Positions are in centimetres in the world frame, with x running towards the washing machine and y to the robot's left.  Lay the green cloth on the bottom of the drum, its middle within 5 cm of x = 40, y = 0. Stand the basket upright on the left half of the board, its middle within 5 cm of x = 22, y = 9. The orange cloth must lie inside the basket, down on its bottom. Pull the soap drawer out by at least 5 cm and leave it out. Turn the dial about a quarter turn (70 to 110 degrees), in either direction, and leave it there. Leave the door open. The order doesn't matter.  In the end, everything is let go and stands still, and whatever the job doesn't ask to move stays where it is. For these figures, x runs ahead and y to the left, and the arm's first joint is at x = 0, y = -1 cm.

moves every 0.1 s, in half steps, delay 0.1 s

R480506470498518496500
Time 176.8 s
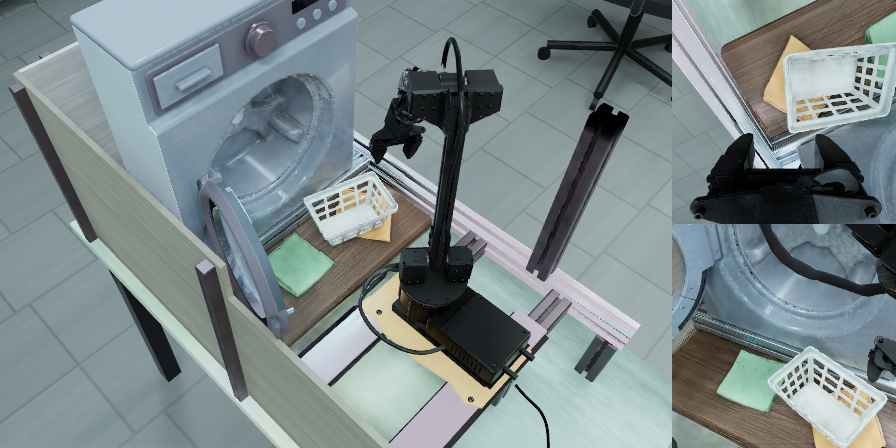C552 R526707447480598502410482459051

R457512444495536491500
R442514424496536493500
R437514424497532495500
R440514425498534496500
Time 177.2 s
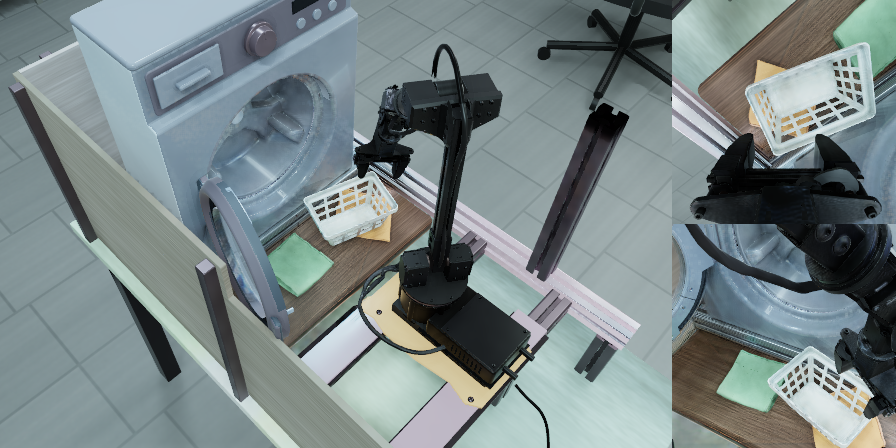C552 R518709436484599503402484487051

R440514425498534496500
R442514424498534496500
R442514424497532499500
R442514424497530499500
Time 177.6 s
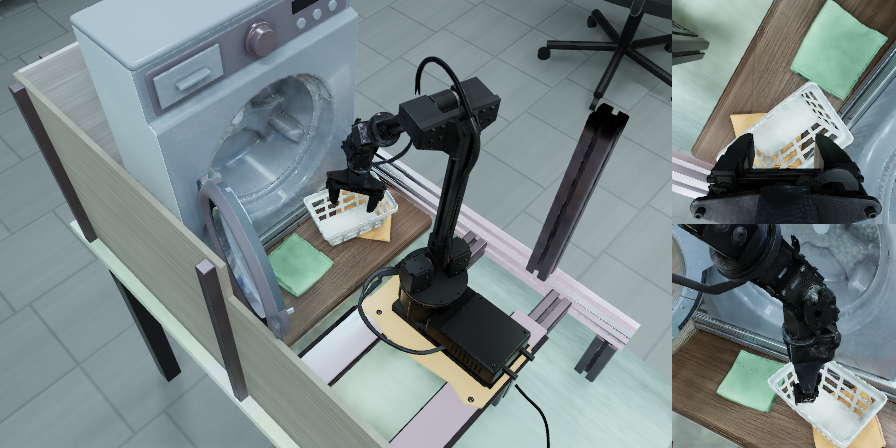C552 R508712421487599504403487520051

R442516424497532499500
R447528433497528499500
R456540442496524497500
R469558455494522497500
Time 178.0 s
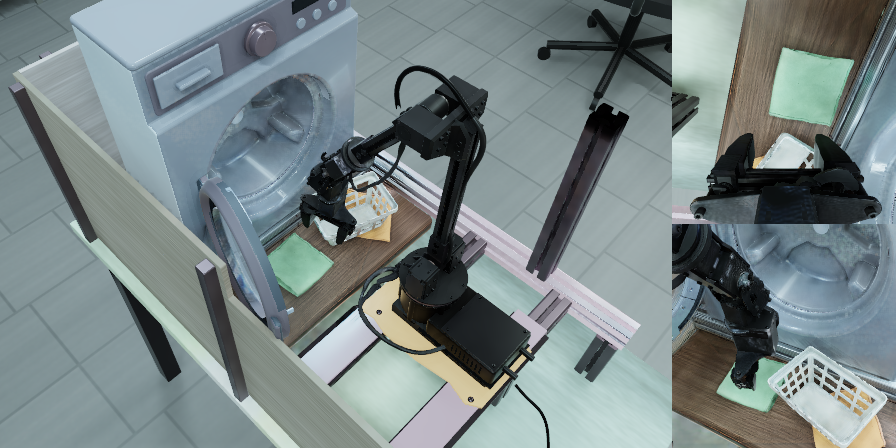C552 R497715408488599506412487546051

R480570466495518496500
R491570478495516496500
R495566482495510496500
R496552488498512496500
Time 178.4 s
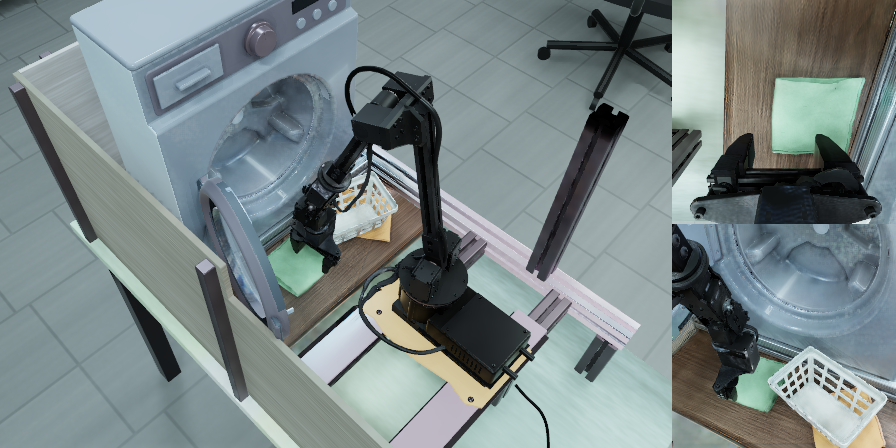C552 R493728403490599505419489557051

R495542491498510496500
R496524493
R495510498
R493504499
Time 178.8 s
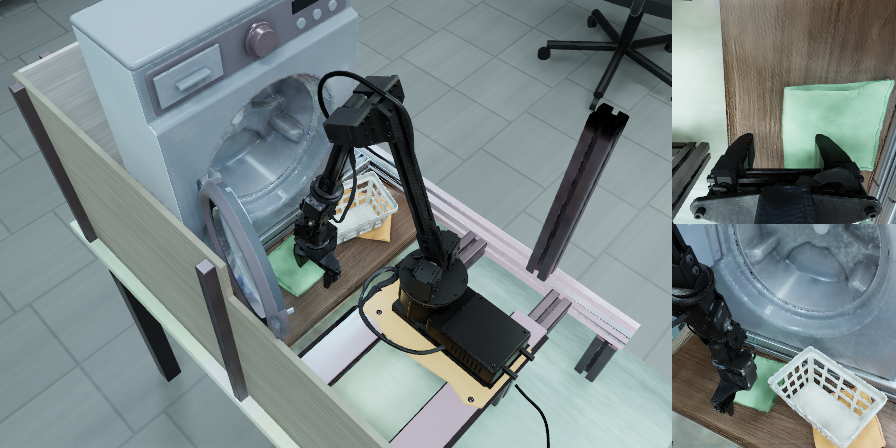C552 R494734401494600503422493563051

R493504499
R493504499
R494502501
hold
hold
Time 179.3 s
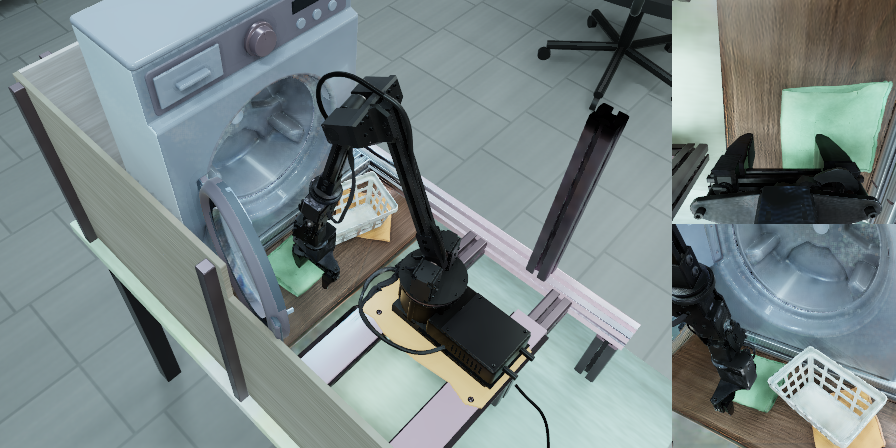C552 R493734401493600503423493563051

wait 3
R500506500
R499512498
R499514498
R499514498
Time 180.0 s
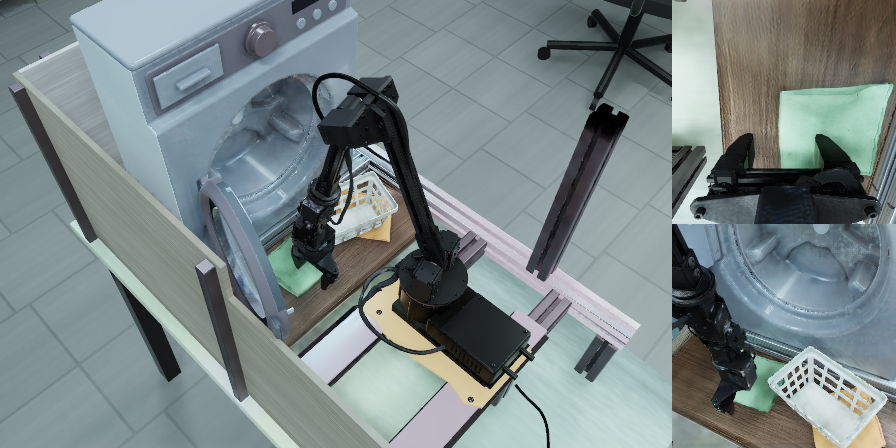C552 R493736401493600504423492563051

R500514500
R502512499
R500512500
R500514500
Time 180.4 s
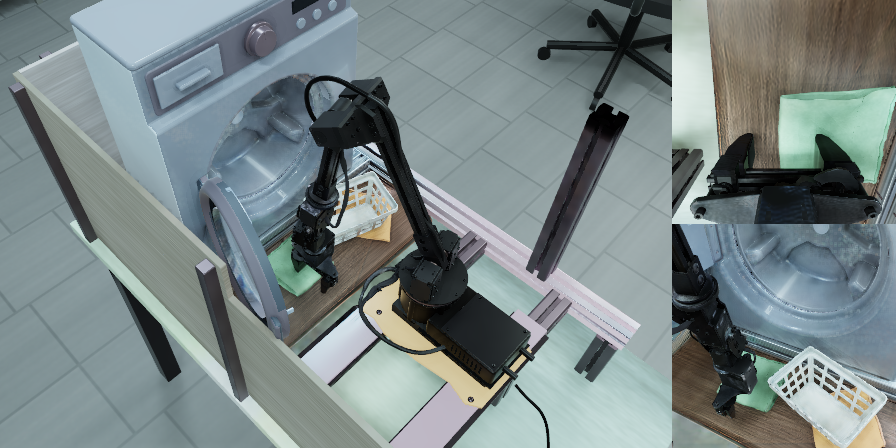C552 R493738401493600504422492563051

R502514499
R500500500
R500500500500500500500
hold
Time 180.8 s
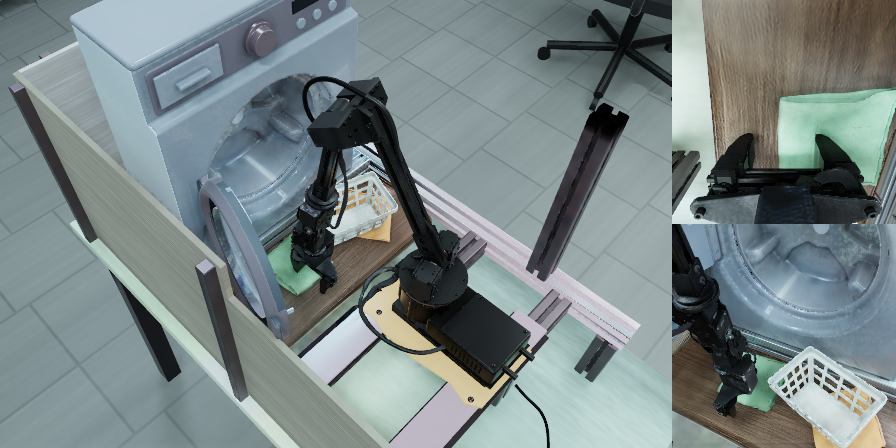C552 R492739402492600505423491563051

hold
R502502499499498498460
R502502499499498498460
R507504496499500498463
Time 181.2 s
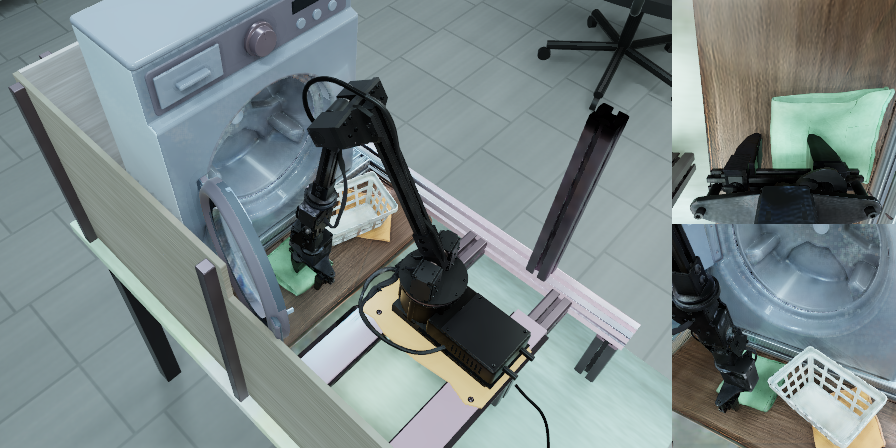C552 R491738403489599506423488562030

R505504497499500498478
R507504496498500496491
R505506497498500496492
R504506500499500498492
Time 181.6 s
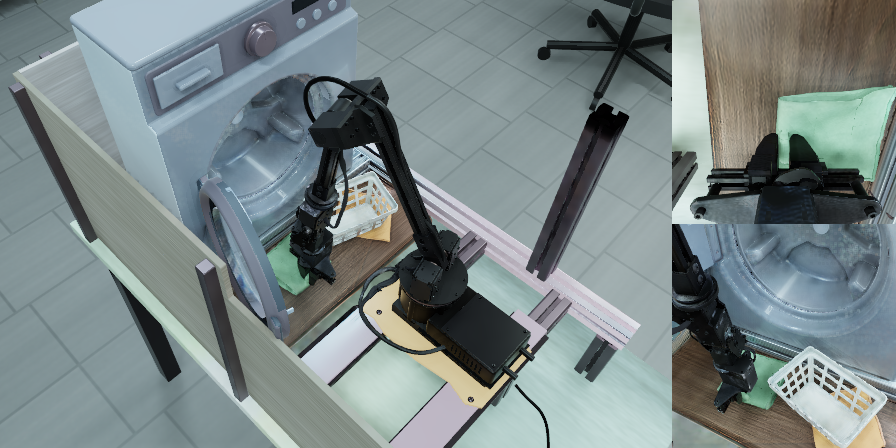C552 R491738402490599505422489562009

R504504500499500498492
R506504499
R505506497
R505506497
R506504499
R506504499
R504504498
R505506497
R505504497
R501464506504500507493
R497426515511500517493
R489402522518502525493
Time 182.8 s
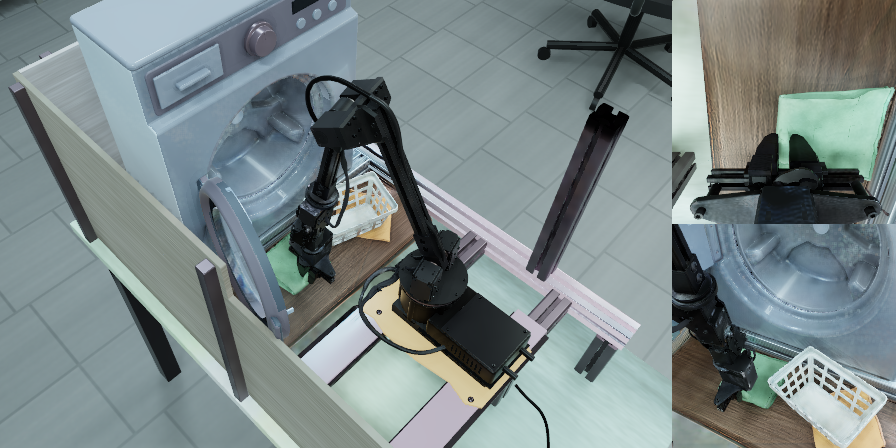C552 R490735403487599507423485562009

R487394523519502528493
R488396524520502530493
R490394528522504529493
R492394536523504526493
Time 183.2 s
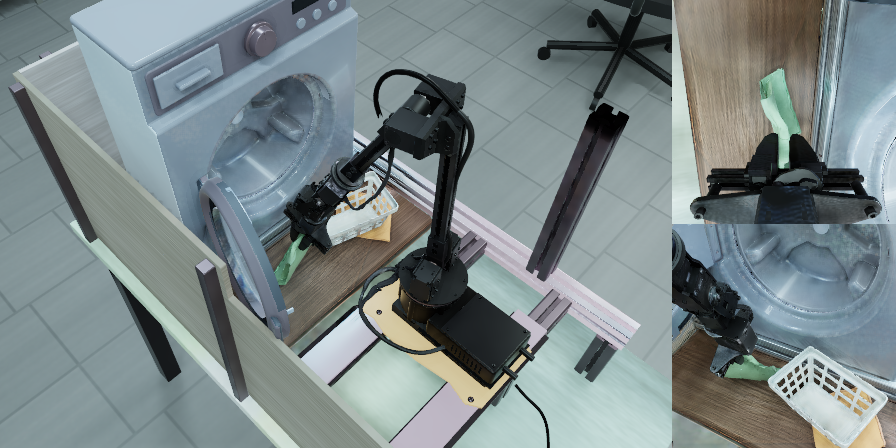C552 R486715407468593520429462560009

R490394541526504527493
R489392551528504528493
R484390560530504527493
R476404565527506526493
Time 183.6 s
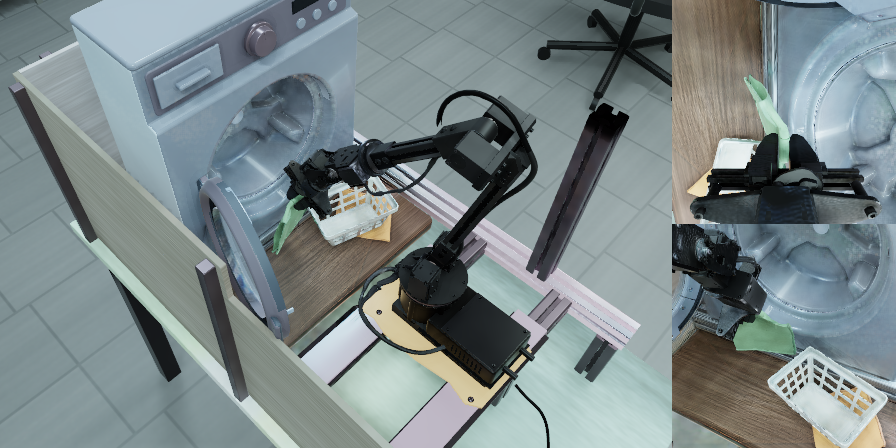C552 R484696416454581535439442554009

R471424565524504524493
R457450568520504521493
R446470574519504519493
R443500568515502512493
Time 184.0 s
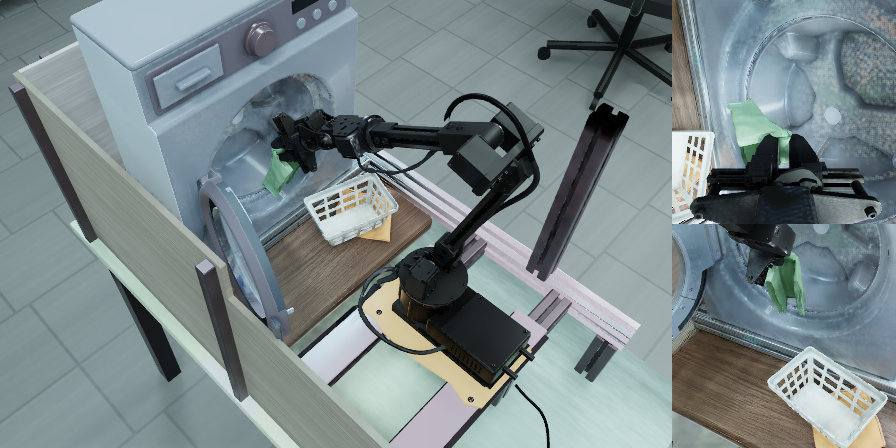C552 R476682429443566549451425544009

R444514566513502511493
R458536549507502505493
R470552536
R478560527
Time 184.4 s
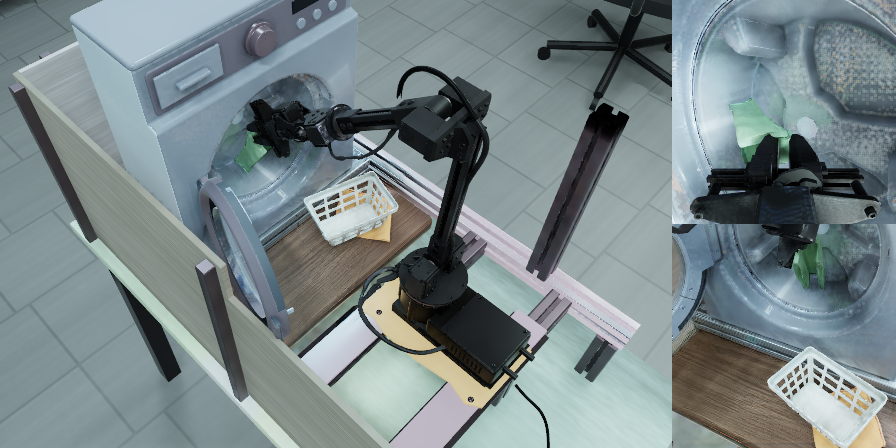C552 R465685440438557554458418538009

R484568522497500495493
R491568516494500492493
R498578513490502489493
R499582512491500487493
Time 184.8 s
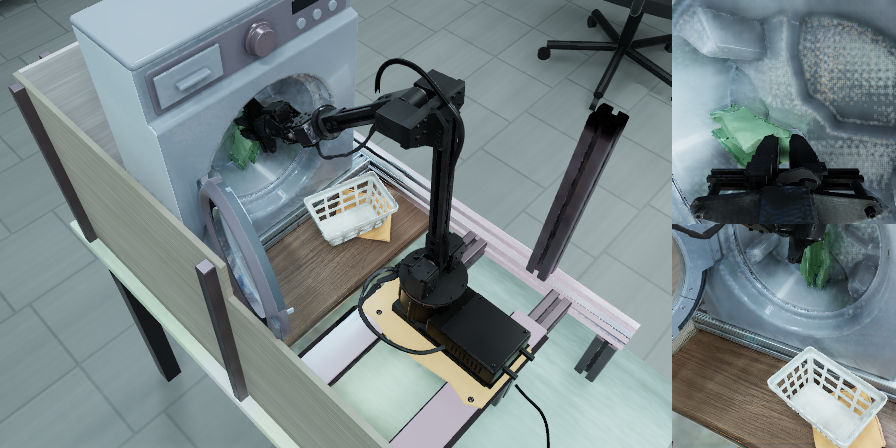C552 R460685445434549558465413534009

R501592511489500483493
R503588510489500483493
R504588507489500483493
R506588506489500483493
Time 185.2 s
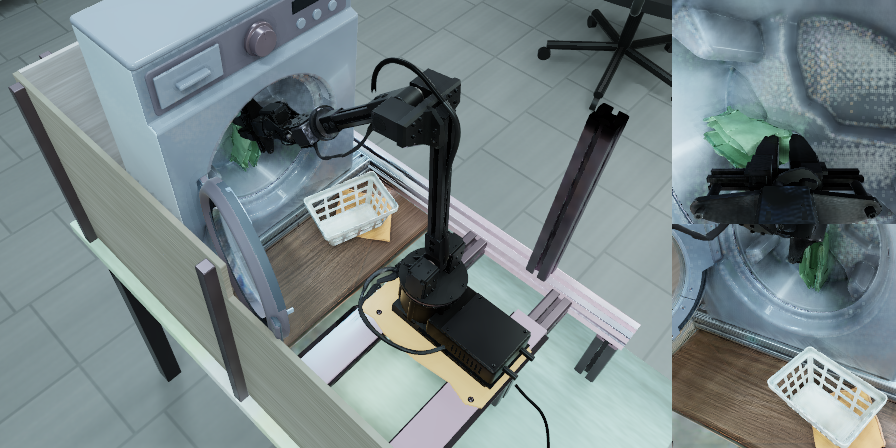C552 R459686445434548558466412534009

R506586506489500483493
R506584506491500482493
R509574504491500482493
R513558502492500484493
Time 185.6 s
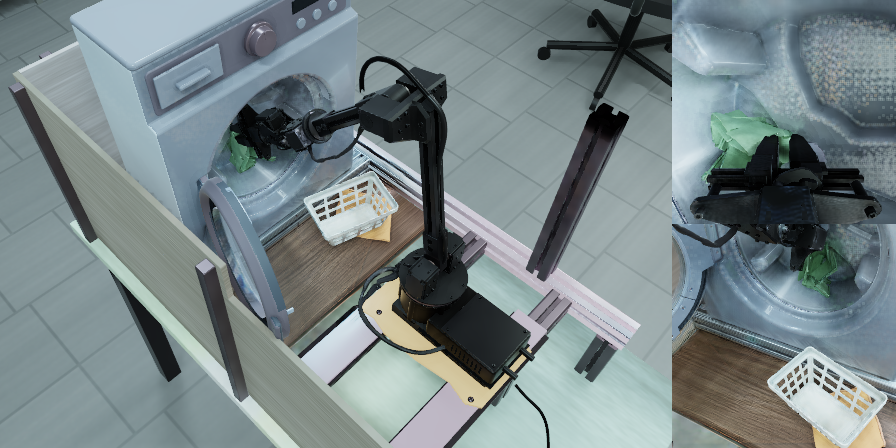C552 R458692447435551557463414535009

R512540496493500490493
R512540496493500490493
R510538497493500490493
R510538497493500490493
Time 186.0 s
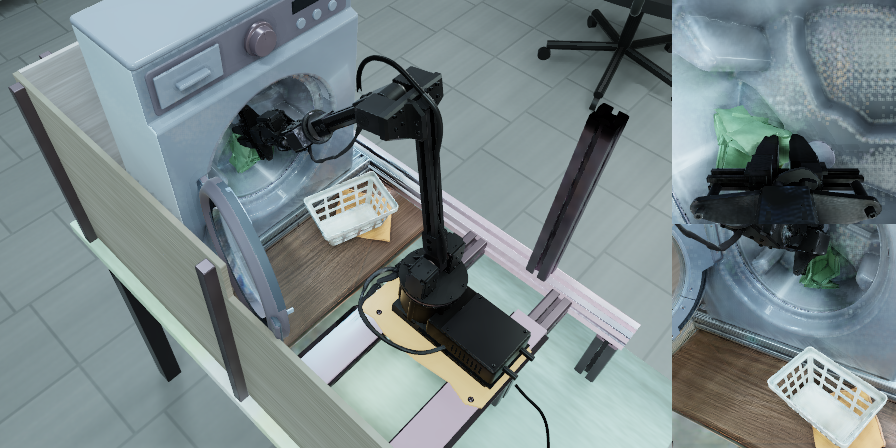C552 R458693447436551557462414535009

R510538497493500490493
R510536497493500490493
R510536497493500490493
R525536482487500484493
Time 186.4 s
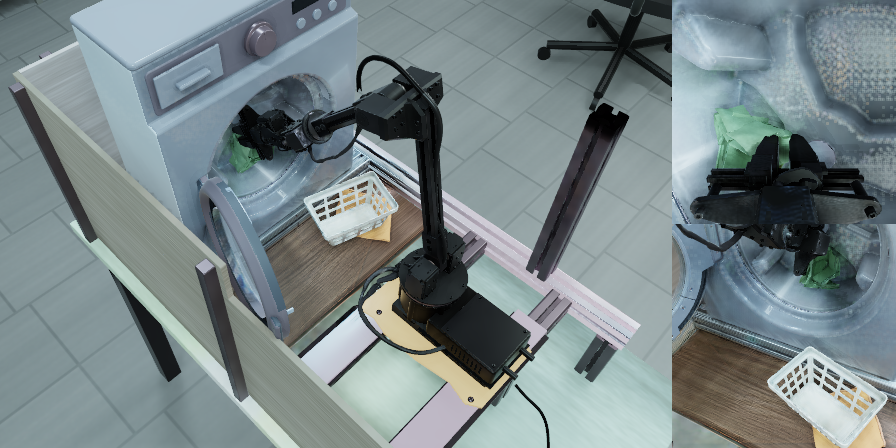C552 R458693447436551557462414535009

R538534469483500480493
R540536465482500478493
R537532462483498480493
R533534464483498482493
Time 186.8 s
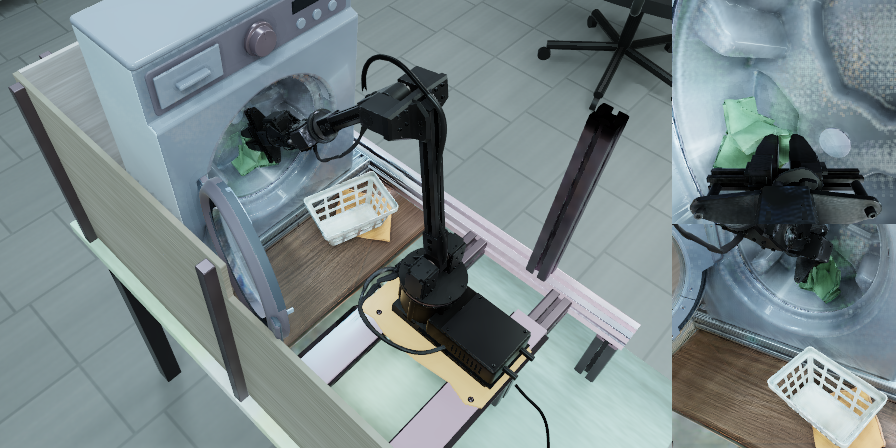C552 R462695447440558555459418540009

R532536467485498481493
R528536472488498481493
R522534477490498485493
R520534478490498485493
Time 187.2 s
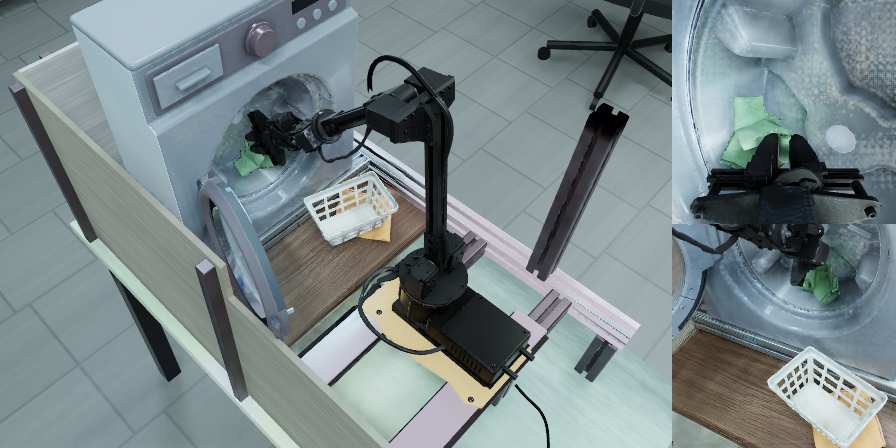C552 R464695445441560554457420542009

R520534478490498485493
R518532479490498485493
R518532479490498485493
R517534477490496485493
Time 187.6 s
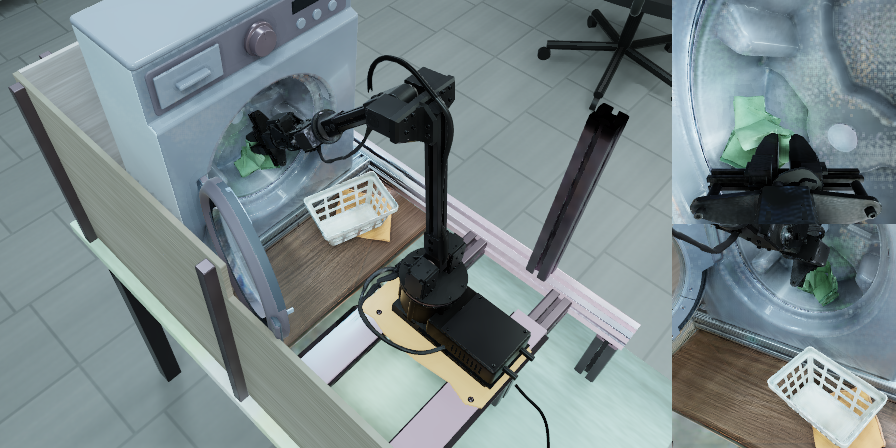C552 R464695445442561554457421543009

R517532477491496487493
R518532479491496487493
R518532479491498487518
R518532479491498487518
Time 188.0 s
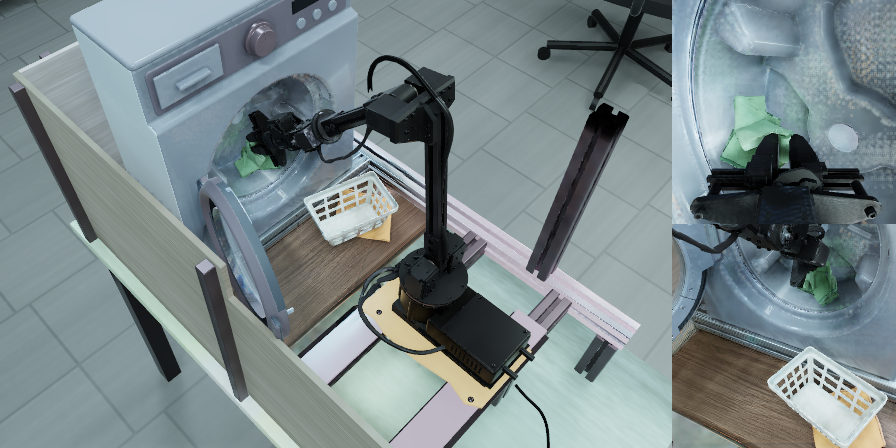C552 R464695445442561554456421543010

R518532479491496487514
R512524485493496490500
R510518488494498492500
R507516492494500494500
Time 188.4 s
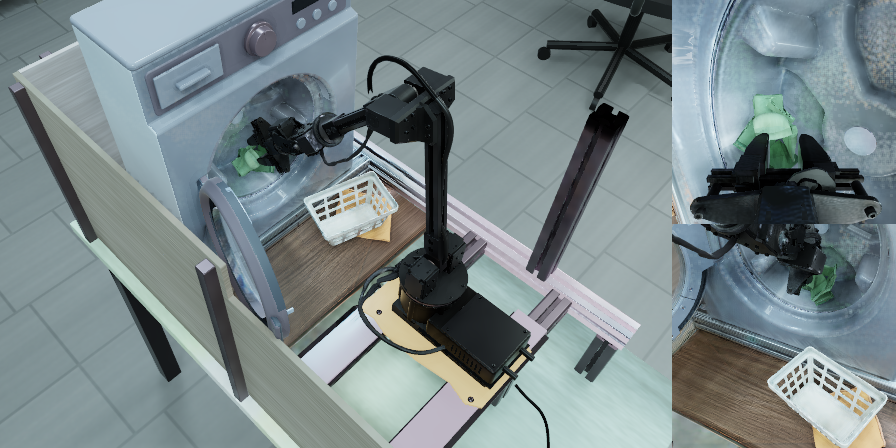C552 R467699442444566551452425545025

R501506497
R519464488495502496500
R539426475491504491500
R559434466483508489505
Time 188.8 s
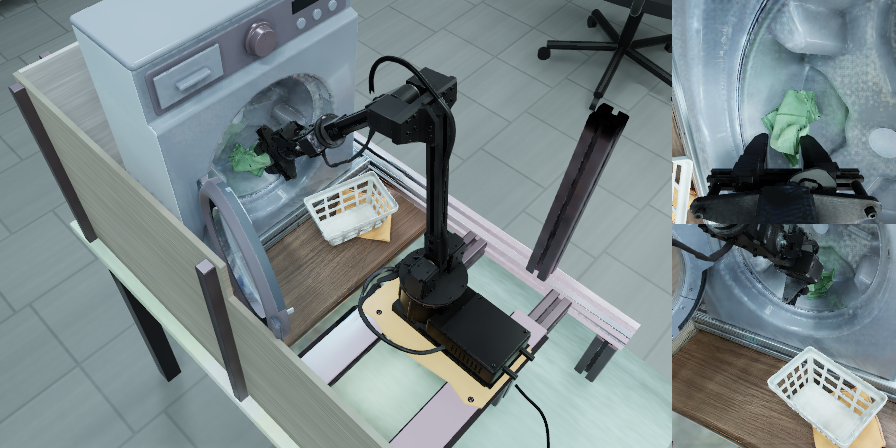C552 R471700438451574545446433551025

R571454467478514489505
R587492463472518481508
R592508469472522481506
R595526479472526481507
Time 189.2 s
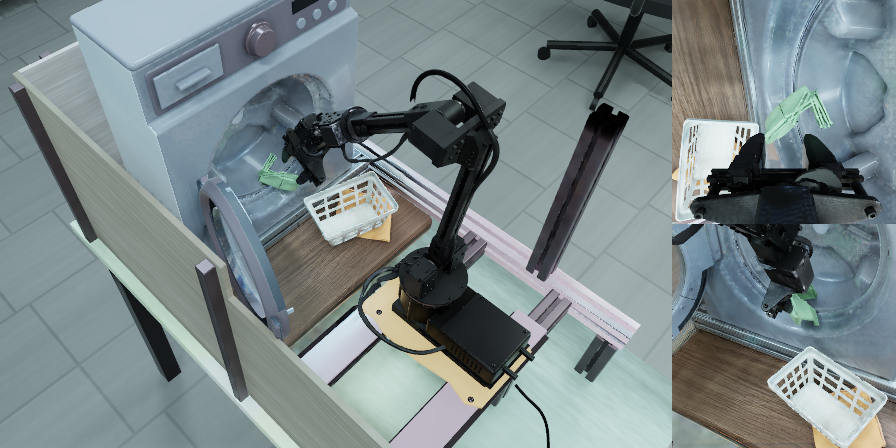C552 R486698428467589531441455567033

R596534492476528481500
R590544502482526483505
R580550505485522485500
R558552503492516489500
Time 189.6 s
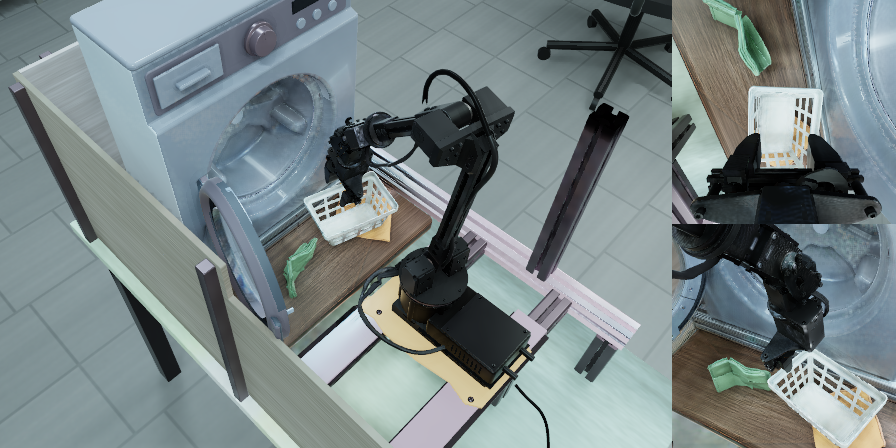C552 R505707424484597516448478582040

R539546502501512493500
R524534503505508497500
R520526503504506498500
R509510509504504500500
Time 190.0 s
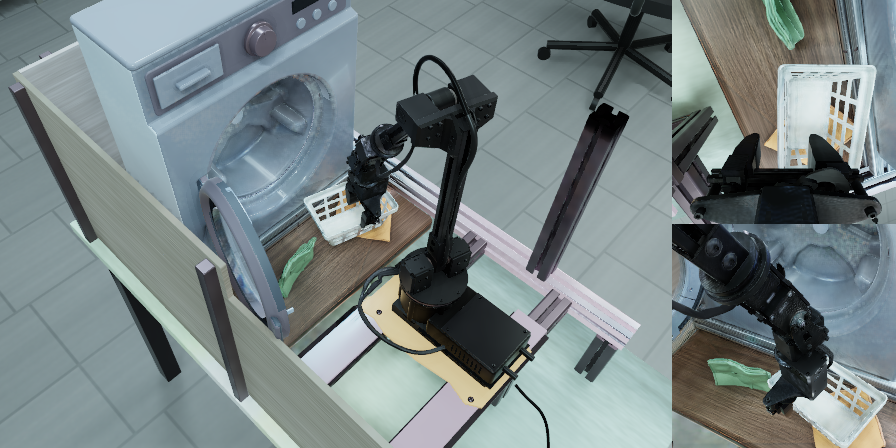C552 R512717421491599512451485586040

R504500512505504502500
R499492516508504502500
R499492514508502502500
R499492514507502501500
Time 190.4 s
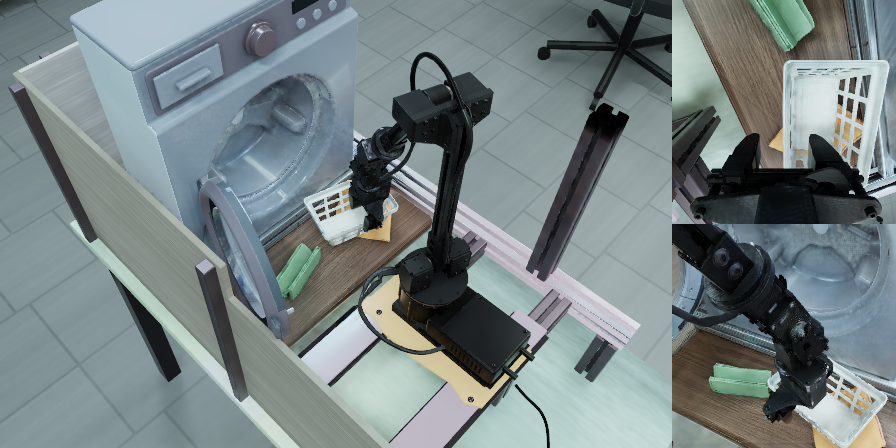C552 R513719421492599511452486587040

R499492514506502503500
R498494510504502503500
R498494510
R498496505
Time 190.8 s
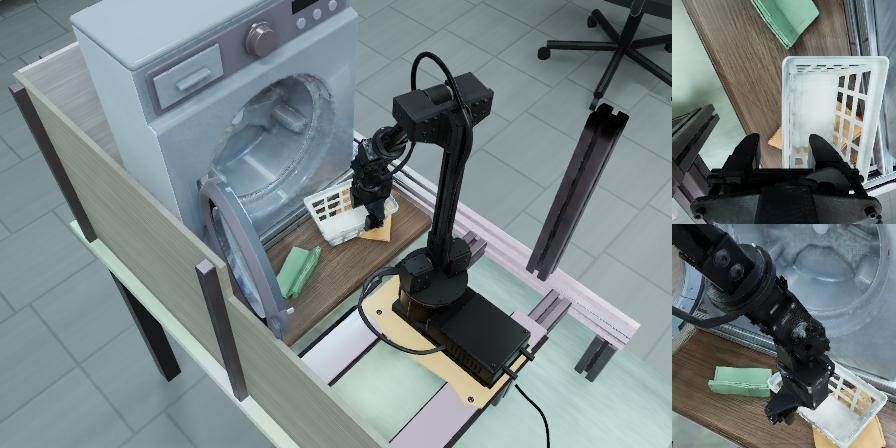C552 R514719421492599512452486587040

hold
R468494478500476500500
R439488453498452496500
R422488442495438496500
R421490440494434494500
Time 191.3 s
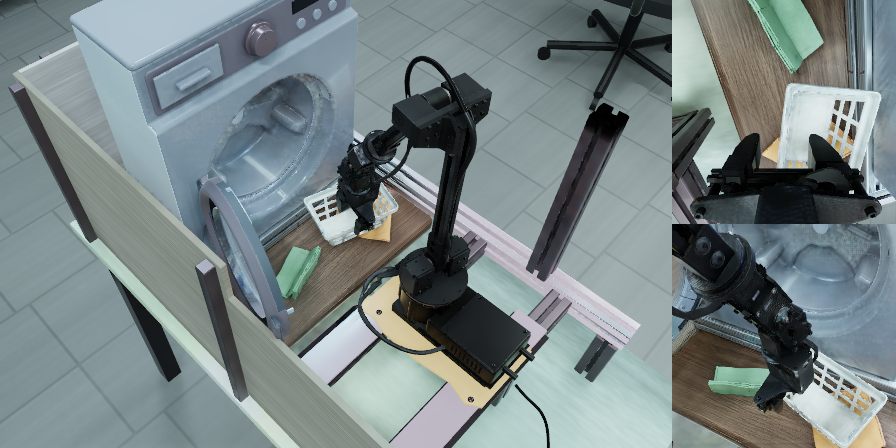C552 R507718417490599510438486577040

R424502445494438494500
R427514448494442494500
R444530457494456494500
R459540465495468496500
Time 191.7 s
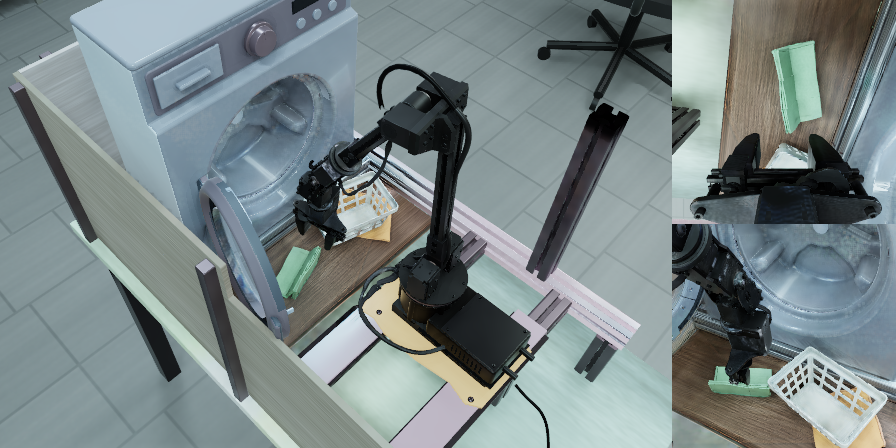C552 R493718407491599504413490548040

R476544481498484496500
R486544491499492498500
R494540494
R495532496
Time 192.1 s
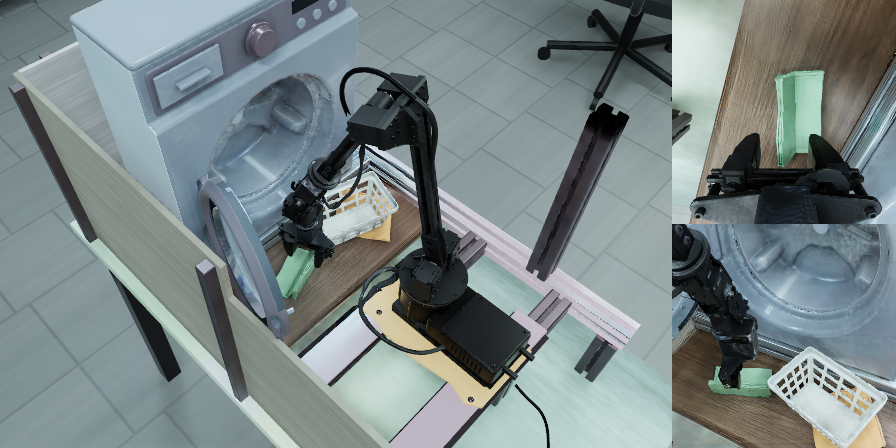C552 R490726404493600502408493538040

R496518497
R497508499
R496502500
R497502499
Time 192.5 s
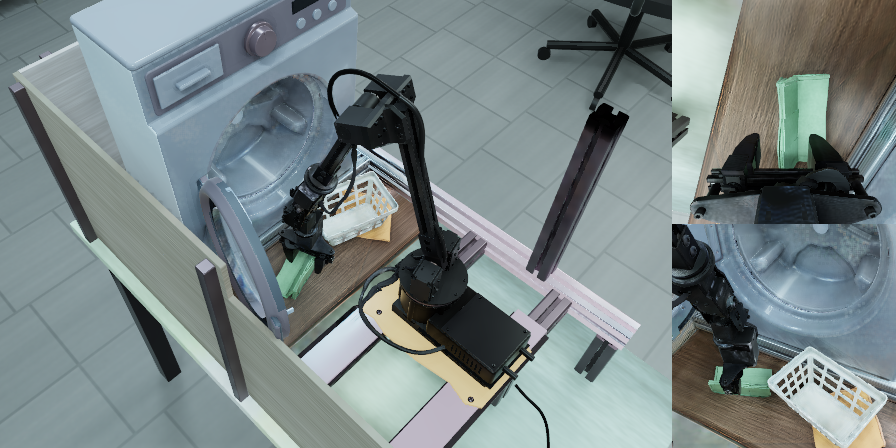C552 R490729403494600501408494538040

R496500500
R496500500
R497502499
hold
hold
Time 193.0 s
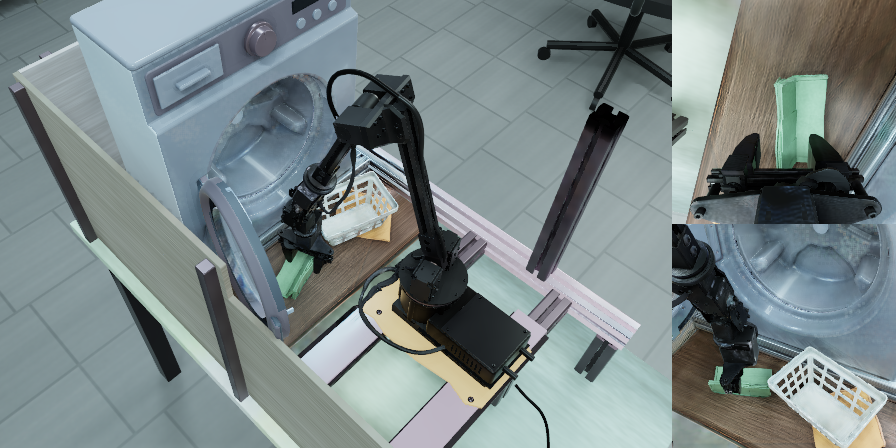C552 R489729403494600501408494537040

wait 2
R499510498
R499520498
R504522498500500496500
R504514498
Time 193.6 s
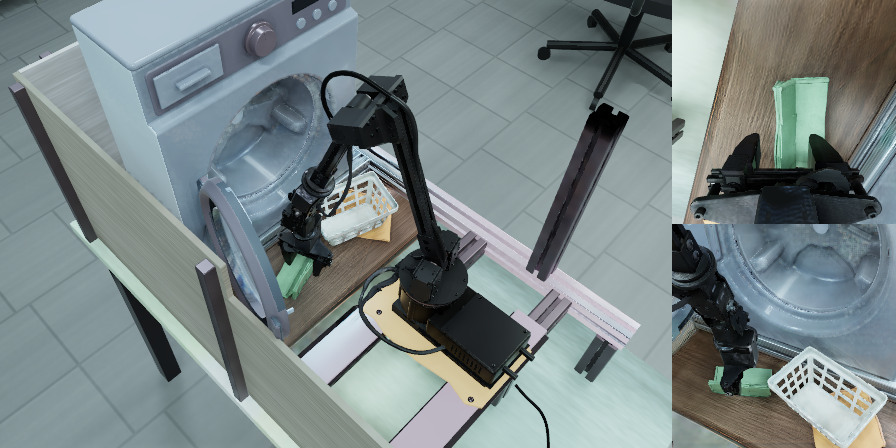C552 R489732403493600501407494537040

R500510500
R500512500
R500516500
R502516499
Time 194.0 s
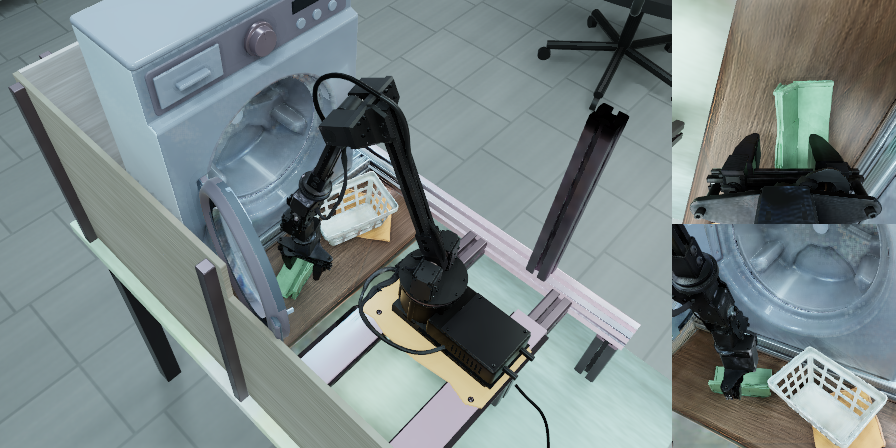C552 R489734403494600501407494537040

R502514499
R500508500500502500460
R502502499500502500460
R501500502500500500475
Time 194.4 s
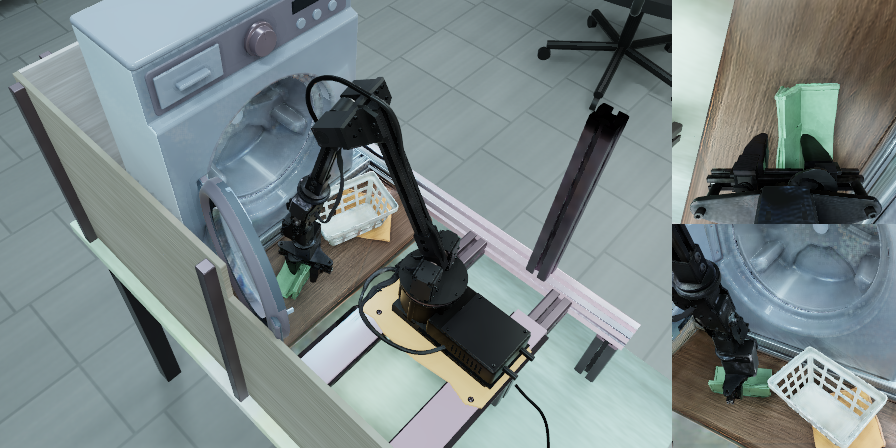C552 R489736403495600501407494537018

R503500501500500500492
R500500500500500500492
R502500499502500499492
hold
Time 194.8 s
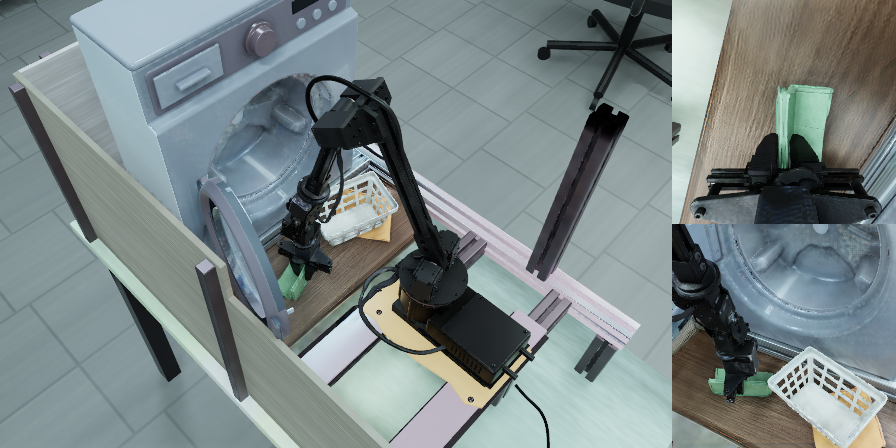C552 R489736403494600501407494537009

hold
hold
hold
hold
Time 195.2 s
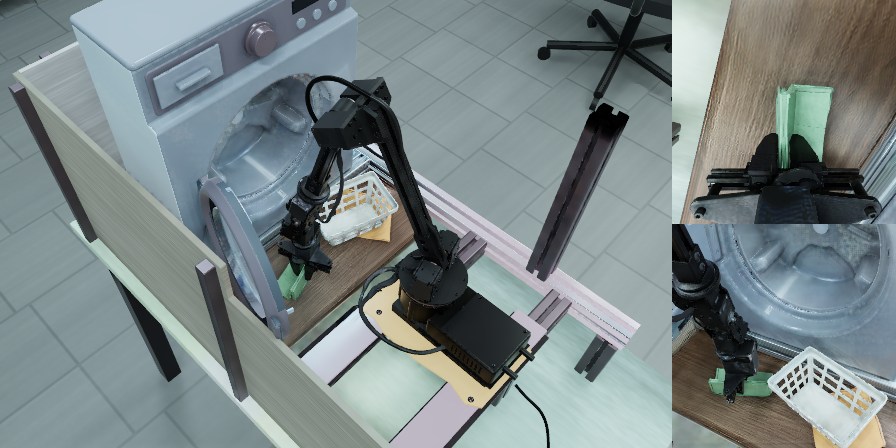C552 R489736403494600502407494537009

hold
hold
hold
hold
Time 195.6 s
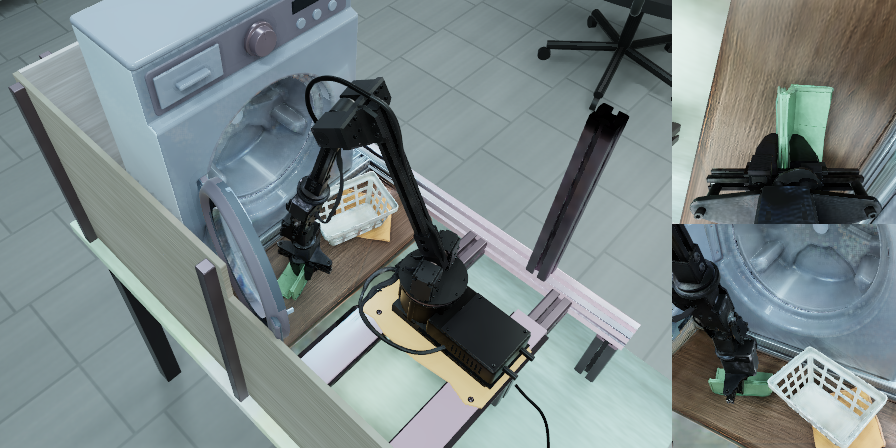C552 R489736403494600502407494537009

R496462505504508512493
R490424507510516524493
R486402512514520531493
R487402514514518531493
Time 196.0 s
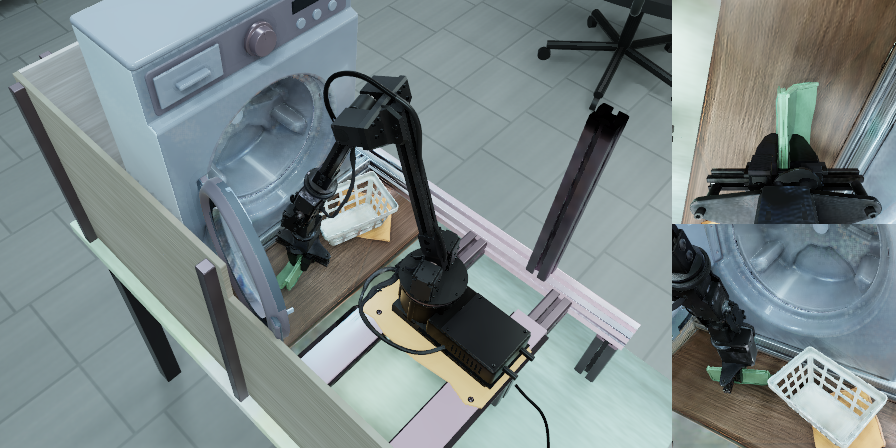C552 R486728404484598508411482542009

R488402524516518530493
R492404532517520527493
R494404544518520529493
R494404553518520529493
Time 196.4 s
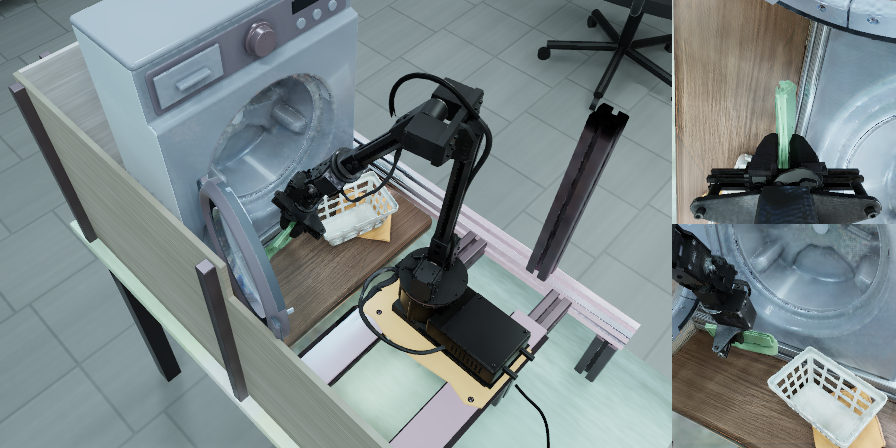C552 R483708409465591522423459549009

R489412565516522526493
R482422568515520524493
R474440570512516519493
R468456569510512515493
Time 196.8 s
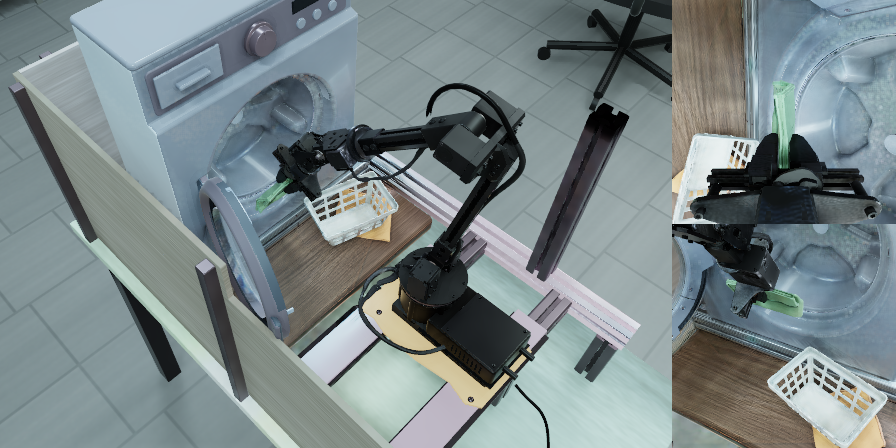C552 R480693421455581536438442552009

R459478564507506510493
R457498564504502503493
R458504558503502501493
R463504554504502503493
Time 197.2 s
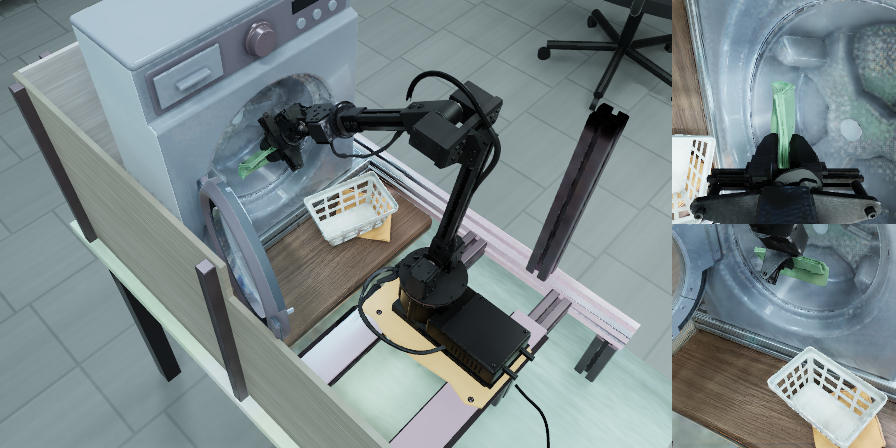C552 R472689433452578541443437552009

R471504540
R478502535
R488502520
R498500510
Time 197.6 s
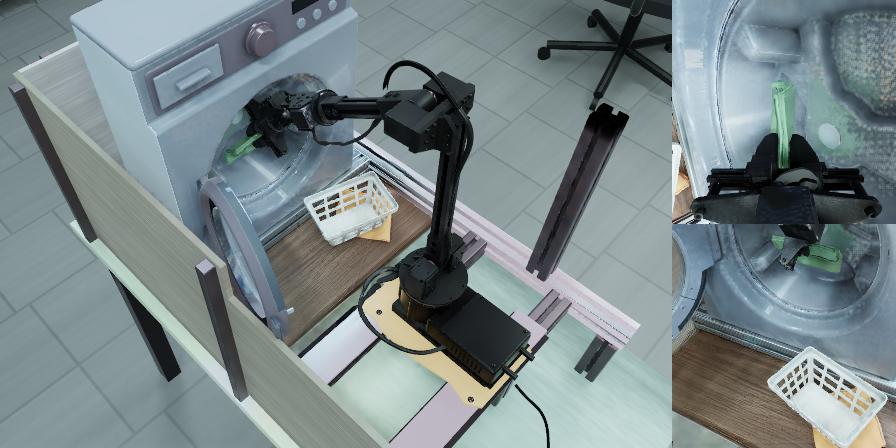C552 R466689440451576543444435552009

hold
hold
hold
hold
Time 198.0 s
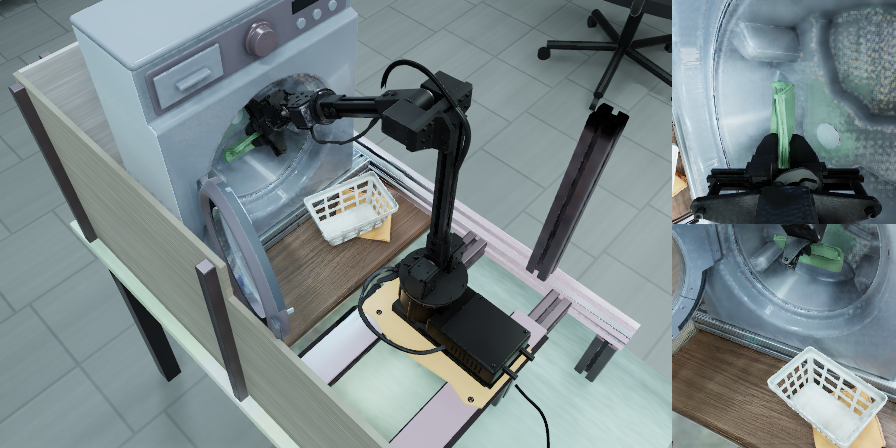C552 R466689441451576543444435552009

hold
hold
hold
hold
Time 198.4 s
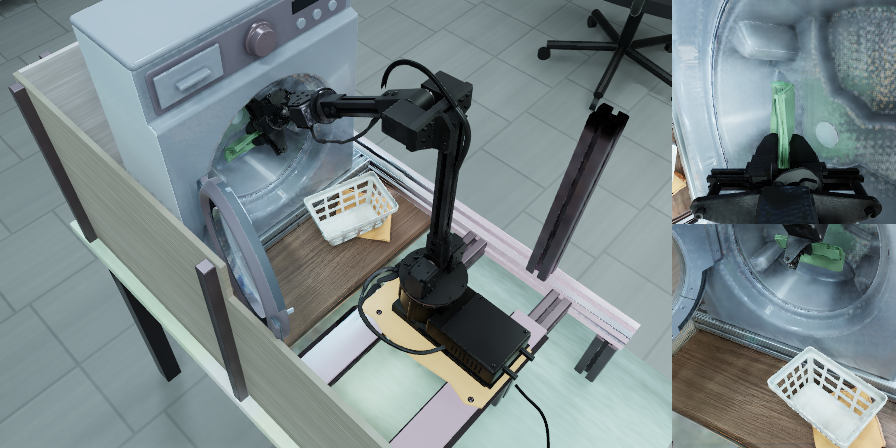C552 R466689441451576543444435552009

R490518507507502505493
R483536516512502510493
R482548514509500509493
R487552509506500506493
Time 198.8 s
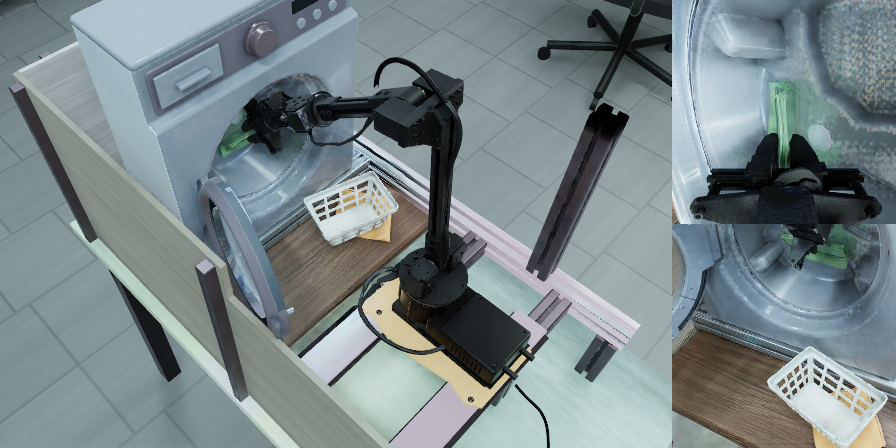C552 R463691445447570548449428548009

R496546502500500500493
R504542495494500494493
R508534489491500491493
R511530487489500488493
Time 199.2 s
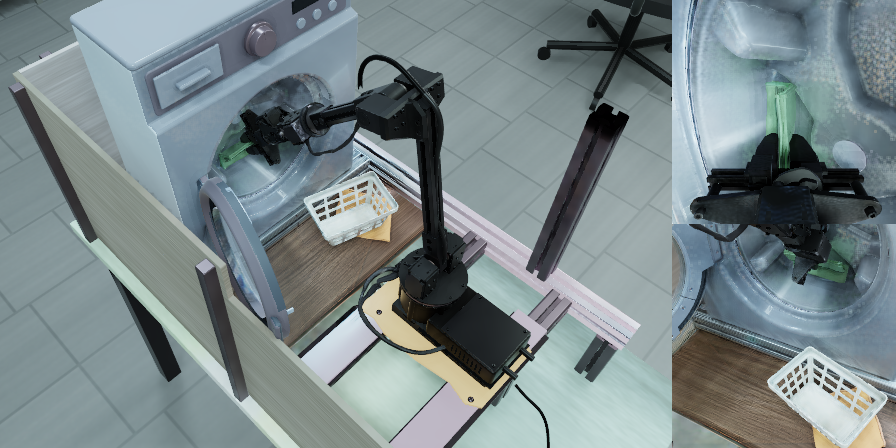C552 R462698446447570548449428548009

R511526487489500488493
R510524488490500489493
R508522489491500491493
R508520489494498492493
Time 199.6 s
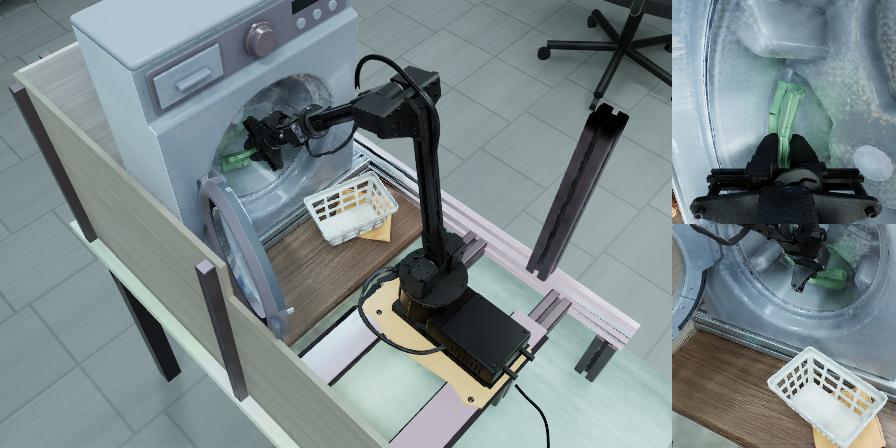C552 R464702444451574545446433551009

R507516492494498494493
R503512494
R504508495
R503508496
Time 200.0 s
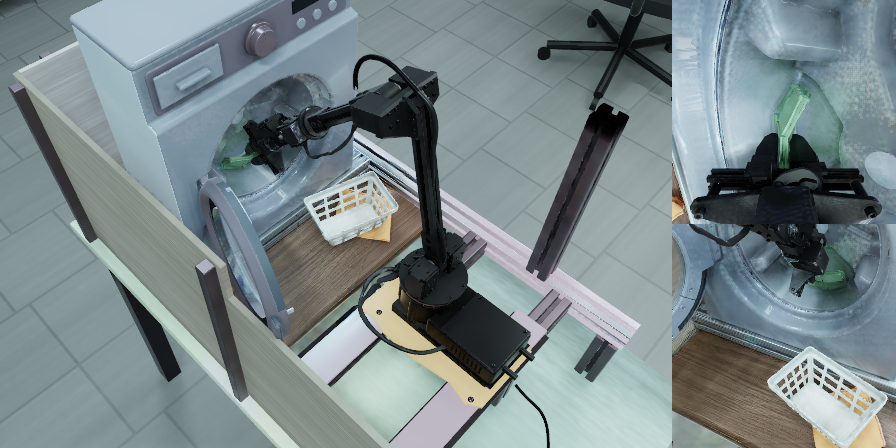C552 R464703444452576543444435552009

R503506496
R503508494
R503506496
hold
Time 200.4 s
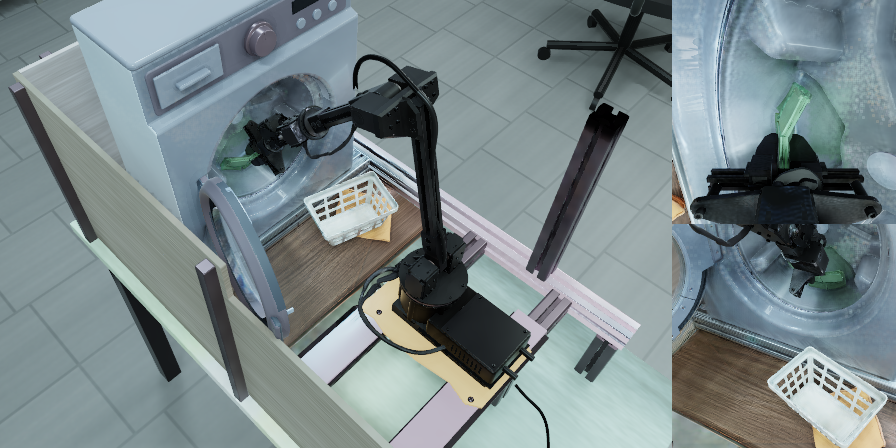C552 R464704443452577543444436552009

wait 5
R499500498500500500523
R500500500500500500523
R500500500500500500517
hold
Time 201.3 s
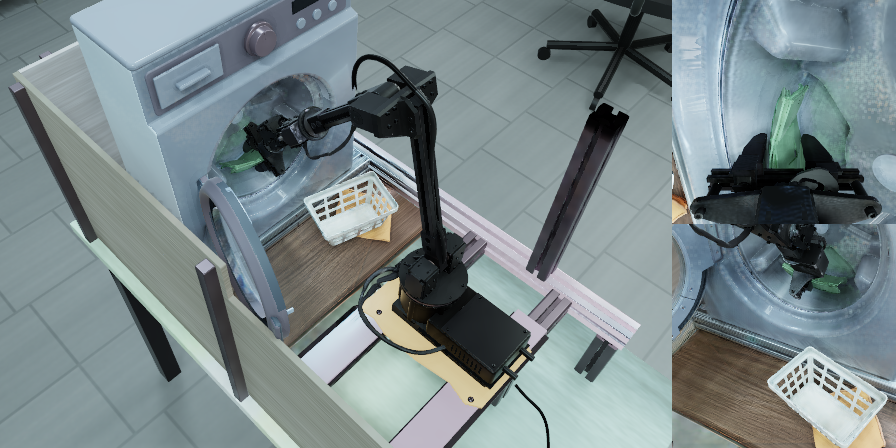C552 R464704443453577543443437552029

hold
hold
hold
hold
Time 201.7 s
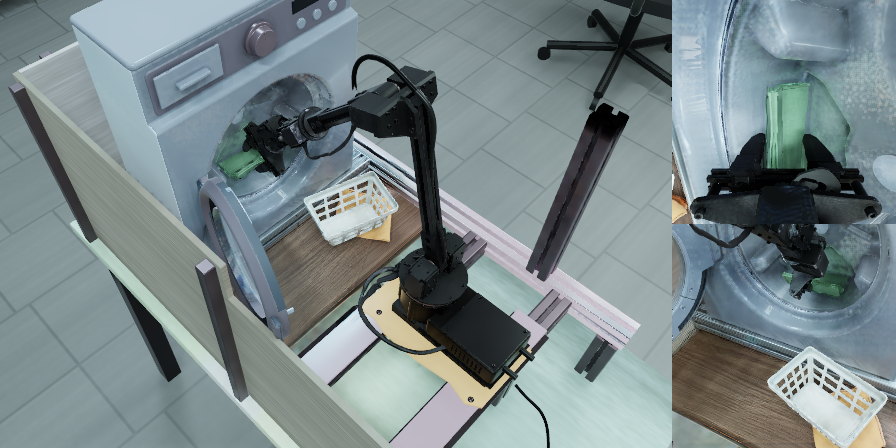C552 R464705443453577543443437552030

hold
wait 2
R508488494
R515478485
R519470481
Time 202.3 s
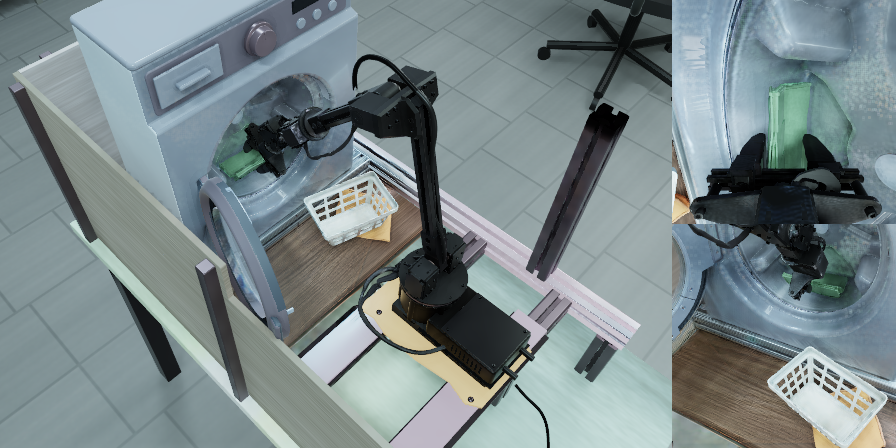C552 R465704442453578542443437553030

R519466481
R532460474500502500500
R541454467
R559466462492508498500
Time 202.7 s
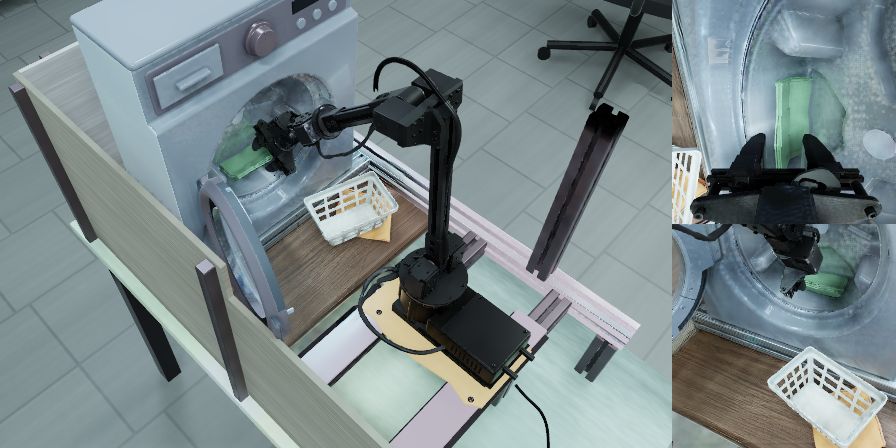C552 R471698438454579542443438554030

R574484456482514491500
R588506458473518483505
R596518463469522480505
R600534474469524480506
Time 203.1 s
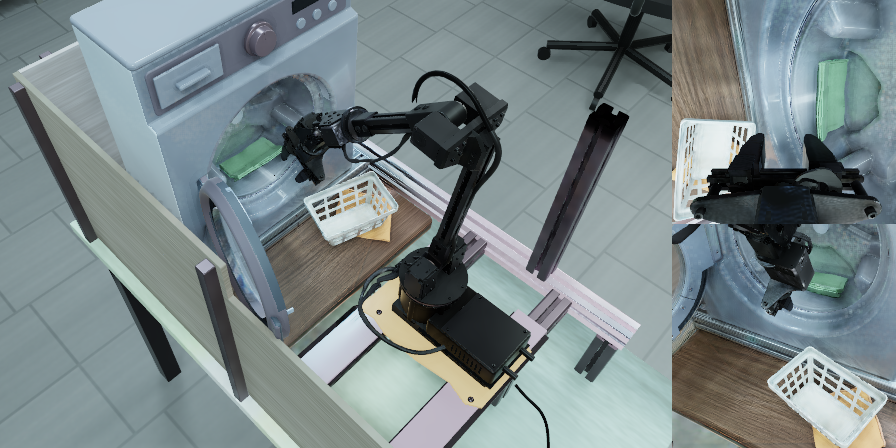C552 R486697428466588533442453567033

R600544483471524479500
R591554493476522481505
R580560494482520483500
R559560491489514488500
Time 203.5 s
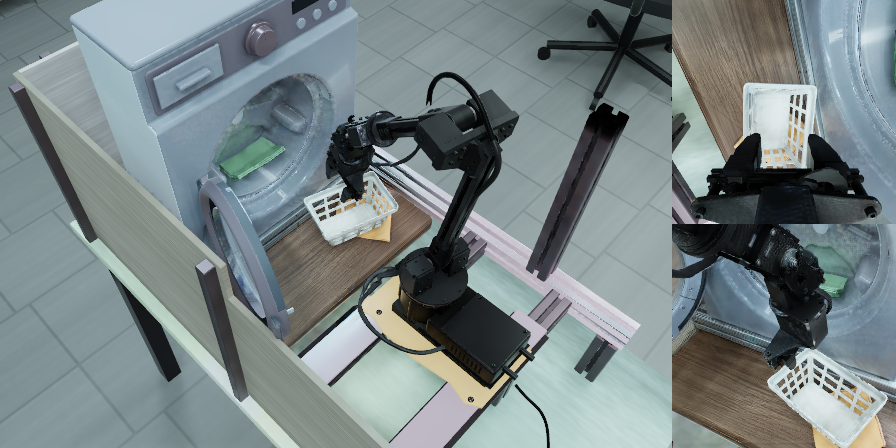C552 R505705425483597519449474582039

R540554490494508492500
R527544490496504493500
R519536490497502495500
R511520494
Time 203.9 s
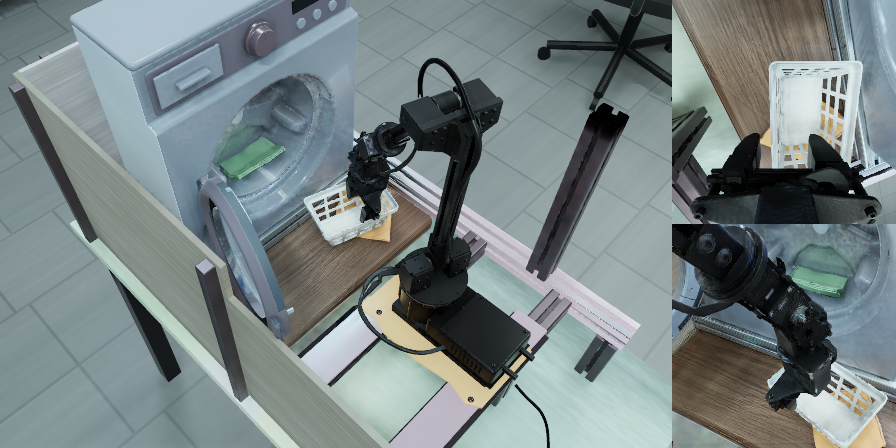C552 R512715423489598515453481586040

R505508497
hold
hold
hold
hold
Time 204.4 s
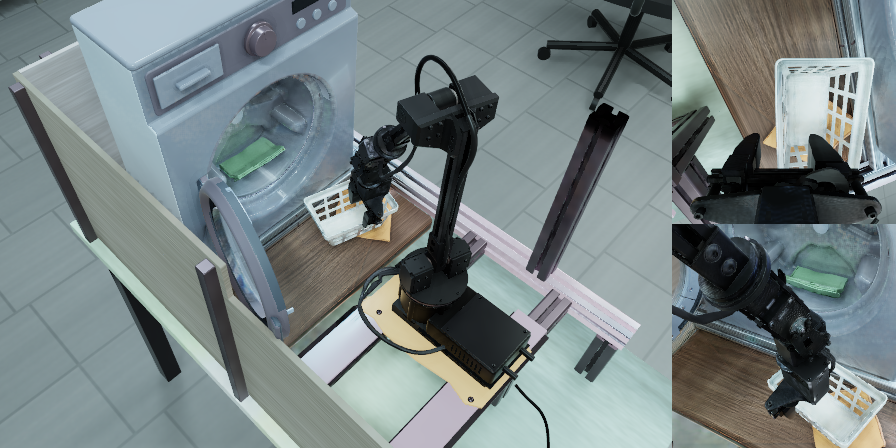C552 R513717422490598514453482587040

hold
R499516503
R500526504
R501526502
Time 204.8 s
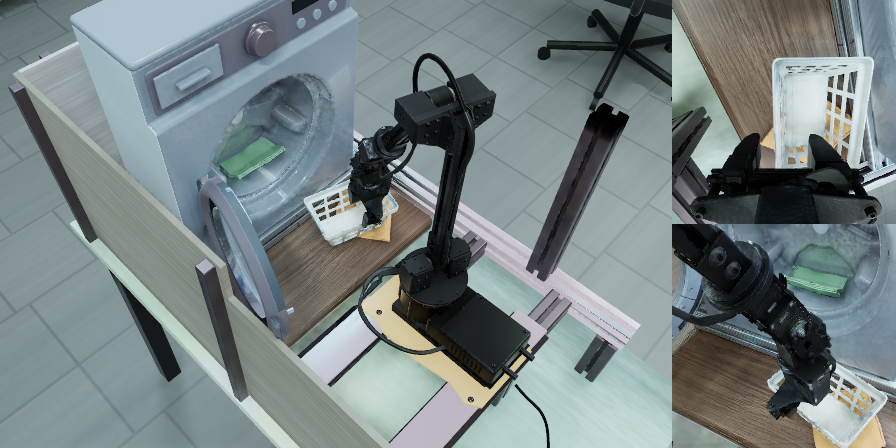C552 R513718423489598516453481586040

R500516500
R500512500
R499512503
R499516503
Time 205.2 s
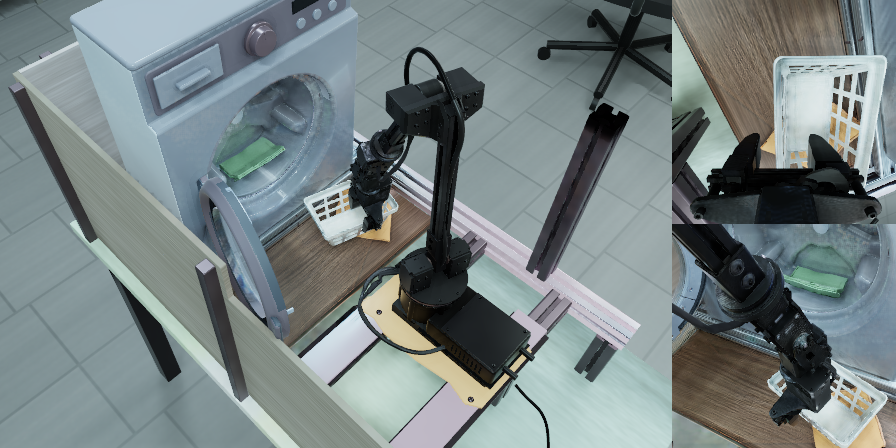C552 R513722423490598515453482586040

R499516503499498498500
R499514503
R497510504
R496506502502502499460
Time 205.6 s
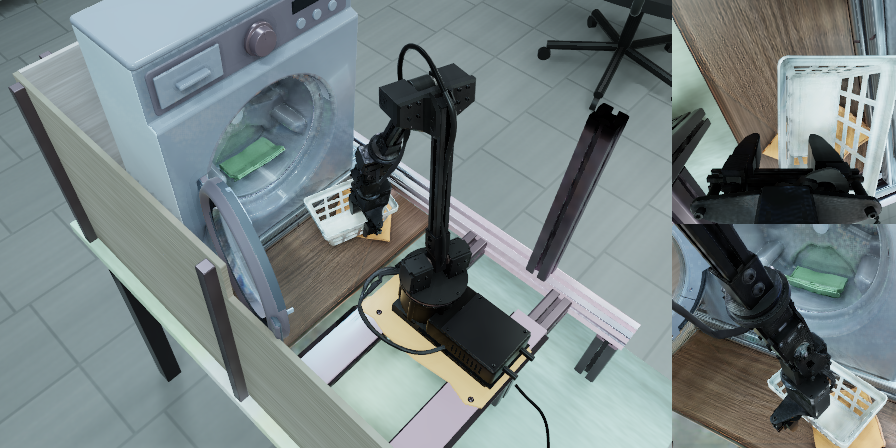C552 R513725423491599514452484586040

R496502502503500501460
R496498502501498502475
R497498504500500500494
R499498503500500500494
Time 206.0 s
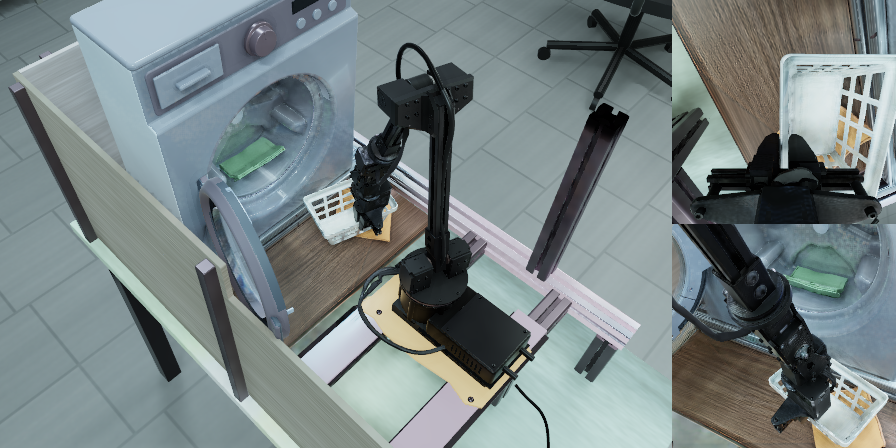C552 R513725423491599515452483586007

R498498501501500502494
hold
hold
hold
hold
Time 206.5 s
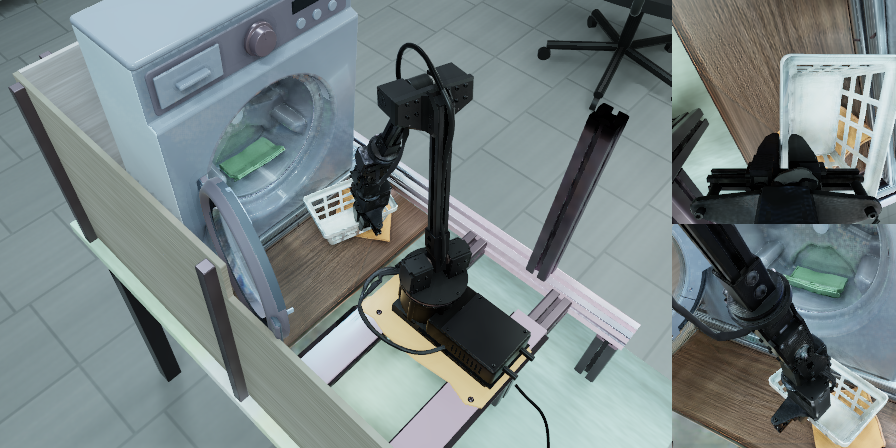C552 R513725423491598515453483586007

R500482500500494500494
R500466500499488498494
R497466486500468500494
R493474470502450499494
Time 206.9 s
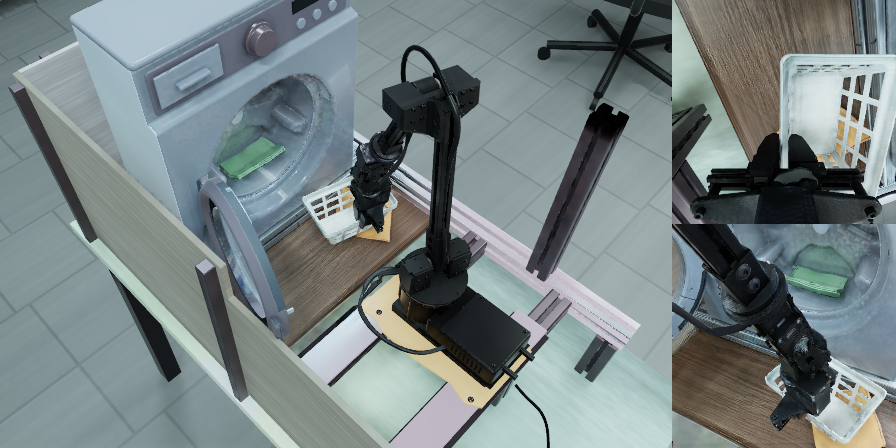C552 R513722423491599514445483582007

R488482461502444499494
R486490453499434498494
R479492457497432499494
R474494459496434497494
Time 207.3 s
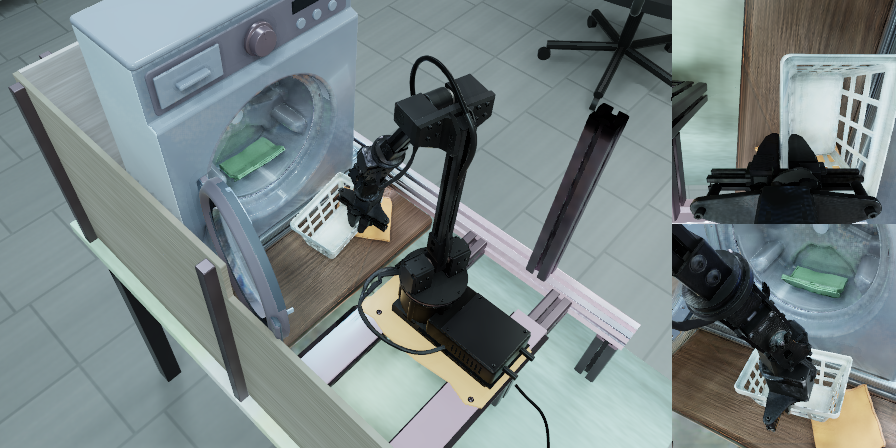C552 R511719416487599509415484551007

R467498468499434498494
R463502472499432498494
R460504476497434499494
R458508481497432499494
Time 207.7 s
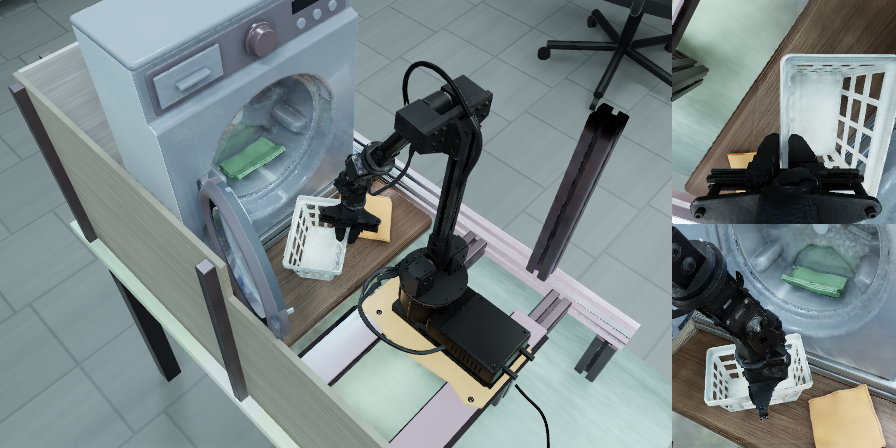C552 R506719409486599502401486505007

R456512489497432499494
R458514493496434497494
R460518496496436497494
R459518499496438497494
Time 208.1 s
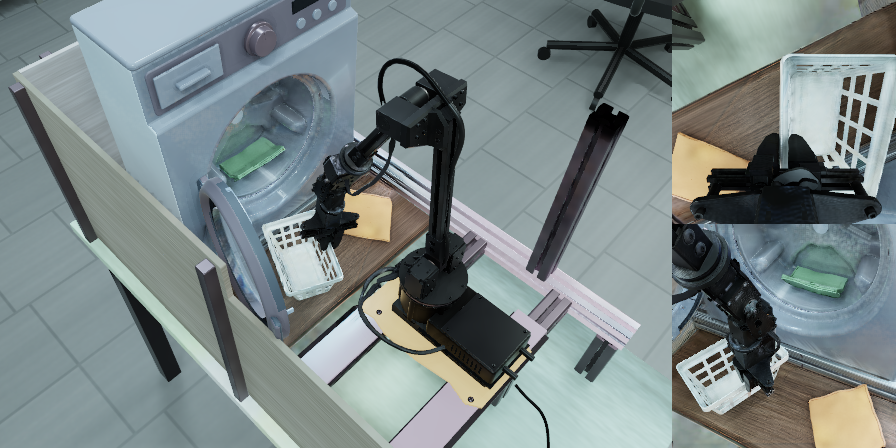C552 R498721408489599494411487457007

R470520498496452497494
R478522501497464499494
R488522502497478499494
R492520502499486498494
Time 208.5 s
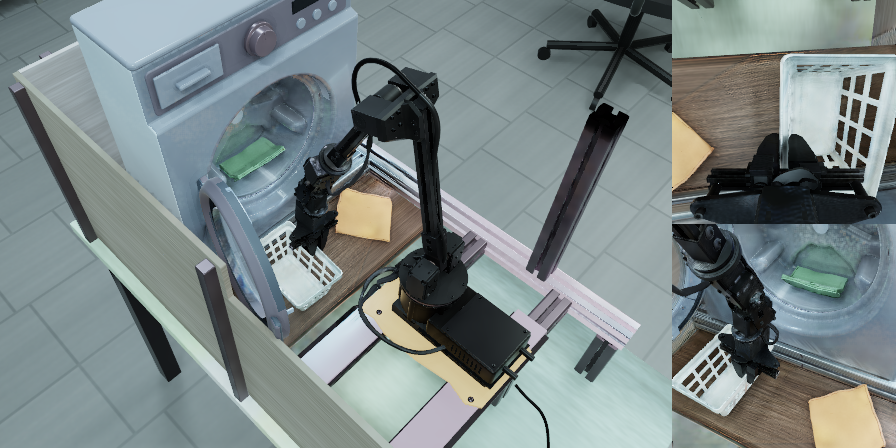C552 R493725408493599489429487431007

R496512502500494500494
R497504499
hold
hold
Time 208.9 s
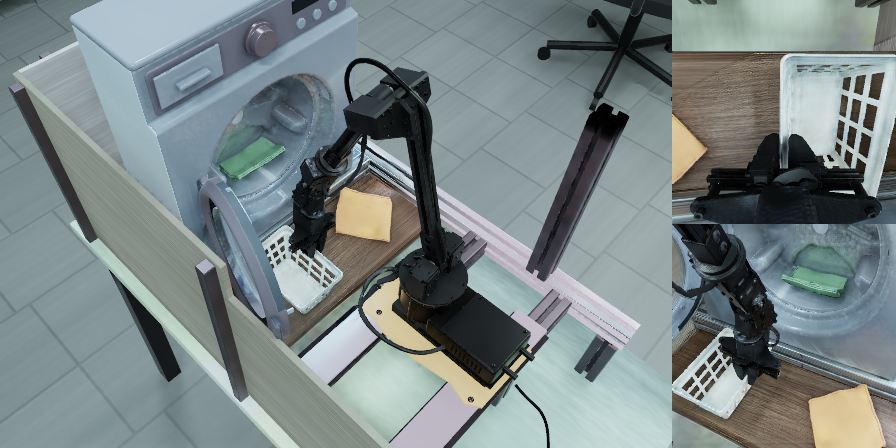C552 R492726408494599488432487428007

hold
R500502500499500498522
R500502500499500498522
R500502500500500500516
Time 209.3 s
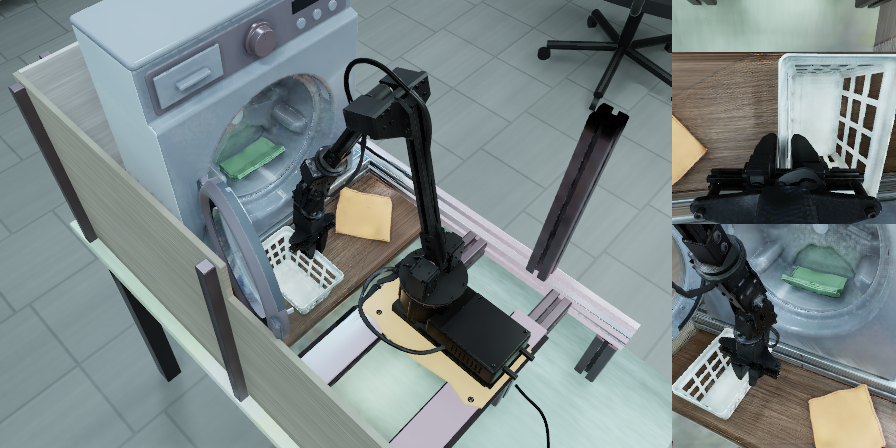C552 R493727407494599487432487428018

hold
hold
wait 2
R506470506500496500500
R512440514501494502500
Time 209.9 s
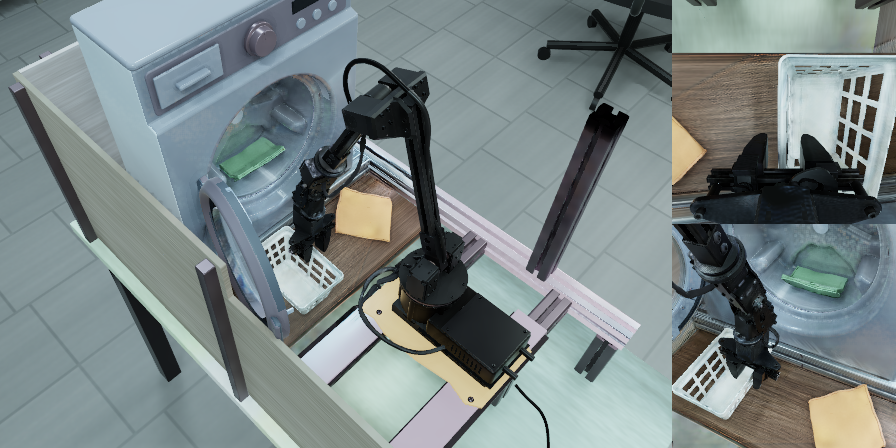C552 R493727407495599487432487428027

R526450536507476501513
R542476554513460495513
R558506558514454493515
R559522557515452494509
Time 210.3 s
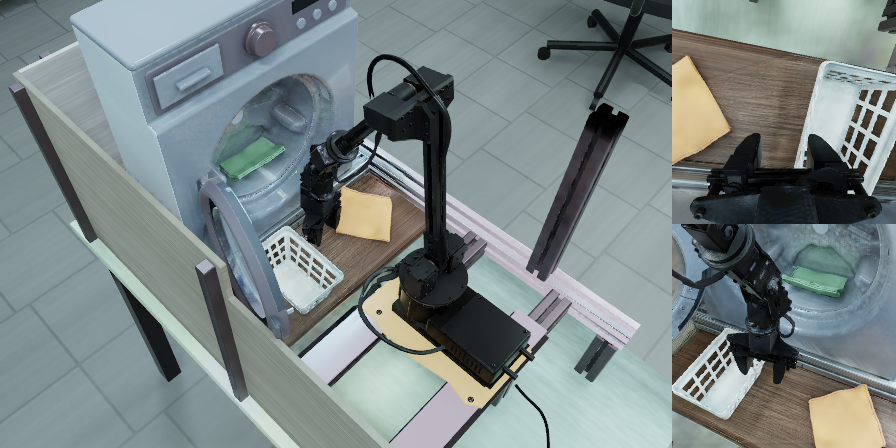C552 R498720414499600491451492413041

R565542550513456495507
R566554544512460496500
R558554528506474494500
R546548519503484496500
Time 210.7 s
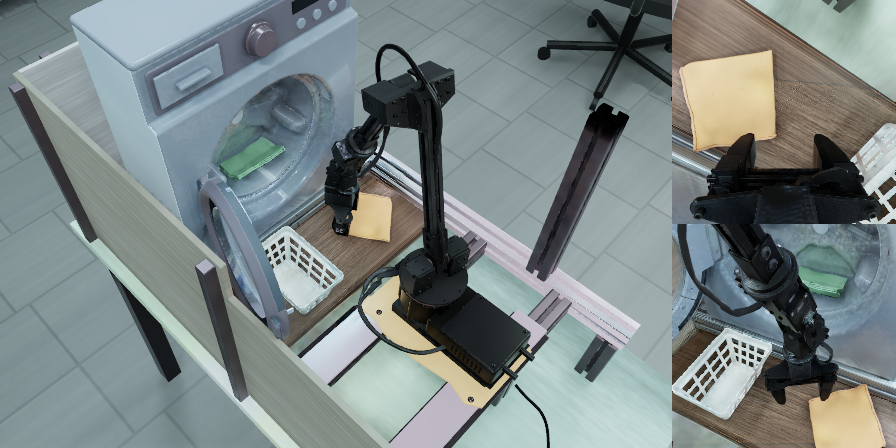C552 R508727426501600504481504402049

R529538507501490497500
R521532500
R512518496
R508506498
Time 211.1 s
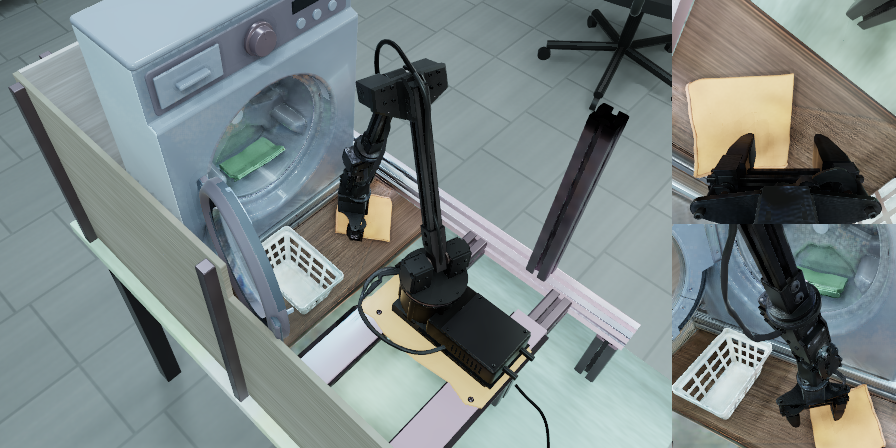C552 R513734429502600505487506401049

R504502500
R504502498
R504500498
R504500498
hold
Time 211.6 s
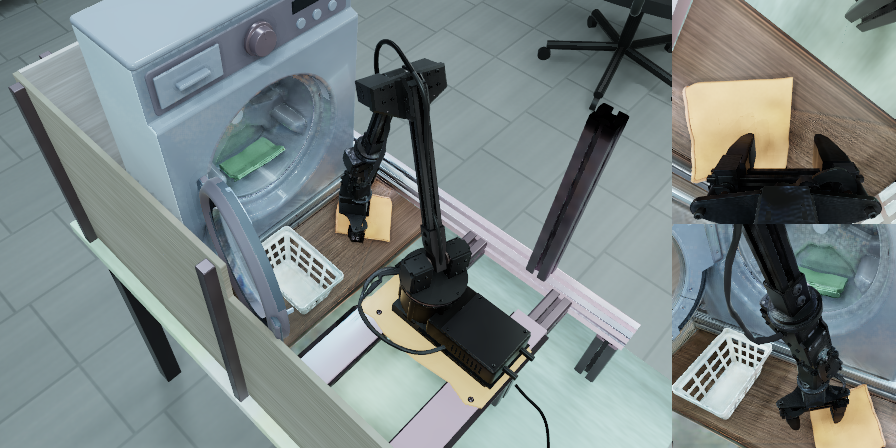C552 R513734428503600505487505401049

R504506498
R505512497498502501500
R505514497
R505514497
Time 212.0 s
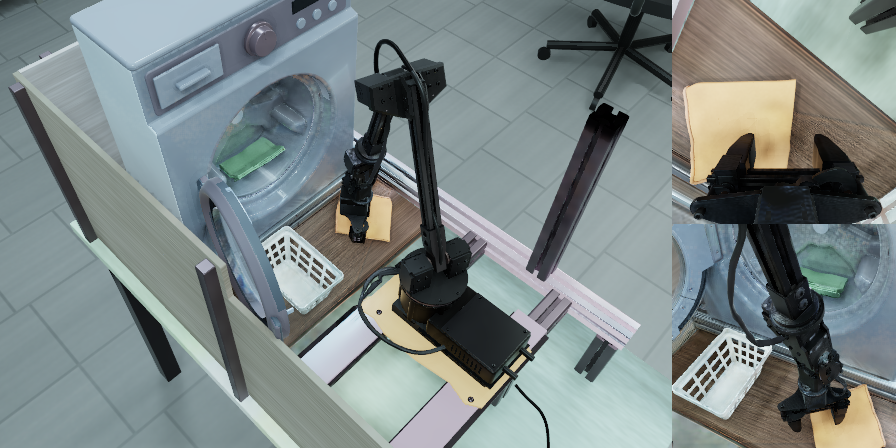C552 R514736429503600505489506401049

R501514497
R501514497
R502514499
R498514501
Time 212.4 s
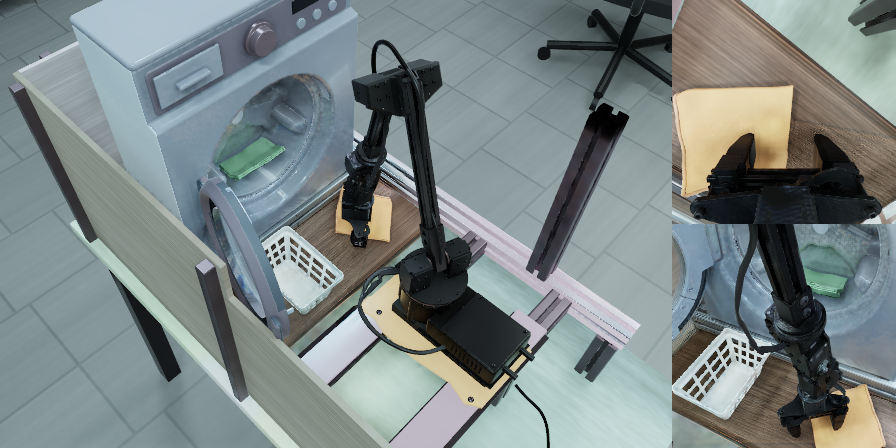C552 R515738428503600505489505401049

R500512500
R500500500500500500500
R500500500
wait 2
R501502497500502500460
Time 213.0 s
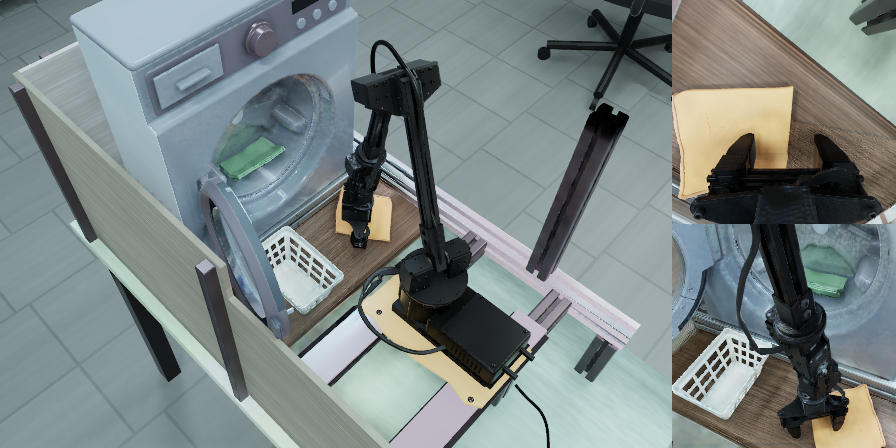C552 R514739428503600505489505401049

R501502497500502500460
R501502497497502499465
R500504496497500499482
R501504497497500499492
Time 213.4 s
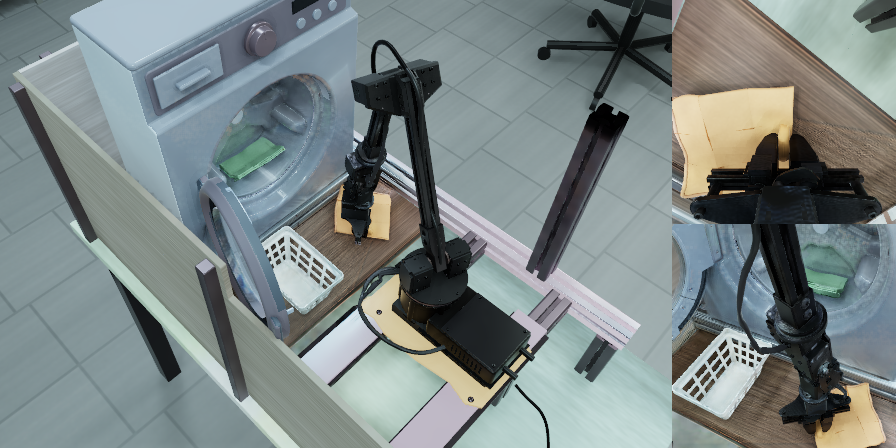C552 R514738429502600506488506401009

R501504497497500499493
R499502498499500498493
hold
hold
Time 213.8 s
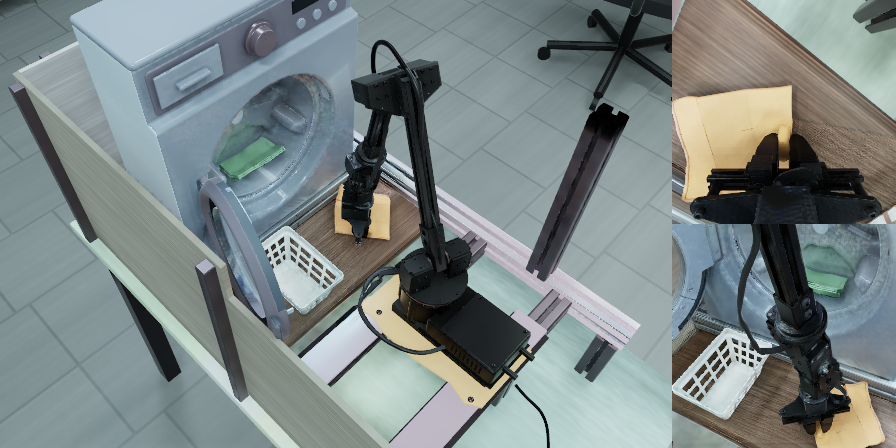C552 R514739429502600506488506401009

hold
hold
R481468481496518502493
R462434462492534502493
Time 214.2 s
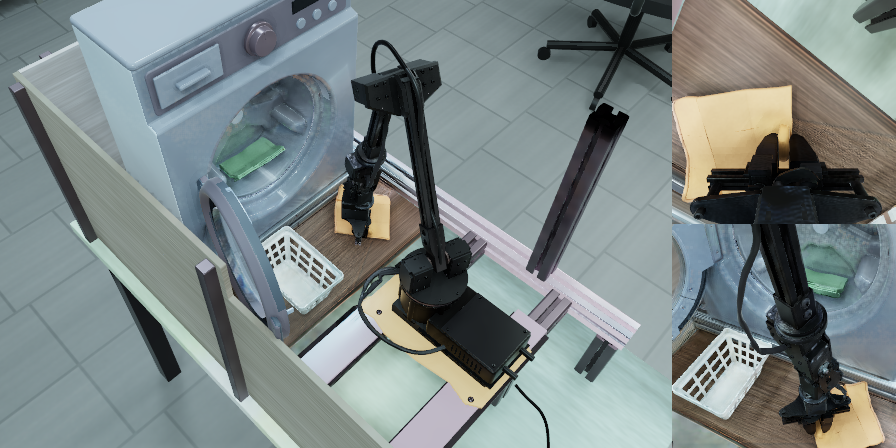C552 R514738428503600505485506401009

R448412453493536504493
R443408460498534505493
R444408457498534505493
R443410456498530508493
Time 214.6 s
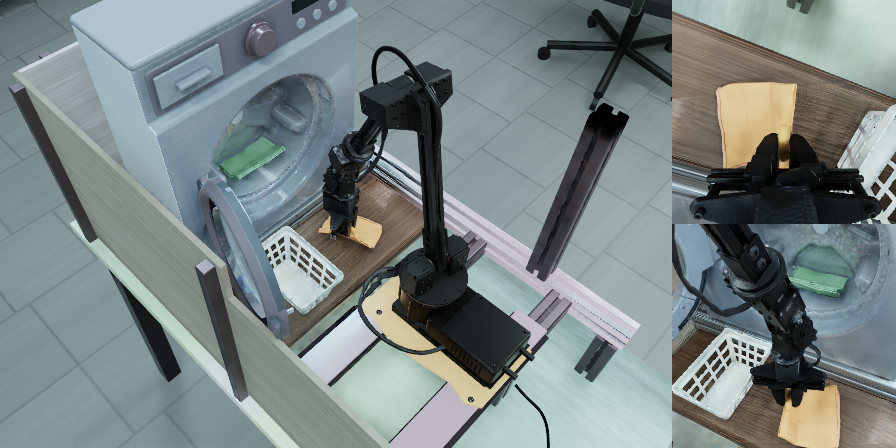C552 R506724419503600496458498409009

R436410452498528510493
R434416449497526511493
R424418443498520513493
R423422436496516514493
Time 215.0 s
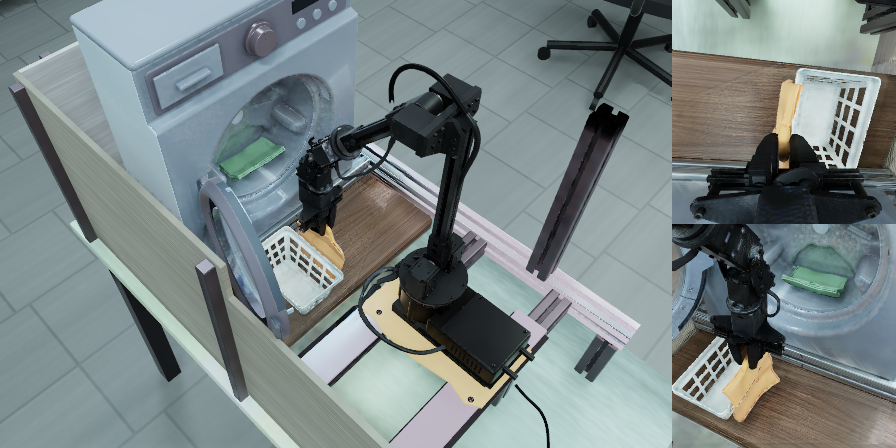C552 R496710407499600490438492422009

R432444439497510515493
R441464448498508513493
R466510470499504507493
R485546490
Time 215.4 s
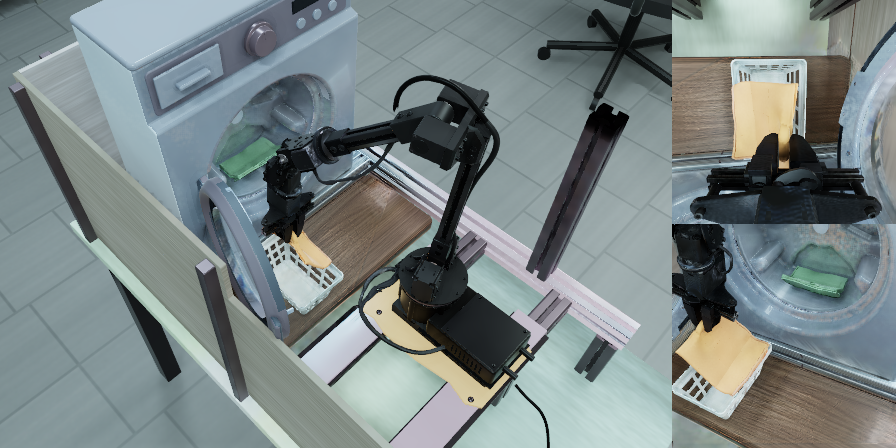C552 R484702397492599487432485428009

R498546496
R508550498503498496493
R504552503505498497493
R504552500504498495493
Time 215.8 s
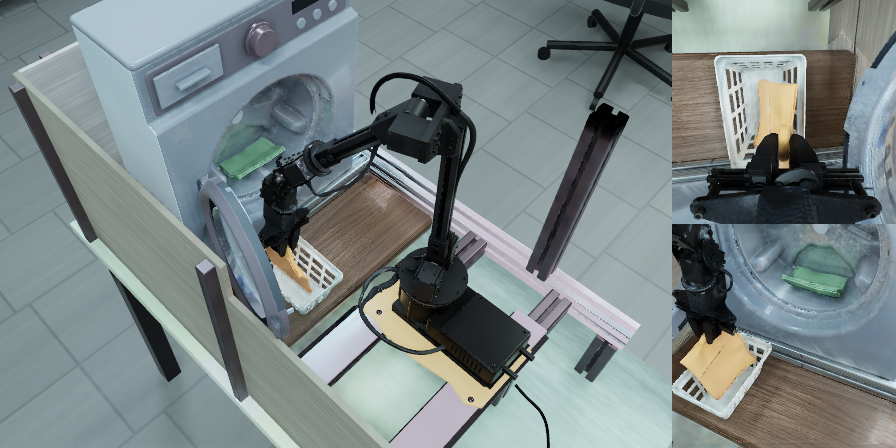C552 R482711397491599489431486429009

R502528499
R503522501504498498493
R501522502
R503522501504498498493
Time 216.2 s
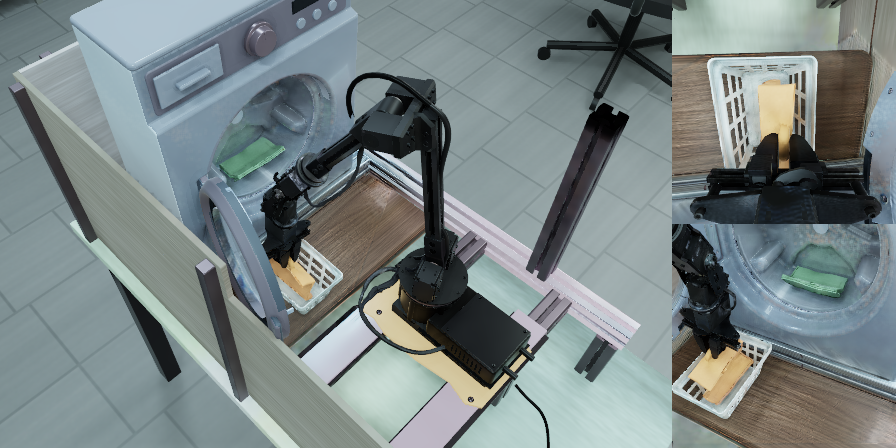C552 R483719397494599490430488429009

R503518501
R501514502504498500493
R501512502
R500510500504500500493
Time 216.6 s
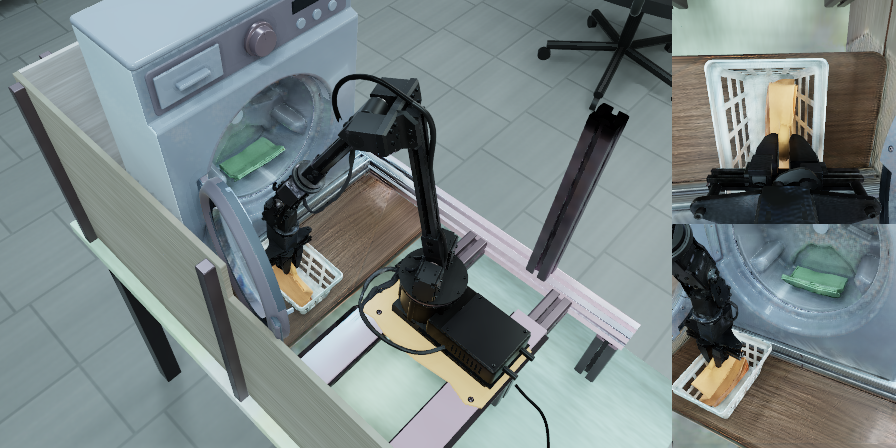C552 R483723397496600491431491429009

R500510500
R500510500
hold
hold
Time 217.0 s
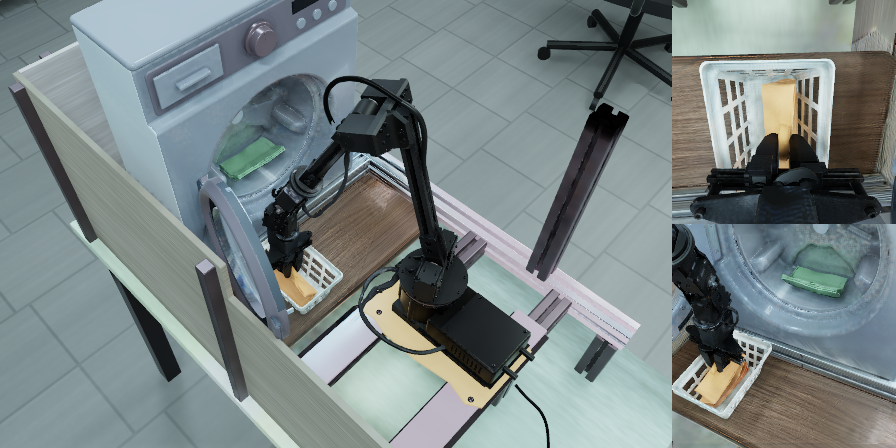C552 R483726397496600492430492429009

R498494501
R498494501
R498496501
hold
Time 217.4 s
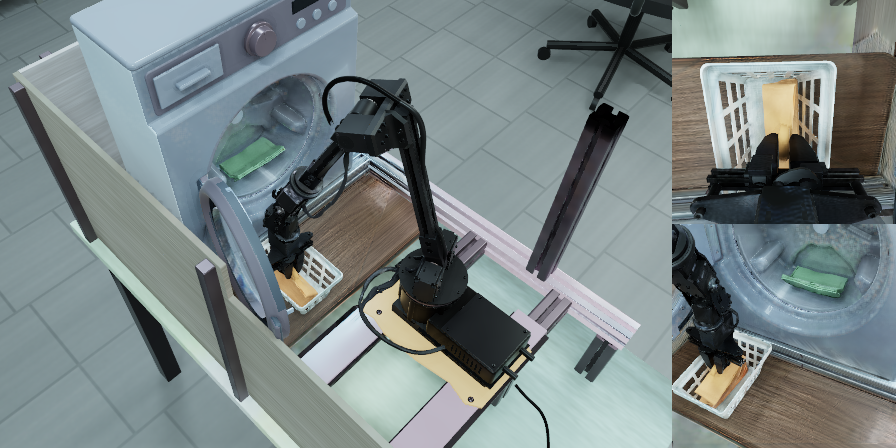C552 R484726397497600492430492429009

hold
R498498501502498499515
R500498500502498499515
R500498500500500500512
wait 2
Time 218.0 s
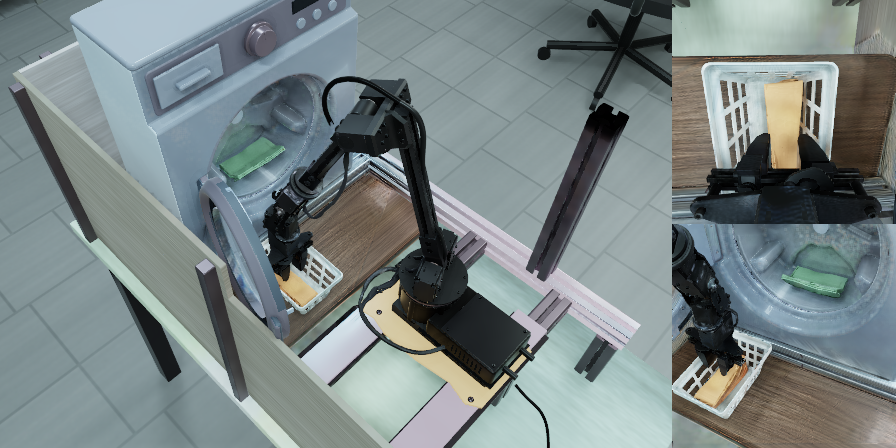C552 R484726397497600493431493428022

hold
hold
R500454504512500510500
R504408507524498519500
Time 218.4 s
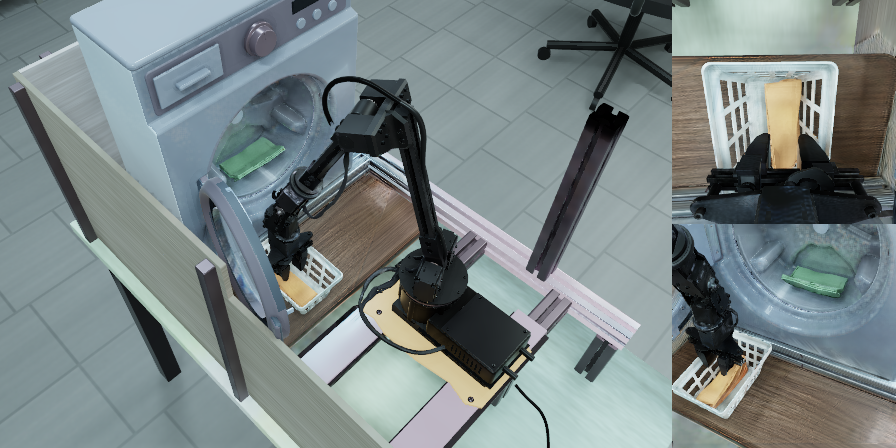C552 R484725398496600495431493428023

R499386516528496532525
R501386522527496538525
R502388529528496540517
R503386532528496540506
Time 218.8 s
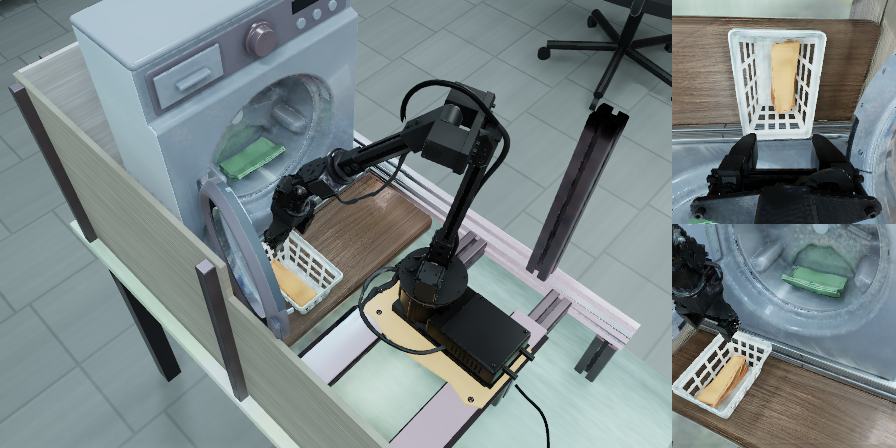C552 R482703401473595513434492425047

R507386535530496540500
R505388536534496539500
R505390536536498538500
R504386537537498539500
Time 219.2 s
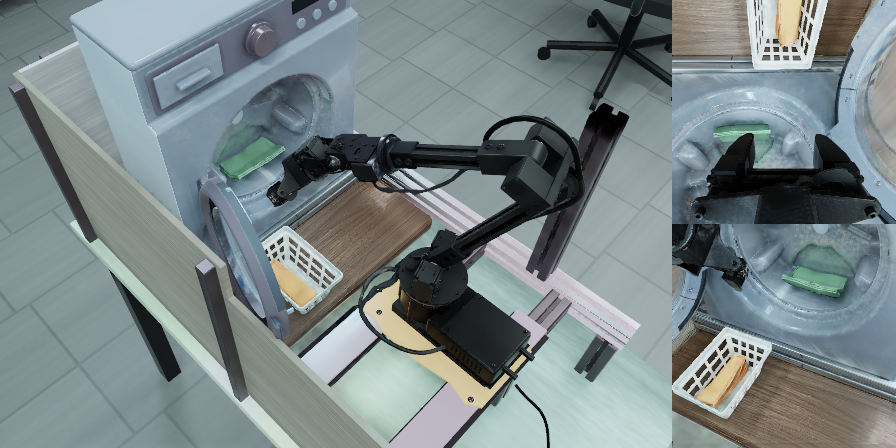C552 R483681407449580530439491422050

R505386536540500538500
R503378539541502539500
R502382538540504538500
R503384539538508538500
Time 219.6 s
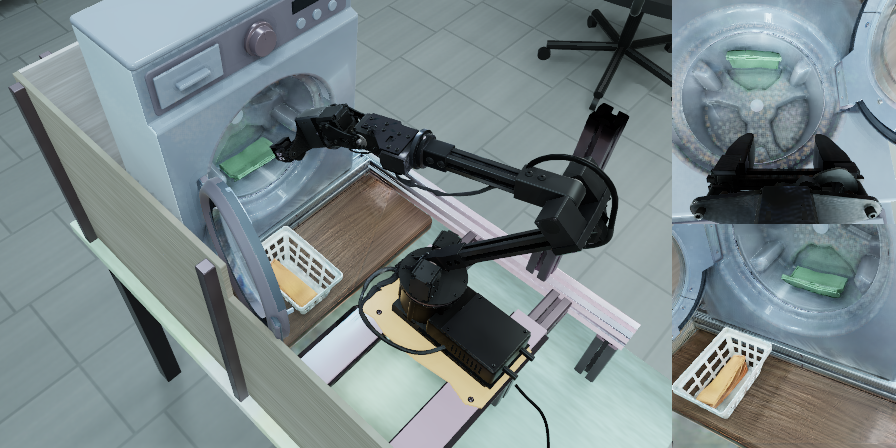C552 R484660415432555548441497419050

R495398537538506537500
R488408538534506534500
R487428536528506531500
R484442533523506526500
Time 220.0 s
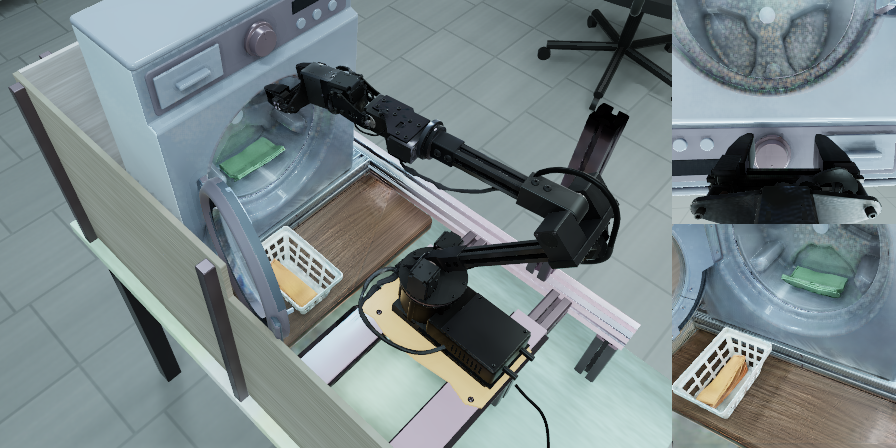C552 R482639422423521561438501422050

R484462529517504518500
R485470524514504513500
R492484515508504507500
R498494508
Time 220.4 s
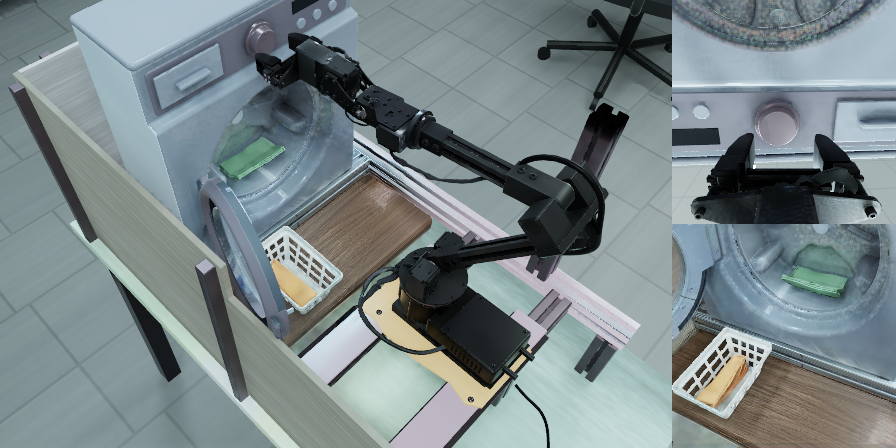C552 R479631426423504564436502423050

R498500505
R497498504
R497500504
R497498504
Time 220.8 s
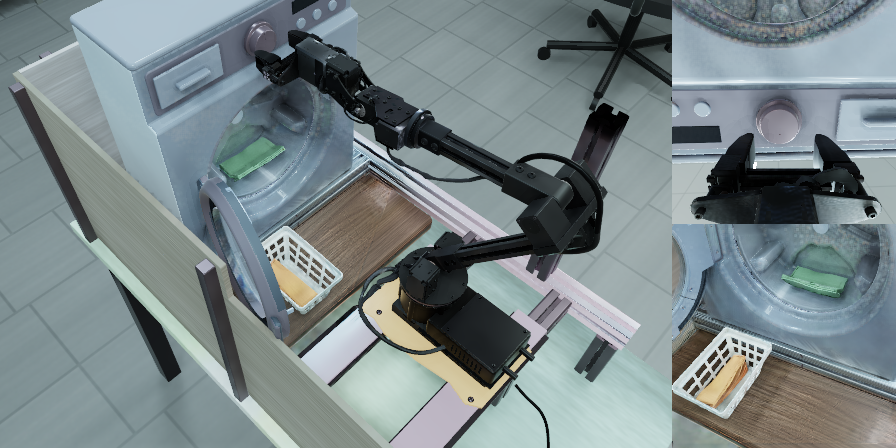C552 R479630427423503564436502423050

hold
hold
hold
hold
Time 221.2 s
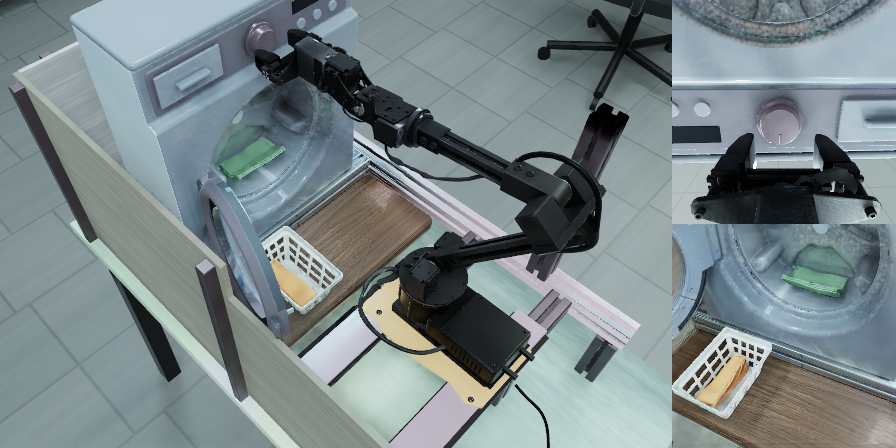C552 R479630427424503565435502424050

hold
hold
hold
hold
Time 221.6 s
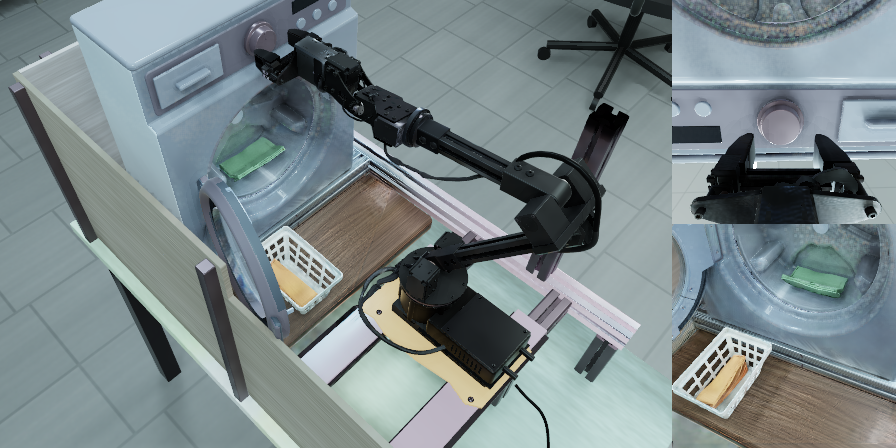C552 R479630427424503565435502424050

hold
hold
R496502505497498499500
R492504506
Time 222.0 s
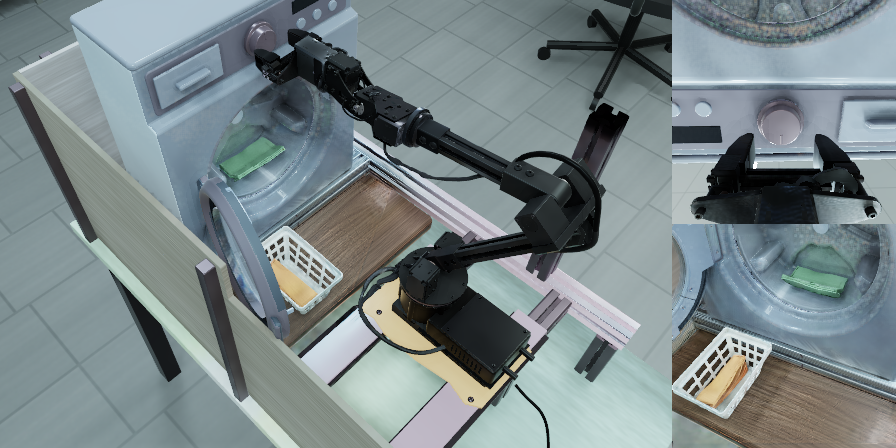C552 R479630427424503565435502424050

R495504507
R495504507
R491502509
R495502507
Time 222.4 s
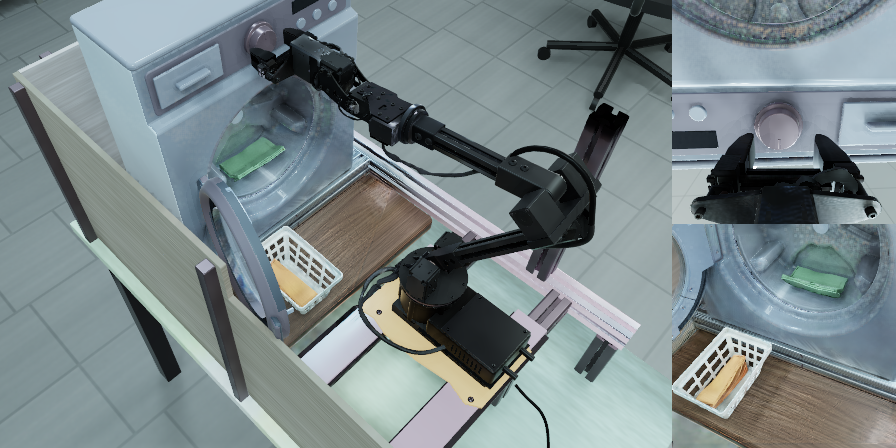C552 R477630428423504564436501423050

R496504509
R494504510
R496504509
R498502505
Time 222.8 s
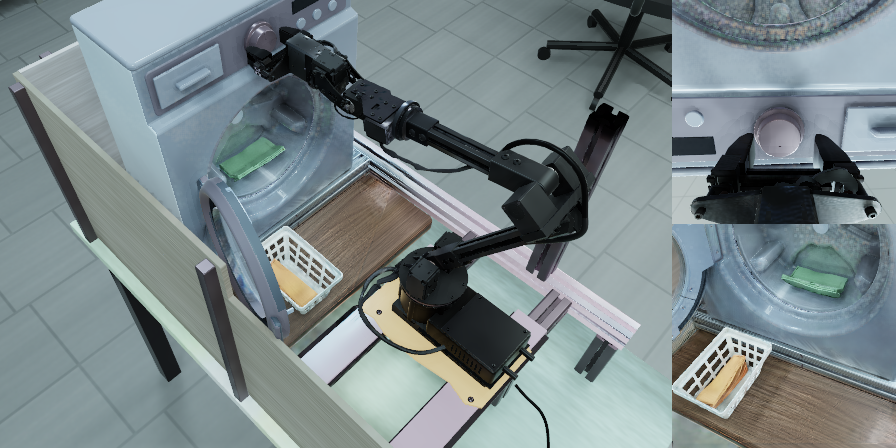C552 R476631430423504564436501423050

hold
hold
hold
R501498502500502500460
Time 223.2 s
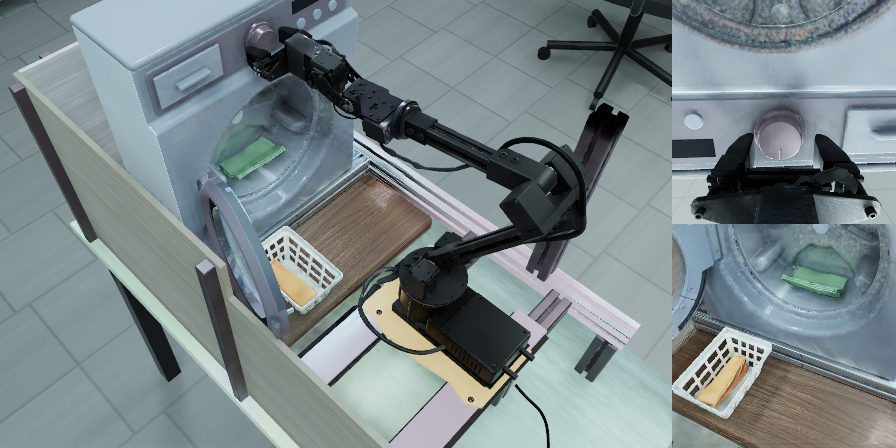C552 R476631430423504564436501423050

R500500500500502500460
R499500498500500500460
R499500498500500500460
R500500500500500500460
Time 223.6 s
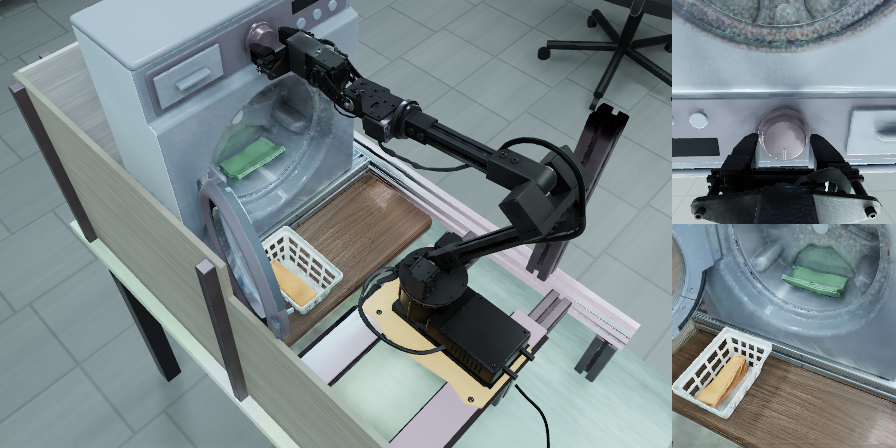C552 R476631431424504565435502424042

R500500500466500529490
R500500500432500559490
R499500498419500570490
R499500498419498570490
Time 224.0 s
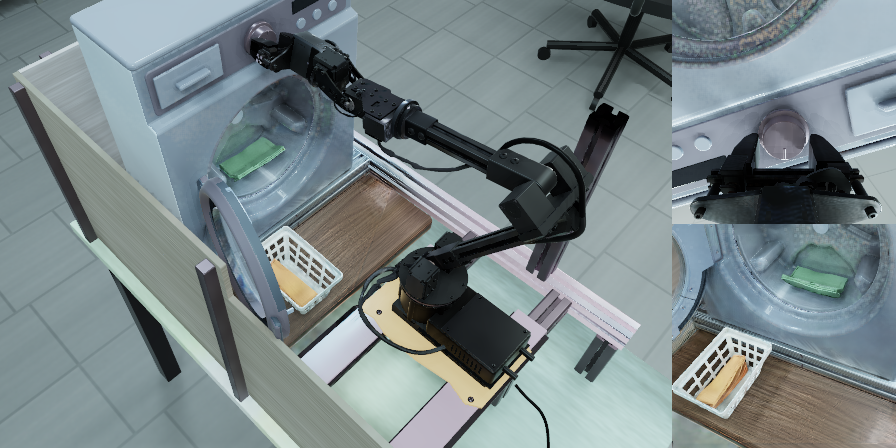C552 R476631431424503565439461431042

R499498498423498568490
R497498499423498568490
R496498497423498568490
R496496497423498568490
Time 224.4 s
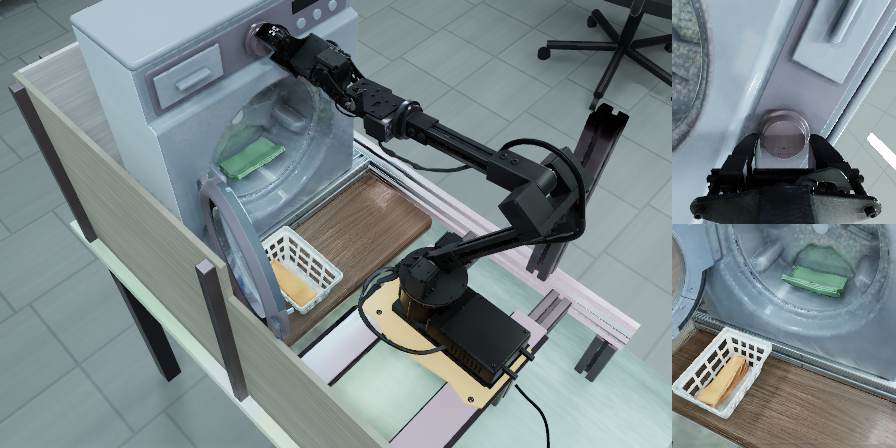C552 R476632430424501565476406474041

R496496497457498539490
R496494497491496509490
R496496497
R496496497
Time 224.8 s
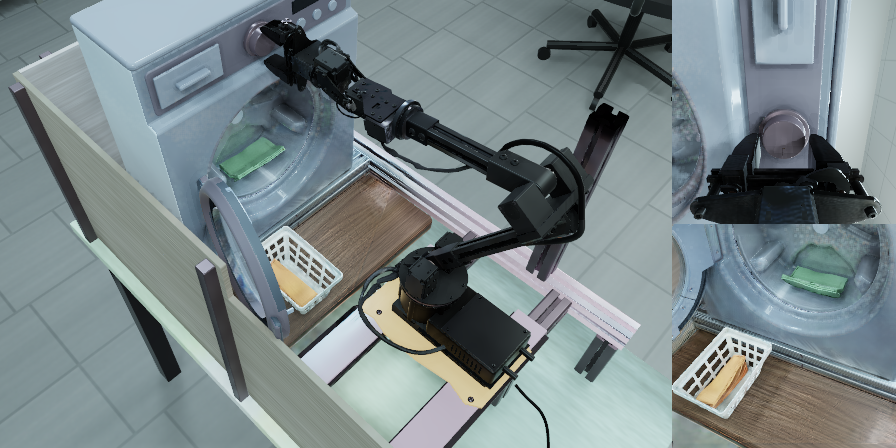C552 R476632430424501565499400500041

R496494497
R496494497
R496494497
R496496497
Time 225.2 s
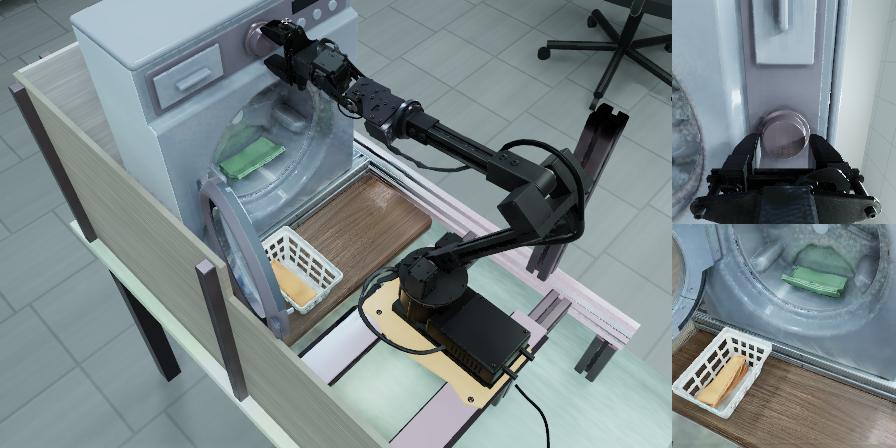C552 R476632430424501565499400500041

R496496497
R496494497
R496494497501500502514
R496494497501502502511
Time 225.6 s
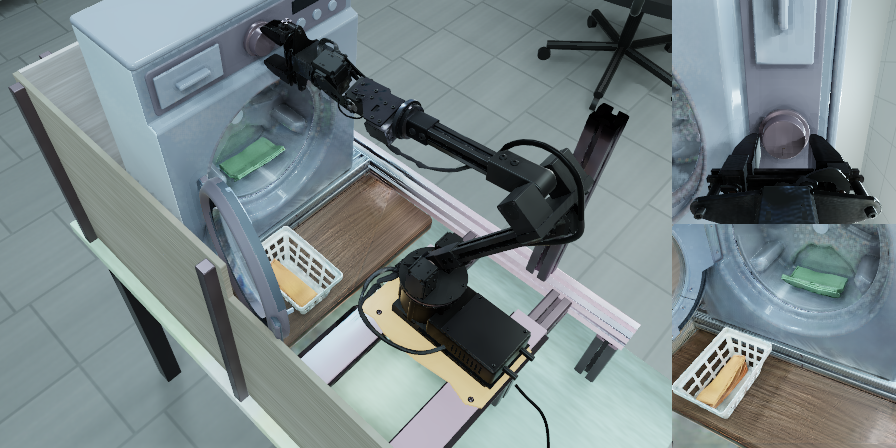C552 R476632430424501565499400499041

R497494495501502502510
R499500494
R509500486
R517502482
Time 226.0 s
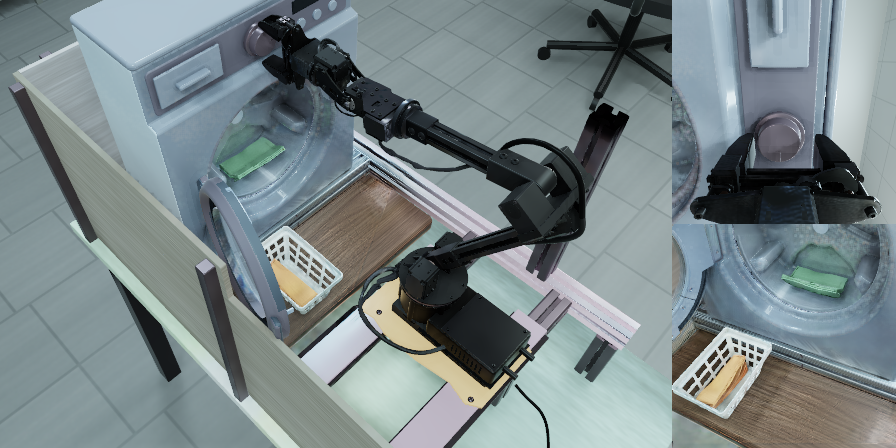C552 R476631430424500565500400499050

R512500471500496500500
R504498461503490501500
R474500446503478501488
R448502437502470504488
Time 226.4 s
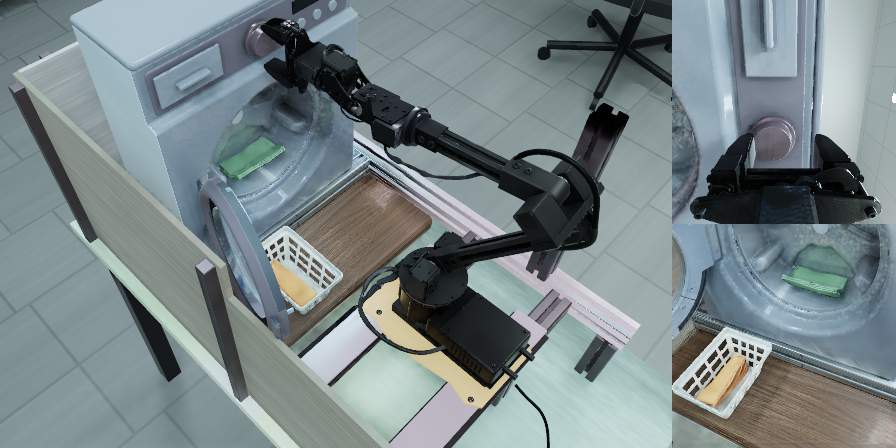C552 R476629424421496562502400497048

R437502436501468502485
R434502440500470500491
R441506457498476496495
R448500471498484496500
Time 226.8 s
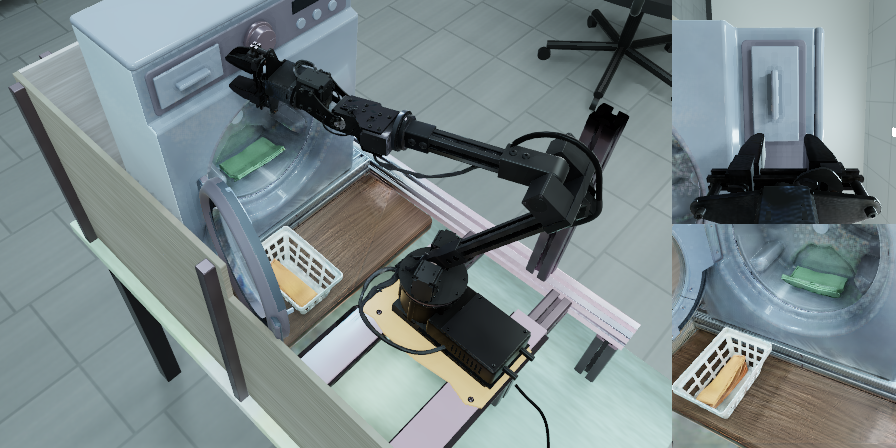C552 R465630412410496544503400497032

R459502483498490496500
R468502487498492496500
R484502495
R495504498
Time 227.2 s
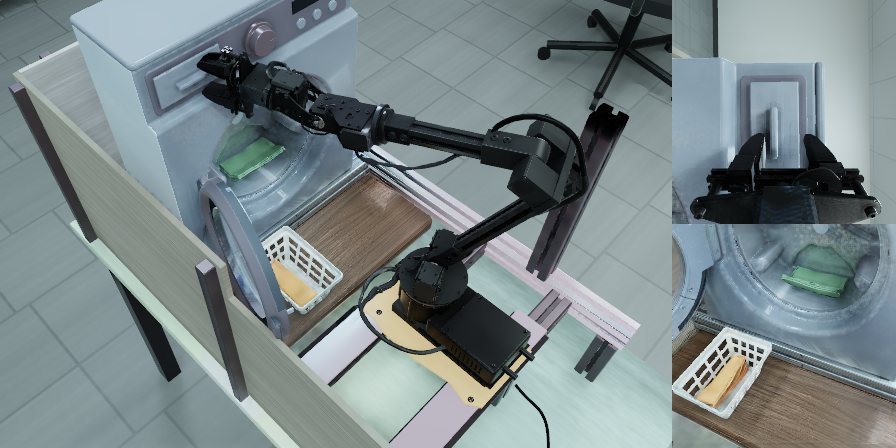C552 R457629409407497537502400498032

hold
hold
hold
R496506502
R490510503500502496500
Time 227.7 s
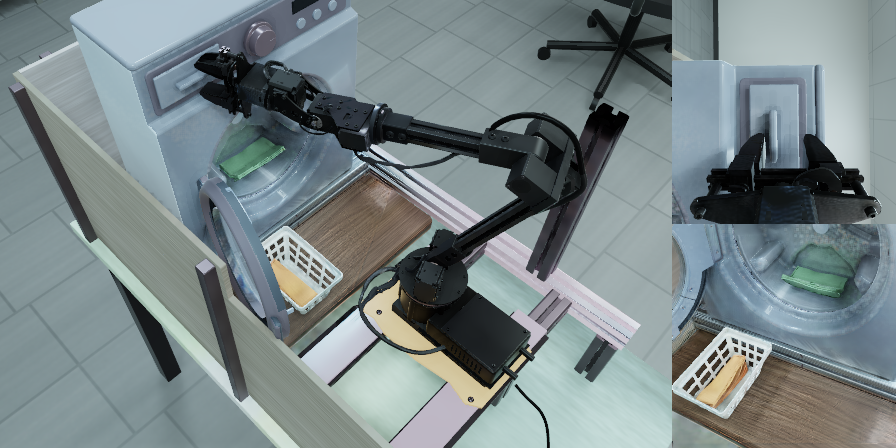C552 R457630409407498537502400498032

R491508505
R489504506
R488504507
R492504506
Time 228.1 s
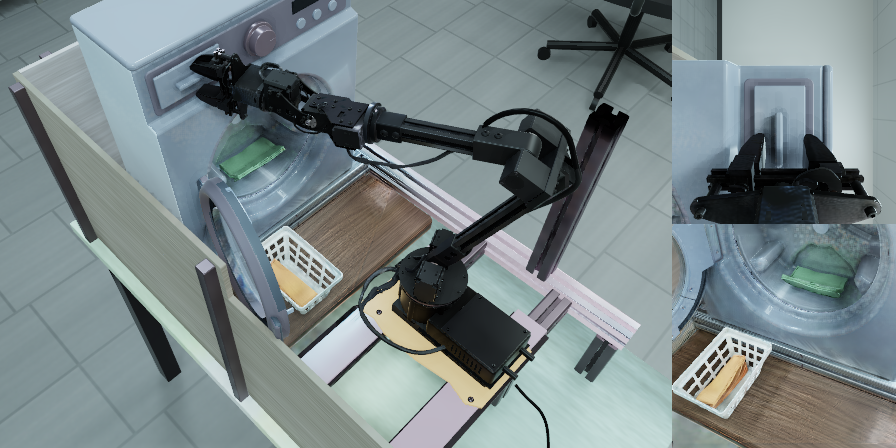C552 R455631410407499537500400499032

R491502509
R500500500
R500500500
hold
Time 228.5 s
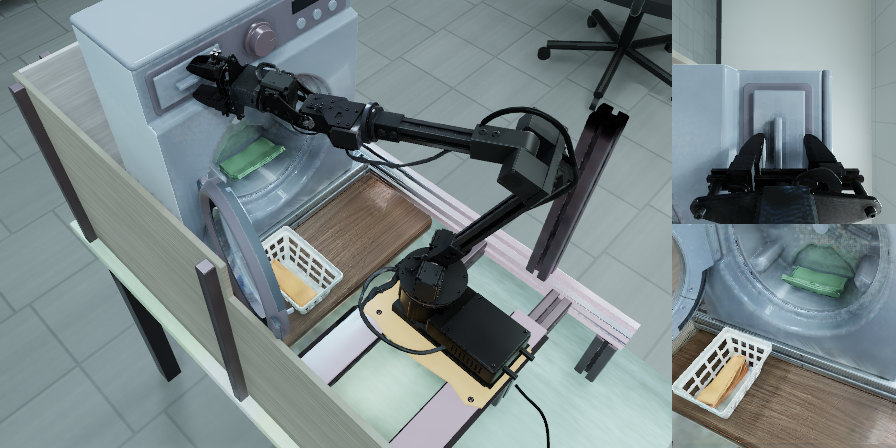C552 R454631409407499536501400498032

hold
R499500503500500500469
R499500503500500500469
R500504504500500500483
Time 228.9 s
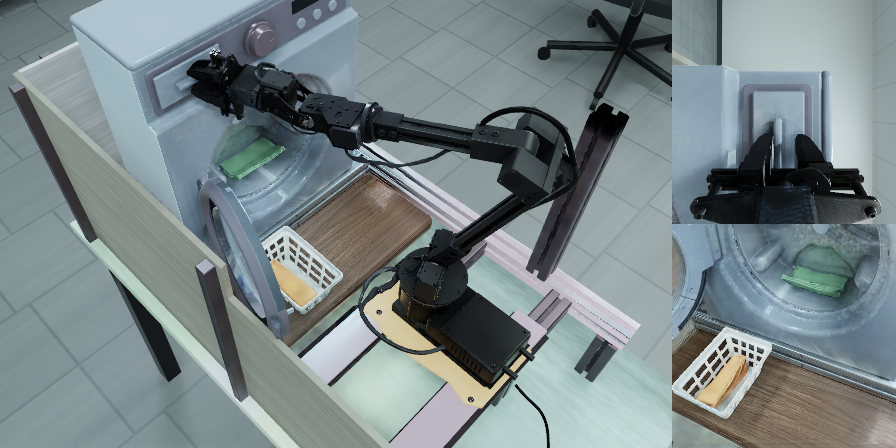C552 R454631409407500536500400499013

R500494504502500504494
R500494504501502502494
R500494504501502502494
R499494503
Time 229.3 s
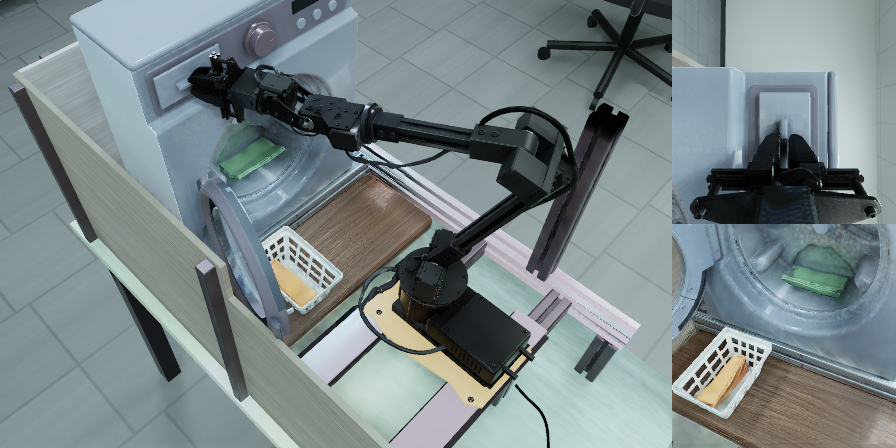C552 R454632409407501536499400499007

R500494504
R502494504
R501494502
R499494503
R500494504
R502494504
R501494502
R513494491502498504494
R525496480505496504494
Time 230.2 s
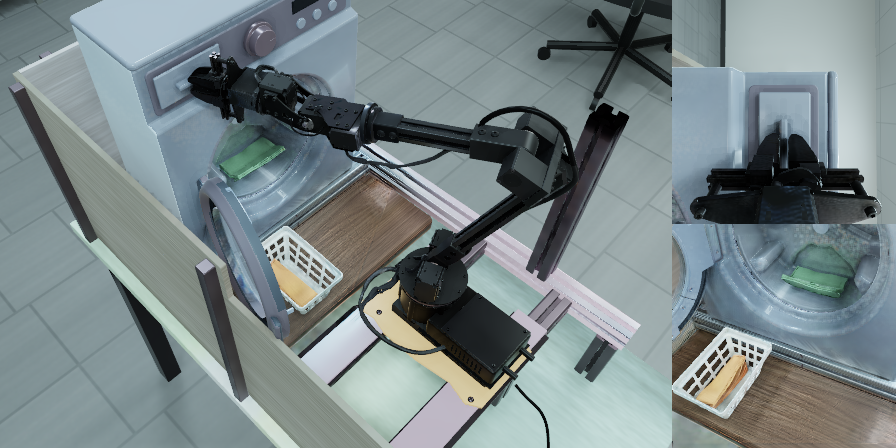C552 R454632409407501536499400499007

R532498472502496504494
R538494464502494504494
R538494464501492502494
R539492466501492502494
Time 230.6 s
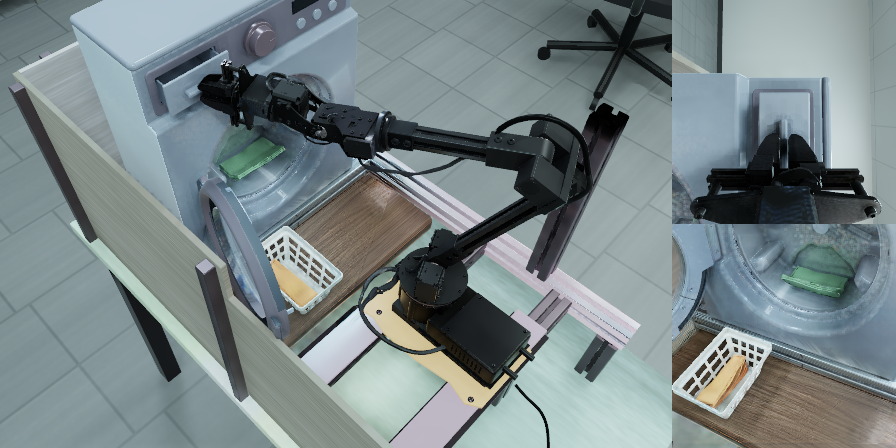C552 R458632405406498533501400498007

R536488470502494504494
R531490472500494504494
R526492477
R522494482501496502494
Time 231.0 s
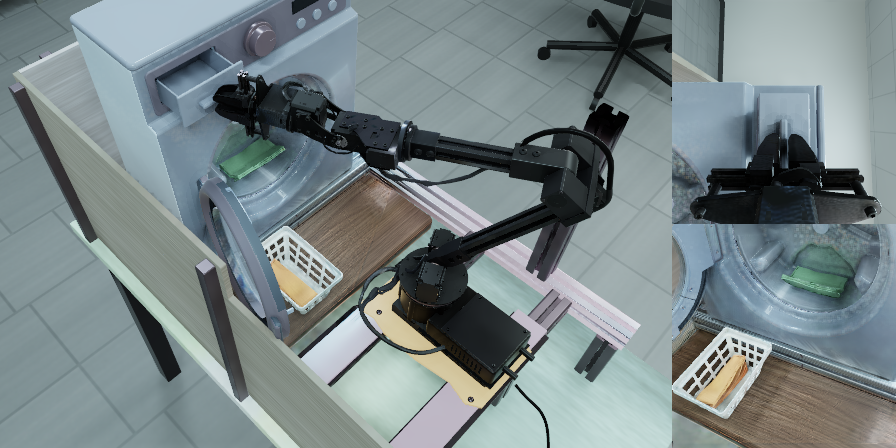C552 R463632400405498530501400498007

R515494490
R511494494
R509494495
R509494495
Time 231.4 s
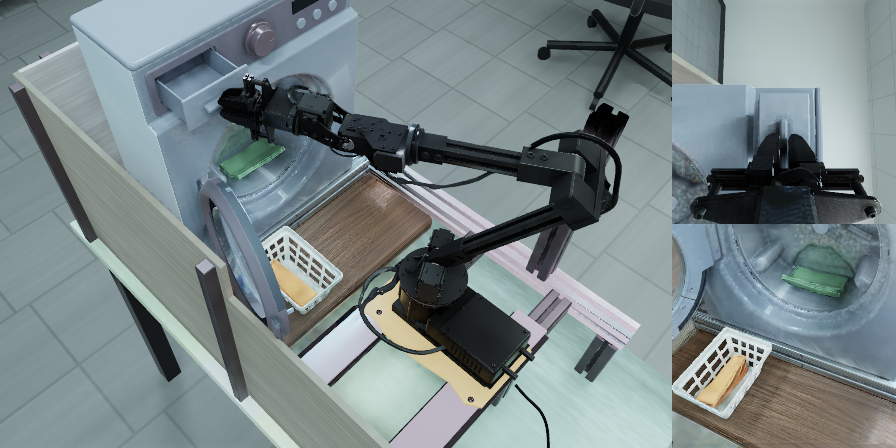C552 R465632398404498529501400498007

R509496495
R509496495
R505496497
R504498498
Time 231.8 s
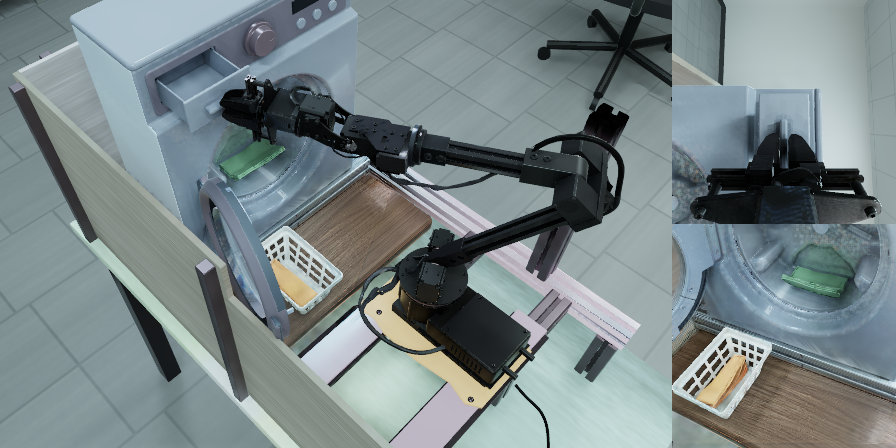C552 R465632398404498528501400498007

hold
hold
hold
hold
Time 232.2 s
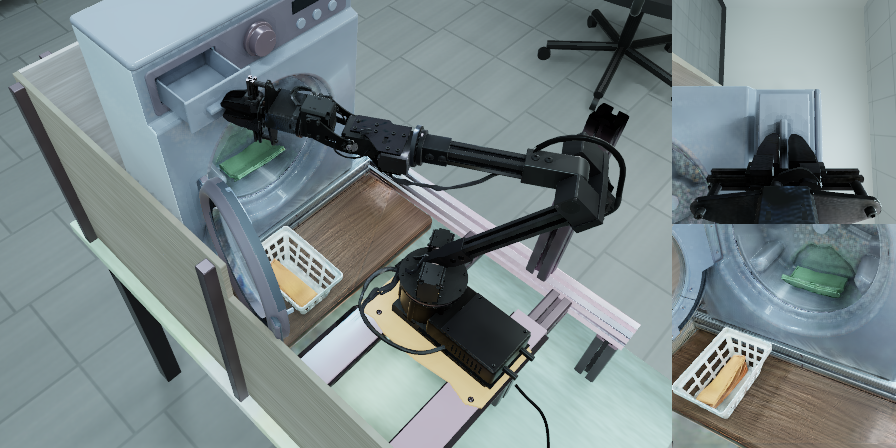C552 R466632398404498528501400498007

R500500500500500500525
R500500500500500500525
R500500500500500500518
R496504500
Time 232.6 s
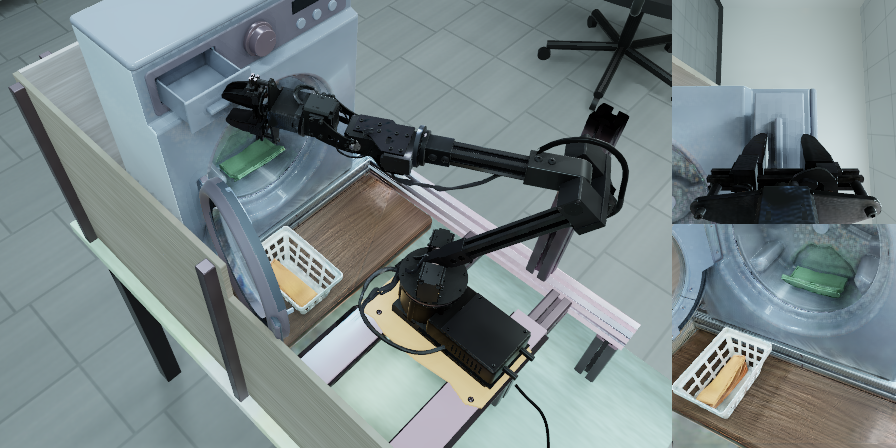C552 R466631397404497528502400498029

R496504502
R496504502
hold
R513500495
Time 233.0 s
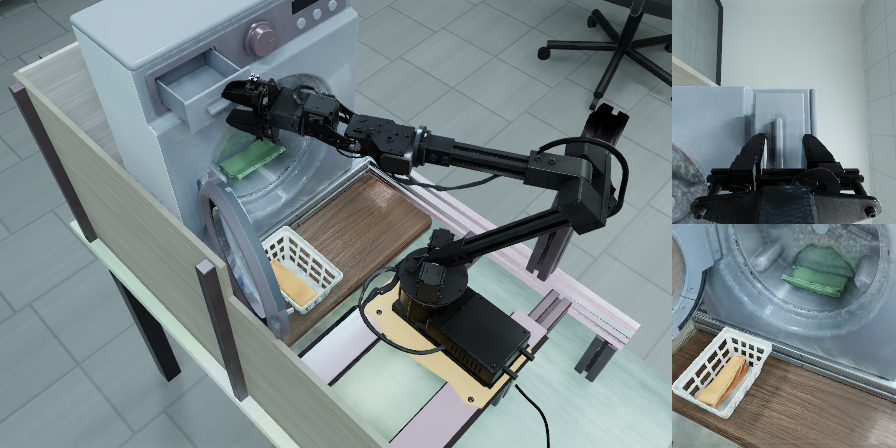C552 R466631397404497528502400498030

R528500492
R531502490
R529504491
R521506493
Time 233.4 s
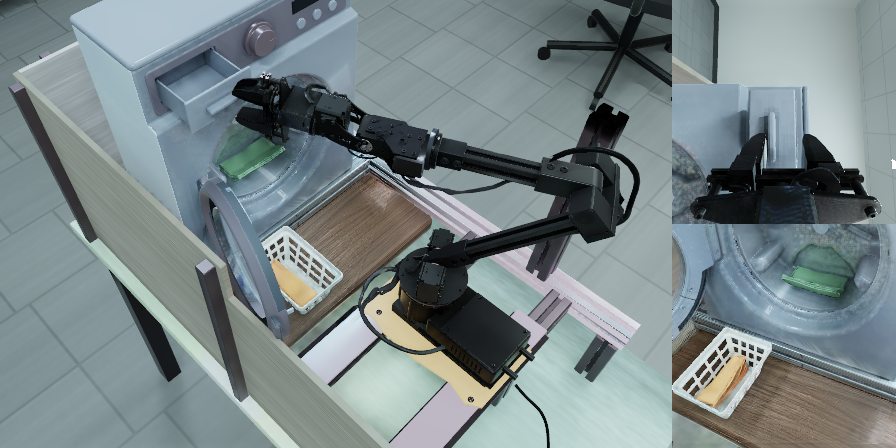C552 R470629396404495528504400497030

R520504494
R512506496
R504506498
R500508500
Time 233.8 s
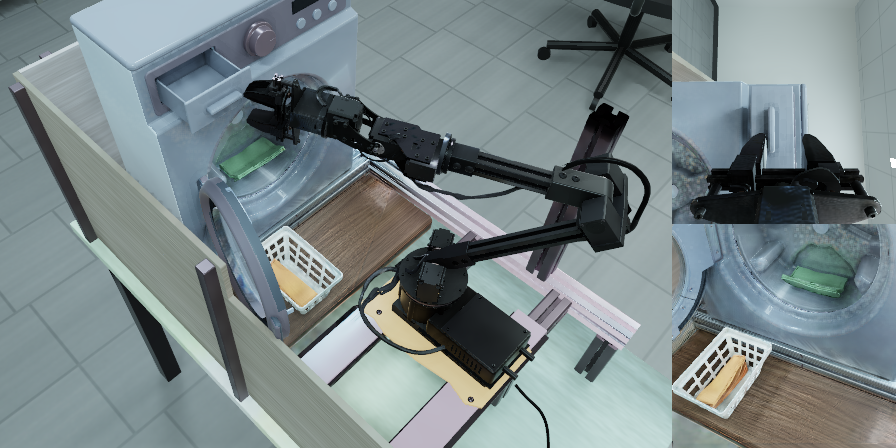C552 R473629395404495528504400497030

R502508499
R500506500
R500506500
hold
hold
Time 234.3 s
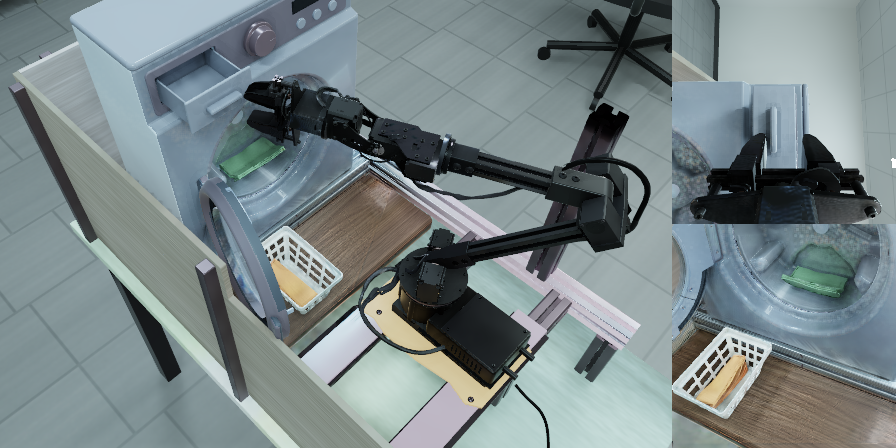C552 R473629395404495528504400497030

hold
hold
hold
hold
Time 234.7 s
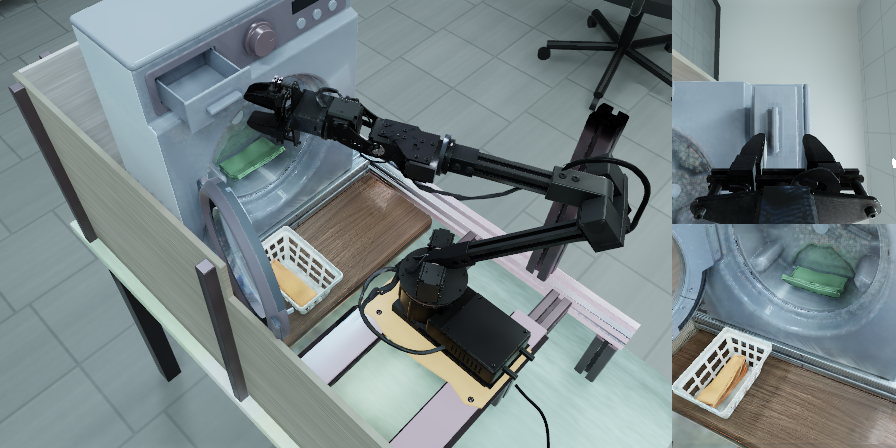C552 R473630395404496528504400497030

hold
hold
hold
hold
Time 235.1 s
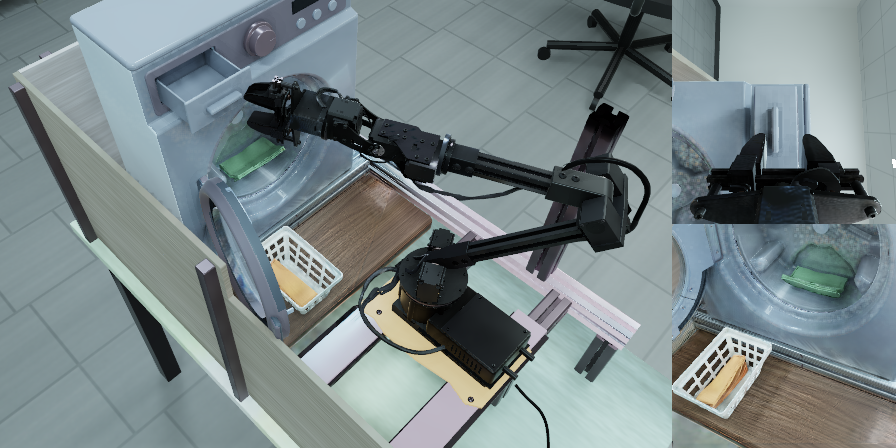C552 R473630395404496528504400497030

hold
hold
hold
hold
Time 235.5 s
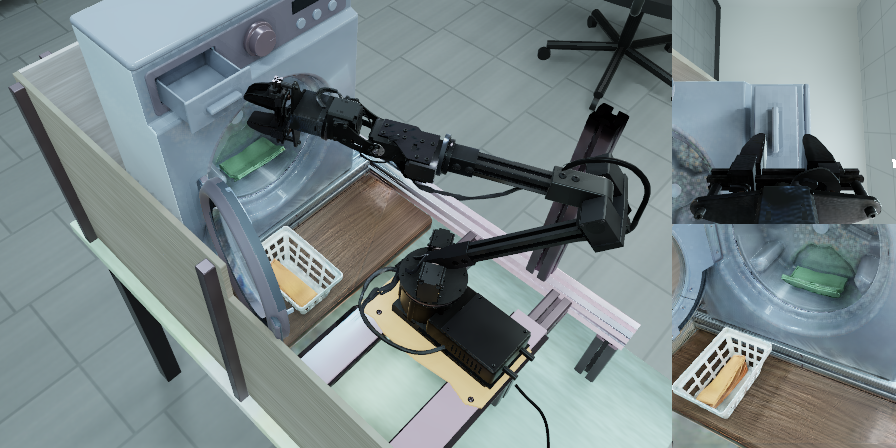C552 R473630395404496528504400497030

done
